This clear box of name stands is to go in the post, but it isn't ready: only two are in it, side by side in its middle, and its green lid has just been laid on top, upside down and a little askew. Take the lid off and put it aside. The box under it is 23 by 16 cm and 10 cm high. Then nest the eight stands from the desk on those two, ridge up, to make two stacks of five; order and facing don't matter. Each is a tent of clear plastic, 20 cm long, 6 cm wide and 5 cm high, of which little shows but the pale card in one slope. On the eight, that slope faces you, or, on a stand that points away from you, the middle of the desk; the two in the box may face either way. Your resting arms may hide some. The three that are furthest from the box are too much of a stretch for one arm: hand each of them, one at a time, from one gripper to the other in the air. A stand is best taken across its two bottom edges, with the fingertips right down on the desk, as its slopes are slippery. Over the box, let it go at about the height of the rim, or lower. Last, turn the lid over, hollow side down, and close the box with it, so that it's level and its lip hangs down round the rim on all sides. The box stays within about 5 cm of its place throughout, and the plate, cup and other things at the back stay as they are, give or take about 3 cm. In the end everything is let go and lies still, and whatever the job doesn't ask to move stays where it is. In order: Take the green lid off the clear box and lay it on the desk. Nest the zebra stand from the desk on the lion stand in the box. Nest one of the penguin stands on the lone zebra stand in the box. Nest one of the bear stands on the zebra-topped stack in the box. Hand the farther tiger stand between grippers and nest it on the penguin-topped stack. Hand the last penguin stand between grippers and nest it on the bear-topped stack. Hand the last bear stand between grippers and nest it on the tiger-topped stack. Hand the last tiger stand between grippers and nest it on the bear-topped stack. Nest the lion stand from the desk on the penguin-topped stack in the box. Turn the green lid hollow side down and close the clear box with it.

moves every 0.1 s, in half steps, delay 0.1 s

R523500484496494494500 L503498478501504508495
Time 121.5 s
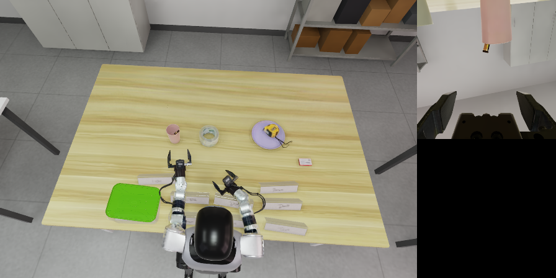C561 R514794359443535574424511436084e549772280 L461773386489485598401490488085e464770296

R548500471489490489500 L507494457499508518495
R562496462487486487500 L512486439500514526491
R566492462485486489500 L516476435500516530493
R565492460485486489500 L515476429500518532491
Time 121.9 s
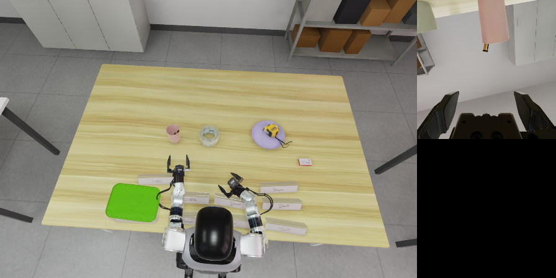C561 R522795354442544568429513431084e555770277 L461774378495487599402482492076e462772288

R567492459485486487500 L513476427498520532494
R565490460487486487500 L511478425496522530491
R570492461487488487500 L507480423494522530494
R570492461487488487500 L503482422492524529491
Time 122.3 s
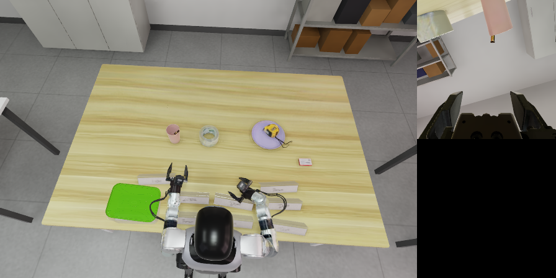C561 R533794346440555558437512423084e564766274 L462772365510490599406465505066e456773273

R570492461487488485500 L497484422490524529494
R572490463489486485500 L489484423488526527491
R572490463489486485500 L485486423484526525494
R574492463489488483500 L481488425480528523491
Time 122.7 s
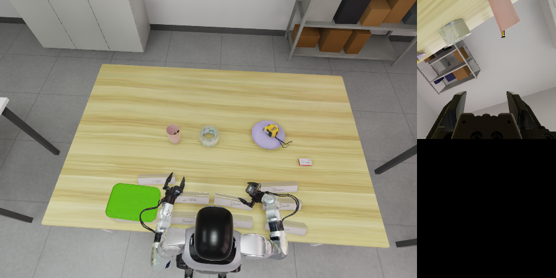C561 R545794339441566547446511417084e571760272 L462771350527501596416450524055e449768261

R574492461489490481500 L477488427477528522494
R576492461491492481500 L472490434475528522491
R576490463493492480500 L470490438475526522494
R576490463495494480495 L466492442473526522491
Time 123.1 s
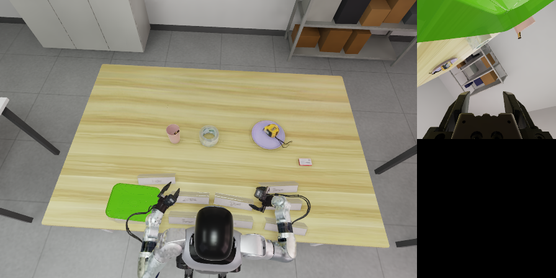C561 R556794331446576537454510412084e576754269 L460770338543520588430445546045e440757252

R578490465497494478495 L464492446473524520493
R578492465496494476500 L461494451471524522491
R580490465496492474500 L459496453471522522494
R582492462494492474500 L455498453472522524495
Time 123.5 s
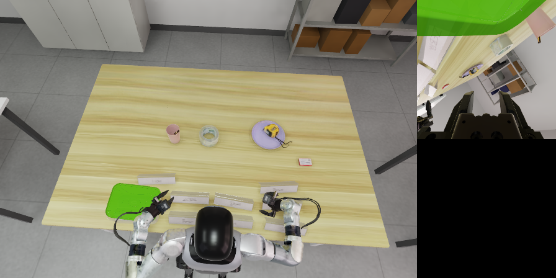C561 R567794324453583530461511409080e578748266 L456770328554540574447448567034e434747248

R582492462494494474500 L453498455471520522500
R582496462496494474500 L451500457472522524500
R582496462496494472500e513458489 L449500459472522524500
R582496462496492472500e511458491 L445502460474520528500
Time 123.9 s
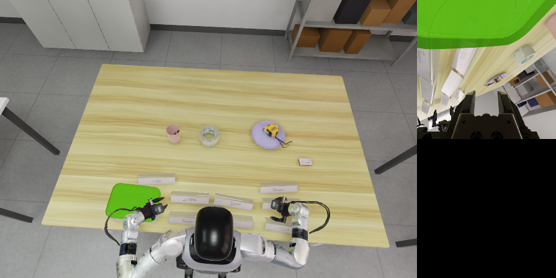C561 R579794316463590524468512406080e580744263 L450771320558559556466456583031e430738249

R580496463496492472500 L441502458478516532500
R576500461498494474500 L433504454484508537500
R581500459496494470500 L425508453489504543500
R584498462498494468500 L417512455487506547500
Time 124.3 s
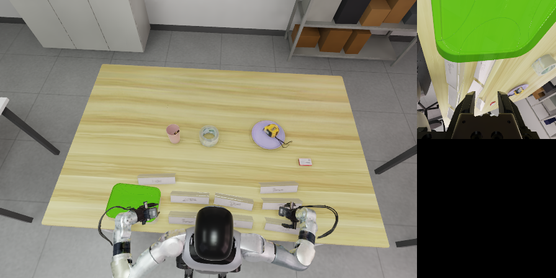C561 R591796309476595518476512404080e582739262 L442772312553574541481462591031e429733249

R580498465498494470500 L419512461483510543500
R558496474499496478500 L438508474486506531500
R553496478499498482500 L447506480488506525500
R549496481499498482500 L453506483487506523500
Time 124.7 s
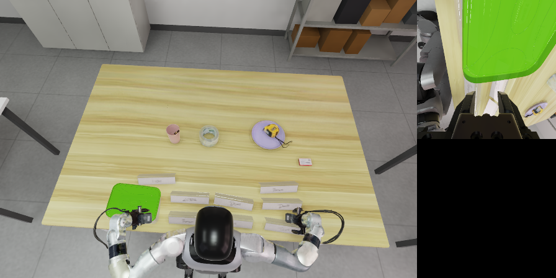C561 R601797303488598516483513402080e582737261 L433774306539586532495467594031e429730249

R551496477499498480500 L453506485487508523500e489468515
R543496479499498484500 L459504487489506521500e491468515
R533494486499500488500 L467500492493504515500
R524492492499502492500 L470498496495502514500
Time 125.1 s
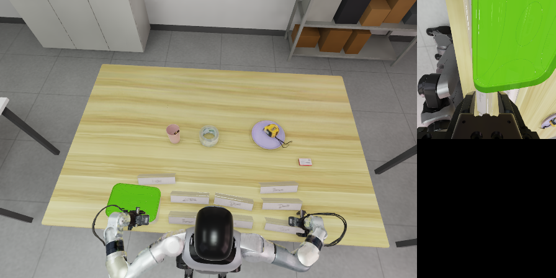C561 R606797300495599515486514402080e582736261 L429776304533592523504474596031e427727251

R518492495500502494500 L468500494493504515500
R516492497 L465500492491506517500
R516492497 L465500492491506515500
R514490497 L467502492493506515500
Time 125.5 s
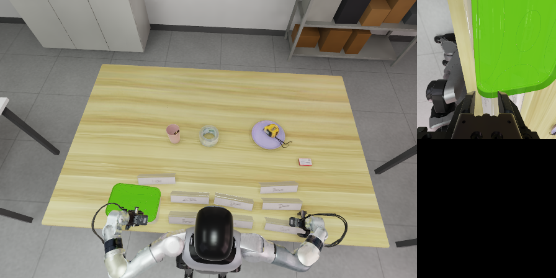C561 R607798300496599515487514402080e582736261 L426776303529594518510478597031e426726253

R514490497 L472502494493504515500e495478512
R510492501 L476500496497502510500e497478508
R508494503 L482496499499500508500
R504496502 L482494503502496506500
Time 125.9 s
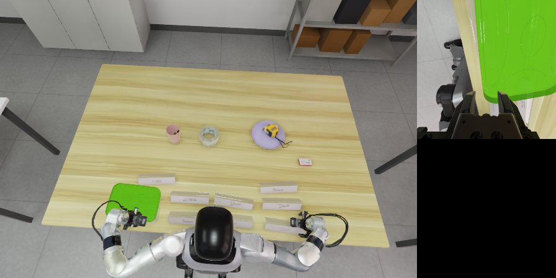C561 R608797299498599514487514402080e582736261 L424777302525596513516483597031e425723254

L484494501500496506500
L484494501500496506500
L488496501
L492498501
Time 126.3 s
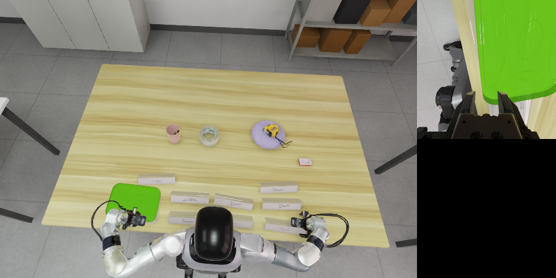C561 R609796299499599515486514402080e582736261 L423777302523596514515482597031e426723255

hold
hold
hold
hold
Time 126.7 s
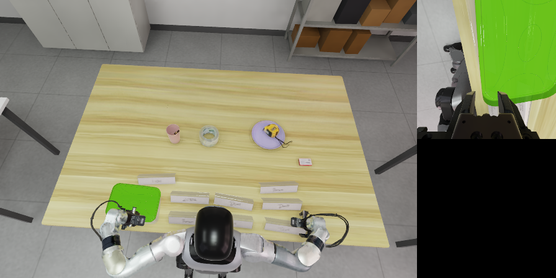C561 R609796299499599515486514402080e582736261 L422777302522596514514482597031e425723255

L502510500488498501500
L502518498478496501500
L504534496472494502500
L501542492476492500500
L504532496484492499500
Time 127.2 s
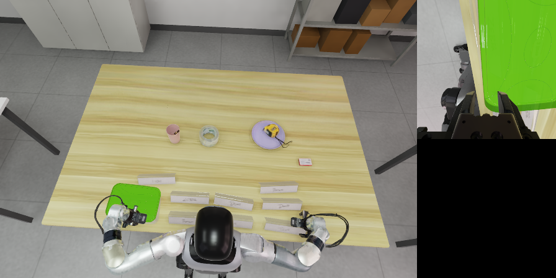C561 R609796299499599515486514402080e582736261 L422780302520598503514494599031e424721259

L502526496492494499500
L502524498
L502518500500498498470
L502510498498500498470
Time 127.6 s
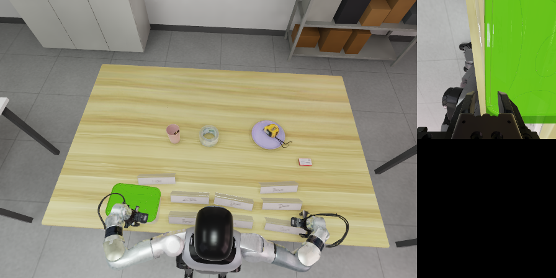C561 R609796299499599515486514402080e582736261 L422785302520598498511500599024e423721262

L502504498500500500483
hold
hold
hold
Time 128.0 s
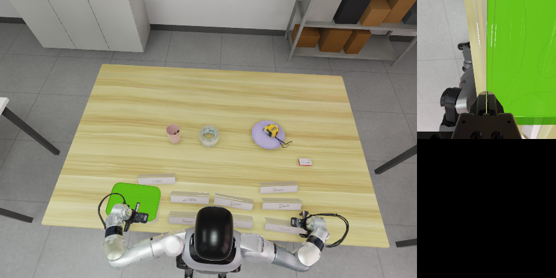C561 R609796299499599515486514402080e582736261 L422785302521598499511499599001e423721263

L500480498
L500458498
L500460504
L505476512
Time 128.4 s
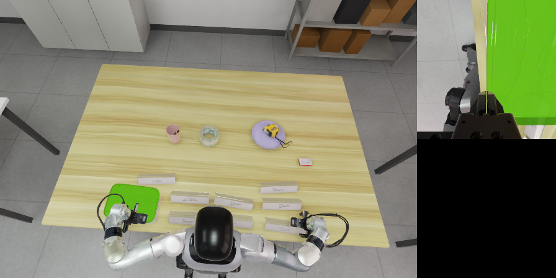C561 R609796299499599515486514402080e582736261 L421782300519598497511501599001e424721261

L507492508
L506496506
L506496506
L504496504
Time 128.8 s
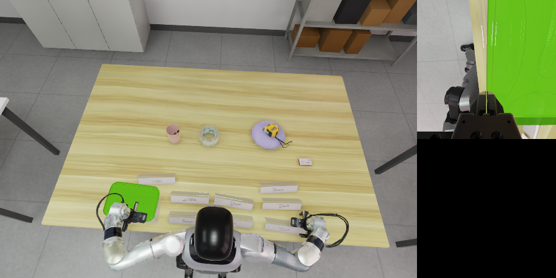C561 R609796299499599515486514402080e582736261 L421781301519598498511500599001e424721261

L504496504
hold
hold
hold
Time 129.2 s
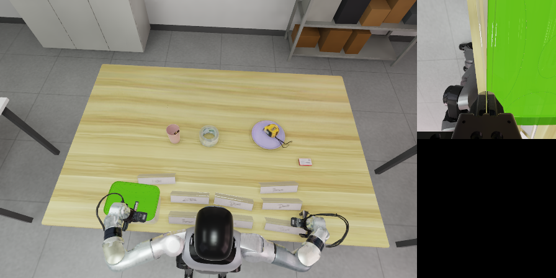C561 R609796299499599515486514402080e582736261 L422780302520598499511499599001e424721260

hold
L518498507514502495500
L537496516529504490500
L550494525541508489500
L554492530545512491500
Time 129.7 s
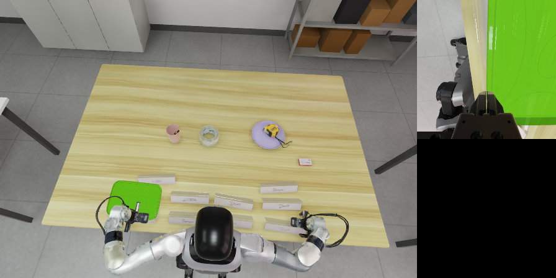C561 R609796299499599515486514402080e582736261 L426780303525596509510488599001e425722257

L558492532546514493500
L560494534544516493500
L567496538542518495500
L571498541540518495500
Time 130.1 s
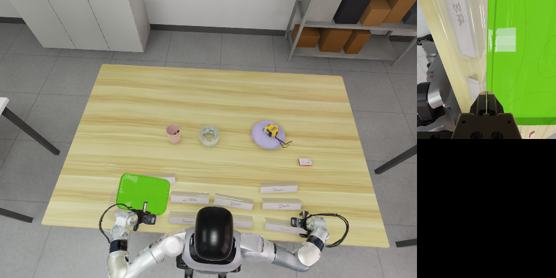C561 R609796299499599514486514402080e582736261 L436778309532589534514461591001e427727250

L573498543536518496500
L571500545530516498500
L567504546522514499500
L565506548518510499500
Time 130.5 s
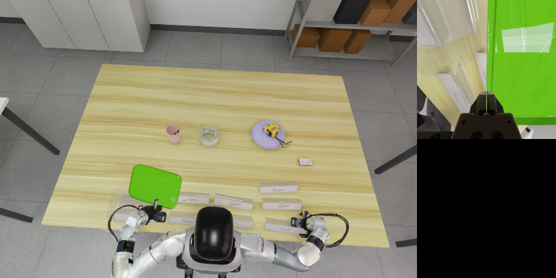C561 R609796299499599514486514402080e582736261 L448776317538578549520441578001e428732251

L562508552510508499500
L560510552
L553512551496500502500
L547516545490496503500
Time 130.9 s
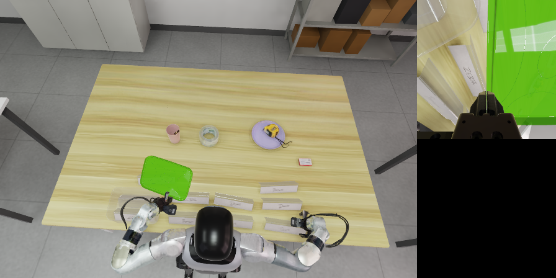C561 R609796299499599514486514402080e582736261 L459776328541575552524436573001e424735261

L537516540486494503500
L532520530484494501500e497510572
L528522522482492501500e504520562
L525522520482494503500
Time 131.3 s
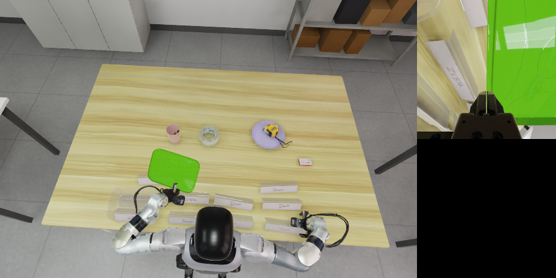C561 R609796299499599514486514402080e582736261 L466777336540577550523439576001e423736275

L526522522480494505500
L528522526480494505500
L534522530480492505500
L534524536479490509500
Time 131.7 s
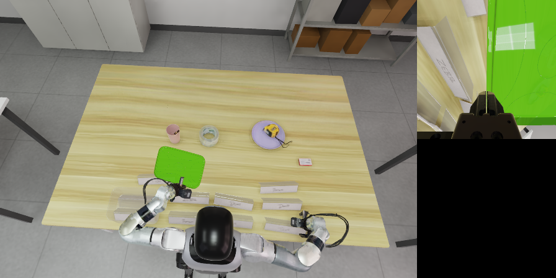C561 R609796299499599514486514402080e582736261 L473779341539582542521447582001e426742287

L543522539477488512500
L547524539473486512500
L552524533469484514500
L554524530467482514500
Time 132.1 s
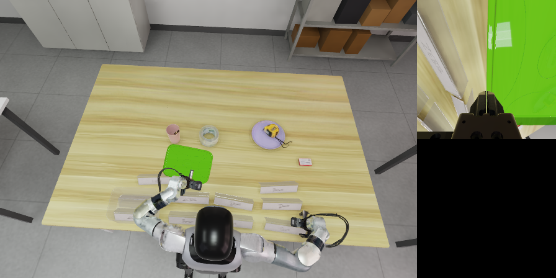C561 R609796299499599514486514402080e582736261 L484782347536588530518462591001e436747303

L558526524467482516500
L555530520467482516500
L547538519471484516500
L541544517475486514500
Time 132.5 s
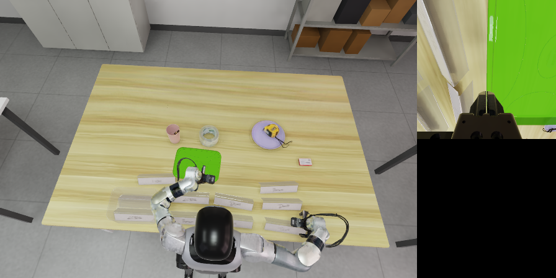C561 R609796299499599514486514402080e582736261 L496787350528595511512485598001e451748315

L531556516481490511500e566494522
L527560516487494511500e559496514
L517566515495496508500
L513568515498500506500
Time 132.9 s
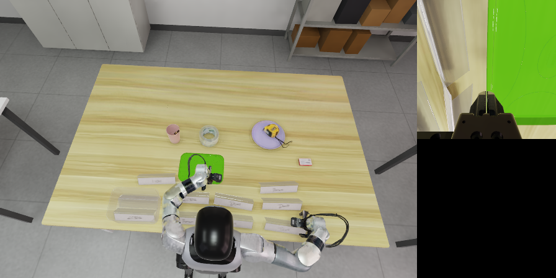C561 R609796299499599514486514402080e582736261 L503799350522598499506500600001e463749318

L503554518
L499542516504502504500
L497518516506502504518
L499502512506502502518
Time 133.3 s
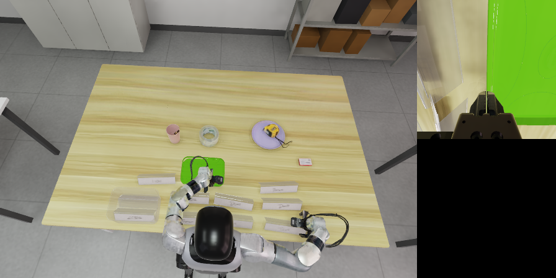C561 R609796299499599514486514402080e582736261 L504809351521598497505502600003e469751317

L499492512506504502513
L503490512506504502500
L503490512506504502500
L503490512506504502500
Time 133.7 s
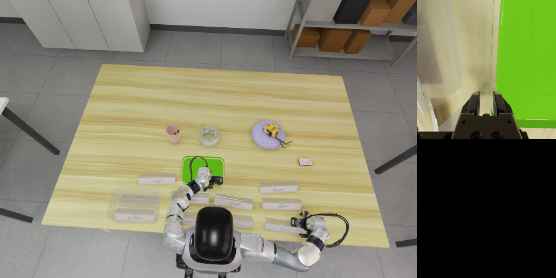C561 R609796299499599514486514402080e582736261 L503810351521598497505502600018e469752317

L501490510506504502500
L501468508
L500446506
L494432498
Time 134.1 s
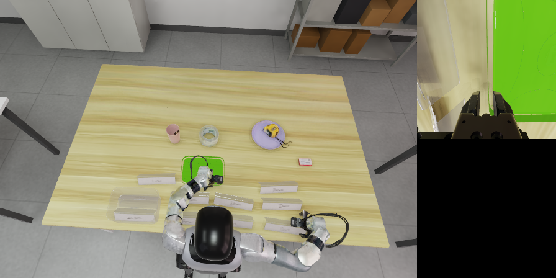C561 R609796299499599514486514402080e582736261 L503807352521598499506499600018e468751318

L487430491502500498500
L471446482506502494525
L460460477509504491525
L456474465509506489538
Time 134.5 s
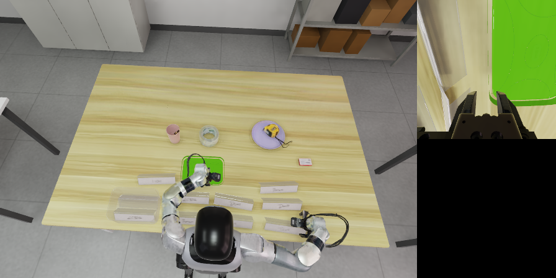C561 R609796299499599514486514402080e582736261 L498797351521598502506497600034e460747318

L449478461509504491526
L470482474508504493515
L478484475506502496514
L476490474504500498513
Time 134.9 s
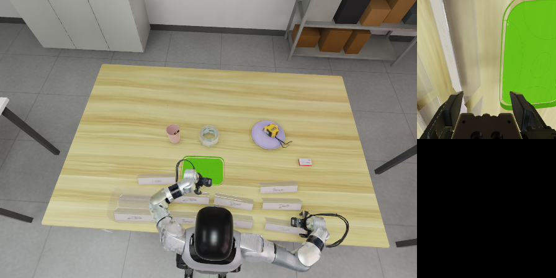C561 R609796299499599514486514402080e582736261 L490794345524597505508493599068e447748313

L466494470504498500507
L481494481
L489500485
L489506487504498500500
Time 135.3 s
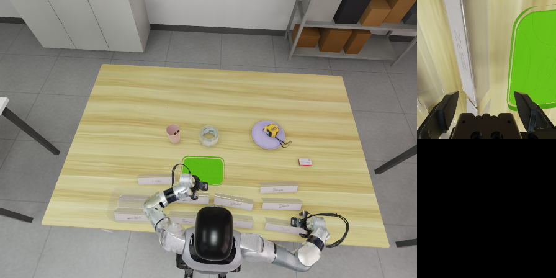C561 R609796299499599514486514402080e582736261 L486794340524597506509492599078e442748310

L485508485506498502500e483498487
L487506491506498502500e485496489
L489508487502498502500
L493508484502500502500
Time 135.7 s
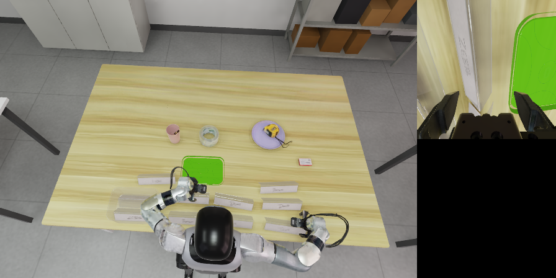C561 R609796299499599514486514402080e582736261 L484795339523597509509488599078e440748308

L489510485
L489508487
L492506495
L494502500
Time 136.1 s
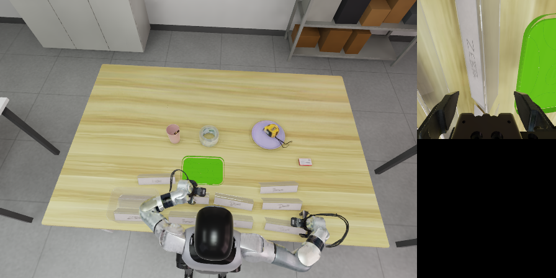C561 R609796299499599514486514402080e582736261 L483796336523597509509489599078e439748306

L494502502
L494502500
L494500500
L498498502
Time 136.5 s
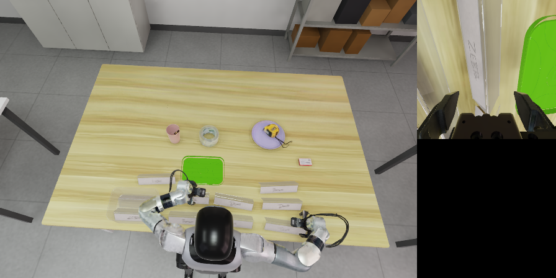C561 R609796299499599514486514402080e582736261 L483797335523597509509489599078e438748306

L498498504
hold
hold
hold
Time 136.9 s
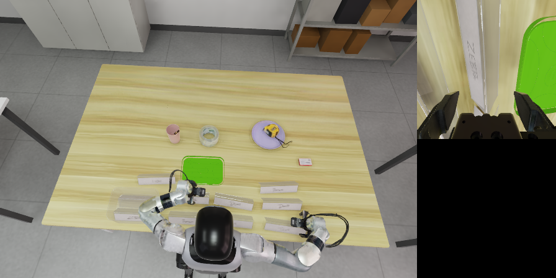C561 R609796299499599514486514402080e582736261 L482796336523597510509488599078e439749306

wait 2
L500524498492496505500
L502546498483494509500
L500562498479494509500
L496564502483496509500
L496552500490498505500
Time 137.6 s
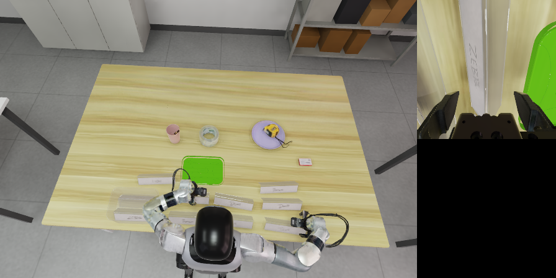C561 R609796299499599514486514402080e582736261 L483804336519598502506497600078e442751307

L498544498494498502500
L498530498
L502522498
L502516498500502500496
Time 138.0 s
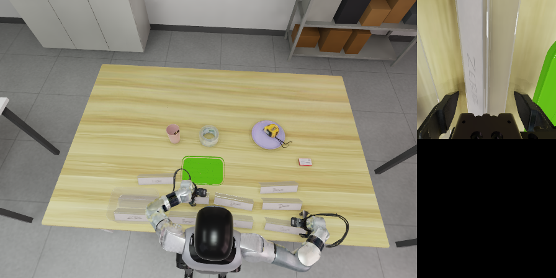C561 R609796299499599514486514402080e582736261 L482811336517598499504500600078e444754307

L502514498
L502512498498502500460
L504512496498502502460
L500500500500500500460
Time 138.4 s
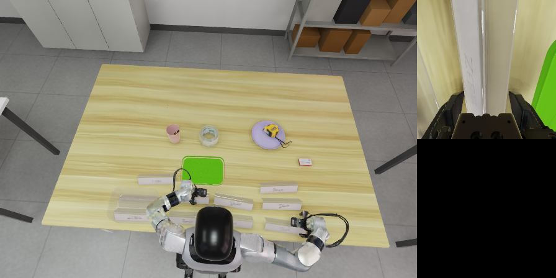C561 R609796299499599514486514402080e582736261 L482811336518598499505500600062e445754307

L500500500500500500460
L502500498500500500460
L500500498500500500460
hold
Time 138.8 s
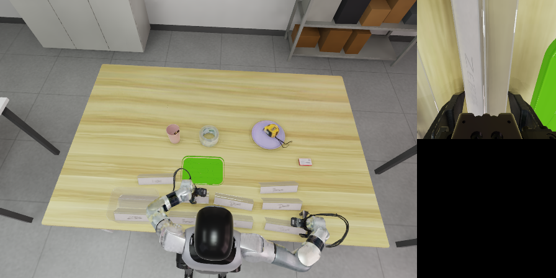C561 R609796299499599514486514402080e582736261 L482811337518598499505500600060e445754307

hold
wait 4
L500482498
L500460498
L502464500
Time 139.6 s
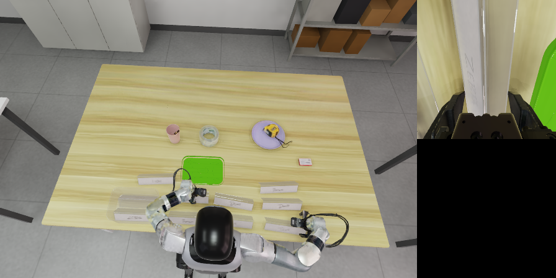C561 R609796299499599514486514402080e582736261 L482810337517599500505499600060e444754307

L506478502
L506492502
L506494504
L504494504
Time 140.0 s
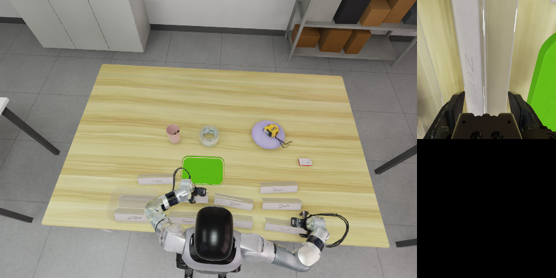C561 R609796299499599514486514402080e582736261 L482807336517599500505499600060e443752308

L504494504
L504496504
L502498502
hold
hold
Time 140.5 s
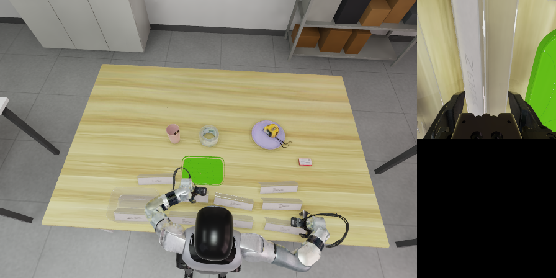C561 R609796299499599514486514402080e582736261 L482806337517598500505499600060e443752308

hold
L500472502502494496490
L500444504505488492490
L498422506509484489490
L496418506509484489490
L492418505509486489490
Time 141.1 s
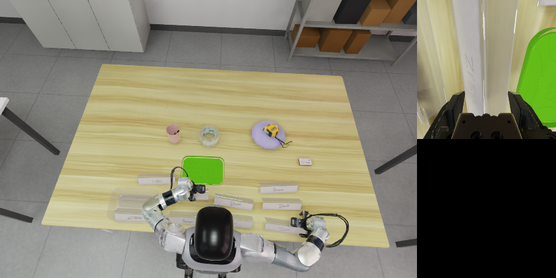C561 R609796299499599514486514402080e582736261 L482797338521598505499496600060e441749308

L488418505509486489490
L480420503511488489490
L474422504513488489490
L460432501515492491490
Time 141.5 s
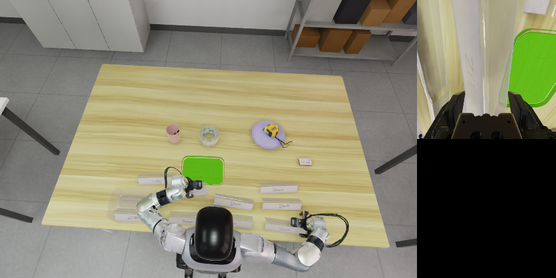C561 R609796299499599514487514402080e582736261 L479783339526596512490490599060e436743306

L452440499514494493490
L440456498514500495490
L434468498516504497490e455464429
L432486497516508499490e461466422
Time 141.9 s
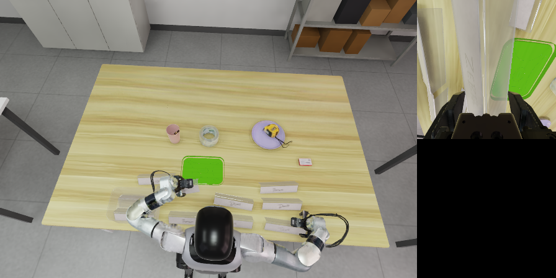C561 R609796299499599514487514402080e582736261 L469775337529594519486484598060e429738298

L436492500516510501490
L440500502514512501490
L432498507516510503490
L428498505516510503490
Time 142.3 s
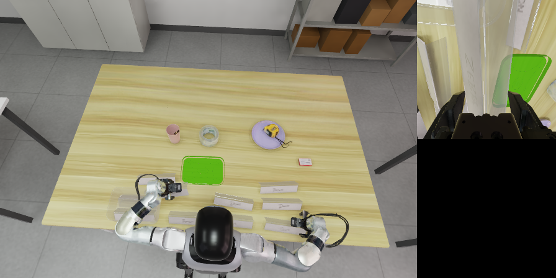C561 R609796299499599514487514402080e582736261 L457776335529593522492479597060e423734285

L424496505516510505490
L418492503513508507490
L414492502511508509490
L412490496507506512490
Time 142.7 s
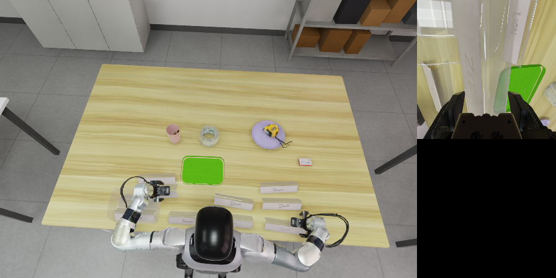C561 R609796299499599514487514402080e582736261 L445777334530592526496474597060e422733277

L411490492503504512490
L411486488497502514490
L413484482493502515490
L416502478489500517490e498466506
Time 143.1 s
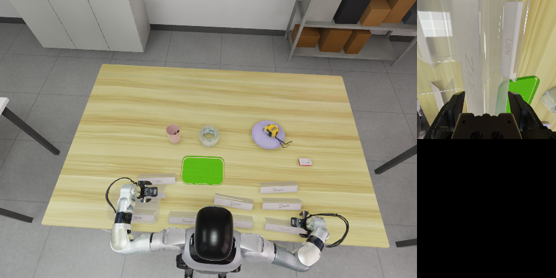C561 R609796299499599514487514402080e582736261 L431775332526593526500473596060e422733274

L418520479489500517490e499468512
L439546484491500513490
L459568485492500505490
L473572484492500505490
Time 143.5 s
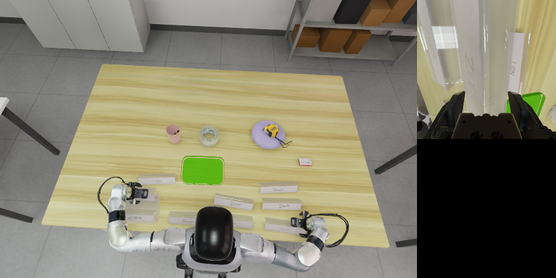C561 R609796299499599514487514402080e582736261 L420778331519596523504476597060e422730276

L477570482490498505490
L485544483492498505514
L487522487494498506509
L489508489496498506507
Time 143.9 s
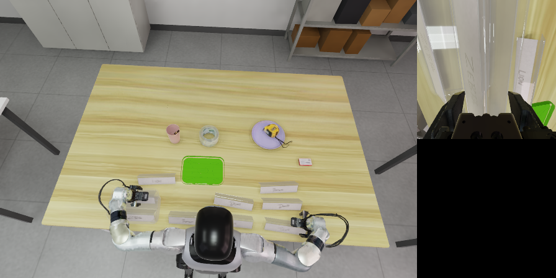C561 R609796299499599514487514402080e582736261 L418788330519596521504478597065e422734278

L487504493496498504500
L490502495
L489500493
L499480482498500502500
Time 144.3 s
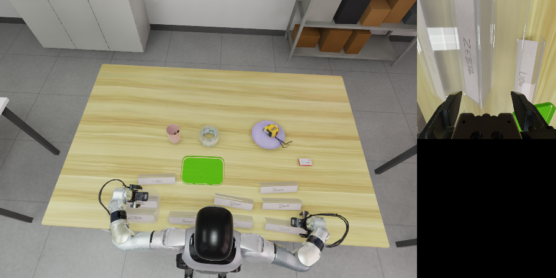C561 R609796299499599514487514402080e582736261 L417788330518596520504479598069e422734277

L509454481502502502500
L532450476512506497500
L551458477520508495500
L563464480522510493500
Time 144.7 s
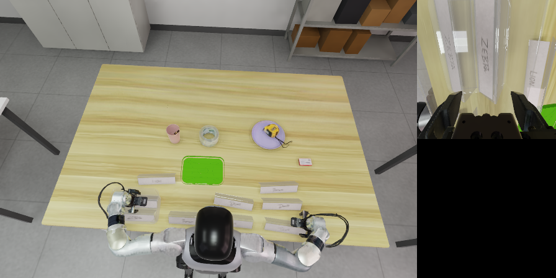C561 R609796299499599514487514402080e582736261 L418785321516597517505482598069e422729271

L565466486520514497500
L572472491512514495500
L576476497506512494500
L579478507499510492506
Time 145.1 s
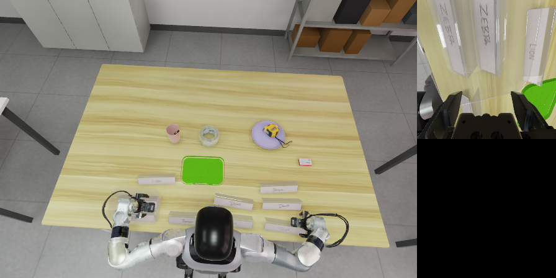C561 R609796299499599514487514402080e582736261 L430780319521595525511473596069e423730262

L579482509495508488506
L580498503491506487506
L582512495489502485500
L579528485487500487500
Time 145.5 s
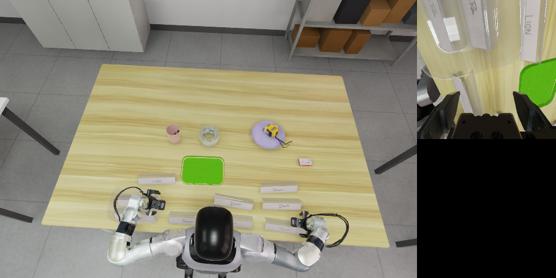C561 R609796299499599514487514402080e582736261 L443777320526594522516474595075e422729265

L575538479487498487500
L568548471485496487500
L564552468485494487500
L542538473487496491500
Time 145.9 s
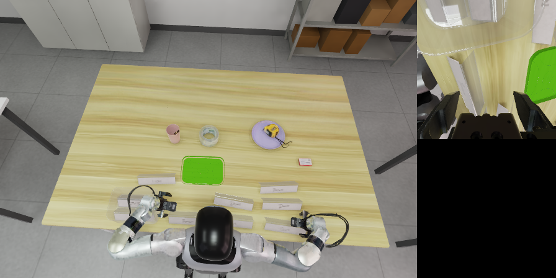C561 R609796299499599514487514402080e582736261 L456783318532593517515478596076e422727271

L536538472487494491500
L534536474487494491500
L536538472487496493500
L522530470488496495500
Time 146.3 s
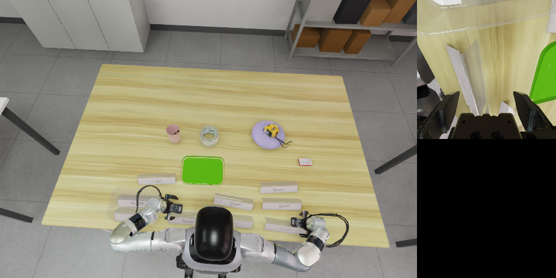C561 R609796299499599514487514402080e582736261 L462788317536592514513480597076e422726276

L516530469488496497500
L515524477490496497500
L517522483494498496500
L515520483494500498500
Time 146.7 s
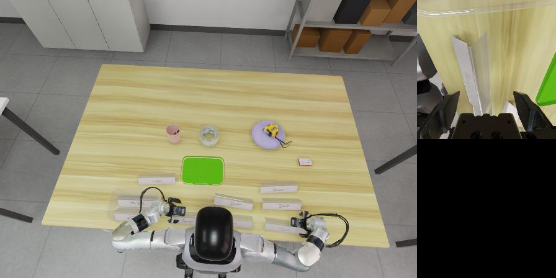C561 R609796299499599514487514402080e582736261 L466792313538592511510484598076e422730277

L513518483494500498500
L513516485
L513516485
L513514487496500498500
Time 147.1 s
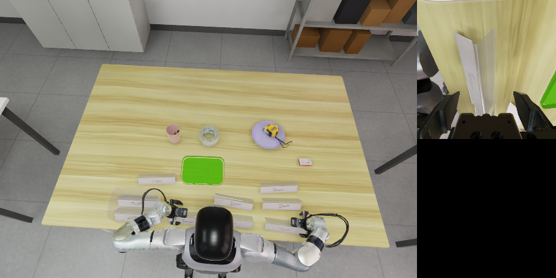C561 R609796299499599514487514402080e582736261 L467795312539592509509487599076e422733277

L509510489
L505506492
L504502496
L504502496
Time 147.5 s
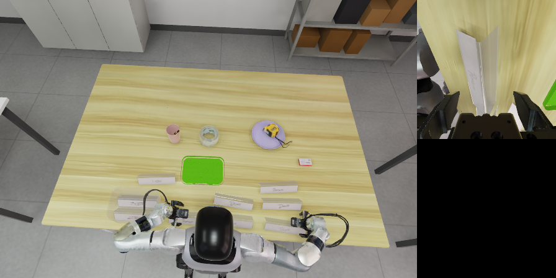C561 R609796299499599514487514402080e582736261 L468796311539592508509488599076e422735277

L504502496
L504502496
L504502496
hold
hold
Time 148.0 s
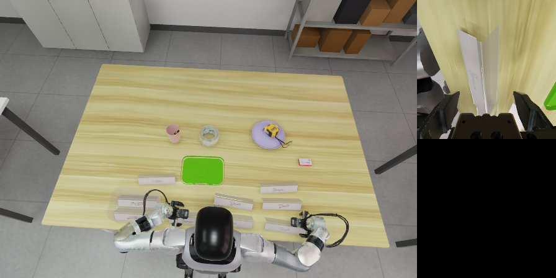C561 R609796299499599514487514402080e582736261 L469796311539592508509488599076e422735277

hold
hold
L500520500492496503500
L498540500482492507500
L494558498479490509500
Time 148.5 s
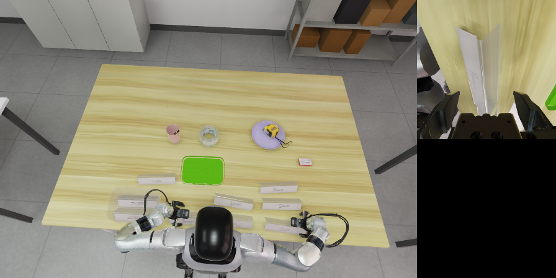C561 R609796299499599514487514402080e582736261 L470798311539592506508490599076e423738278

L487564491479492511500
L487556491487496509500
L490544495492498507500
L494530496
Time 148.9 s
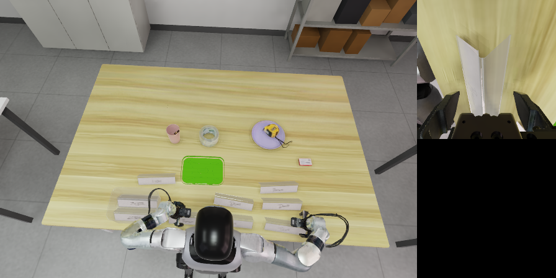C561 R609796299499599514487514402080e582736261 L469807311535594499505499600076e425746281

L496520498
L498514500
L498512500
L500510502
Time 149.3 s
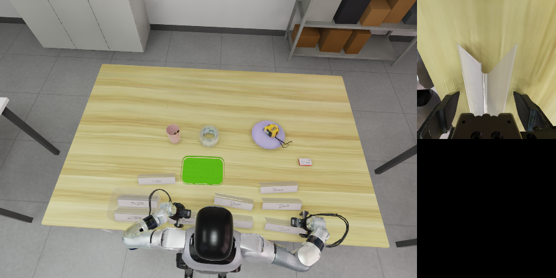C561 R609796299499599514487514402080e582736261 L469811310534594497505501600076e426748281

L498510502
L498508500500500500460
L498508498500498500460
L496504496498498502460
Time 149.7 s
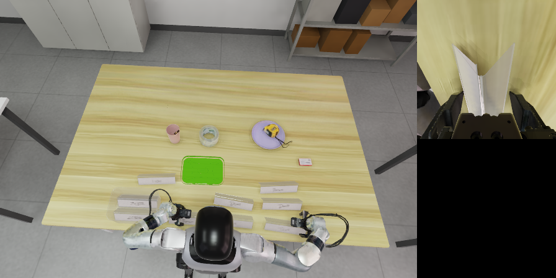C561 R609796299499599514487514402080e582736261 L469811311535594498507500600062e427748281

L496504498498496502460
L496504498498498502460
L496504496498498502460
L496484498
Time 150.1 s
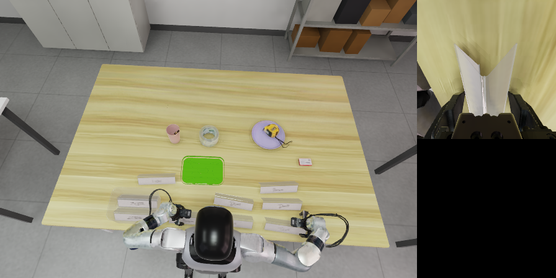C561 R609796299499599514487514402080e582736261 L470811311535594498506500600060e426748281

L496462496
L498466498
L506480498
L504494498
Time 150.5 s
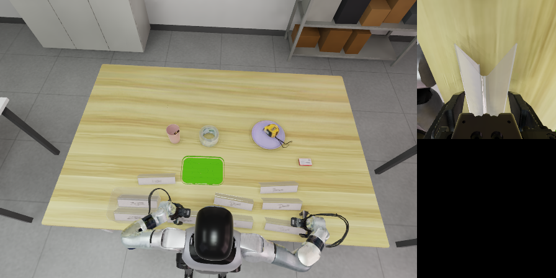C561 R609796299499599514487514402080e582736261 L468807311533594498506500600060e425746281

L502498498
hold
hold
hold
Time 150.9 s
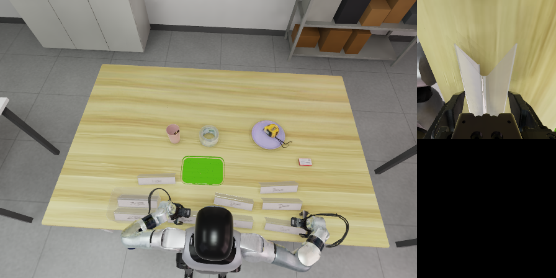C561 R609796299499599514487514402080e582736261 L468807311533594498505500600060e425746281

hold
hold
hold
L503474510503490490490
L505448522507480478490
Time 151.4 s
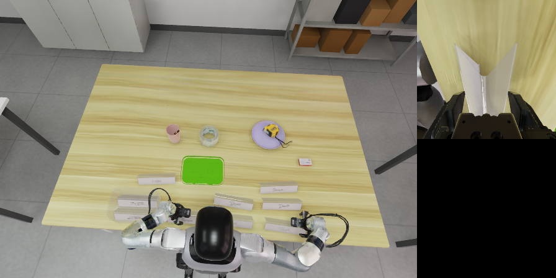C561 R609796299499599514487514402080e582736261 L468806311534594498505501600060e425745280

L508426532512476469490
L513416539516478467490
L507414542518480471490
L503416544520482473490
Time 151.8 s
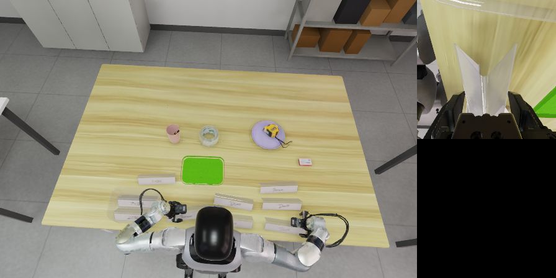C561 R609796299499599514487514402080e582736261 L468796313547588507490498599060e423739275

L493418543520484477490
L485418541521486479490
L471422540521488487490
L460426537521490491490
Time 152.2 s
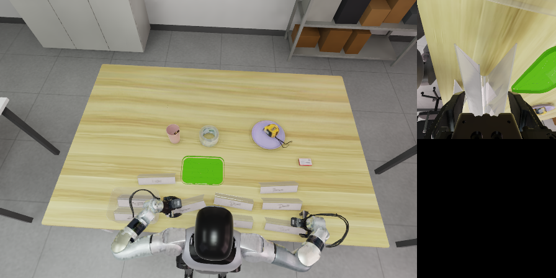C561 R609796299499599514486514402080e582736261 L466784318557580519479491597060e422734269

L448434532520492499490
L438442526518494503490
L429454519517496511490
L421464513517498517490
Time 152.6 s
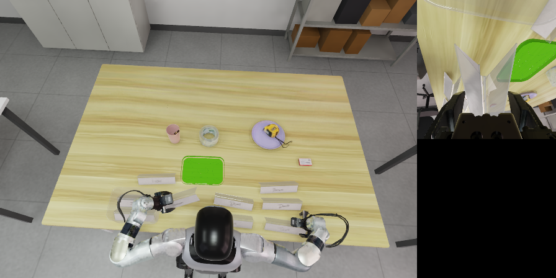C561 R609796299499599514486514402080e582736261 L458774322558577528475483595060e423734264

L414476508516498523490
L410482506514498527490
L410490502514496529490
L410496500512496531490
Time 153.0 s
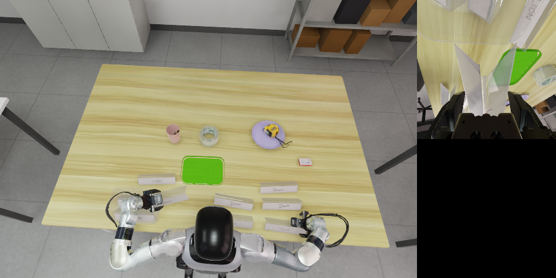C561 R609796299499599514486514402080e582736261 L445769323549580535478473594060e424734260

L410500496512494531490
L408500496512494531490
L407502492512492529490
L407502492510492529490
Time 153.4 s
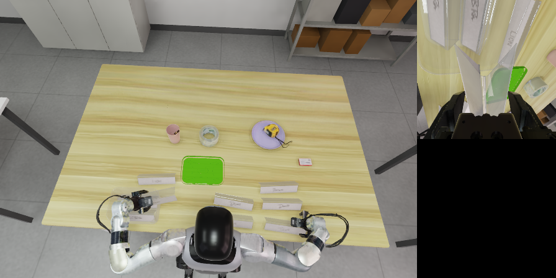C561 R609796299499599514486514402080e582736261 L431769322535584542481463591060e425734258

L409504490508492528490e502490494
L409504490506492526490e498488498
L411508488504492524490
L411510488501494522490
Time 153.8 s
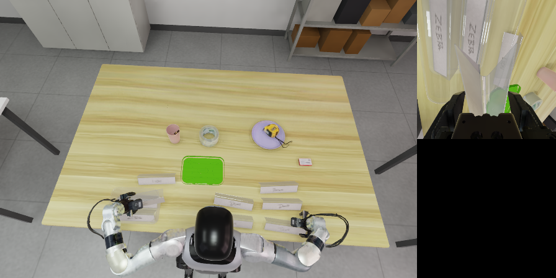C561 R609796299499599514486514402080e582736261 L416771321520586546484457589060e425733258

L427516483489504515490
L445522480478512507490
L468534476470518500490
L484542475468518496490
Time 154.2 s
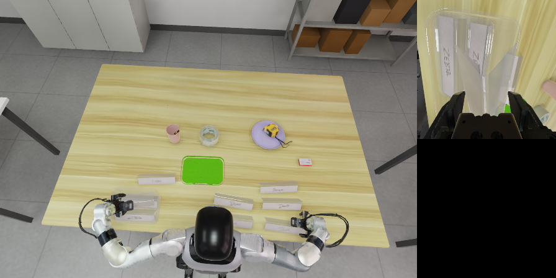C561 R609796299499599514486514402080e582736261 L405773319514591539492461592060e423732264

L492558472470516494490
L494566474472514496490
L494570472478508497490e501520542
L490568471480504501490e502520530
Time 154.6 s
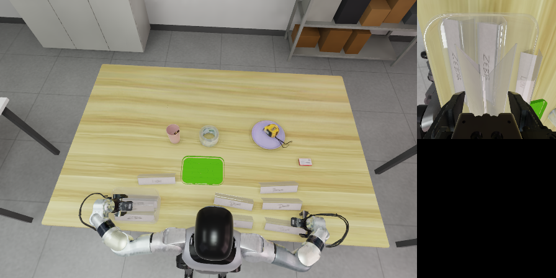C561 R609796299499599514486514402080e582736261 L405781319522594526502473596060e422733274

L490546473486500503514
L493522484492498503509
L493508488494498502507
L494502496
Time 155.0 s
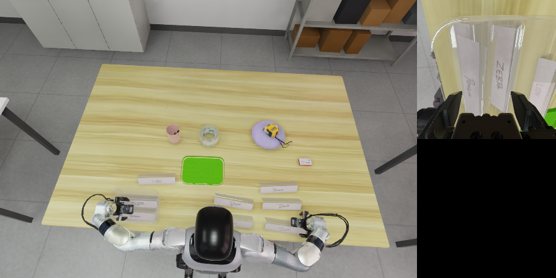C561 R609796299499599514486514402080e582736261 L405788316522596520503479598069e422735277

L494500496
L494502494
L512480503502500498500
L533460512505502492500
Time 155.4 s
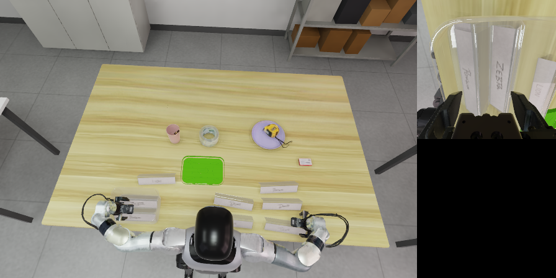C561 R609796299499599514486514402080e582736261 L404788315521596519503480598069e422735276

L562452530515504483500
L578452551523504478500
L584460553523506478500
L584462553523506478500
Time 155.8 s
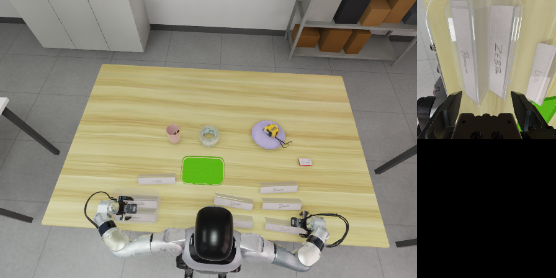C561 R609796299499599514486514402080e582736261 L413783316528594520503478597069e422730271

L583468549521508479500
L583472543519508479500
L583478539517510479500
L582482535515510479500
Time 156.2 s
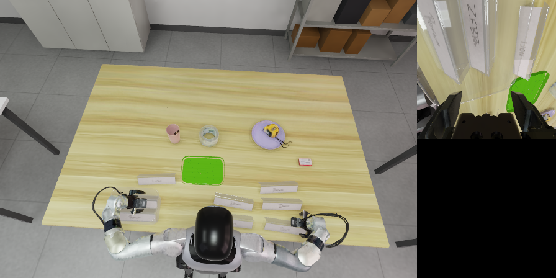C561 R609796299499599514486514402080e582736261 L427779323539588527506468595069e422728270

L582486533511512481500
L584488530509512481500
L584492526505510484500
L584498522503508486500
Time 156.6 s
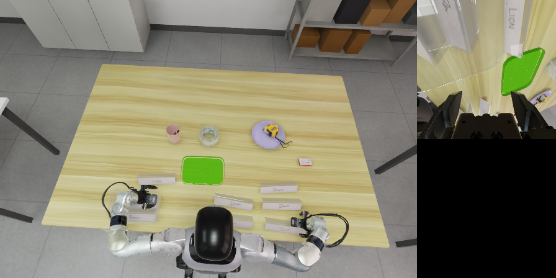C561 R609796299499599514486514402080e582736261 L440777329550582529510461592069e422728272

L584502520499506488500
L583506519499506488500
L583512515495502490505
L583518509493500492505
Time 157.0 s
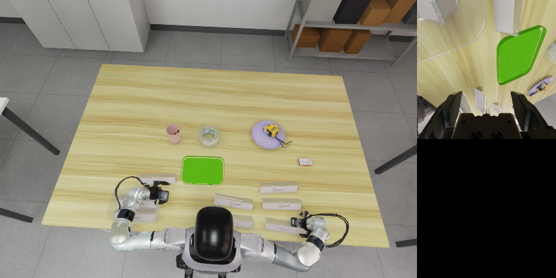C561 R609796299499599514486514402080e582736261 L455776333556578528512459590070e422728277

L580524505490498497500
L578528503490498499500
L576534501490496503500
L574536499490494503500
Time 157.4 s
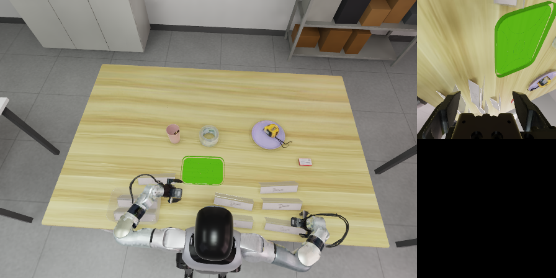C561 R609796299499599514486514402080e582736261 L470779336559577525511462592073e423734283

L572536499488494507500
L572536501489492509500
L570536499489492511505
L570538495489492511505
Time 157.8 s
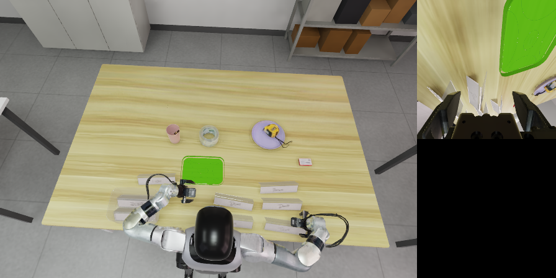C561 R609796299499599514486514402080e582736261 L484785336557579521508469595074e428744292

L572532497491494513500
L574528499493496515500
L574526497493498516500
L572526497493498516500
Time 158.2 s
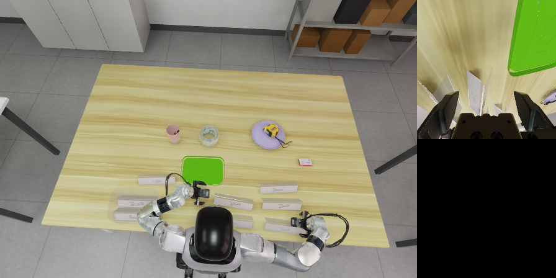C561 R609796299499599514486514402080e582736261 L498790335551584517508476597078e438752302

L572522497493498516500
L574518499493500518500
L574514499495502520500
L572514497497502520500
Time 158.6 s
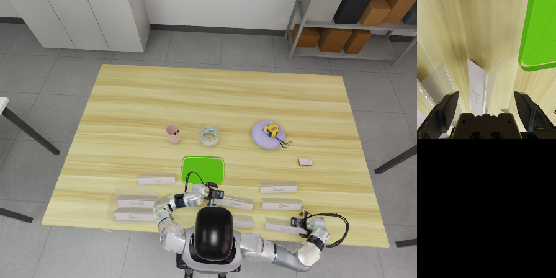C561 R609796299499599514486514402080e582736261 L511794333543590511511482598078e453755312

L546508501499502514500
L542504501501502512500
L544498503503504512500
L556494498503508510500
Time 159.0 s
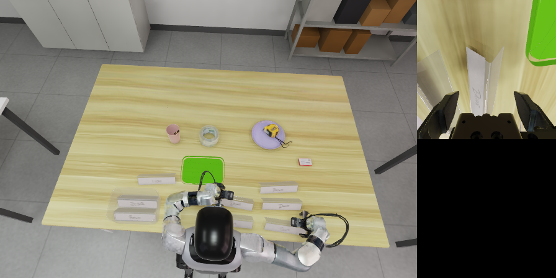C561 R609796299499599514486514402080e582736261 L520797332534594508513486598078e466754316

L536494504503504508500
L530494502502504506500
L532492500504506506500
L532490498504506506500
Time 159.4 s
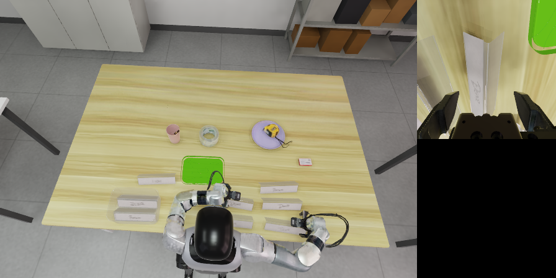C561 R609796299499599514486514402080e582736261 L525797332529595507516488598078e474752317

L528490498504506504500
L526490500502504504500
L528490500502506502500
L528490498502506502500
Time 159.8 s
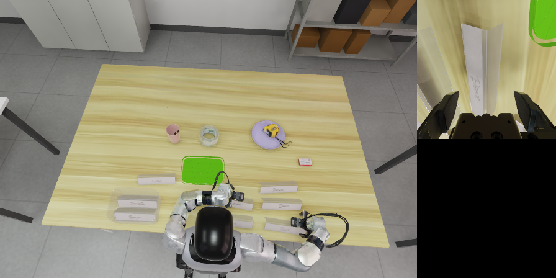C561 R609796299499599514486514402080e582736261 L529797332525596507517488598078e479750317

L524492496502506502500
L520490497504506502500
L516490499
L514488499
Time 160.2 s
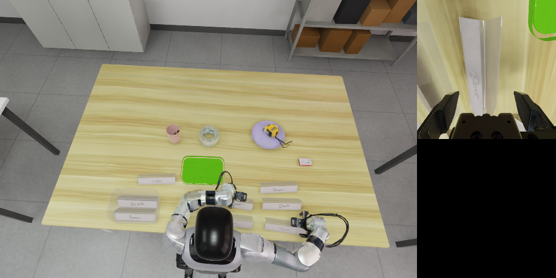C561 R609796299499599514486514402080e582736261 L530798332523597507519488598078e482749316

L514488499
L514488499
L514488499
L510492497
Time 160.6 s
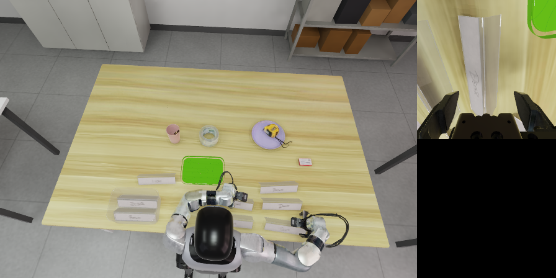C561 R609796299499599514486514402080e582736261 L531797332523597508520488597078e483749316

L504496500
L502496500
hold
hold
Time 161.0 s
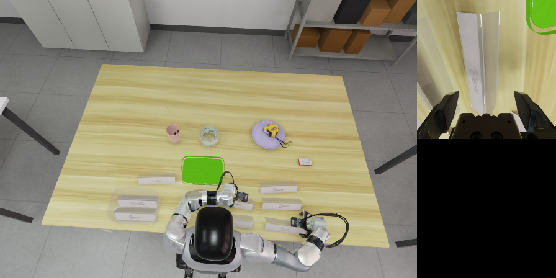C561 R609796299499599514486514402080e582736261 L532796332524597508520487597078e483748316

hold
hold
L500518498490496505500
L500536498483492509500
L498554500481492511500
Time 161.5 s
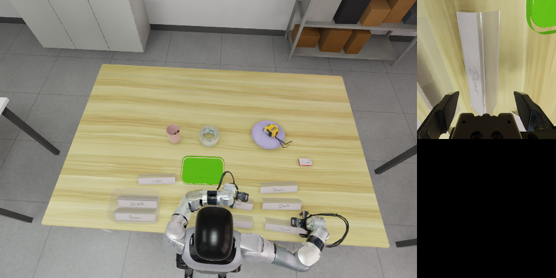C561 R609796299499599514486514402080e582736261 L532797331523597506520489597078e484748316

L496560500483494511500
L494556500488496507500
L494550498492498505500
L494538498
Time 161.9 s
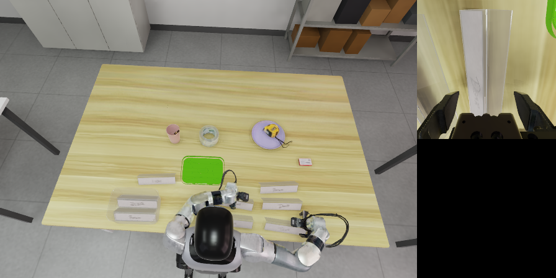C561 R609796299499599514486514402080e582736261 L532806331518598498517499599078e489749313

L498526498
L498518500
L498516498
L498516496500500502496
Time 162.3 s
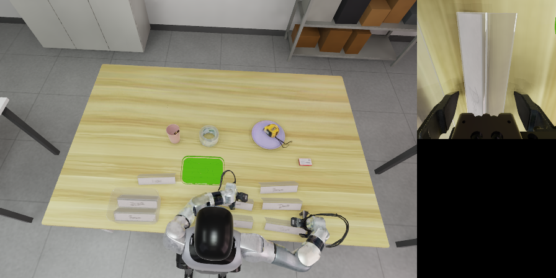C561 R609796299499599514486514402080e582736261 L532810331518598497516500599078e490751312

L498516496
L498512498500500502460
L498508498500500502460
L494508496498500502460
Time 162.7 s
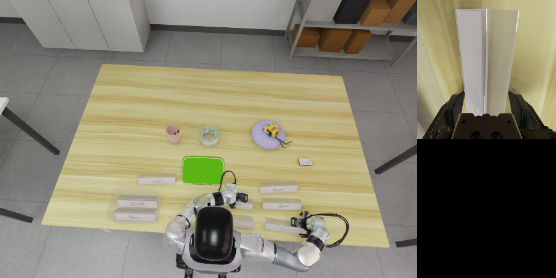C561 R609796299499599514486514402080e582736261 L533811331518598497517500599059e491751311

L494508496498500502460
L494508496498500502460
L494508498500500502460
L494486496
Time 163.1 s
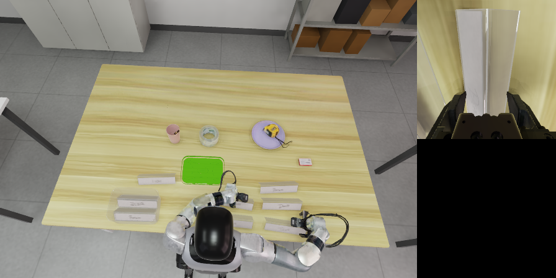C561 R609796299499599514486514402080e582736261 L533811331518598497517500599057e491751311

L494466496
L498468496
L506480496
L504494496
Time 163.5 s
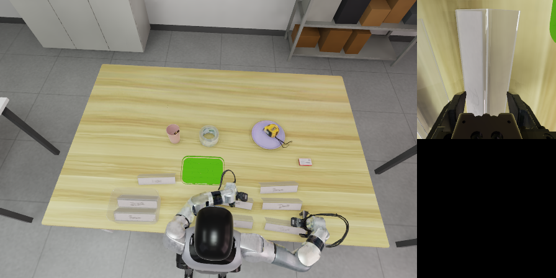C561 R609796299499599514486514402080e582736261 L532808331517599497516500599057e489750313

L502496500
L504496500
hold
hold
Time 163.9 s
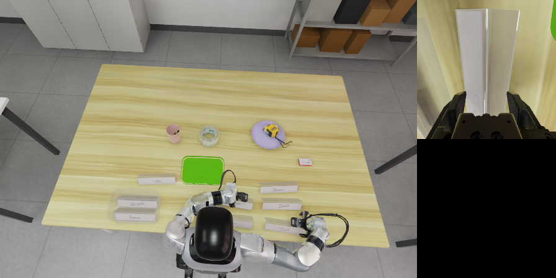C561 R609796299499599514486514402080e582736261 L532807331517599497516500599057e488750313

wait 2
R506518496490500499500 L484484507498494494490
R511536491480502497500 L465470514495488490490
R513556483472502498500 L451456517493484484490
R512566471470500498500 L453452511493486482490
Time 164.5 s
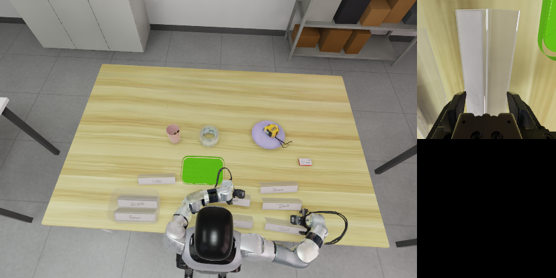C561 R610799302499599512486512402080e582738265 L527804334520598498511500599057e483750315

R508560469476500500500 L451448509495486480490
R506550470482500499500 L451446511497484480490
R502536476490500499500 L447448512497484480490
R501526484494498498500 L447448512499486480490
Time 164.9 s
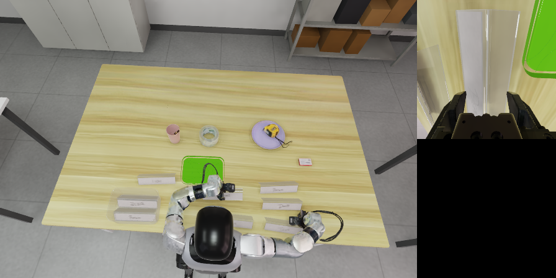C561 R611808299500600502485502401080e581743273 L517796337529596498502501600057e469750318

R499516490 L443450512501486482490
R500514494 L443448510503488484490
R498512496 L441452510505490484490
R498514496 L437454510507490485490
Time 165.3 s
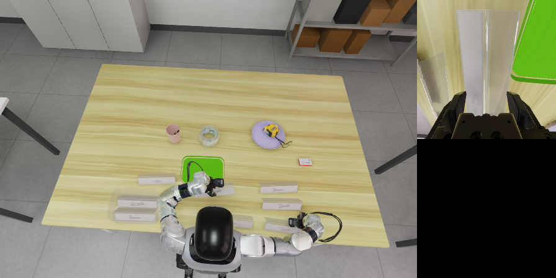C561 R611810298500600501485501401080e580744275 L506788340538593502493501600057e456748317

R498512496496498500493 L434456508511492485490
R498512496496498500493 L434454506513494487490
R498510494498498500460 L432456505515496489490
R496508496498498500460 L432458505515498491490
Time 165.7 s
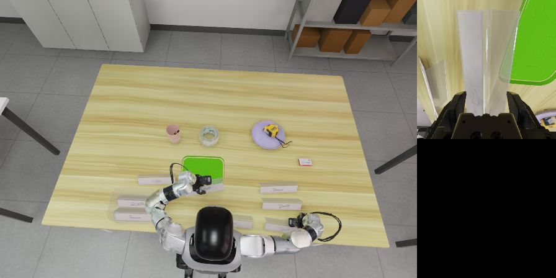C561 R612811298500600500486500401067e580745277 L493781341543590509487496599057e443746311

R496508500500498502460 L430462503518502493490
R496508500500500500460 L430462503520504495490
R494508498500500502460e498504500 L428464499522506499490
R494508498500498500460 L428466499524508500490
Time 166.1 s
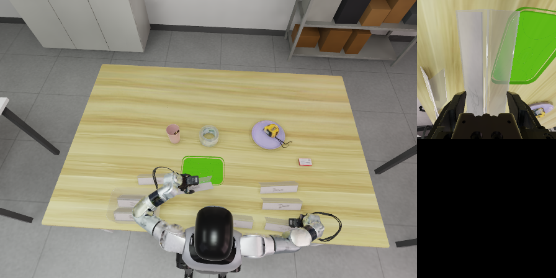C561 R612811298501600500486500401060e580744277 L480776341546587517487488598057e432743301

R494486498 L427470495526510502490
R494462498 L429470495530512504490e461462420
R477444516503500508490 L431474495530512506490e469462424
R463432549513502511490 L438470498530514506490
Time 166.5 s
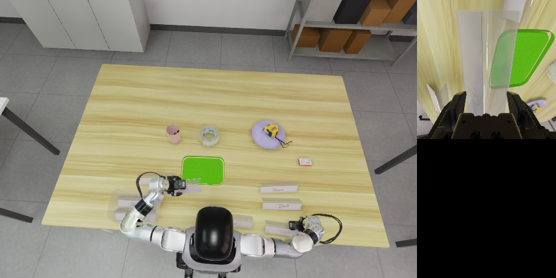C561 R611809295500600497486497401060e581744272 L466774338544586524492477597057e425739288

R446440556515504517490 L434470498530512504490
R438448556515504521490 L426470499533512508490
R434454557518502523490 L420472497531508512490
R433458555515502521490 L414472500531508514490
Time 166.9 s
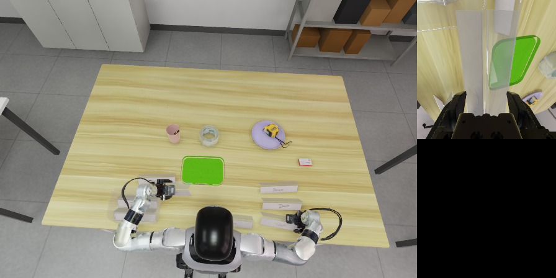C561 R602801302490599503483502401060e582740266 L455772336546583533499464593057e423737276

R433462553515502517490 L411480494523504515490
R431464553515500517490 L409486490519502515490
R429470551513498513490e504482500 L409490488513498515490
R429474551513498511490e504484506 L409494486507496516490
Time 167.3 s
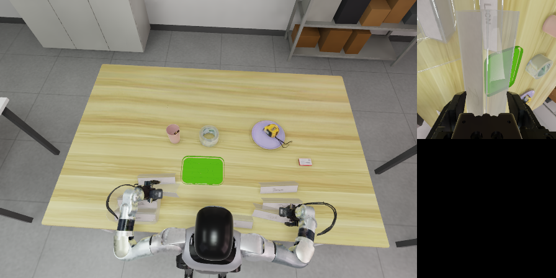C561 R591796309480597511482507402060e582739264 L442769334542580543503451587057e423740269

R427482547511498507490 L409500484497492514490e494472494
R425488545511498507490 L410504480489488515490e492460501
R425488549510498503490 L413512482477486516490
R427490547508498501490 L421514485471484512490
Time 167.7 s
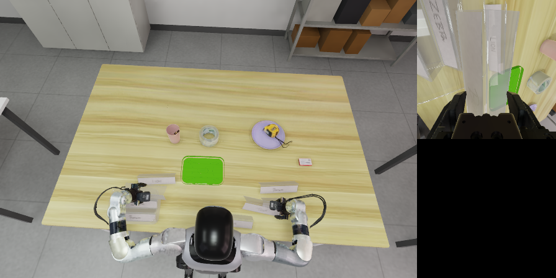C561 R579793317476596516482512402060e582739266 L426770332532585542504454589057e423736269

R429494545508498497490 L427534483463488514490
R433498541508498495490 L432550478463490513490e497462550
R433500541508498493490 L446568478467492512490e501484546
R433500543507496491490 L454578477473494510490
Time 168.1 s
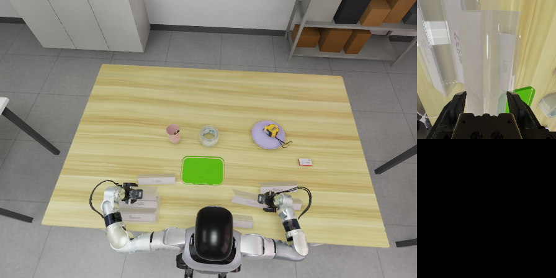C561 R566792326475595521483517403060e581742271 L415775331523593528503470595057e422732276

R433502541507496489490 L470580478480496505490
R432502539507498489490 L472572474484496507490
R434502538507498487490 L478542475488496507514
R432500539507498487490 L483516485494498506513
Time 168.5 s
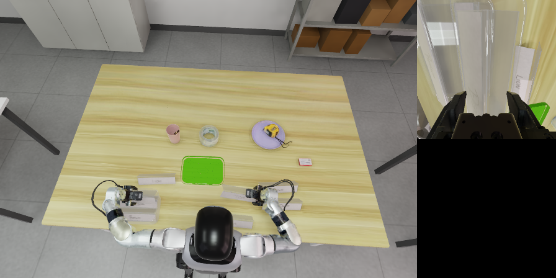C561 R554793333479594525485523404060e578748280 L413787330522595521502478598057e423736281

R432500537509498487490 L496474494500498504511
R432500537511498487490 L506446498506498502500
R432498537511498485490 L529428510518500495500
R432496539513498485490e452502569 L550426527529502488500
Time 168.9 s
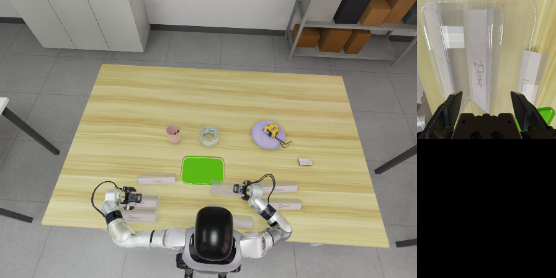C561 R542793340485594530488528405060e572752291 L412785327520596519501480598068e422733278

R434498538513498483490 L567436536535504486500e499462462
R434500536513500483490 L573440541539506485500e499482462
R430498537515500485490 L577450543537510489500
R433494541517502485490 L577462539536510492500
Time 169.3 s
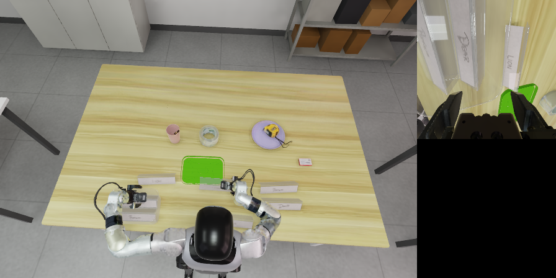C561 R529793347492593536492535407060e562752302 L423776330528590534501464593068e422728271

R433492541519502483490 L573478535524508498506
R435488542519504483490 L568492534516506501506
R460490529515504489490 L565506538508500503507
R485490519510502493490 L561516536502496506500
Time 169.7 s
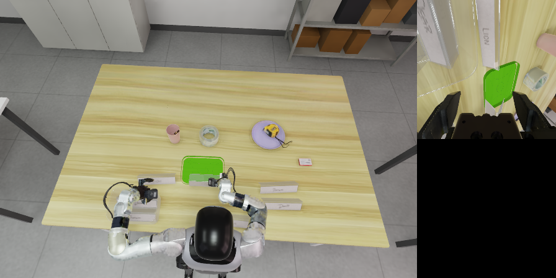C561 R517793352501590543495543410060e549752309 L437772337534582547504449586074e422728271

R499488512508500497490 L555528536495490508505
R491486509506496500490 L550536533489486509500
R489484509506496502490 L542544527485484509500
R489484509506496502490 L527564510479480509500
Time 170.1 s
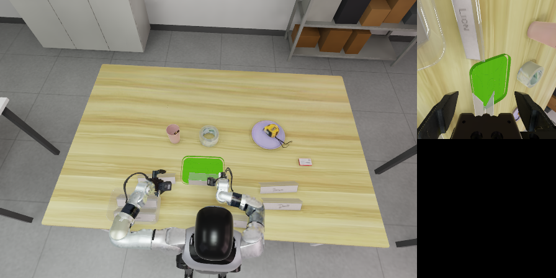C561 R517794353504590544494544410060e547752310 L450771348530580551506445583079e423724281

R490488507 L524586504475482514500
R492492505 L519566519484486525500
R496496502 L518560523490488525500
R498498500 L509552519493488522500
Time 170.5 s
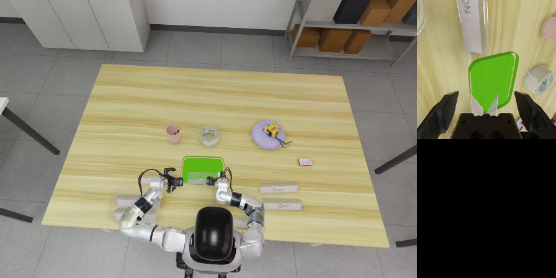C561 R516792354503589546495546411060e547752310 L459781352525586545502453588079e425737291

R500498500 L501544518497490520500
L493526513499492514500
L493520513501494512500
L495518512501494512500
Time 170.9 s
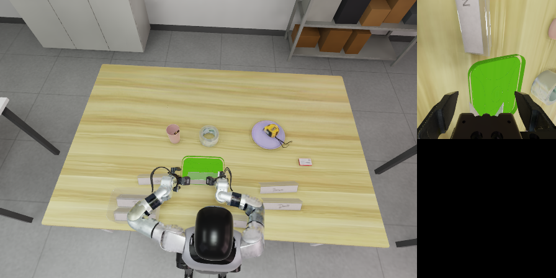C561 R516792354503589546495546411060e547752311 L463787354516589544504455589079e430743298

L499516514503496510500
L495514510503496510500
L493512511503496510500
L497510512505496508500
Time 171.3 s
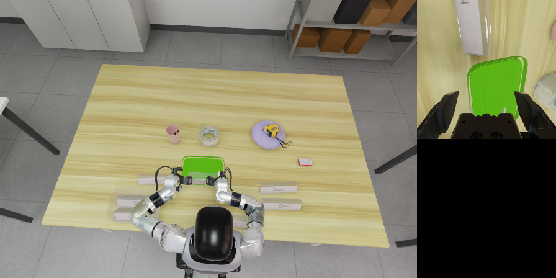C561 R516792354503589546495546411060e547752311 L465790356513589544505455589079e432745301

L497510512505496508500
L495510510505496508500
L491504509504496506500
L488500507502496504500
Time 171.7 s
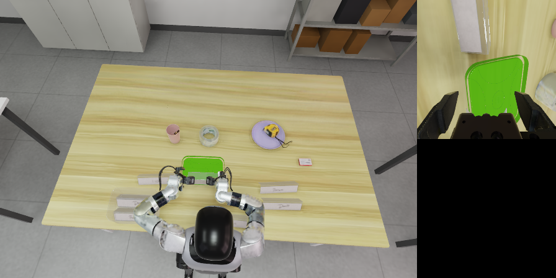C561 R516792354503589546495546411060e547752311 L466792357510589545506455589079e434746303

L488498505
L488498505
L490498503
L490498503
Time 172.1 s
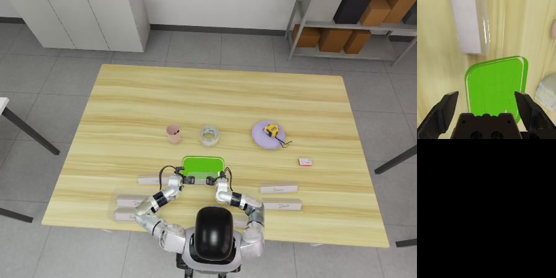C561 R516792354503589546495546411060e547752311 L466792357509589545506455589079e435746303

L492498503
L494498502
L496500500
hold
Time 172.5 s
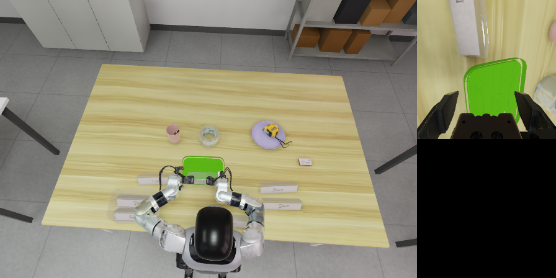C561 R516792354503589546495546411060e547752311 L465792358509589546505454589079e434746303

hold
hold
hold
L528508500500496506500
L556514498501490512500
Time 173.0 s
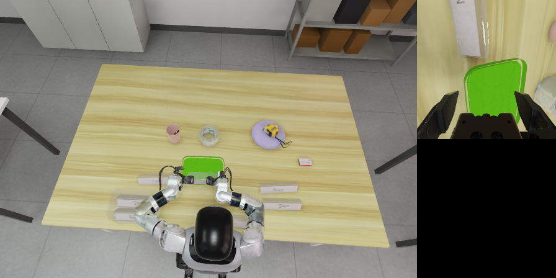C561 R516792354503589546495546411060e547752311 L465792358508589546505454589079e435747303

L570514495501492510500
L560508496501494508500
L532506496500498504460
L514502499500500504460
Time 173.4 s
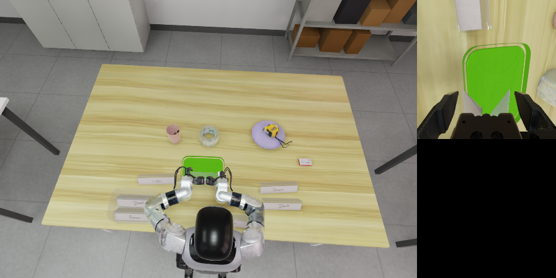C561 R516792354503589546495546411060e547752311 L477794357503589546504454589073e443750309

L500500500500500502460
L502500500500500502460
L502500500500500500460
L502500500500500500460
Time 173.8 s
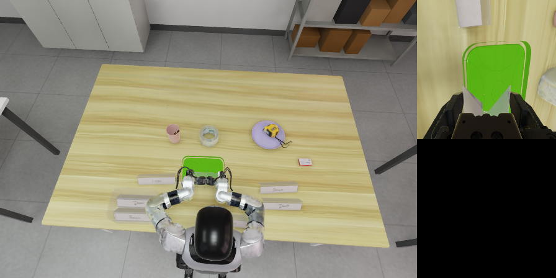C561 R516792354503589546495546411060e547752311 L478794357502589546504454589061e445750310

R500500500500500500518
R500500500500500500518
R500500500500500500516
hold
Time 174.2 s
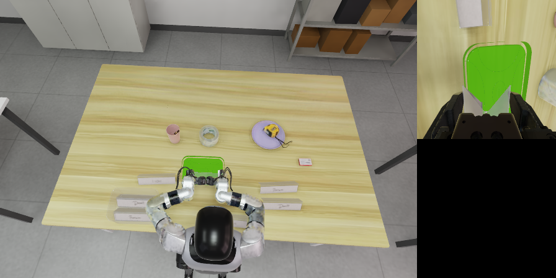C561 R516792354503589546495546411076e547752311 L477794357501589546504454589061e445750310

hold
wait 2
R503478488 L478498501
R508454475 L456498503
R528462494498512506500 L436488498498500498490
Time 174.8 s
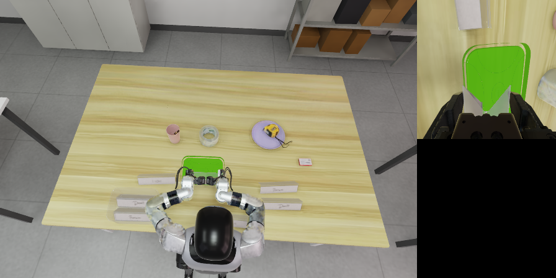C561 R517789353503589546495546412077e547751311 L475794358501588547504453588061e443750309

R543486515497522512500 L435480490496498496490
R549510537495534520500 L437468480491494491490
R547516549499538522500 L444466472487490485490
R542522553500540524500 L449460459483482479490
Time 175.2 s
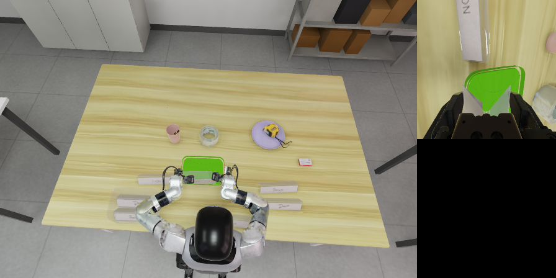C561 R524787356503589545479545413077e551749311 L462790356500589545500455589061e435746303

R540524555502540524500 L457458453480478475490
R538524552504540524500 L464458448480474471490
R537524546504540524500 L468460448482470469490
R537522538503542522500 L471462450486468469490
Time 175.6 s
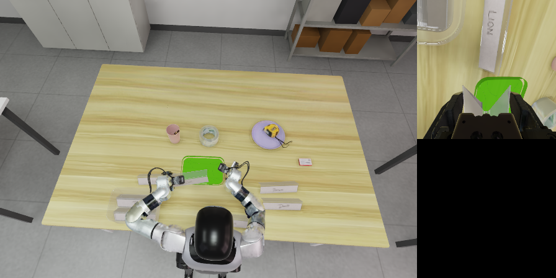C561 R530791365501589546453541422077e548753309 L453784348506594535482467593061e428740296

R536522532503542520500 L469462452488468471490
R536520524503542518500 L465466456492474474490
R535518520503542516500 L459468463497480480490
R533512514503544516500 L456470469501488486490
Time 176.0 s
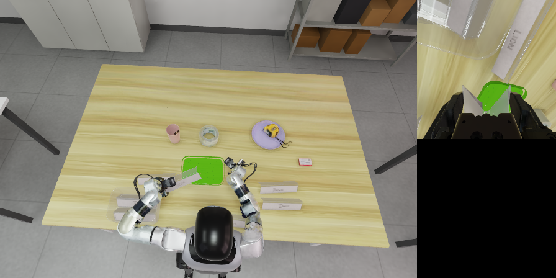C561 R536794371503588548430536438077e544754309 L446780339514595528461479590061e424737286

R531510512505544514500 L454470473503492490490
R531508508505544514500 L442474474506496496490
R530506506505544512500 L434478472506498500490
R530502502505544512500 L426482475508504505490
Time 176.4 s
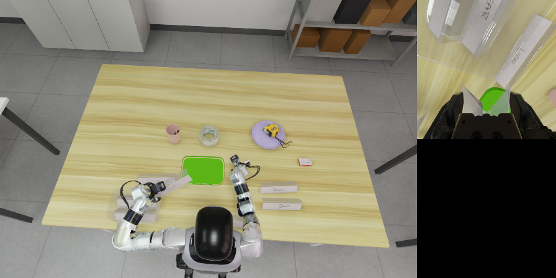C561 R542796372509587549414531461077e540754310 L437778332519594528455483587061e422736276

R528502500505542510500 L420484477509508509490
R530502496505542510500 L418492477509512513490
R528500494505542510500 L418496475507514516490e502486466
R528498492505544508500 L416502474507516518490e502482472
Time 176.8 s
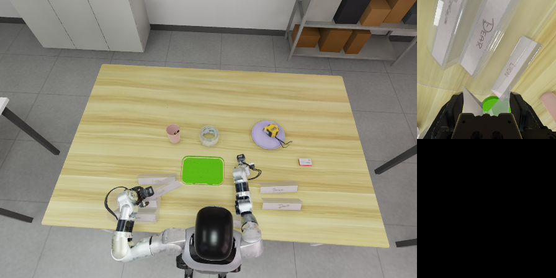C561 R548797372517586548404526486077e538753311 L424776327516594532459477588061e423736267

R528494492505544508500 L418502475507518518490
R527494490505544508500 L420502477509518517490
R527494488505544508500 L416506474507516518490
R525492488506542506500 L416510470505514518490
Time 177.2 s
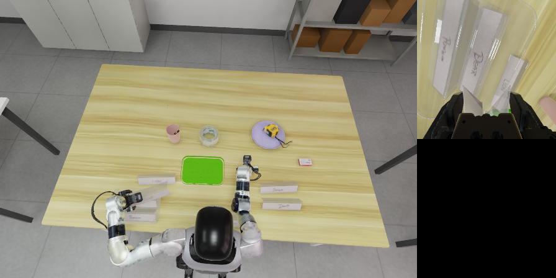C561 R553797370525587543403521514077e535752311 L411777324509593535471469590061e423735264

R527490488506542506500 L418510469503514516490
R527490488508544505500 L426510471501514516490
R527490490508544505500 L432510470497514516490
R525492490508542505500 L440514468491512515490
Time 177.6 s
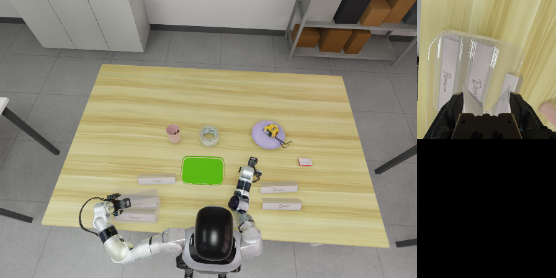C561 R558797366533587537410516541077e532751312 L397778320503592539481462591061e423735267

R527490490510542505500 L444514470487510515490
R523490488510542505500 L462518468473510516490
R525488488510542503500 L476522468461512519490
R525488488510542503500 L488540473457512519490
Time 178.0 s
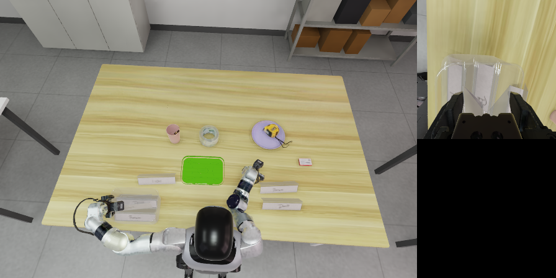C561 R563797362538588530424511564077e530750312 L390780318497594533492467594061e422733274

R525488488512542503500 L492556476459512519490
R523488488512542503500 L492564474469508514490
R525488488514542501500 L492562476479504509490
R525488488514542501500 L491538479486500505490
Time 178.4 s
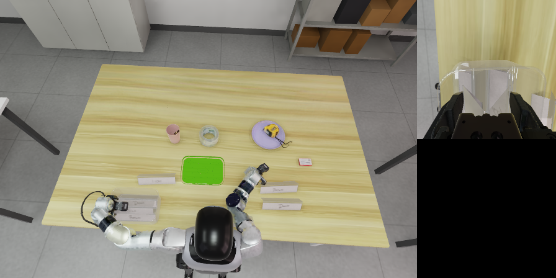C561 R567797358542588522444506583077e528749312 L390789318492598517502483599061e422735279

R523488488514542501500 L491518479490498505490
R523486490516542501500 L491504483494498502490
R523486488516542501500 L493500488
R523486490516538501500 L493498492
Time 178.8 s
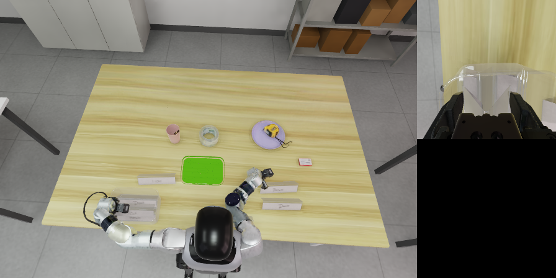C561 R571798354544588515468500595077e527749312 L389792317490599513502487599061e423737280

R520484495514534499500 L495500486
R516484499514526497500 L495498490
R510484505510514495500 L498498496
R511484507510512495500 L498496504
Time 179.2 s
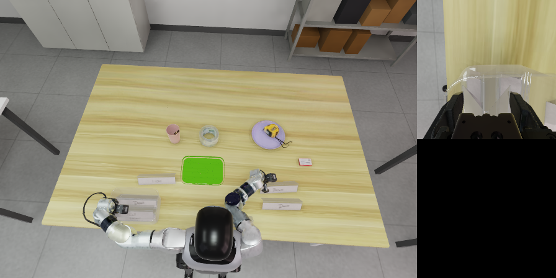C561 R574799350545589510489495599077e526749312 L389793315489599511502489599061e423737280

R510484505510512497500 L500498502
R512482503512516497500 L500498500
R512482503512518495500
R509482509510512495500 L500498504
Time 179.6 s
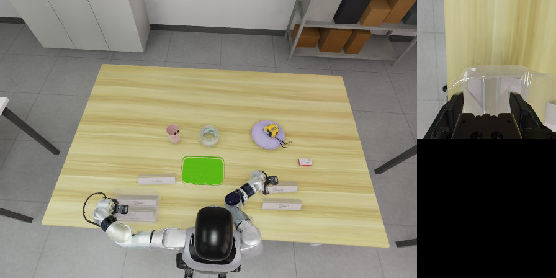C561 R575799348545589507499492600077e526749312 L389793314489599511502489599061e423736280

R507482514510504495500
R505480518508498495500
R505480518506496494500
R501482520506496494500
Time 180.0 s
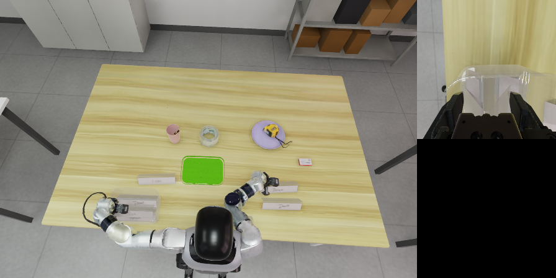C561 R576799347546589506505491599077e526749312 L389792315489599512502488599061e423736280

R501482520506496494500
R503484518506496496500
R501490510
R498494506
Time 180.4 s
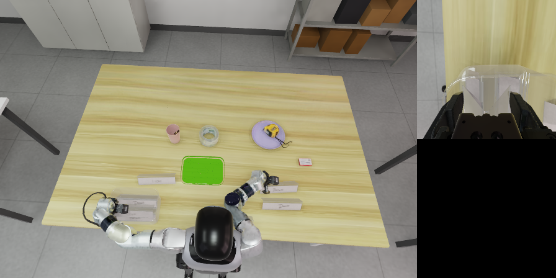C561 R576797349547588508504489599077e526748312 L389792315489599512502488599061e423736280

R500496502
hold
hold
hold
R500522500490496503500 L500500500500500500514
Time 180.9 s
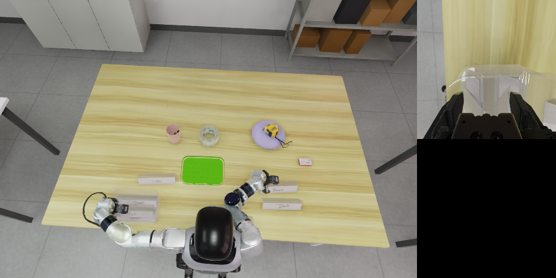C561 R576797349547588509503488599077e526749312 L389792315489599512502488599061e423736280

R500544498482490507500 L500500500500500500509
R500560498478488507500 L513478507502500498507
R498564496480490507500 L527456512504502494500
R496558496488494505500 L548450527509502487500
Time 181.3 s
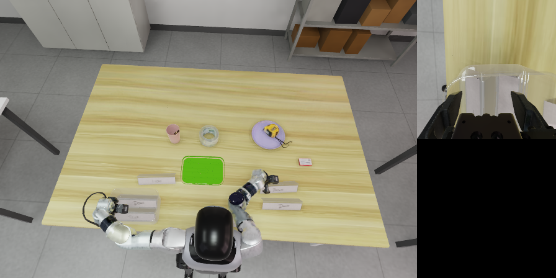C561 R577803350545589504498496600077e531750313 L389791314490599511502489599069e422736279

R492552497492496505500 L563454544517502481500
R494538496 L571464547519502479500
R498528498 L575472545519502479500
R496522498500502502495 L575478543517502479500
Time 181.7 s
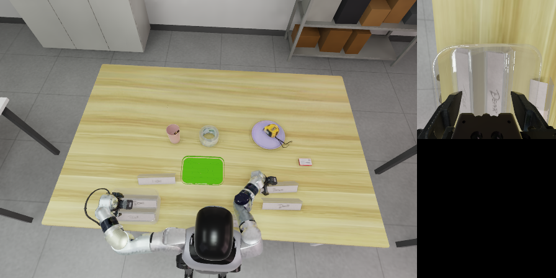C561 R576810349544590501496501600077e536751312 L399784319499599517502483599069e422734274

R500520496500502502495 L575480543515504481500
R500514496500502502460 L573480541513504483500e500492494
R499512492498502502460 L575484537511504483500e500490496
R497512490496502502460 L573484537511502485505
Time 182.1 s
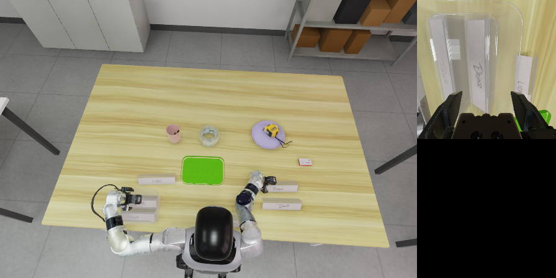C561 R576811351544590503496499600060e538751312 L411781326509597524502476597069e422734273

R497512488496500502460 L575486539509502485505
R497512488496500504460 L573484539507500489506
R497512488 L571486537505500492500
R497488490 L571488535504498494500
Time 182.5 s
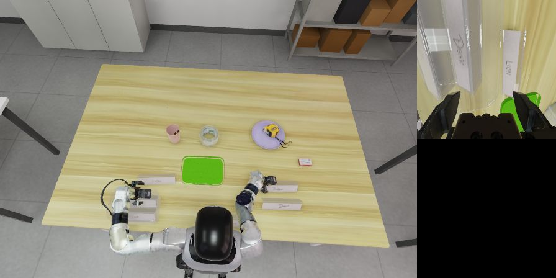C561 R577811351544590503496499600060e537751312 L424779333516594528502471596075e422733274

R497464490 L569488538504498494500
R496450502496488498490 L569494536502496496505
R501444522499474492490 L566500534500494498505
R498452534499460488490 L566510532500496502505
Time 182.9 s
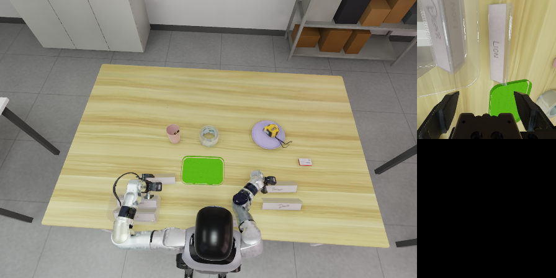C561 R574808349541591501492502600060e534751313 L436776341519593532501468595079e422733280

R497460540501454488490 L564518532502496502500
R495466544501454488490 L560530530504498506500
R495470544501454488490 L554534532507498510500
R493474543501454488490 L552538533509500511500
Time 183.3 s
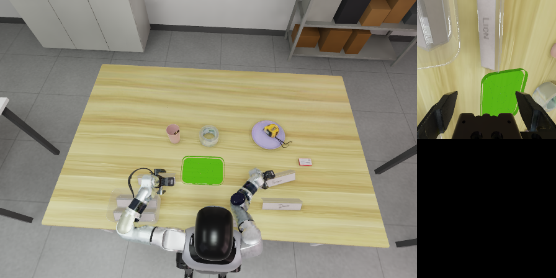C561 R573803354544589511468504595060e533750313 L448778347519592534500466594082e424736288

R495474540503454488490 L551540537511500513500
R493474541503454488490 L549542537513500513500
R495474540505454486490 L547544539515500513500
R495472540505454486490 L543546537517498513500
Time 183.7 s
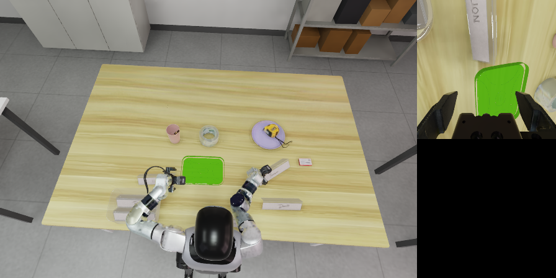C561 R571802360543587523443506582060e533751312 L459785352514591538503462592082e429744296

R491474539505452488490 L543546539519498515500
R488472537505454488490 L528526528515500511500
R486474533505454490490 L511506519511500507500
R482472531505454490490 L499492512506500504500
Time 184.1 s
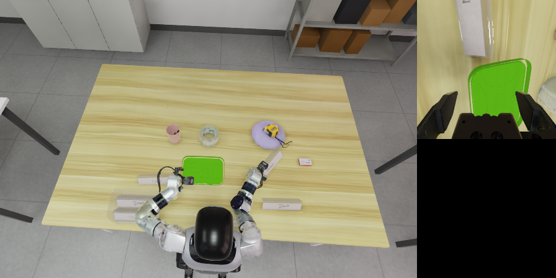C561 R568801364538585535423508563060e535753311 L465793356508590543505456590082e435750301

R484472527505454490490 L505488512506500500500
R478472526505454490490 L507488512506502500500
R478472524505454490490 L507488512506502500500
R473472522505454490490 L505490510
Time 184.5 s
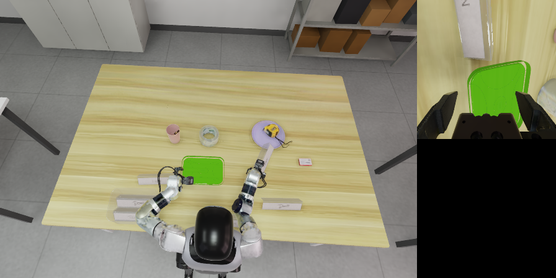C561 R565800367530584545409511540060e537756309 L464793357507590544505456589082e435750301

R471472520505452490490 L502494506
R467472516505452490490 L502496502
R465474514505452490490
R461476511505454490490
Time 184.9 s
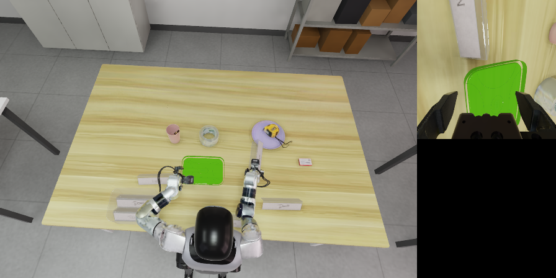C561 R560798368520583551402515513060e541759306 L465792358507589545505454589082e436750301

R460476509507454491490
R458476505507454491490
R456476505505454492490
R450478503505452492490
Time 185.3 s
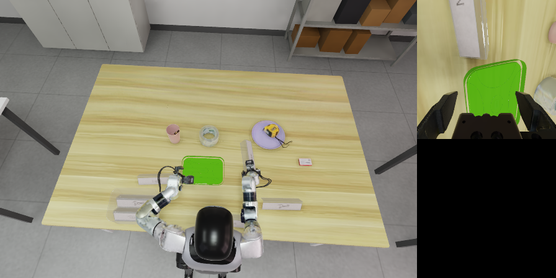C561 R554797367509583555403520487060e545761303 L465792358508589546505454589082e436750301

R450480499505452492490
R450480495507452491490
R450478495507454491490
R450478495508454493490
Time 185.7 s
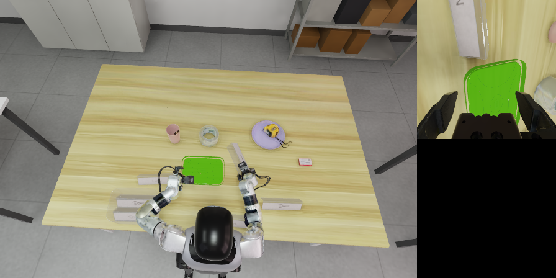C561 R546797365499583556412525460060e549762300 L465792358508589546505454589082e436750301

R450480495508454493490
R449480493508454493490
R449480493508454493490
R451480491508454493490
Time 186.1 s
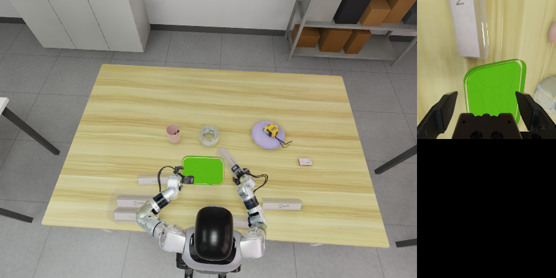C561 R539796362488583555427530438060e553762298 L465792358508589546506454589082e436750301

R451480491510454493490
R451480491510454493490
R449478491512454493490
R451478489512456493490
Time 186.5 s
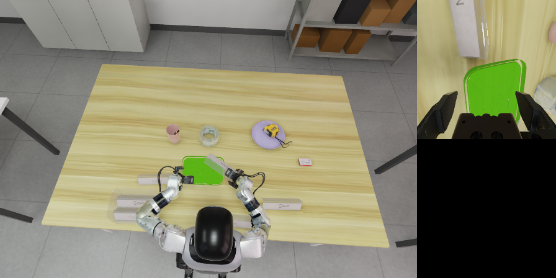C561 R531796359478583551449534421060e556761297 L465792358508589546505454589082e436750301

R449476489514456493490
R455476491514458493490
R462476495514464495490
R468476500512470497490
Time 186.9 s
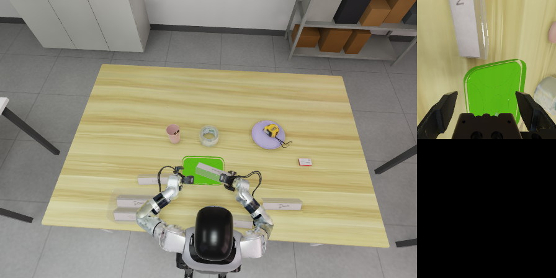C561 R523795356469583547472539412060e558760297 L465792358508589546505454589082e436750301

R480478505510482499490
R484478507510486499490
R486478505510488499490
R484476505510486499490
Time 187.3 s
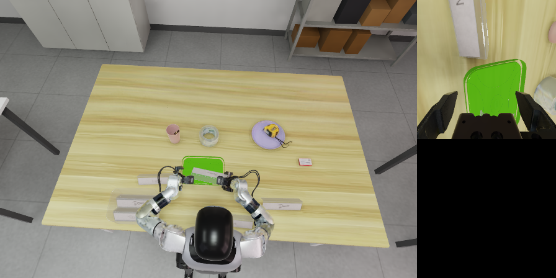C561 R519795354465583544484541410060e559760297 L465792358508589546505454589082e436750301

R484476507512486499490
R486476507512486501490
R486478507510488501490
R491478511510494501490
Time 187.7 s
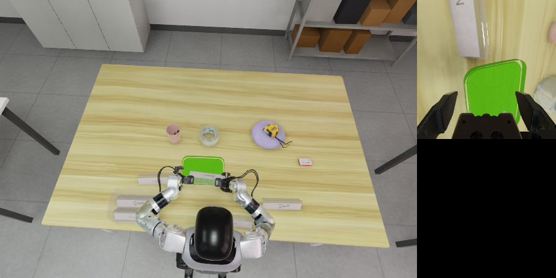C561 R516794353462582542493543410060e559759297 L465792358508589546505454589082e436750301

R495478512508498501490
R499478514508500503490
R499478514508500503490
R499478514506500504490
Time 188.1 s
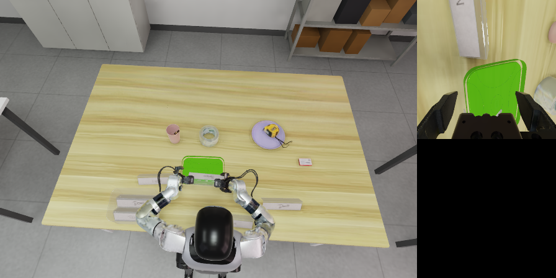C561 R515794352461582542496544410060e559759298 L465792358508589546505454589082e436750301

R501478514506502504490
R503482512506502504490
R501488508
R502494504
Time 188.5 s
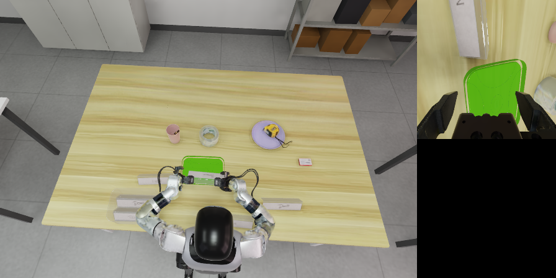C561 R515792354460581544495546411060e559759298 L465792358508589546505454589082e436750301

hold
hold
hold
hold
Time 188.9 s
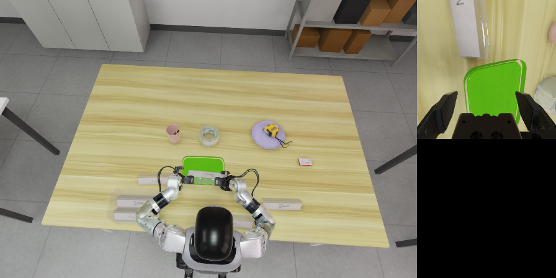C561 R515791354460580545495547412060e559759298 L465792358508589546505454589082e436750301

L526504506500502502500
L553506513500506502500
L571508509500506504500
L568508499
L570506493
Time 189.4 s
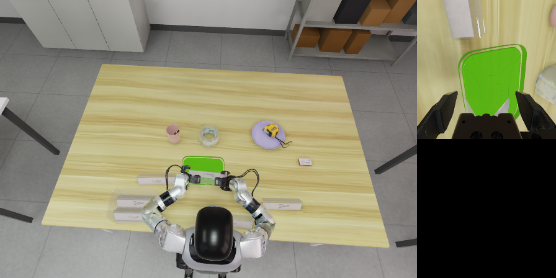C561 R515792354460580545495547412060e559759298 L475793359510589545509454588082e442752306

L570504493
L562504496
L554502496
L530502498502498502460
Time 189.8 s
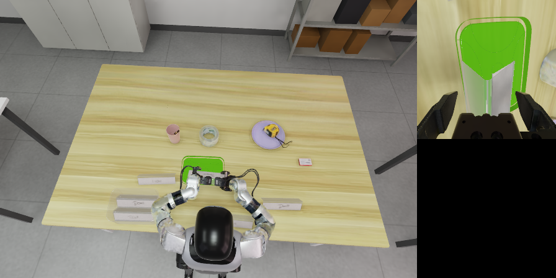C561 R515792354460580545495547412060e559759298 L487793358509589545509454588082e450755310

L512500501502498502460
L500498504502500502460
L502500500500500500460
L502500500500500500460
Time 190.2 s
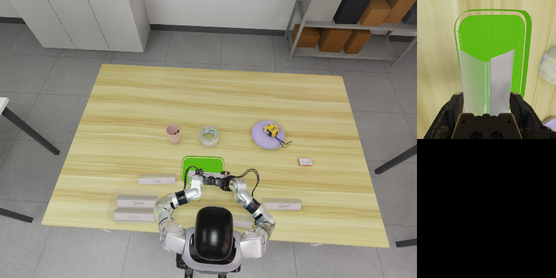C561 R515792354460580544495547412060e559759298 L490793358508588546509454588060e453755311

L502500500500500500460
R500500502500502500518
R500500502500500500518
R500500502500500500515
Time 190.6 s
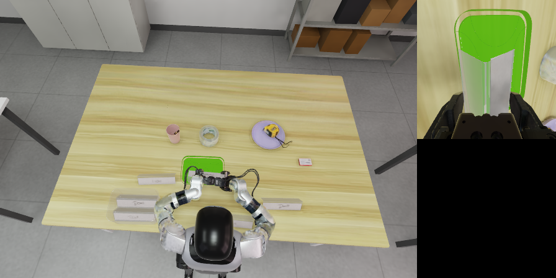C561 R515792354460580545494547412068e559759298 L490794358508589546508454588060e453755311

hold
hold
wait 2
R513480485 L478498503
R528460474 L456496505
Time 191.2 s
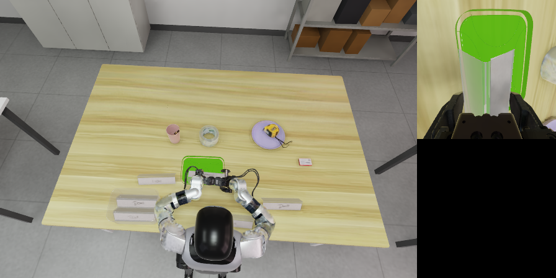C561 R516791354460580545495547412076e560759297 L489794358508589546508454588060e452755311

R545462485496514502500 L438486502
R550476503492528507500 L438476496498504494490
R553498517489538511500 L437464490497506490490
R555510520489544511500 L441458484495506484490
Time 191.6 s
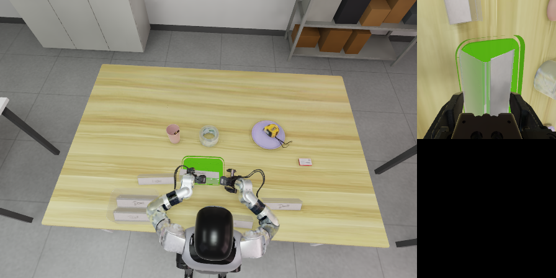C561 R523786353463580547486545412076e563757296 L477791359507588547508453588060e444753307

R552518523489546511500 L448450477495508480490
R548518523489546511500 L452446473494510476490
R548522523489546511500 L456442469496510474490
R548522523491546513500 L460442467496510472490
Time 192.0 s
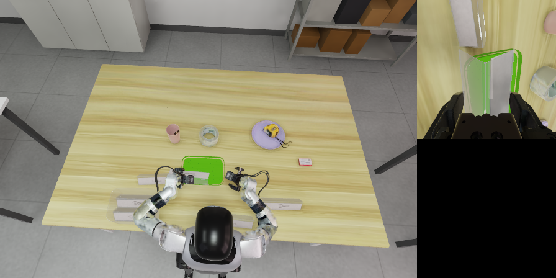C561 R531788357471581550461538416076e562759296 L466784355516589543507455589060e433748299

R546522523493546513500 L458446465496508476490
R546522523493546513500 L451452463497508478490
R545524521493546513500 L447464461499506484490
R545522519495546510500 L443470462501504486490
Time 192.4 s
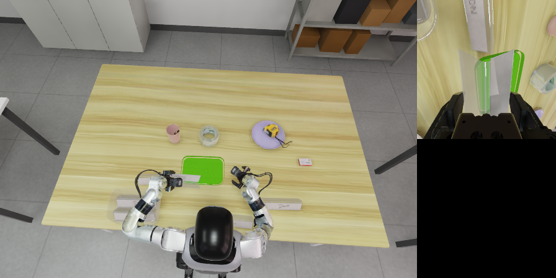C561 R538792361478581554437530428076e558760297 L456778348527588539505459591060e426742288

R543518519497544510500 L441476464503504490490
R543516517497544510500 L438478466505504492490e488474443
R543514515497546510500 L436484466506502496490e495482448
R541514511497546508500 L436486466
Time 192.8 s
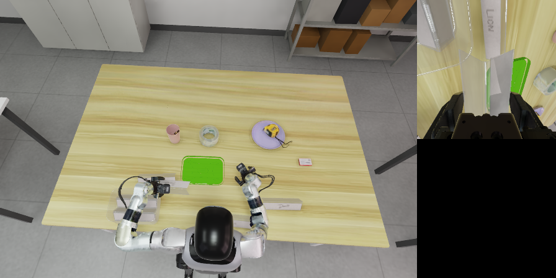C561 R545795364487581557418523447076e554762298 L445777339532587537504460591060e423739277

R541512509497546508500 L436490466506500500490
R543512507497546508500 L431498462
R544510505498546506500 L429504461502500504490
R542508503498546504500 L427508457502500506490
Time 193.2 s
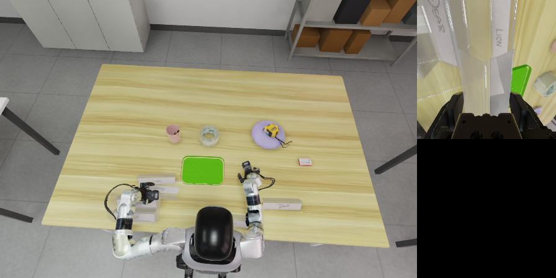C561 R551797366497582557406516471076e550762300 L434777333533586539503458591060e423739269

R540506501498544504500 L427510455501500508490
R542504501496544504500 L427512455501500508490
R542504497496544504500 L425512457498498506490
R540502495496544504500 L425514455498498506490
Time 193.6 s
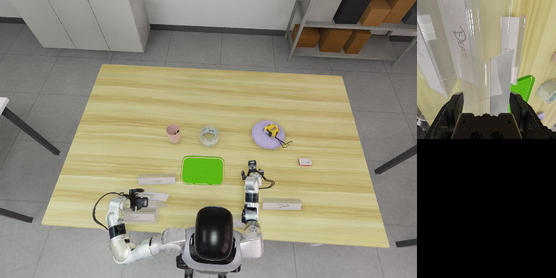C561 R557797367508583556401511498076e545761303 L422779326529587540505456590060e424739266

R538502491496546504500 L423514457497496508490
R537498489496546504500 L425512459497496510490
R537498486496544504500 L426510469491494513490
R539494485496544502500 L428510475487492513490
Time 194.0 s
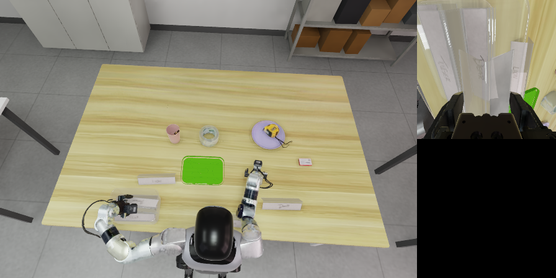C561 R563798366519584551404506526076e540759306 L409782320524588540505457590060e423739268

R535494482496544502500 L448504505475490518490
R531494480496544504500 L468500528465486520490
R530494476496544504500 L487514541463488520490
R530490474498542504500 L495532538467490518490
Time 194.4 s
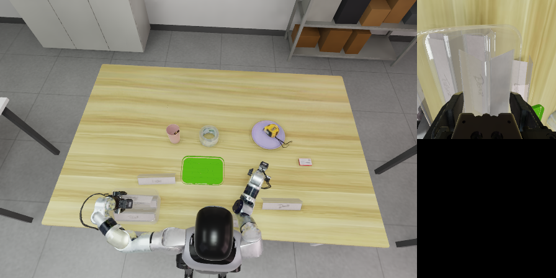C561 R568798362527587542414502551076e537756309 L402782325514594532505467594061e423737277

R528490472498542504500 L493552513473492514490
R528490470498542504500 L489560493481494509490
R524490466498542504500 L487542483488496505490
R524490464500544504500 L491518487494498502490
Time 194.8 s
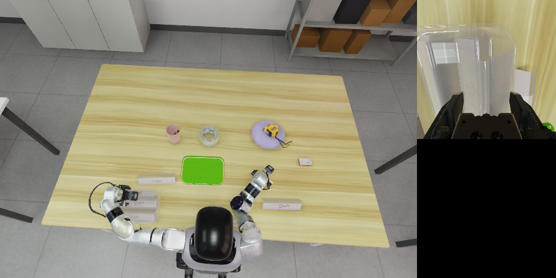C561 R571798357532589532431499572076e534753311 L403789331507598521504479598061e424739285

R521488460500544504500 L491502489
R519488461502542504500 L493500492
R517488457502542504500 L496498494
R517488457504542504500 L493498492
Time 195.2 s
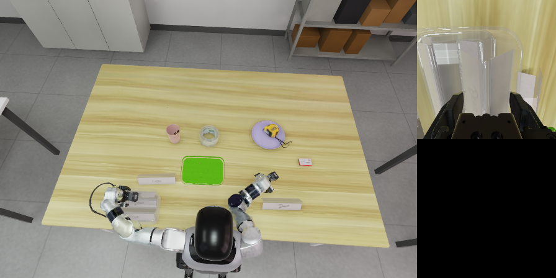C561 R574798348534591522453496588076e530751312 L402791330506598520504480598061e424740286

R515488455506542506500 L496498494
R515488455506542506500 L498498496
R513488455506538504500
R511488461508532503500 Le498488498
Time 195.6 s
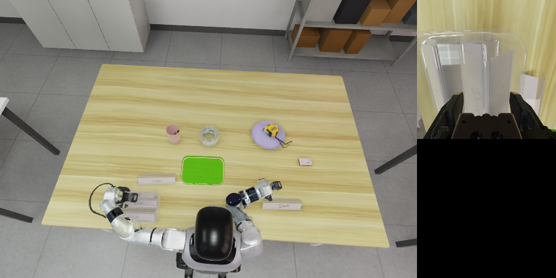C561 R575798339533593513479494598076e527749312 L402791329505598518504481598061e424739285

R510486471508526501500e488486505 L500496504e498488500
R509484481508520499500e490484507
R507486485504514498500 L504504500
R509488485504510496500
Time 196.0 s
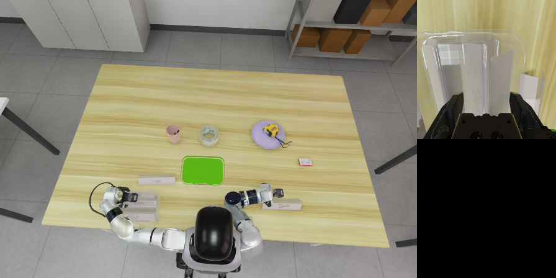C561 R575798332531595510497490599076e525747313 L402791329506598518504481598061e424738285

R510486493506508496500
R510484497506508496500
R510484497506508496500
R510484497506508496500
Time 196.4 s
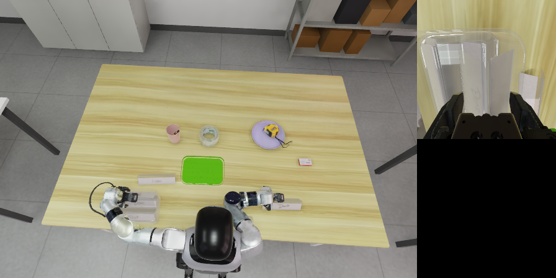C561 R575799328530595508505490599076e525747313 L402790329506598519504481598061e424738285

R510484503506504496500
R511484511506498494500
R509484517506496494500
R511482517503496492500
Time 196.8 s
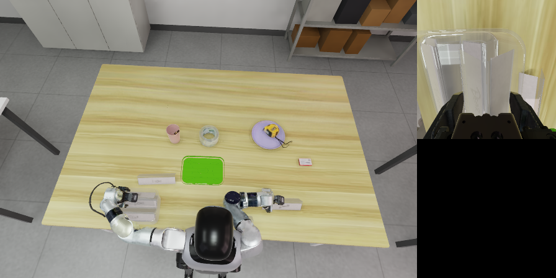C561 R575799326529595507510490599076e524747313 L402790329506598519504481598061e424738285

R511482517503496492500
R511484517506496494500
R509486515506496494500
R505490510
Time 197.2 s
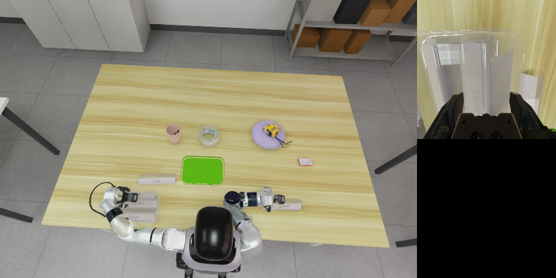C561 R576798327531595508509489599076e524747313 L402790329506598519504481598061e424738285

R504494504
hold
hold
hold
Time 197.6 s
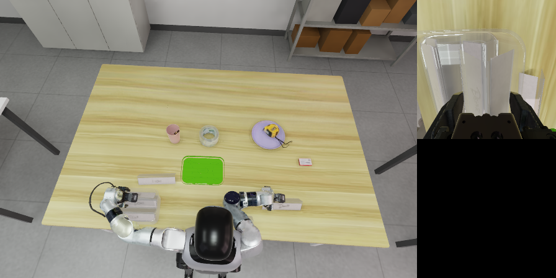C561 R576797328532594509507488599076e524747313 L402790329506598519504481598061e424738285

hold
R500522500490496505500 L500500500500500500514
R500542500481492509500 L500500500500500500509
R500556500479492509500 L508474505502500498507
R496560500481494509500 L519448509506500494500
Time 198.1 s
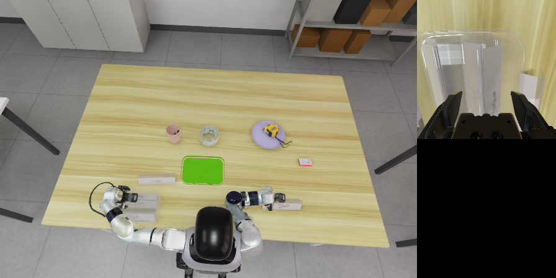C561 R577801328530595504505494600076e526748313 L402790329506598519504481598069e424738285

R494552500488496507500 L544446521517500483500
R496542502494498504500 L569460536526502474500
R494528500 L583476543526504472500
R498520500 L585480546526506474500
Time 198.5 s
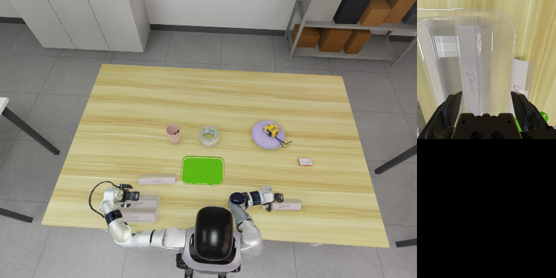C561 R577809328527596499503500600076e529750312 L409784331514596525502474597069e423736280

R498514498 L581480543519504481500e499500488
R498514498 L579480539513502485500e500496494
R498512498 L579476537505500490506
R498512498 L578478533503498490506
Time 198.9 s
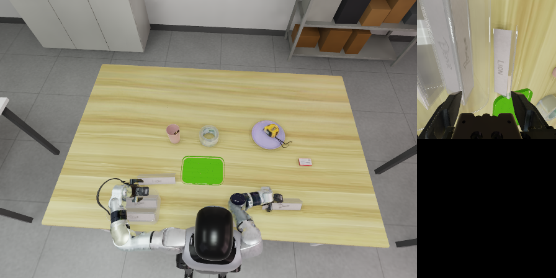C561 R577811328527596498503501600076e530751312 L423780338525591534501465594070e422736278

R498510498 L576474533500496494507
R496512496 L574474533498496496500
R494512494498500502460 L574486533498496500505
R492512495498500502460 L572502529498496502500
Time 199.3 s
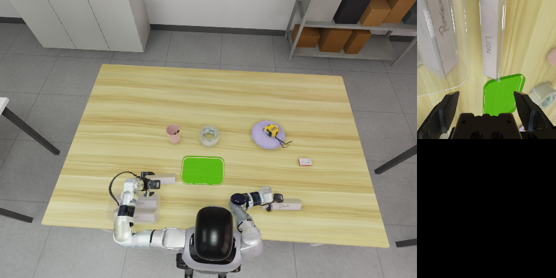C561 R578811329528596500503500600070e530751312 L436776344528590535499464593078e423736282

R491512491496500504460 L570518529501496508500
R491512491496500504460 L564528532503496514500
R491512491496500504460 L560540532507498518500
R491510491496500504460 L556546532509498519500
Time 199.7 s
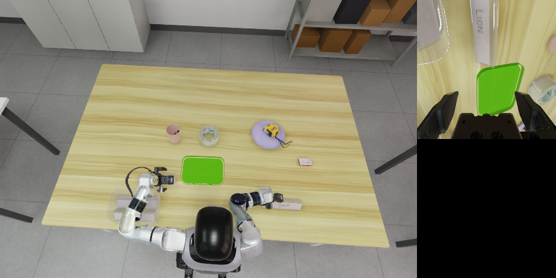C561 R578811329529596500503499600056e530751312 L450778349525590535499464593080e425739289

R491488491496500504490 L552550533511498521500
R489466491496500504490 L548550535513496521500
R496456504498486500490 L546552535515496521500
R509458519502472496490 L547552537517496521500
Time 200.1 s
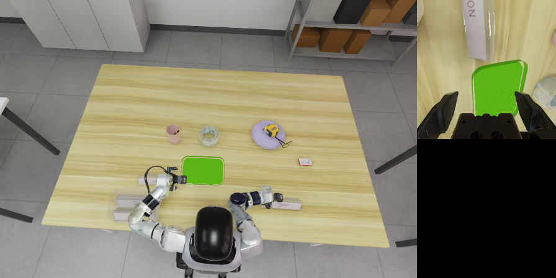C561 R577809329527596501502499600056e530750312 L460787354516591539503460592080e431746296

R514474535506458494490 L526532528515498517500
R517484541510454493490 L509512517511498511500
R513494545510452493490 L499494512508500505500
R511494549512452495490 L503490512506500502500
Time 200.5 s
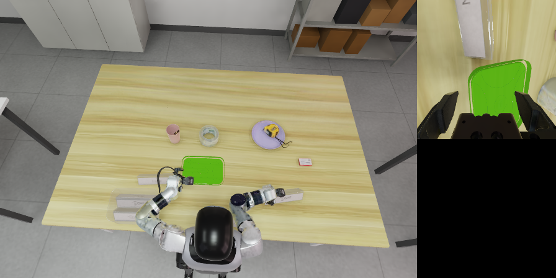C561 R579805334529595511480495598056e532752311 L464794356508590543505456590080e435751300

R511498549512452495490 L505488512506502500500
R511498549512452495490 L505488512506502500500
R503500548510452497490 L505490510
R497498548508452497490 L503492508
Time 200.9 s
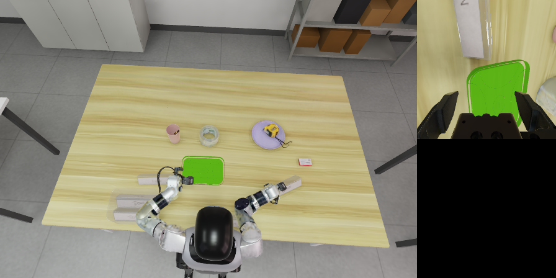C561 R582805341527593524453491588056e539757308 L465793357508589545505455589080e436751300

R491498543506452498490 L502496506
R486498537506452498490 L502498504
R480496531504452496490
R478494530504452496490
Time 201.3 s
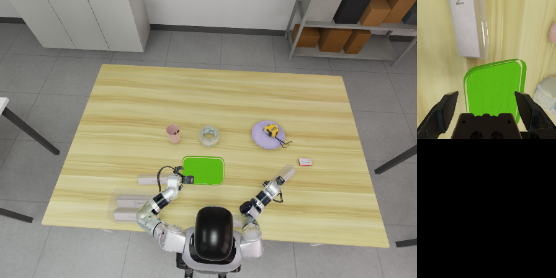C561 R581806347520592534430489571056e545759305 L465792358508589546505454589080e436751301

R474494526502452494490
R474492524502454494490
R467492520502454494490
R467490516501456492490
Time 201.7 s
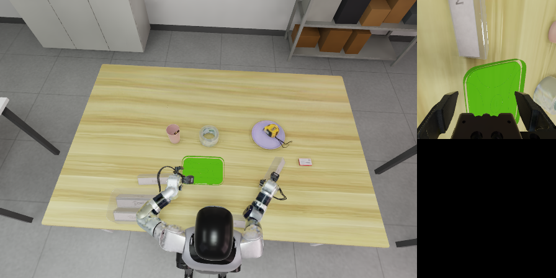C561 R576805351512591539412492547056e549760303 L465792358508589546505454589080e436751301

R463490514499456490490e501506492
R463486514501456490490e500506494
R469486510501458486490
R469486510503458486490
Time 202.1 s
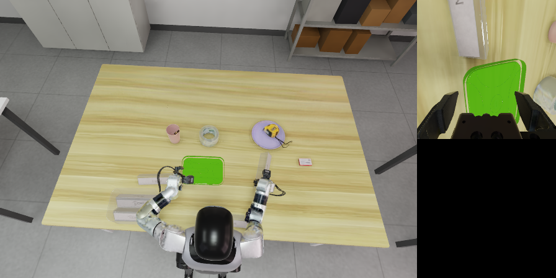C561 R568805353504591541402495520056e550762301 L465792358508589546505454588080e436751301

R465482510505458486490
R462482509505458486490
R460482509505458486490
R460482509505458484490
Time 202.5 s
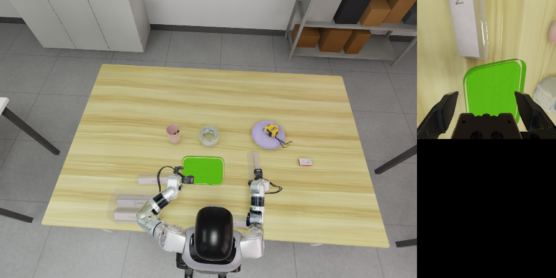C561 R560804354499591541400503492056e551763298 L465792358508589546505454588080e436751301

R460480509507458485490
R460480507507458485490
R460480507507460485490
R460480507507460485490
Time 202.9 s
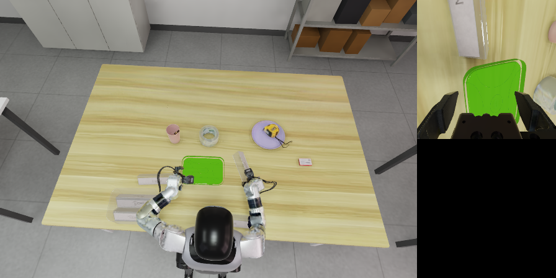C561 R552803354495591541407511464056e553763297 L465792358508589546505454588080e436751301

R462478509509460485490
R462478509511460485490
R459476511511460487490e498500500
R459474513511460487490
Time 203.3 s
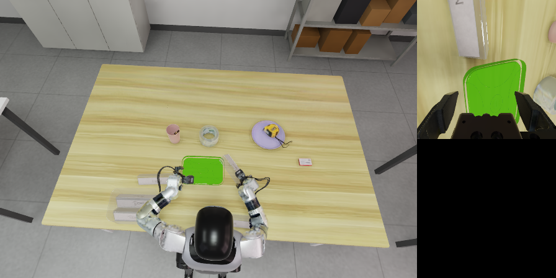C561 R543801354491591541422519440056e554763297 L465792358508589546505454588080e436751301

R461472513513460487490
R461470513515460487490
R461470513515460487490
R459470513515460487490
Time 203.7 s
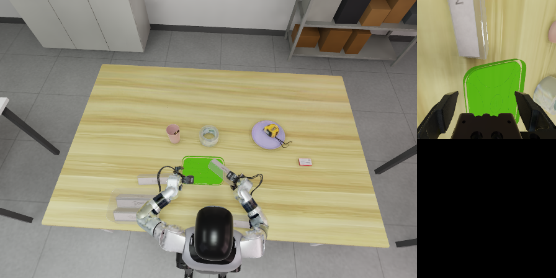C561 R534799353486590540443526422056e554762297 L465792358508589546505454588080e436751301

R459470513517460487490
R457470513517462489490
R459468513519464489490
R465468514517470491490
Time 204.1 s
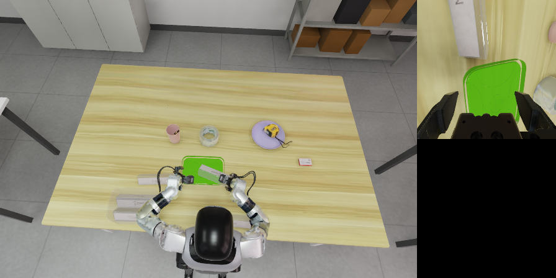C561 R525797353482589541468534412056e554761299 L465792358508589546505454588080e436751301

R473470514516476493490
R489474517512490497490
R491476517512492499490
R493474518514494501490
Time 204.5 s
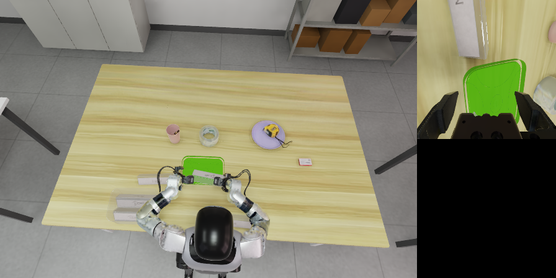C561 R520796352480589541485539409056e554760300 L465792358508589546505454588080e436751301

R489472519514492501490
R491472521514494499490
R491472521514494499490
R491474519514494499490
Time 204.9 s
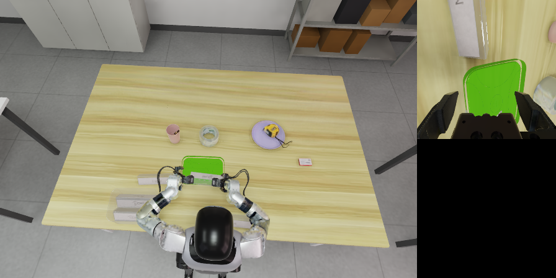C561 R517795352478588542492541409056e554760301 L465792358508589546505454588080e436751301

R493474518512496501490
R499476520512500503490
R503476520510504505490
R505476520510506505490
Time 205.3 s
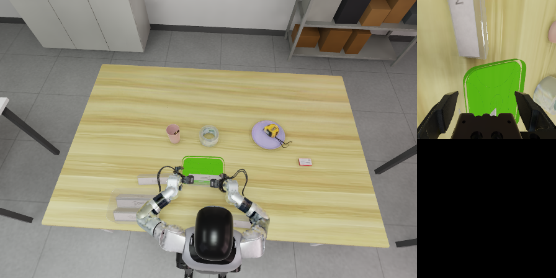C561 R515794352477588542498543410056e554759301 L465792358508589546505454588080e436751301

R507478522508508503490
R507478522508508503490
R507482518506506504490
R505488512504504504490
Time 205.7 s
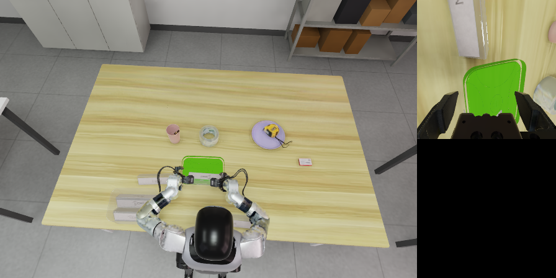C561 R515793353477586545496545411056e554759301 L465792358508589546505454588080e436751301

R500494506
hold
hold
hold
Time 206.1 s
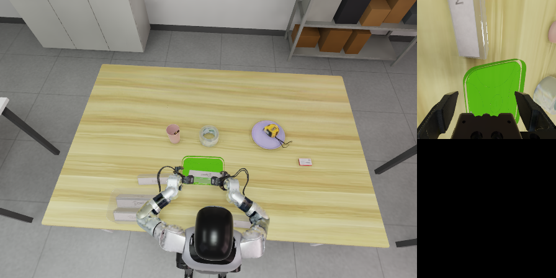C561 R516792355477585547495547412056e554759301 L465792358508588546505454588080e436751301

hold
L520506505
L543512509500504500500
L555512506
L552512501
L554506496
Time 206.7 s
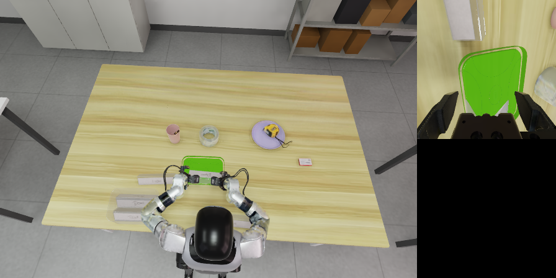C561 R516792354477585547495547412056e554759301 L473793359511588546507453588080e441753304

L554504494
L548504495
L542504495
L522504497500500502460
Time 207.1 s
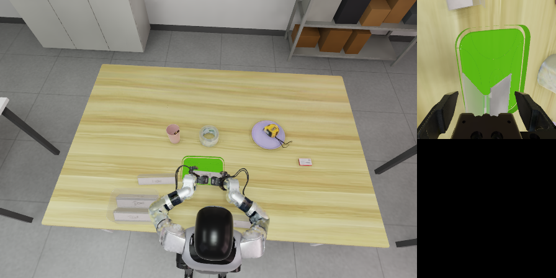C561 R516792354477585547495547412056e554759301 L484794359511588545507454588080e447755308

L506502498500500502460
L498502500500500502460
L498502498500500502460
L498502498500500502460
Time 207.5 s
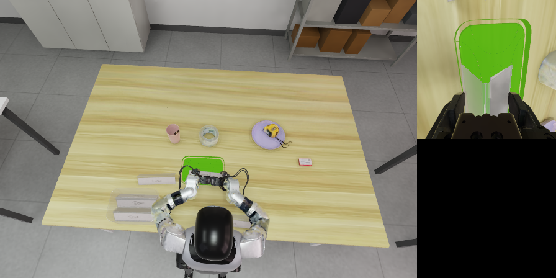C561 R516792354477585546495547412056e554759301 L486794359510588546507454588057e449755309

L498500498500500502460
L498500498500500502460
R502498502500500500522
R502498502500500500522
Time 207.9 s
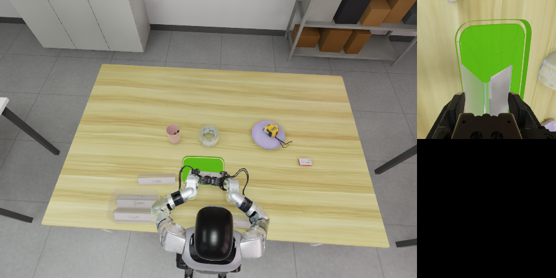C561 R515792354476585546495547412057e554760301 L485794358510588546507454588057e449755309

R502500502500500500518
hold
hold
hold
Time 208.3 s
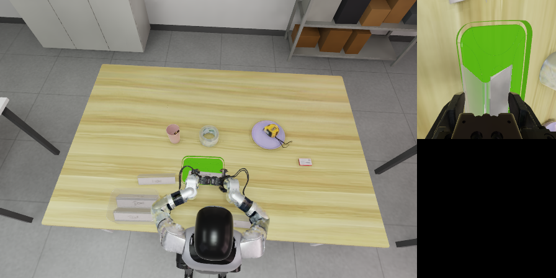C561 R515792355476585547495547412077e554759301 L485794358509589545508454588058e449755309

hold
R513478487 L480500503
R524456474 L456500505
R538456461502496500500 L438490500498500496490
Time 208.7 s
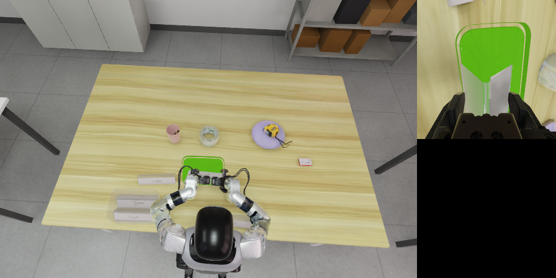C561 R517790353477586546495546411077e555759300 L482794359508588546508453588057e448755308

R541470457504490502500 L439478492493500492490
R541498447504484502500 L443466486493498486490
R532510442504478504500 L447462480491498485490
R526516438500478506500 L448460475489498481490
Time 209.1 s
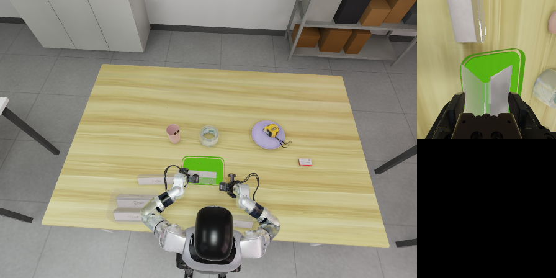C561 R526788345475586545500547412077e565758293 L470790358509589545505455589058e439752303

R526512438499480508500 L450456473487496479490
R526510436495484510500 L452456469486494477490
R526506434491484511500 L454456467486492475490
R530502436485488513500 L450456467488492477490
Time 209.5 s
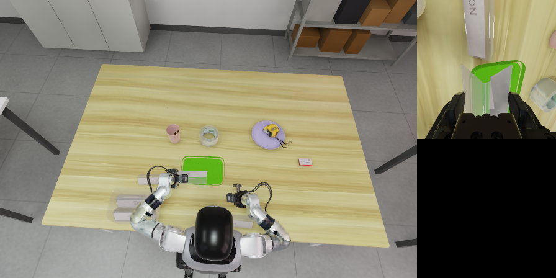C561 R532791334468586540507544410077e573756280 L459784353516591538497461592058e431746296

R530498434481492513500 L450456469490490477490
R530500434479498515500 L446460468495492480490
R530502434479500515500 L444464468495492482490
R532510434477504514500 L440466468499494488490
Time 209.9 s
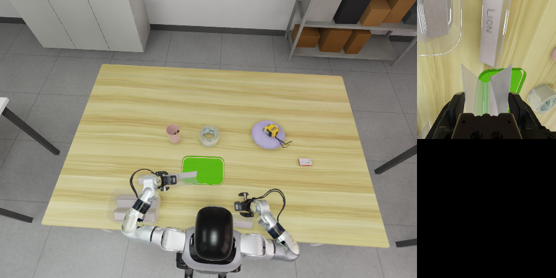C561 R538792321461588528507533406077e577751269 L448779347523591534488468594058e425741288

R534514436475508512500 L440468470501496490490e483462451
R534518436473512512500e507466459 L436474470504498494490e487464453
R534522436471514512500e505468462 L438474474506500496490
R521516458480510507500 L438480474506502500490
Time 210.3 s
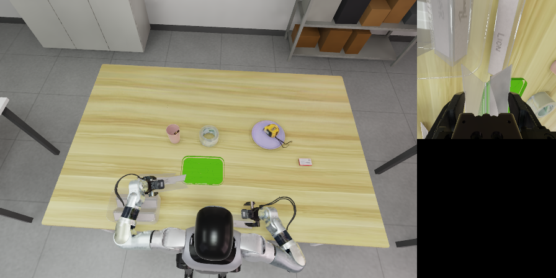C561 R544795310456588516501518402077e579746260 L437776339524592532485471594058e423736279

R509508481492504505500 L434482470506504504490
R504502494 L430490469506504506490
R501502492 L426494467509504509490
R501504490 L426500465507504512490e500488472
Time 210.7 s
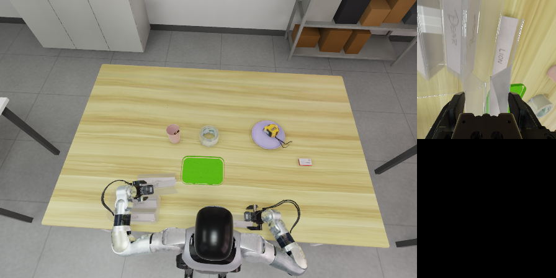C561 R546796307454588513498514401077e579744258 L426775334524591534487468594058e422736272

R501504490 L425502463507506514490e500484474
R502502494 L427502465507506514490
L430502467509504513490
L427508461507502514490
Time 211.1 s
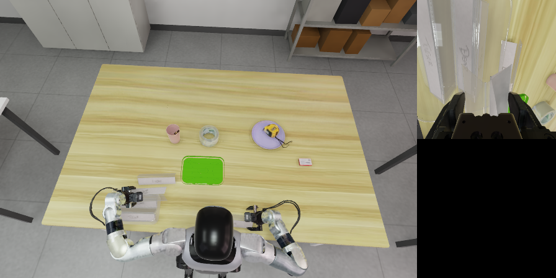C561 R546797306454588512498513401077e579744258 L413775328517591537493463593058e422735269

L427510459505502514490
L427510457501504512490
L429512455497502512490
L445514460485502513490
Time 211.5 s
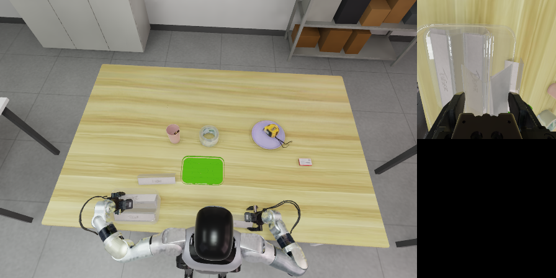C561 R546797306454588512498513401077e579743258 L401777322510591540499460592058e422735269

L463520458471502512490
L484530473470502508490
L494540476472500504490
L499544480478498501490
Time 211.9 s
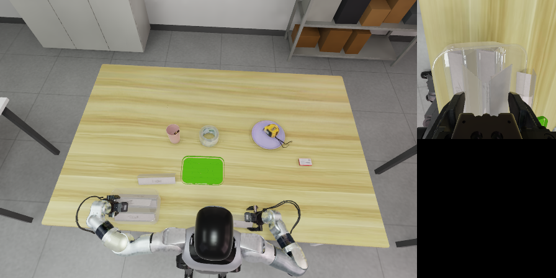C561 R546797306454588512498512401077e579743258 L396780318505595529504470595058e422734274

L499536482482498501490
L497530484488498501490
L497524486492498501490
L495520488494496500490
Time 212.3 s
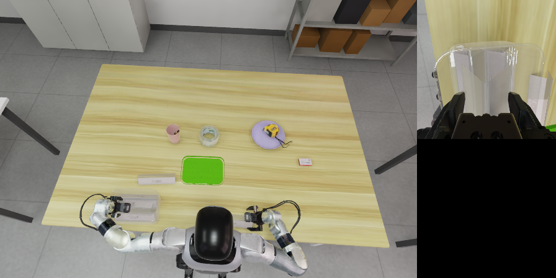C561 R546797306454588512498512401077e579743258 L397786317505598522505478597058e422736276

L495518490
L495518492
L495518490
L495512490
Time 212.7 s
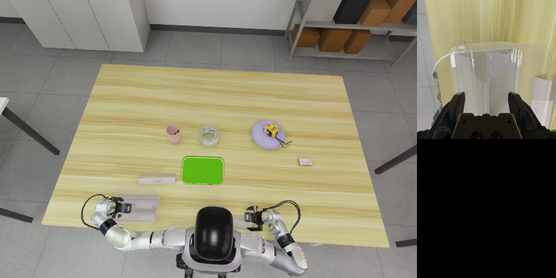C561 R546797306454588512498512401077e579743258 L397789317504598520505479598058e422737277

L495506490
L497502492
L497500492
L497500492
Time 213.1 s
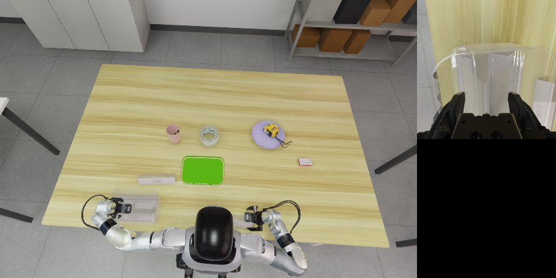C561 R546797306454588512498512401077e579743258 L396790317504598520504480598058e423737277

L498500494
hold
hold
hold
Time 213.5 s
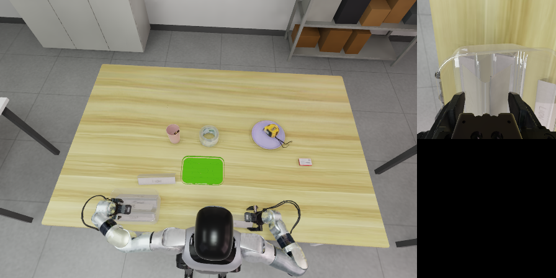C561 R546797306454588512498512401077e579743258 L396791316504598519504481598058e423737277

hold
hold
R500522500490506497500 L500498500500500500514
R502546498482512493500 L500500500500500500512
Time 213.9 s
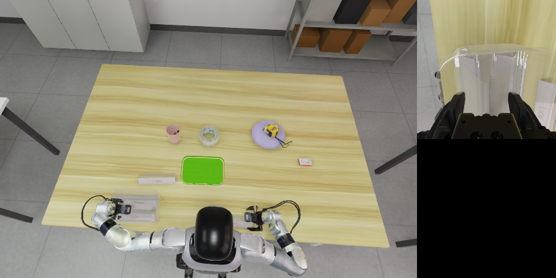C561 R546797306454588512497512401077e579744258 L396790316504598519504481598058e423737277

R502564494478514493500 L500500500500500500509
R503570488478510493500
R501560490486504495500
R501550490492502497500
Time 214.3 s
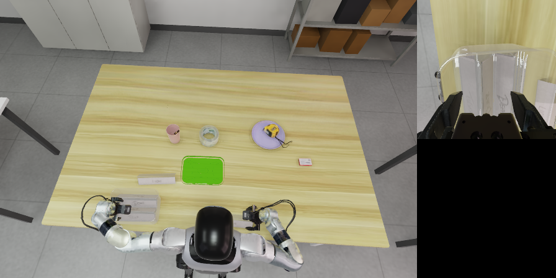C561 R546806307457590506490503400077e578749262 L396790316504598519503481598068e422737277

R499534492
R500524496
R498518500500498500495
R498516500500498500495
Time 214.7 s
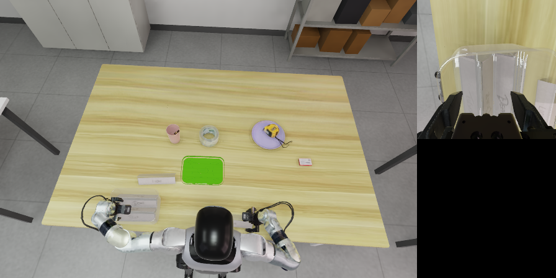C561 R546811305458591504490499401076e576751263 L396790316504598519503481598068e422737276

R498514502500500498460 L513478509502500498500
R498512500502502498460 L523454516504500496500
R500512502502504498460 L545446537509502491500
R500512502502504498460 L557452550515502489500
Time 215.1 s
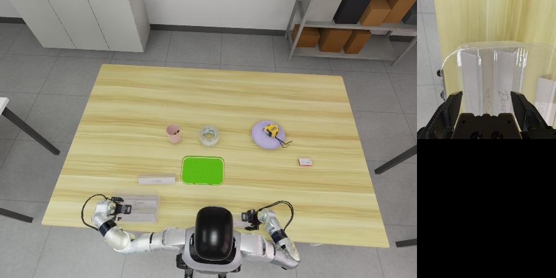C561 R545811305456590502493499400060e576752263 L398787316505598518503482598068e422736274

R500512502502504498460 L566464554517502487500
R500512502502504498460 L568472552515500487500
R500488502502504498490 L568478552515500487500e500488496
R500464502502506498490 L567482548513500487500e498486500
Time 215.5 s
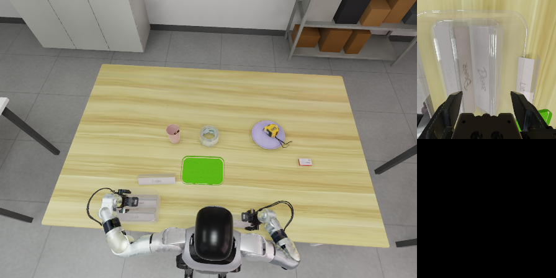C561 R545811305456590502493499400060e576752263 L408781324511596526503474596068e422735272

R495444514504510500490 L569486546509500487505
R482430531507512508490 L573486545509500487505
R471436546507518514490 L571486543507500489505
R468442554507522516490 L571488539505498492500
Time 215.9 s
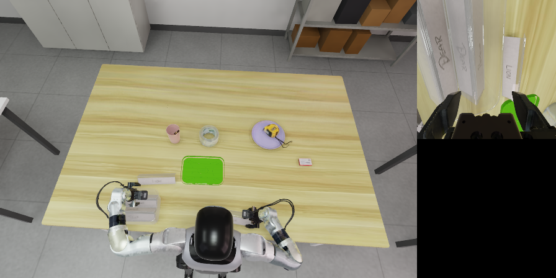C561 R545803308457590507486501401060e577750263 L420778332517594530502469595072e422733273

R462454559509520511490 L571488539503496492500
R460462559511518509490 L573490535501496492500
R456472559512514501490 L573494535500494494506
R452482557514510497490 L570498531500494494506
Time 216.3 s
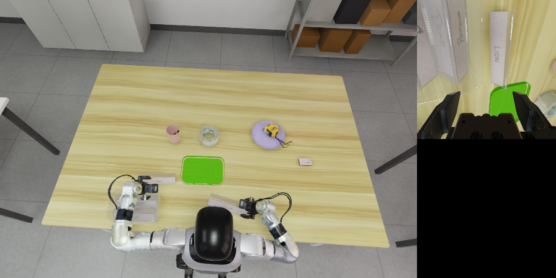C561 R539795319452586518475506403060e576753270 L432776339520592533499466594075e422733278

R452488559517506489490 L568508530500494498506
R454496557517504485490 L566518528
R456498559519500483490 L564528530500498504500
R456500559521498483490 L558536530503500510500
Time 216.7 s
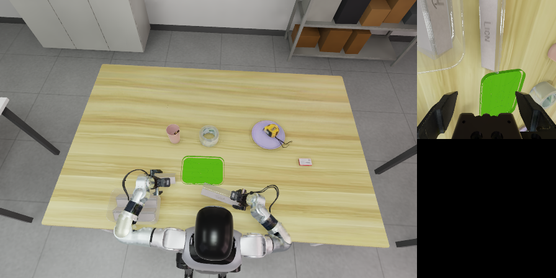C561 R530792330457586528472516405060e572756281 L445776346523591535497465594082e423734285

R458502563521494485490 L554544530507500514500
R458502565523490486490 L550544535509500515500
R475502546517492491490 L530528524507500514500
R477500542517490491490 L524524522509500513500
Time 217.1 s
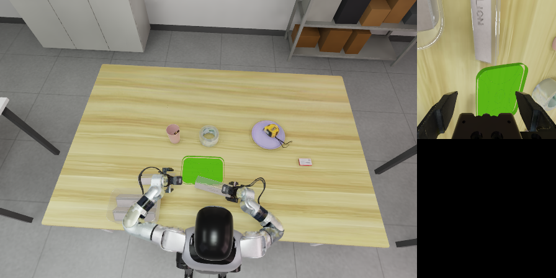C561 R523792340462585536477529407060e567758291 L456783351518591536500463593082e427741293

R477494546518488493490 L522522525511500511500
R471492550520486493490 L534522530513504509500
R482494533514490495490 L518512523511502507500
R482494527514490497490 L513510519511500507500
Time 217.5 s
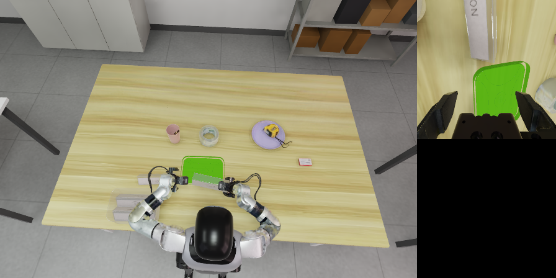C561 R520793346463584540484536408060e564757295 L460788353514591539503460592082e431745297

R484492529514490497490 L513506519511500507500
R480490531514488497490 L517506521510502505500
R484490527512490497490 L513504521510502505500
R484490523512490499490 L513502519510502503500
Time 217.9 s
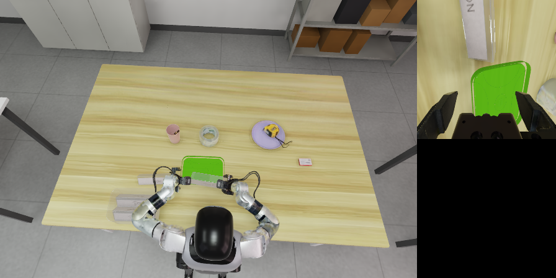C561 R518793350462583542489541409060e563757297 L462791355510591541504458591082e433748299

R484488525512492499490 L515500519510500503500
R484488525512490499490 L515500519510500503500
R484488523510492497490 L513498519508502503500
R487490517508494497490 L509496515508502503500
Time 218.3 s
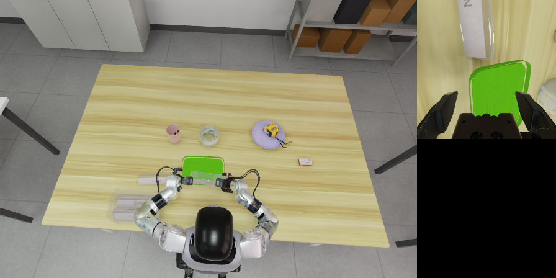C561 R517793352461582543492543410060e562757298 L464793356509590543504457590082e434749300

R489488513508496499490 L507490514506502502500
R493488511508496499490 L507488512506502500500
R493488509508498499490 L507488512506502500500
R493488509506498500490 L507488512506502500500
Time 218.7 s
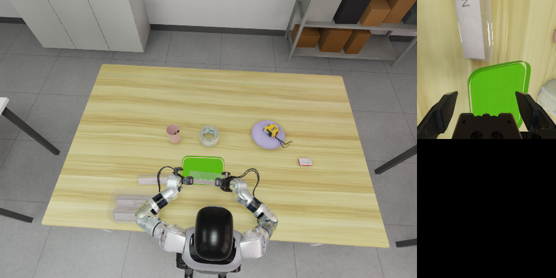C561 R516793353461581543494544411060e561757299 L464794357508590543505456590082e435750301

R495488508 L505490510
R492490507 L504494506
R494494504 L502496504
R496496502 L502498502
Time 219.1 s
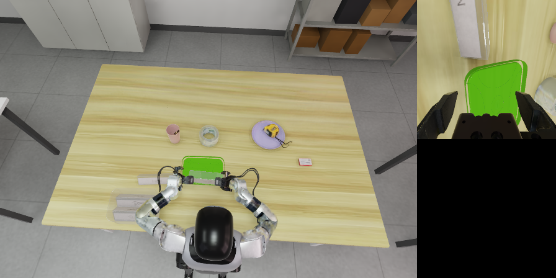C561 R516792354461581544494546411060e561756299 L465793358508589545505454589082e435750301

hold
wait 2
L528502506502504500500
L555504510502508502500
L573506505500506502500
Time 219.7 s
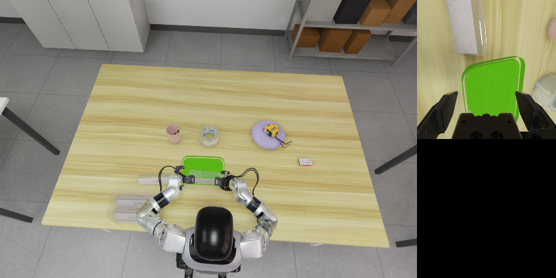C561 R515792354461580545495547412060e561756299 L468792359510588547507453588082e437750302

L566510496
L567510489
L565510488
L559508488
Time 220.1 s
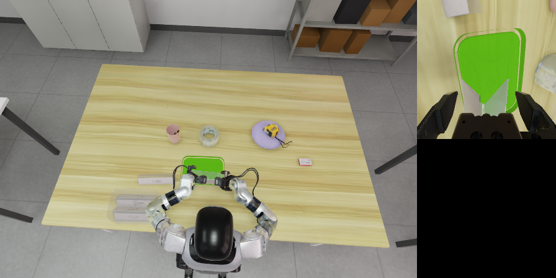C561 R515792354461580545495547412060e561756299 L482792359511588547509452587082e446753308

L549508491
L526508494498498504460
L506506498498498504460
L496504498500498502460
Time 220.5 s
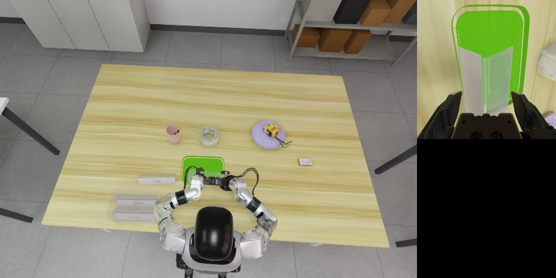C561 R515792354461580545495547412060e561756299 L491792358510588547509453588065e453754312

L498504498500500502460
L500504498500500502460
L500504498498500502460
R500500500500500500518 L500504498
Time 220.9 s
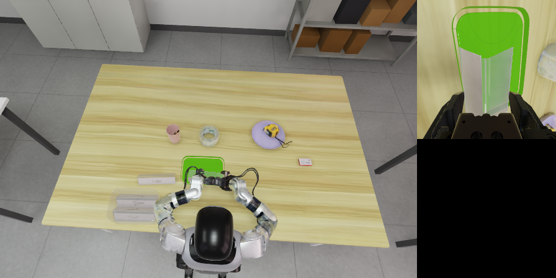C561 R515792354461580545495547412060e561756299 L490792358510588547509452587061e453754312

R500500500500500500518 L500504498
R500500500500500500515
hold
hold
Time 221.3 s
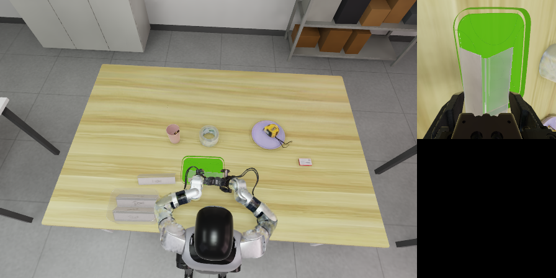C561 R515792354460580545495547412076e561756299 L490793358509588546509453588061e452754312

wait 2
R517480487 L478498501
R532458476 L456498505
R546456471495492508500 L436486502
R548468471489480519500 L436476498498500494490
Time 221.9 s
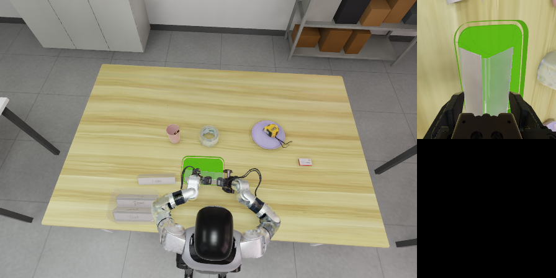C561 R519788352461580545495547412076e564755297 L484793358507588547509453588061e449754310

R546482473486472525500 L435464490497498492490
R542486475486470529500 L441460482495496488490
R538492475484470531500 L444458476493494486490
R542494475482472533500 L446456472491492485490
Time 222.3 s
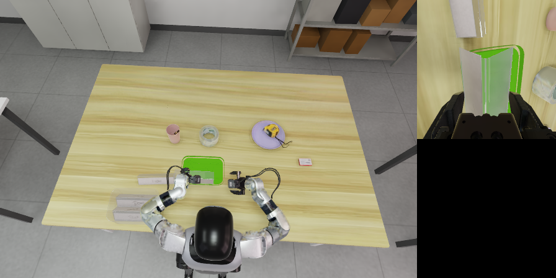C561 R528786348446578531504539408076e571752292 L471788357508589545505454589061e439750304

R546498473488478537500 L448454467489490483490
R554500468493484541500 L447452463489488483490
R558494470499498544500 L447454461491488483490
R560488474499508546500 L445460460493488484490
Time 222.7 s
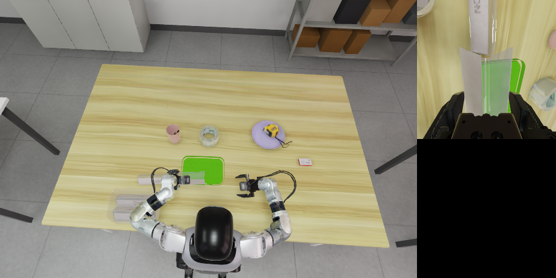C561 R535786342427566517508533406076e573752289 L461781351512591539495461592061e430745297

R553478482501522540500 L441464464495490486490
R545470491500532536500 L440466466495492490490e468454442
R534464500500538526500 L438470470497496492490e474454442
R525458510499544522500e527476450 L434474472500496496490
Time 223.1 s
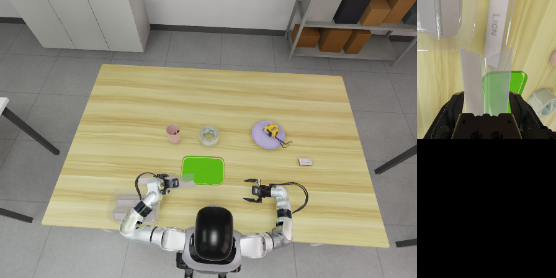C561 R543785338417550526489531406076e574753283 L449777343514593535487467593061e425740286

R517456515499546514500e529468448 L436480474502498496490
R511460515497546512500 L430478479502498500490
R503462516497546512494 L428482479502502504490
R505458522499548508494 L426488479502502506490
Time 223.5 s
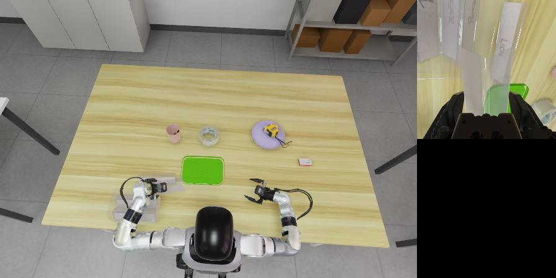C561 R546779340423544547462528412075e578749274 L437776337514593533484470594061e422736277

R503458522496548506491 L422494477501504508490
R501462522496548504494 L418496475501504512490e498484472
R499468522494550504491 L418500473501504512490e498482476
R497476520492550505494 L420502473501504512490
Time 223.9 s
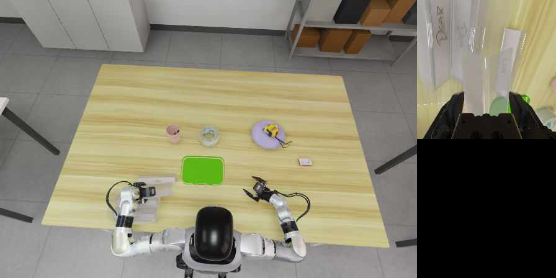C561 R546773343438543566438526426065e581744269 L424777332511594531487470595061e422736271

R495486522490548505492 L424500475501506510490
R493498520486548505494 L420506469499506512490
R487510523484548505491 L422508465497506512490
R481526519480546505494 L421510463495506510490
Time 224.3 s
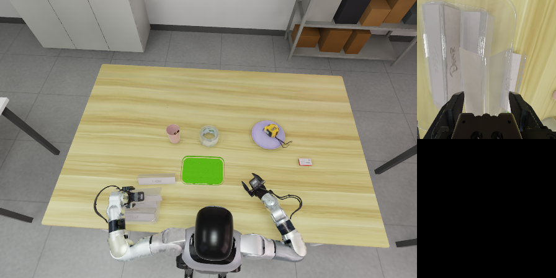C561 R545769349458543580419522446055e580745271 L411778327506595531492469595061e422734269

R477544522476546506492 L429510455491510509490
R473556522474544506494 L436510448486512507490
R468568524472542506492 L473530450482514503490
R470576524472540504494 L503548458480514497490
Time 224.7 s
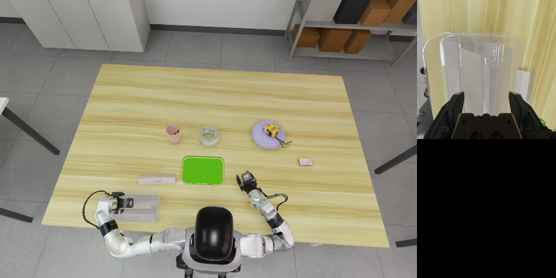C561 R539772355478548585406514468045e573754281 L400780320503596527499473596061e422733270

R468580524474534504492 L514558473486510497490
R468580524474530504494 L507556484492504499490
R468578526478528503492 L497536486494500500490
R472574528480526501494 L495516490
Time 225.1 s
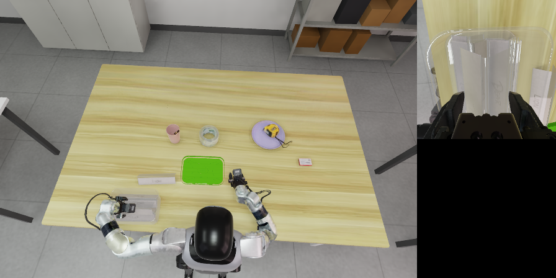C561 R531783360492558581401505486035e561763290 L402789317507598521504479598060e422736271

R483552515488516499500 L493502490
R487546515490512499500 L496498494
R483542515492510501500 L496498494
R475544516490510503500 L496498496
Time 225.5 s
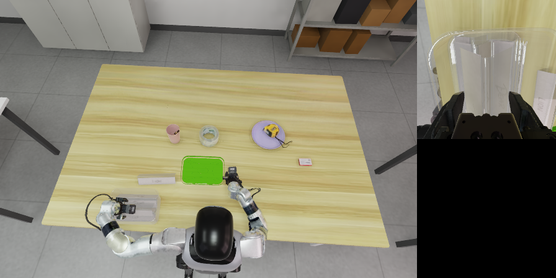C561 R527792364500564577400503497030e553765294 L402790316506598520504480598060e422737272

R485532509492508501500 L496498496
R486526507494504500500 L498498498
R486524507496504500500
R484524505
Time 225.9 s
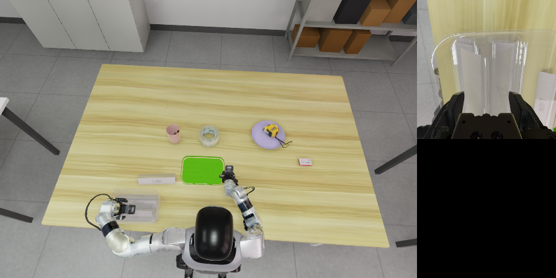C561 R525797367503567574400502503030e548765297 L401790316506598519504481598060e422736272

R486520505496502500500
R486516505
R486516505496502500500
R486516503
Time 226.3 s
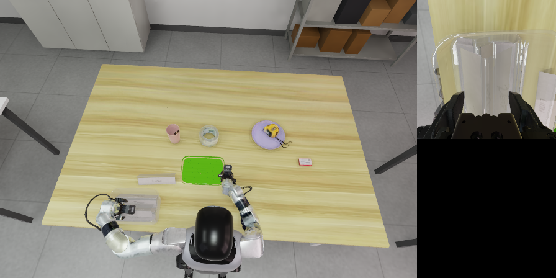C561 R524800368505568573400502505030e545765298 L401790316505598519504481598060e422736272

R486514503498500502500
R490508501
R492504501
R492500499
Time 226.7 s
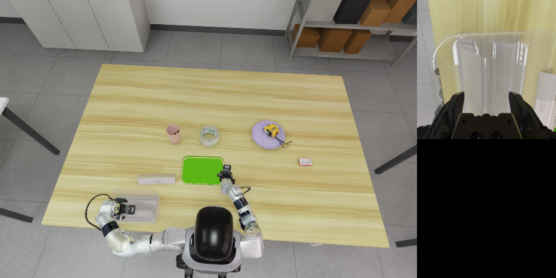C561 R523802369506569572400501507030e544765299 L401790316505598519504481598060e422736272

R492500499
R492500499
R492500499
R492500499
R494500500
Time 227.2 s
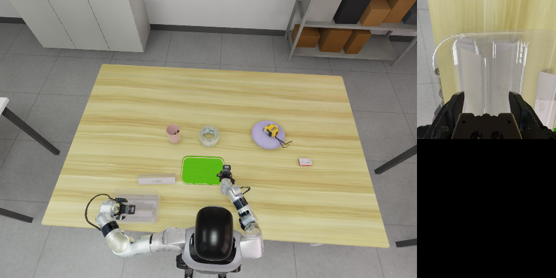C561 R522802368505569572400501506030e544765299 L401790316506598519504481598060e422736272

hold
hold
hold
hold
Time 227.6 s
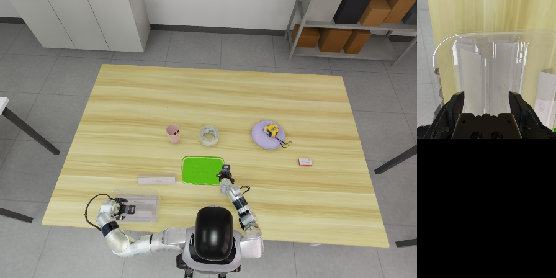C561 R522802369505569572400501506030e544764299 L401790316506598519504481598060e422736272

L500500500500500500514
L500500500500500500509
L500500500500500500507
hold
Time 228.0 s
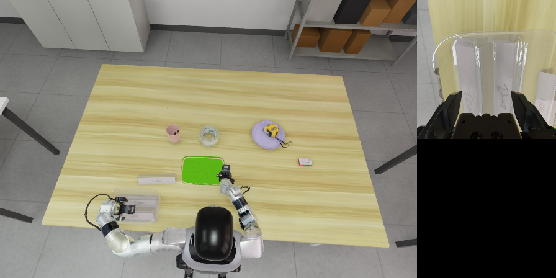C561 R522802368505569572400501506030e544764299 L401790316506598519504481598069e422736272

hold
hold
L506476500503492492500
L512452501507486484500
L519442509514480473500
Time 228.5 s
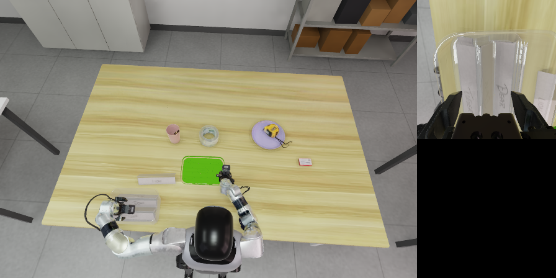C561 R522802368505569572400501506030e544764299 L401788315507598519501481598069e422736271

L525448514520476469500
L527458512522474466500
L527466508522474464500
L529466514524476464500e503492478
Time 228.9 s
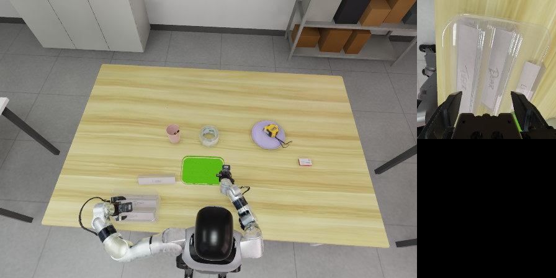C561 R522802369505569572400501506030e544764299 L405780316520593530483474595069e422734267

L527468514524476464500e503488480
L528474522520474465500
L524474532520470465500
L518482535512466467500
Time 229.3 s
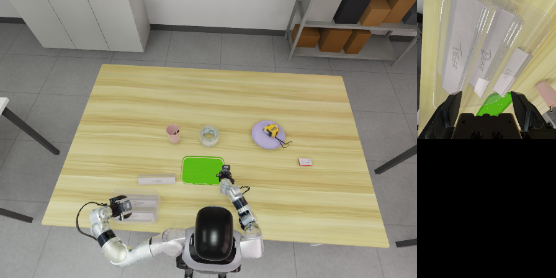C561 R522802369505569572400501506030e544764299 L409776318533584544464468588069e423733264

L514486535510464469500
L513490539508460471500
L511494539508458473500
L507494540509458477504
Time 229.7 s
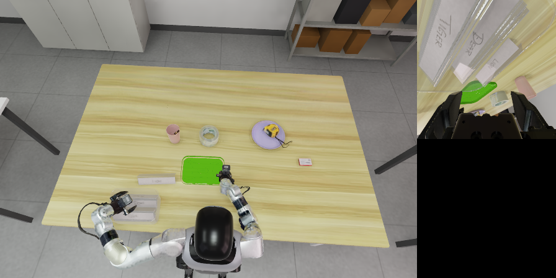C561 R522802369505569572400501506030e544764299 L412773325536575556441472576069e423734263

L505496540509456479500
L503496540509456483505
L503498540509456483500
L499500542509456485500
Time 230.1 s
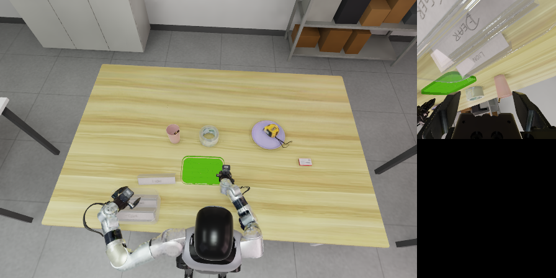C561 R522802369505569572400501506030e544764299 L413773332528568568421476557074e424735261

L499500542507454485500
L499504542507454484500
L499504540507454484500
L499508542507454484500
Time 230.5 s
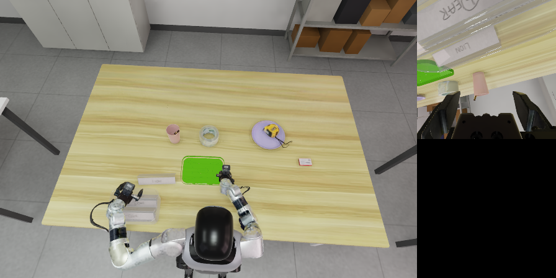C561 R522802369505569572400501506030e544764299 L413772339514562577407481532074e424737263

L499508540505456484500
L499510540505456484506
L498514536503456486506
L502518534501454486505
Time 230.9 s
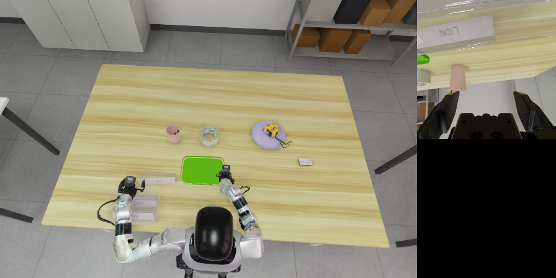C561 R522802369505569572400501506030e544764299 L412773348498557582401490505078e425743267

L504520530501456486500
L508522528499456486500
L508520528499456488500
L512522525497456490500
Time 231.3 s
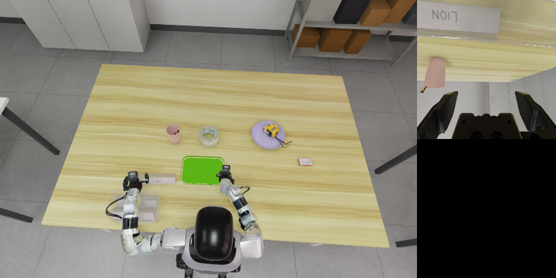C561 R522802369505569572400501506030e544764299 L413775354481556580403499477081e428751274

L514524523497456490500
L513526519495456490500
L515526519495456490500
L517526517493458488500
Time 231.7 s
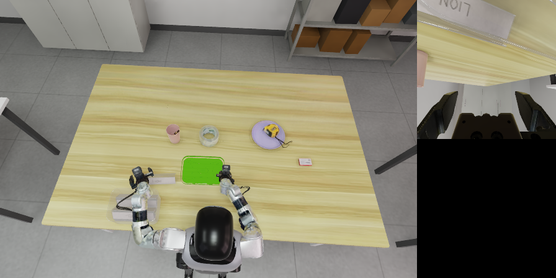C561 R522802369505569572400501506030e544764299 L415779358464559572412505452081e434759284

L519526517493458488500
L521524515493458490500
L525526512493458490500
L523522511493456490500
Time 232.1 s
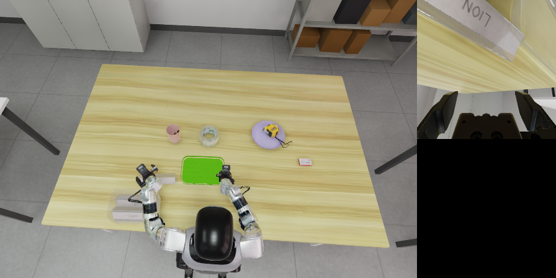C561 R522802369505569572400501506030e544764299 L419784361452566558428509431081e443763293

L523522509491456491500
L526524506491458489500
L528524506493460488500
L528524504495462488500
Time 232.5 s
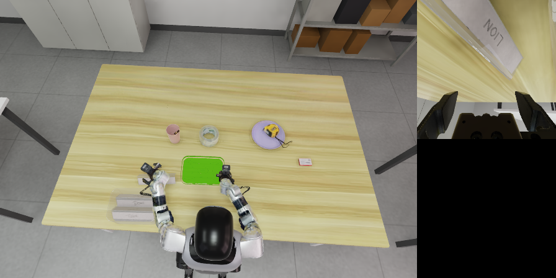C561 R522802369505569572400501506030e544764299 L423790361446574540450510414081e451764300

L526518504497468488500
L524512504499474490500
L522506507499482492500
L521502509502486496500
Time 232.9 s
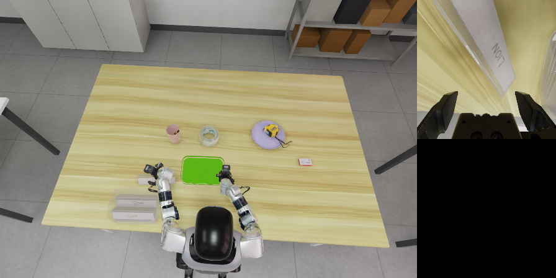C561 R522802369505569572400501506030e544764299 L427795360446580526469510405081e457764304

L519500511502490496500
L519498511502490498500
L521496511502490496500
L521496511502492498500
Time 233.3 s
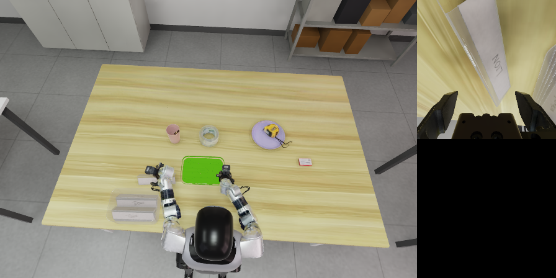C561 R522802369505569572400501506030e544764299 L429798359449584520479510403081e459763306

L517492513
L513488515e519496511
L511484517504504504500e517496509
L509482517504504506500
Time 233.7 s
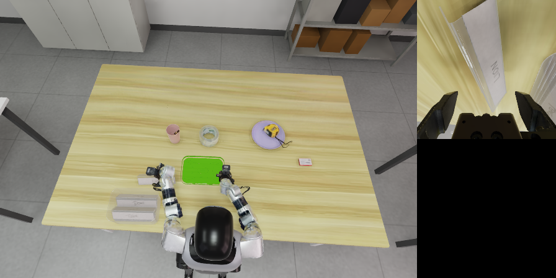C561 R522802369505569572400501506030e544764299 L430799358450585516484509402081e460763307

L505480518504504506500
L509480519504506506500
L509486513504506504500
L505490508
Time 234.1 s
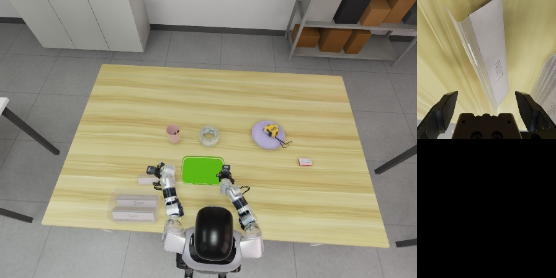C561 R522802369505569572400501506030e544764299 L431798360449585517483510402081e461762307

L502494506
hold
hold
hold
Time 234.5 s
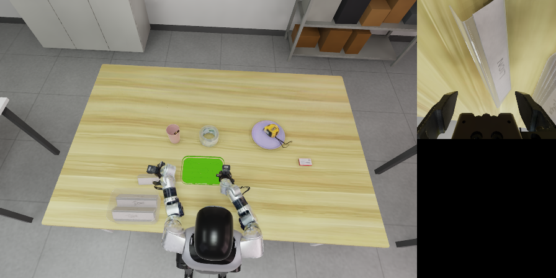C561 R522802369505569572400501506030e544764299 L431797360449584519482511402081e461762308

hold
L502522500490506499500
L500544500482512497500
L498560496480514497500
L498564494482510497500
L500554496490506499500
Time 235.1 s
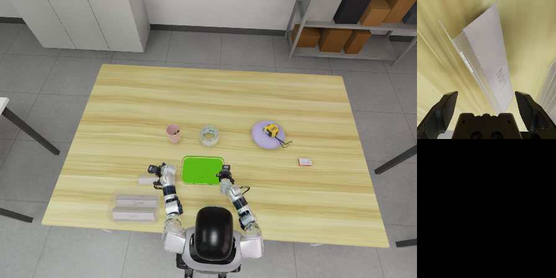C561 R522802369505569572400501506030e544764299 L431804361451586515476503403081e460760309

L498544496494502500500
L496530496
L494522496
L496516498
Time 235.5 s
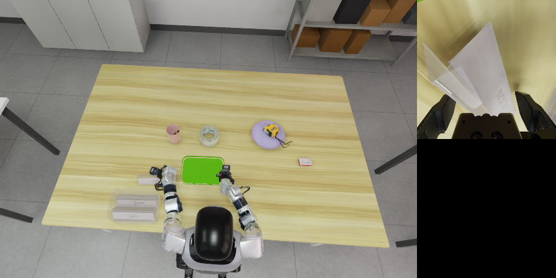C561 R522802369505569572400501506030e544764299 L432811360452587513473500404081e460758311

L496514498
L498514494498500500460
L499514492498500498460
L504514494498502496460
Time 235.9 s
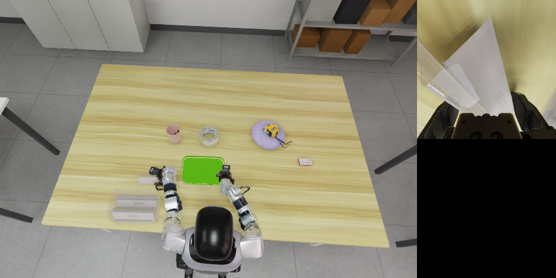C561 R522802369505569572400501506030e544764299 L430811361450586513475500403067e460757313

L506514494498502496460
L506514494498502496460
L504512494498502496460
L504490494
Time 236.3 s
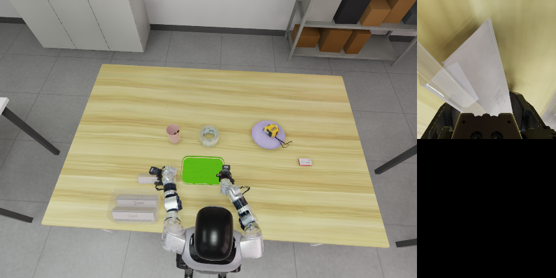C561 R522802369505569572400501506030e544764299 L430811361450586513474500403064e460757313

L506466494
L502468494
L502478502
L500496498
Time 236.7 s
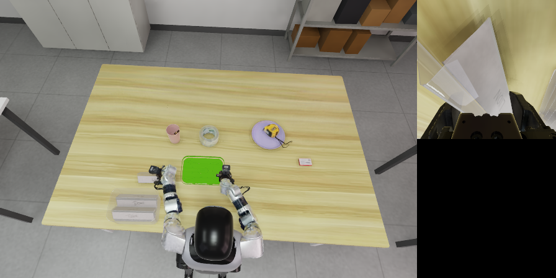C561 R522802369505569572400501506030e544764299 L431807361450586513472499404064e460759311

hold
hold
hold
hold
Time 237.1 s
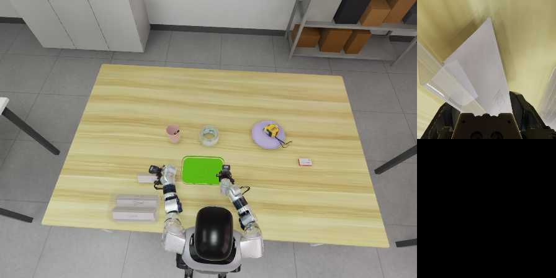C561 R522802369505569572400501506030e544764299 L431807360451586513472499404064e460759311

hold
hold
hold
L489474509500506500490
L479450517500514498490
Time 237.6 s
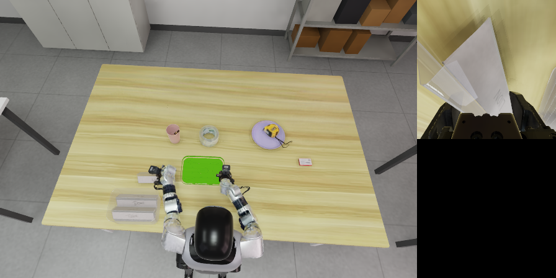C561 R522802369505569572400501506030e544764299 L431807360451586513472499404064e459759311

L472430524500520498490
L476426524502522496490
L473426518504524496490
L471428512506524496490
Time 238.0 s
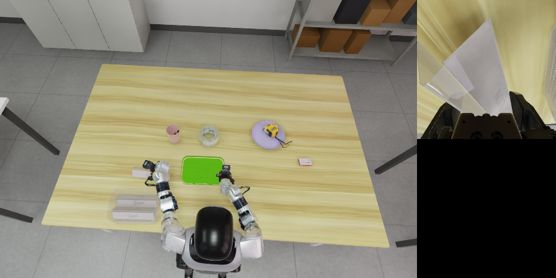C561 R522802369505569572400501506030e544764299 L425796363453587518463499407064e454755312

L464428502510524497490
L464430494514524497490
L460440479520522499490
L460452467524520498490
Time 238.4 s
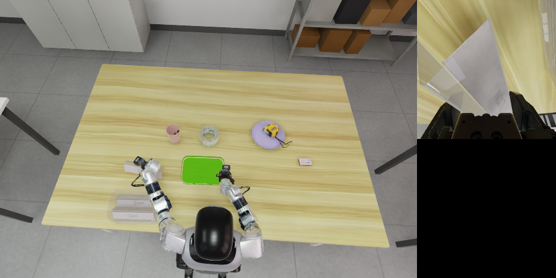C561 R522802369505569572400501506030e544764299 L417784363457586528451504413064e448753310

L459462453528514498490
L460468447532508498490
L464478440530502500490e488536443
L462480436530498500490e490534439
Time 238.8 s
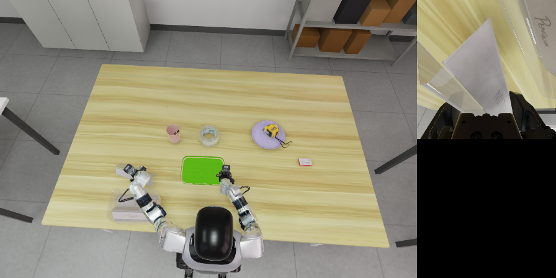C561 R522802369505569572400501506030e544764299 L410780353459581542445516418064e443759301

L465484432526492502490
L469490432522490505490
L483490457516492503490
L489494461508490505490
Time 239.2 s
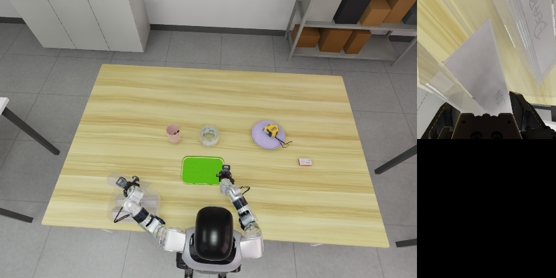C561 R522802369505569572400501506030e544764299 L404779341456574550449525418064e442764290

L493498460504488506490e503514460
L495504454500486506490e507516455
L496498464502488506490
L505502478500490506490
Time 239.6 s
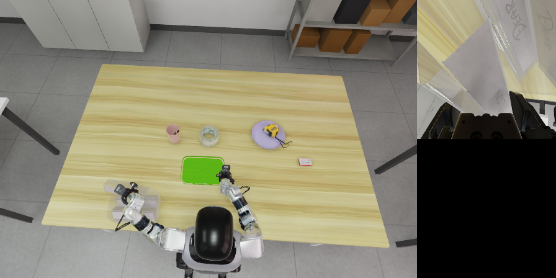C561 R522802369505569572400501506030e544764299 L403778335450571549453525415064e443767284

L507506480494488506490
L505508480490486507490
L505508480488486507490
L505508482490488505490
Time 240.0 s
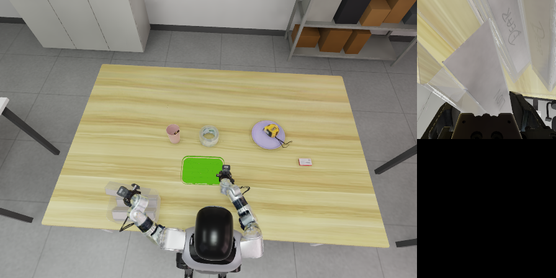C561 R522802369505569572400501506030e544764299 L405779332445571545457522413064e446769283

L505508482490488505490
L503508484492490505490
L501506490494494504490
L497504492
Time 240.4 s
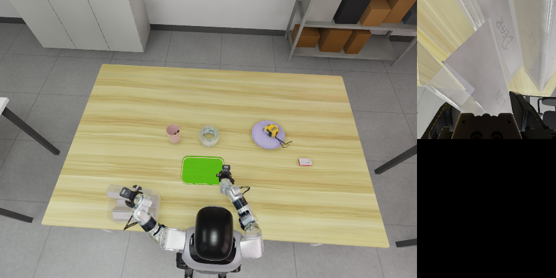C561 R522802369505569572400501506030e544764299 L407780330442571539460517410064e449770283

L495504492
L495504492
L496504494
L495504492
L496504494
L498504494
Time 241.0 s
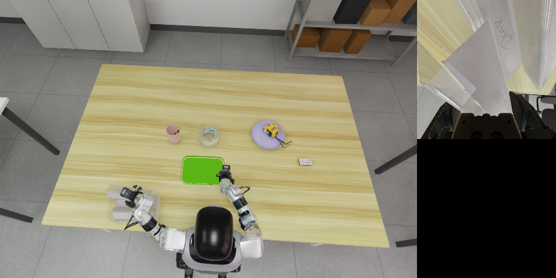C561 R522802369505569572400501506030e544764299 L407780330441571539461516409064e449770283

L498502496
hold
hold
hold
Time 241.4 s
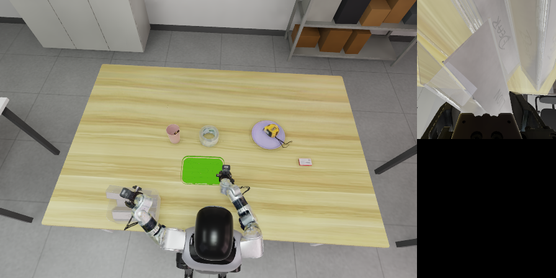C561 R522802369505569572400501506030e543764299 L406780329440571538461516409064e450770283

R500522502 L511524491494490502490
R502544504500496500500 L523546482487482509490
R502552504 L521554483487484511490
R502544502 L509544491491490511490
R500524500502498498469 L502524500496496506514
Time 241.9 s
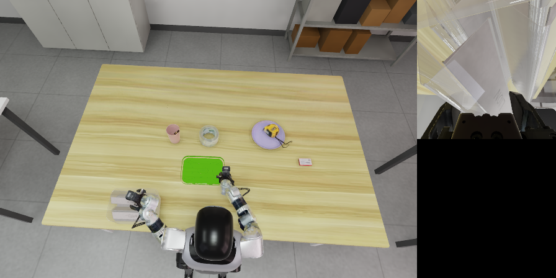C561 R522809369503570572400500504030e543765299 L409788326436572528469509405064e455773281

R500510500502498498469 L502512502500498502511
R502506498500500498483 L502502504500500502509
R502506498
R504506498
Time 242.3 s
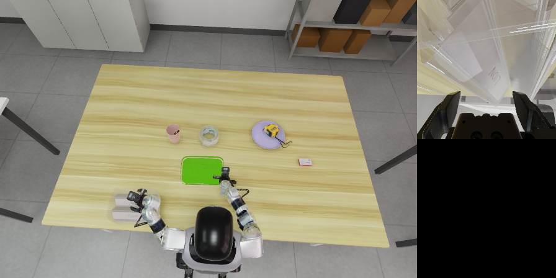C561 R521810369503568573400500504001e542765299 L409790327434570526470507405074e456773280

R506506496
R504506496 L512478501502508506500
R502504496 L522454501505514514500
R502504496 L534450504508524524500e522506476
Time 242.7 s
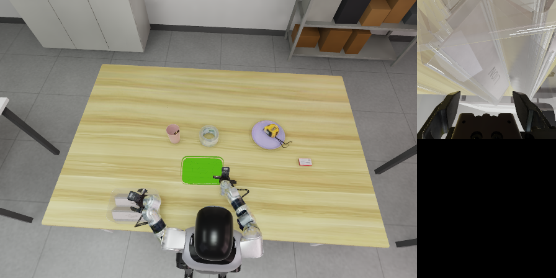C561 R521810370503568573400500504001e542765299 L410788326432569527469506405074e457773278

R500504496 L545462509512530527500e527506456
R498480498498500506500 L547476507512532533500
R498456500499502512500 L543478509516532535500
R492454507502506528500 L553478518520534531500
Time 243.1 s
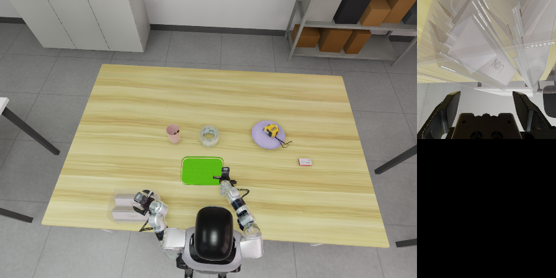C561 R522809369503569572400500503001e542765299 L417784326429557541453505412074e461774270

R485460515507510540500 L560476524524536526500
R483472517507512548500 L568476530527538520500
R483476519509512549500 L572476531531538514500
R479472519509512549500 L576476535530538506492
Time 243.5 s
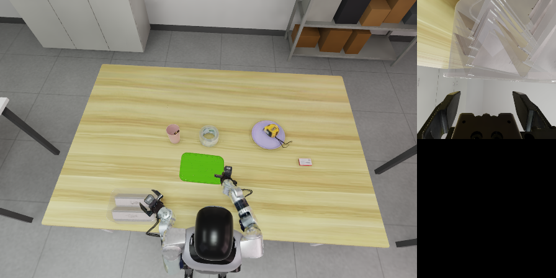C561 R520806368493570572402481508001e544766297 L426782329433540562435507425074e463771257

R479470519507512550500 L578478535530538500492
R477468516505512550499 L578480535526536494490
R477466514505512550500 L576482535525536490494
R473464512505514550499 L576482535521536487492
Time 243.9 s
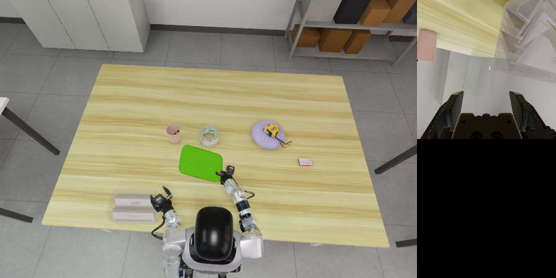C561 R517804369480565573411457514001e544767295 L440779335449529581420519443063e464769253

R471460514507514550499 L576486533519534483495
R469460514507514550500 L578488533517534479493
R471462514505516548499 L580490533516534477495e489504511
R479470513504512534499 L580492531516534475493e487506515
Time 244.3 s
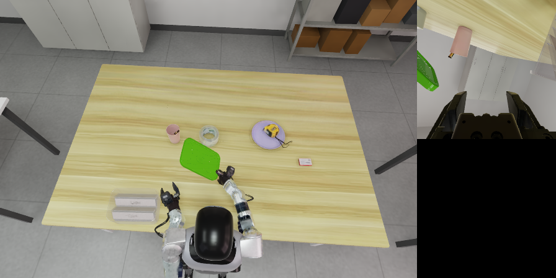C561 R512801370469558575427435520001e542768293 L452776341468522592413531462055e463769253

R491476513505506518499 L580492531514534473495
R499482510505502508499 L580494529512534471495
R499484508504502506499 L580496529510534471500
R499484508504502504499 L576498525508532471500
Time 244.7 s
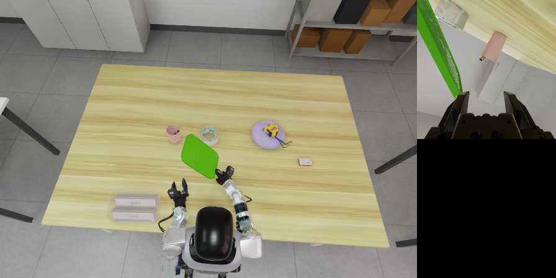C561 R510800370465555576434428522001e540768293 L465774347490516598413546484048e462771257

R499484510506502504499 L565498520506528474500
R499484508504502504499 L555500516505522478500
R498490506 L535500510501514484500
R500494504 L531500508501510486500
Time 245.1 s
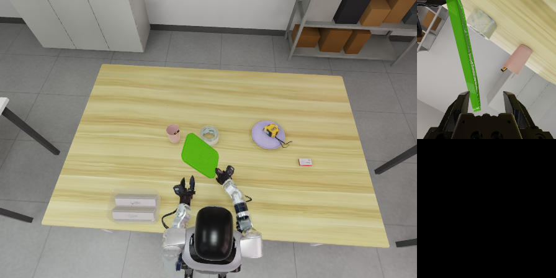C561 R510798371465554577435427522001e540768293 L475774351507513599418557499047e462772261

L528498506501510488500
L528498506501512488500
L524498506501510488500
L524498504501510490500
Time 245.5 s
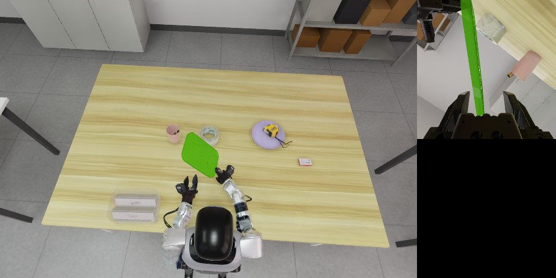C561 R510798371465553577435427521001e540768293 L479774352513512598421561503047e463773262

L522498505501508490500
L522498505501508490500
L520498505501508490500
L516496503499506492500
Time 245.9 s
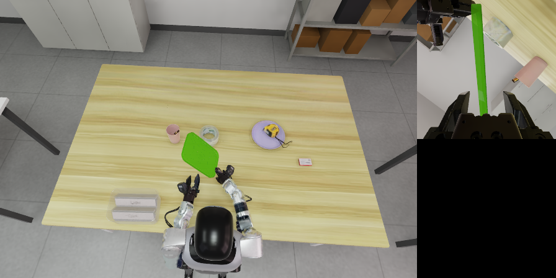C561 R510798371465553577435427521001e540768293 L482774353518511598424564507047e463773264

L510496501500504494500
L508496499
L506494500
L504494500
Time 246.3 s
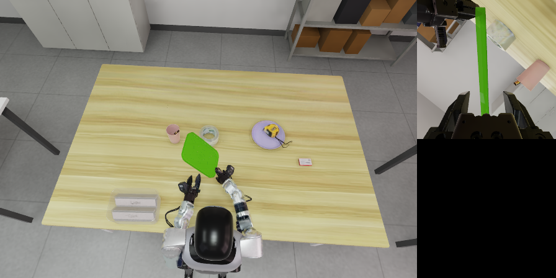C561 R510798371465553577435427521001e540768293 L483775353520511597425565508047e463773264

L504494500
L504496500
L502496500
L502498502
hold
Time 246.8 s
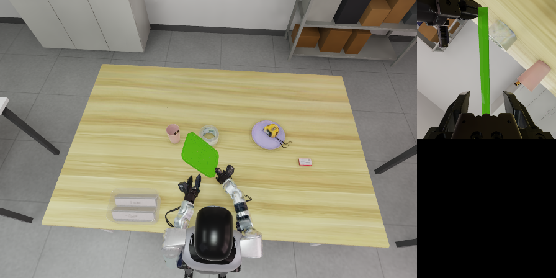C561 R510798371465553577435427521001e540768293 L484774353520510597426566508047e463773264

hold
hold
hold
L506508524500496498500
L509512549502494496500
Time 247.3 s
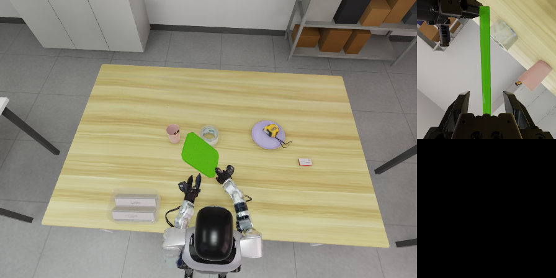C561 R510798371465553577435427521001e540768293 L484774354520510597426567509047e464773265

L510514559502494498500
L505516552
L498512530498496502460
L497508512498498502460
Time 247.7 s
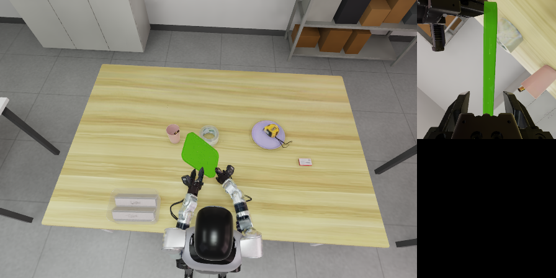C561 R510798371465553577435427521001e540768293 L487775363520508598428569508040e467775273

L496502502500498502467
L498498502500500502486
L498498502500500502487
L498498502500500502487
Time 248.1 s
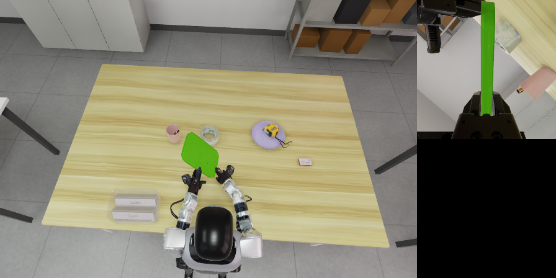C561 R510798371465553577436427521001e540768293 L487776363519509598428569508014e467775274

hold
R498500498500500500524
R498500498500500500524
R500500500500500500516
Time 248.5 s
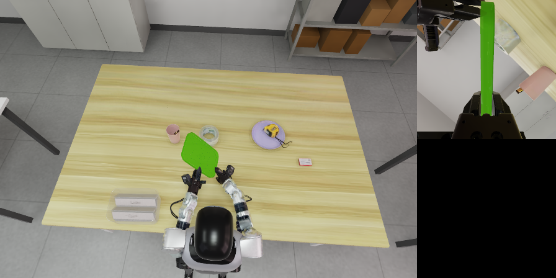C561 R510798371465553577436427521014e540768293 L487776364519510598428569507014e467775274

hold
hold
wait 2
R522482497
R544460493
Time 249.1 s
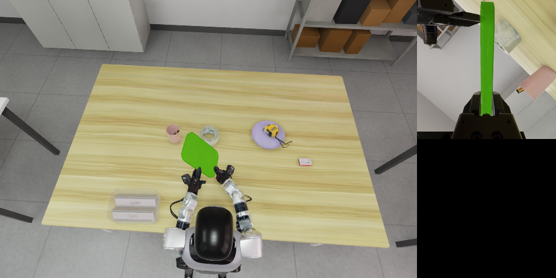C561 R510798371465553577436427522023e541768293 L487776364519509598428569507014e467775274

R538462495
R535466490504498496500 L482494493505502516490
R543472485507496489500 L463486488508502532490
R557470476513494477500 L449482483509504544490
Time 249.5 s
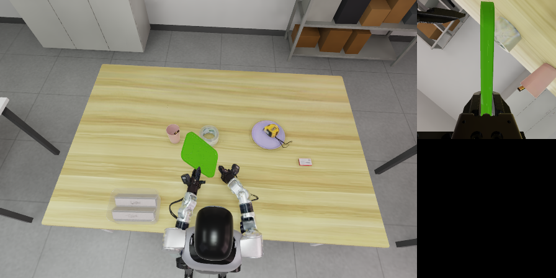C561 R517792370466553577434428520023e545768292 L485775363519508598424565509014e465774274

R554474472514492471500 L449482481507504544490
R556476468516492467506 L447482482507504544490
R556478466516490465507 L447482482509504544490
R556476466516492467514 L445482482509502545490
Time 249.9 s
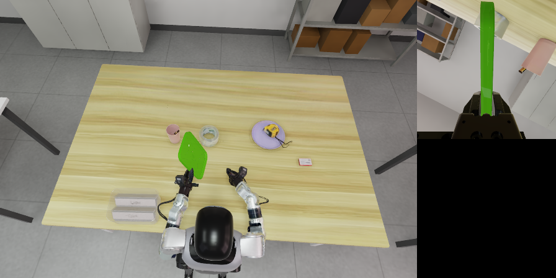C561 R527788365471553580422439512027e553768286 L476772360521508597410541516014e455773272

R556476466518492467511 L441482482509502545490
R558474466518494467516 L441480482509502545490
R560472468516494467511 L439482482509502545490
R560468468516496467516 L439480482511500545490
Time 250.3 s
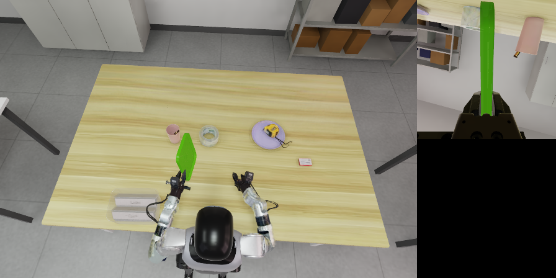C561 R537786358477551583411455503046e561767279 L468768357522509597403514521014e446768268

R562470468516496467511 L437478482511500545490
R543478479513498477506 L435476482511500545490
R526484494509502489500 L433476482511500545490
R512490503504504498500 L433476482513500545490
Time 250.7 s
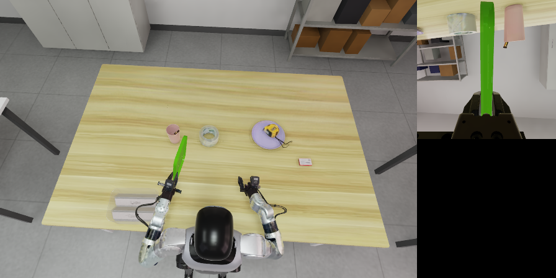C561 R544782353481548586405469497058e567763272 L459766353523510597404487525014e439762264

R514496501 L433474482513500547490
R512498501 L431478481511498549490
R512498499 L430478479511498549490
R510500499 L430482475509498549490
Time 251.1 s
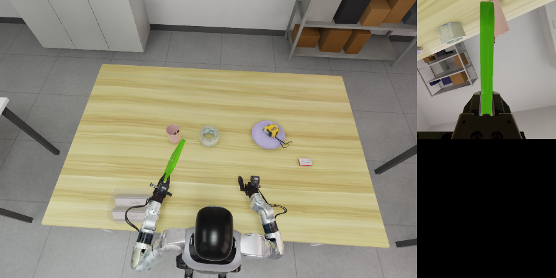C561 R545781354482547586405469497058e567763272 L450763350524510597412461526014e434756259

R506500500 L428482473509498549490
R504500500 L428486467507496550490
L427488465505496550490
L429494459503496552490
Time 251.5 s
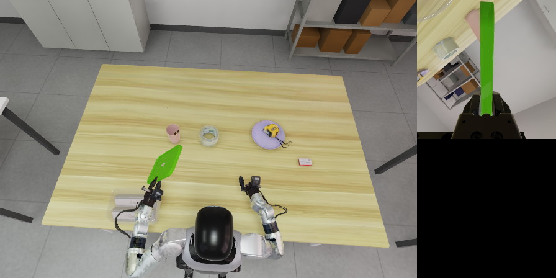C561 R546781354483547587405470498058e567763272 L440761344522513597426438525014e432750254

L431494456501496552490
L431500451499496552490
L428502447497496550490
L428506443495496550490
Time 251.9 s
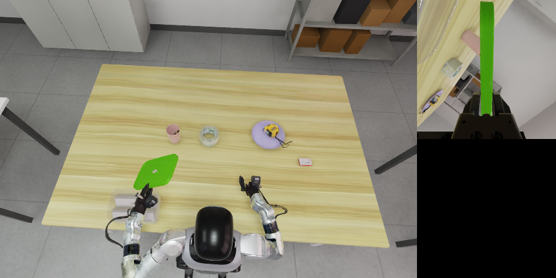C561 R546781354483547587405470498058e567763272 L432762336518520596447420527014e433745248

L428508441495496550490
L428510439493496549490
L430510437491496547490
L434512438491496541490
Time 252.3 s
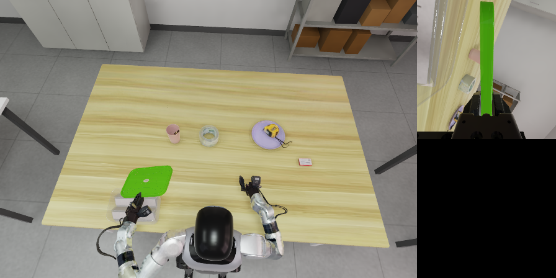C561 R546781353483547587405470498058e567763272 L423765326513528595471409531014e435741244

L440510444492496535490
L449506453492496531490
L460500467495494520490
L464498472497494516490
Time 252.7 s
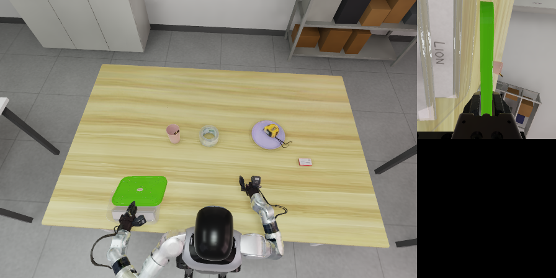C561 R546781353483547587405470498058e567763272 L417769318509536593488408537014e436739241

L464498474497494514490
L462498472495494514490
L464496474497492514490
L466494476497492512490
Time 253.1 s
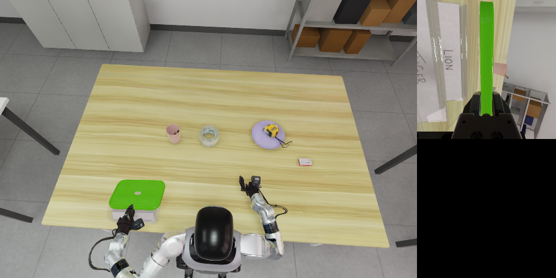C561 R546781353483547587405470498058e567763272 L415770315507539592495408539014e436739241

L468494478499494512490
L468494478497494512490
L468494478497494512490
L473492484499492510490
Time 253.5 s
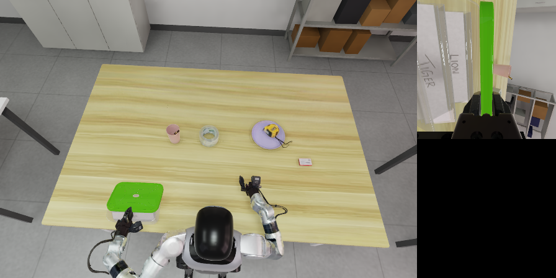C561 R546781353483547587405470498058e567763272 L413771312505541591499409541014e437738240

L475492488500492506490
L477490489500492504490
L477490491500494504490
L477490491500494504490
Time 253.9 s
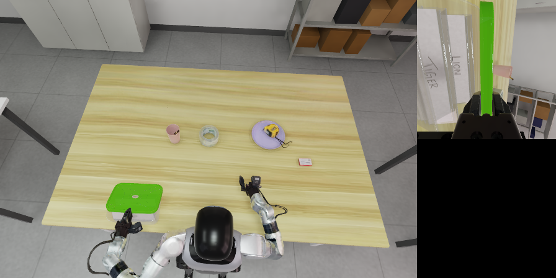C561 R546781353483547587405470498058e567763272 L412771312504541591500409541014e437738240

L477490491500494504490
L482490493500494504490
L488492497
L494494500
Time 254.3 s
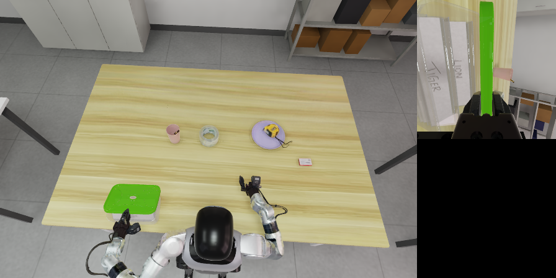C561 R546781353483547587405470498058e567763272 L410771311502542591501409542014e437737240

L498496500
hold
hold
hold
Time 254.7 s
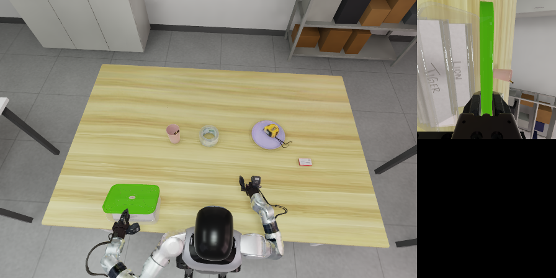C561 R546781353483547587405470498058e567763272 L410770310501541591501409541014e437737240

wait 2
L500508500
L498516498502498500490
L498526496
L497536492
L499522486
L499510480
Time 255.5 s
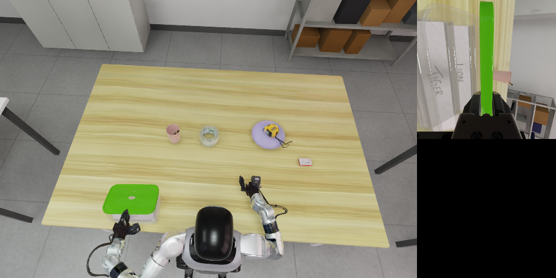C561 R546781353483547587405470498058e567763272 L409773310500539592500408539014e437739240

L500502474500500500490
L500502472
L500512472506500502490
L501520478512502501490
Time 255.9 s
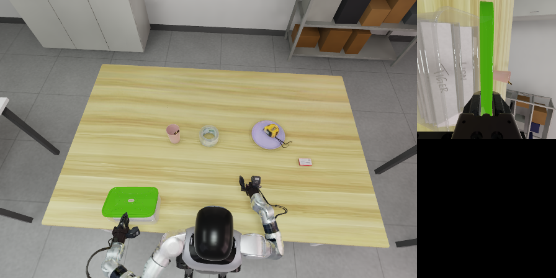C561 R546781353483547587405470498058e567763272 L409773307500537593500407537014e438740239

L499528480516502501490
L499534480518500501490
L503540480516500499490
L503544482514500499490
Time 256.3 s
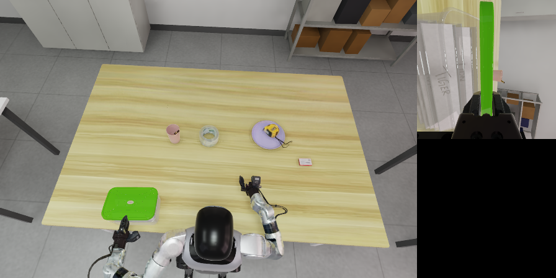C561 R546781353483547587405470498058e567763272 L408775304499525597500403525014e439744240

L503540486510502499490
L503538488508502499490
L503528490
L505522492
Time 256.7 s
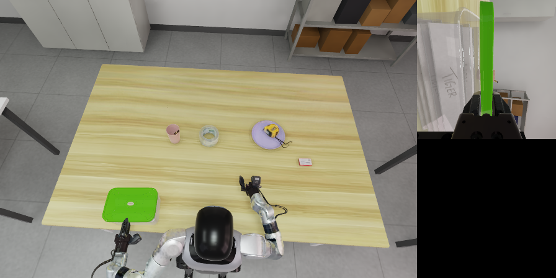C561 R546781353483547587405470498058e567763272 L408779303499514599499401514014e439748243

L506518494494502498514
L506516496494502500510
L506514496494502498508
L504510500
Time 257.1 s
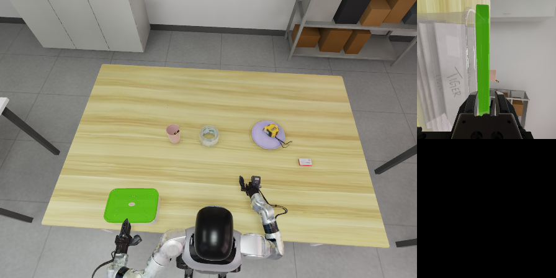C561 R546781353483547587405470498058e567763272 L408781302499514599499401514023e439749244

L504508500
L502506500
L501502490
L501500478
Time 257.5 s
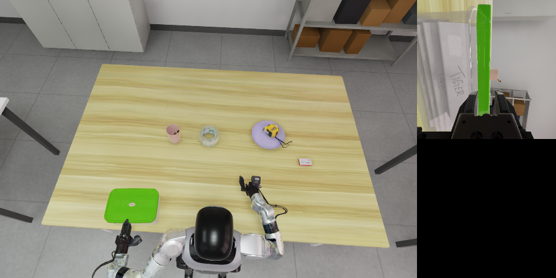C561 R546781353483547587405470498058e567763272 L409782302500516599499401516023e439749244

L500500466
L499502460
L499498456
L499496456
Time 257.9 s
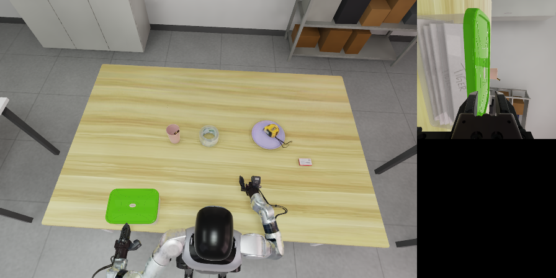C561 R546781353483547587405470498058e567763272 L409781297500515599500401515023e439747243

L500496466
L500476472498500500537
L502456474498500500537
L501460482500500500524
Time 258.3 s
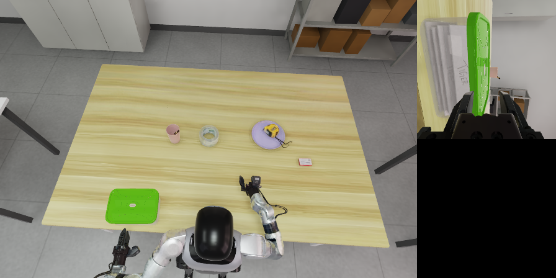C561 R546781353483547587405470498058e567763272 L409779290500517599500401517045e439744241

L498474498504498500506
L496492502
L498494500
L498496496
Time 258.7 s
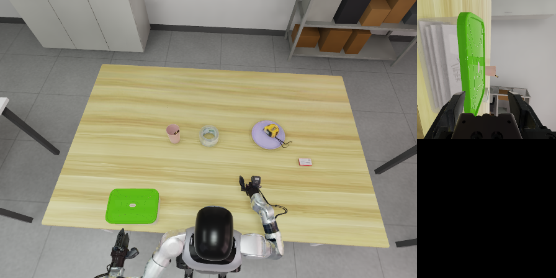C561 R546781353483547587405470498058e567763272 L409776289501517599500401517060e439741239

L498496496
L498498498
hold
hold
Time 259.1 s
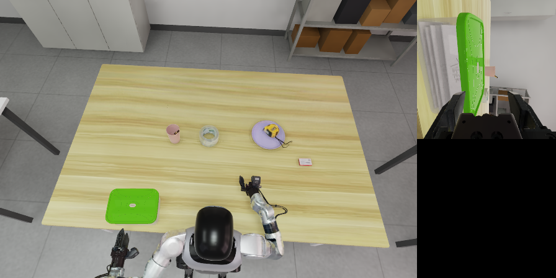C561 R546781353483547587405470498058e567763272 L409775289500516599500401516060e440741239

hold
hold
hold
hold
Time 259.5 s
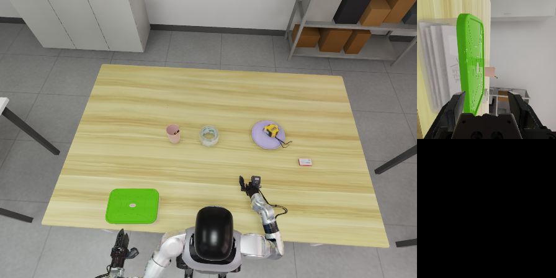C561 R546781353483547587405470498058e567763272 L409775289499516599500401516060e440741239

hold
hold
hold
hold
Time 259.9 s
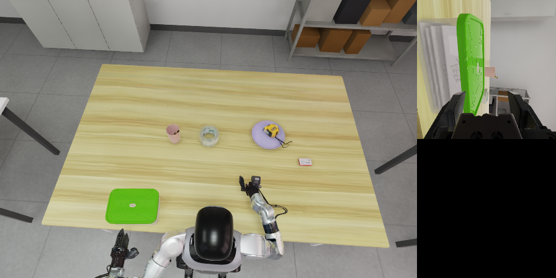C561 R546781353483547587405470498058e567763272 L409775289499516599500401516060e440741239

hold
hold
hold
hold
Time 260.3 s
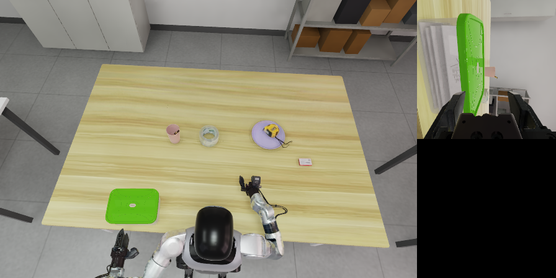C561 R546781353483547587405470498058e567763272 L409775289500516599500401516060e440741239

done
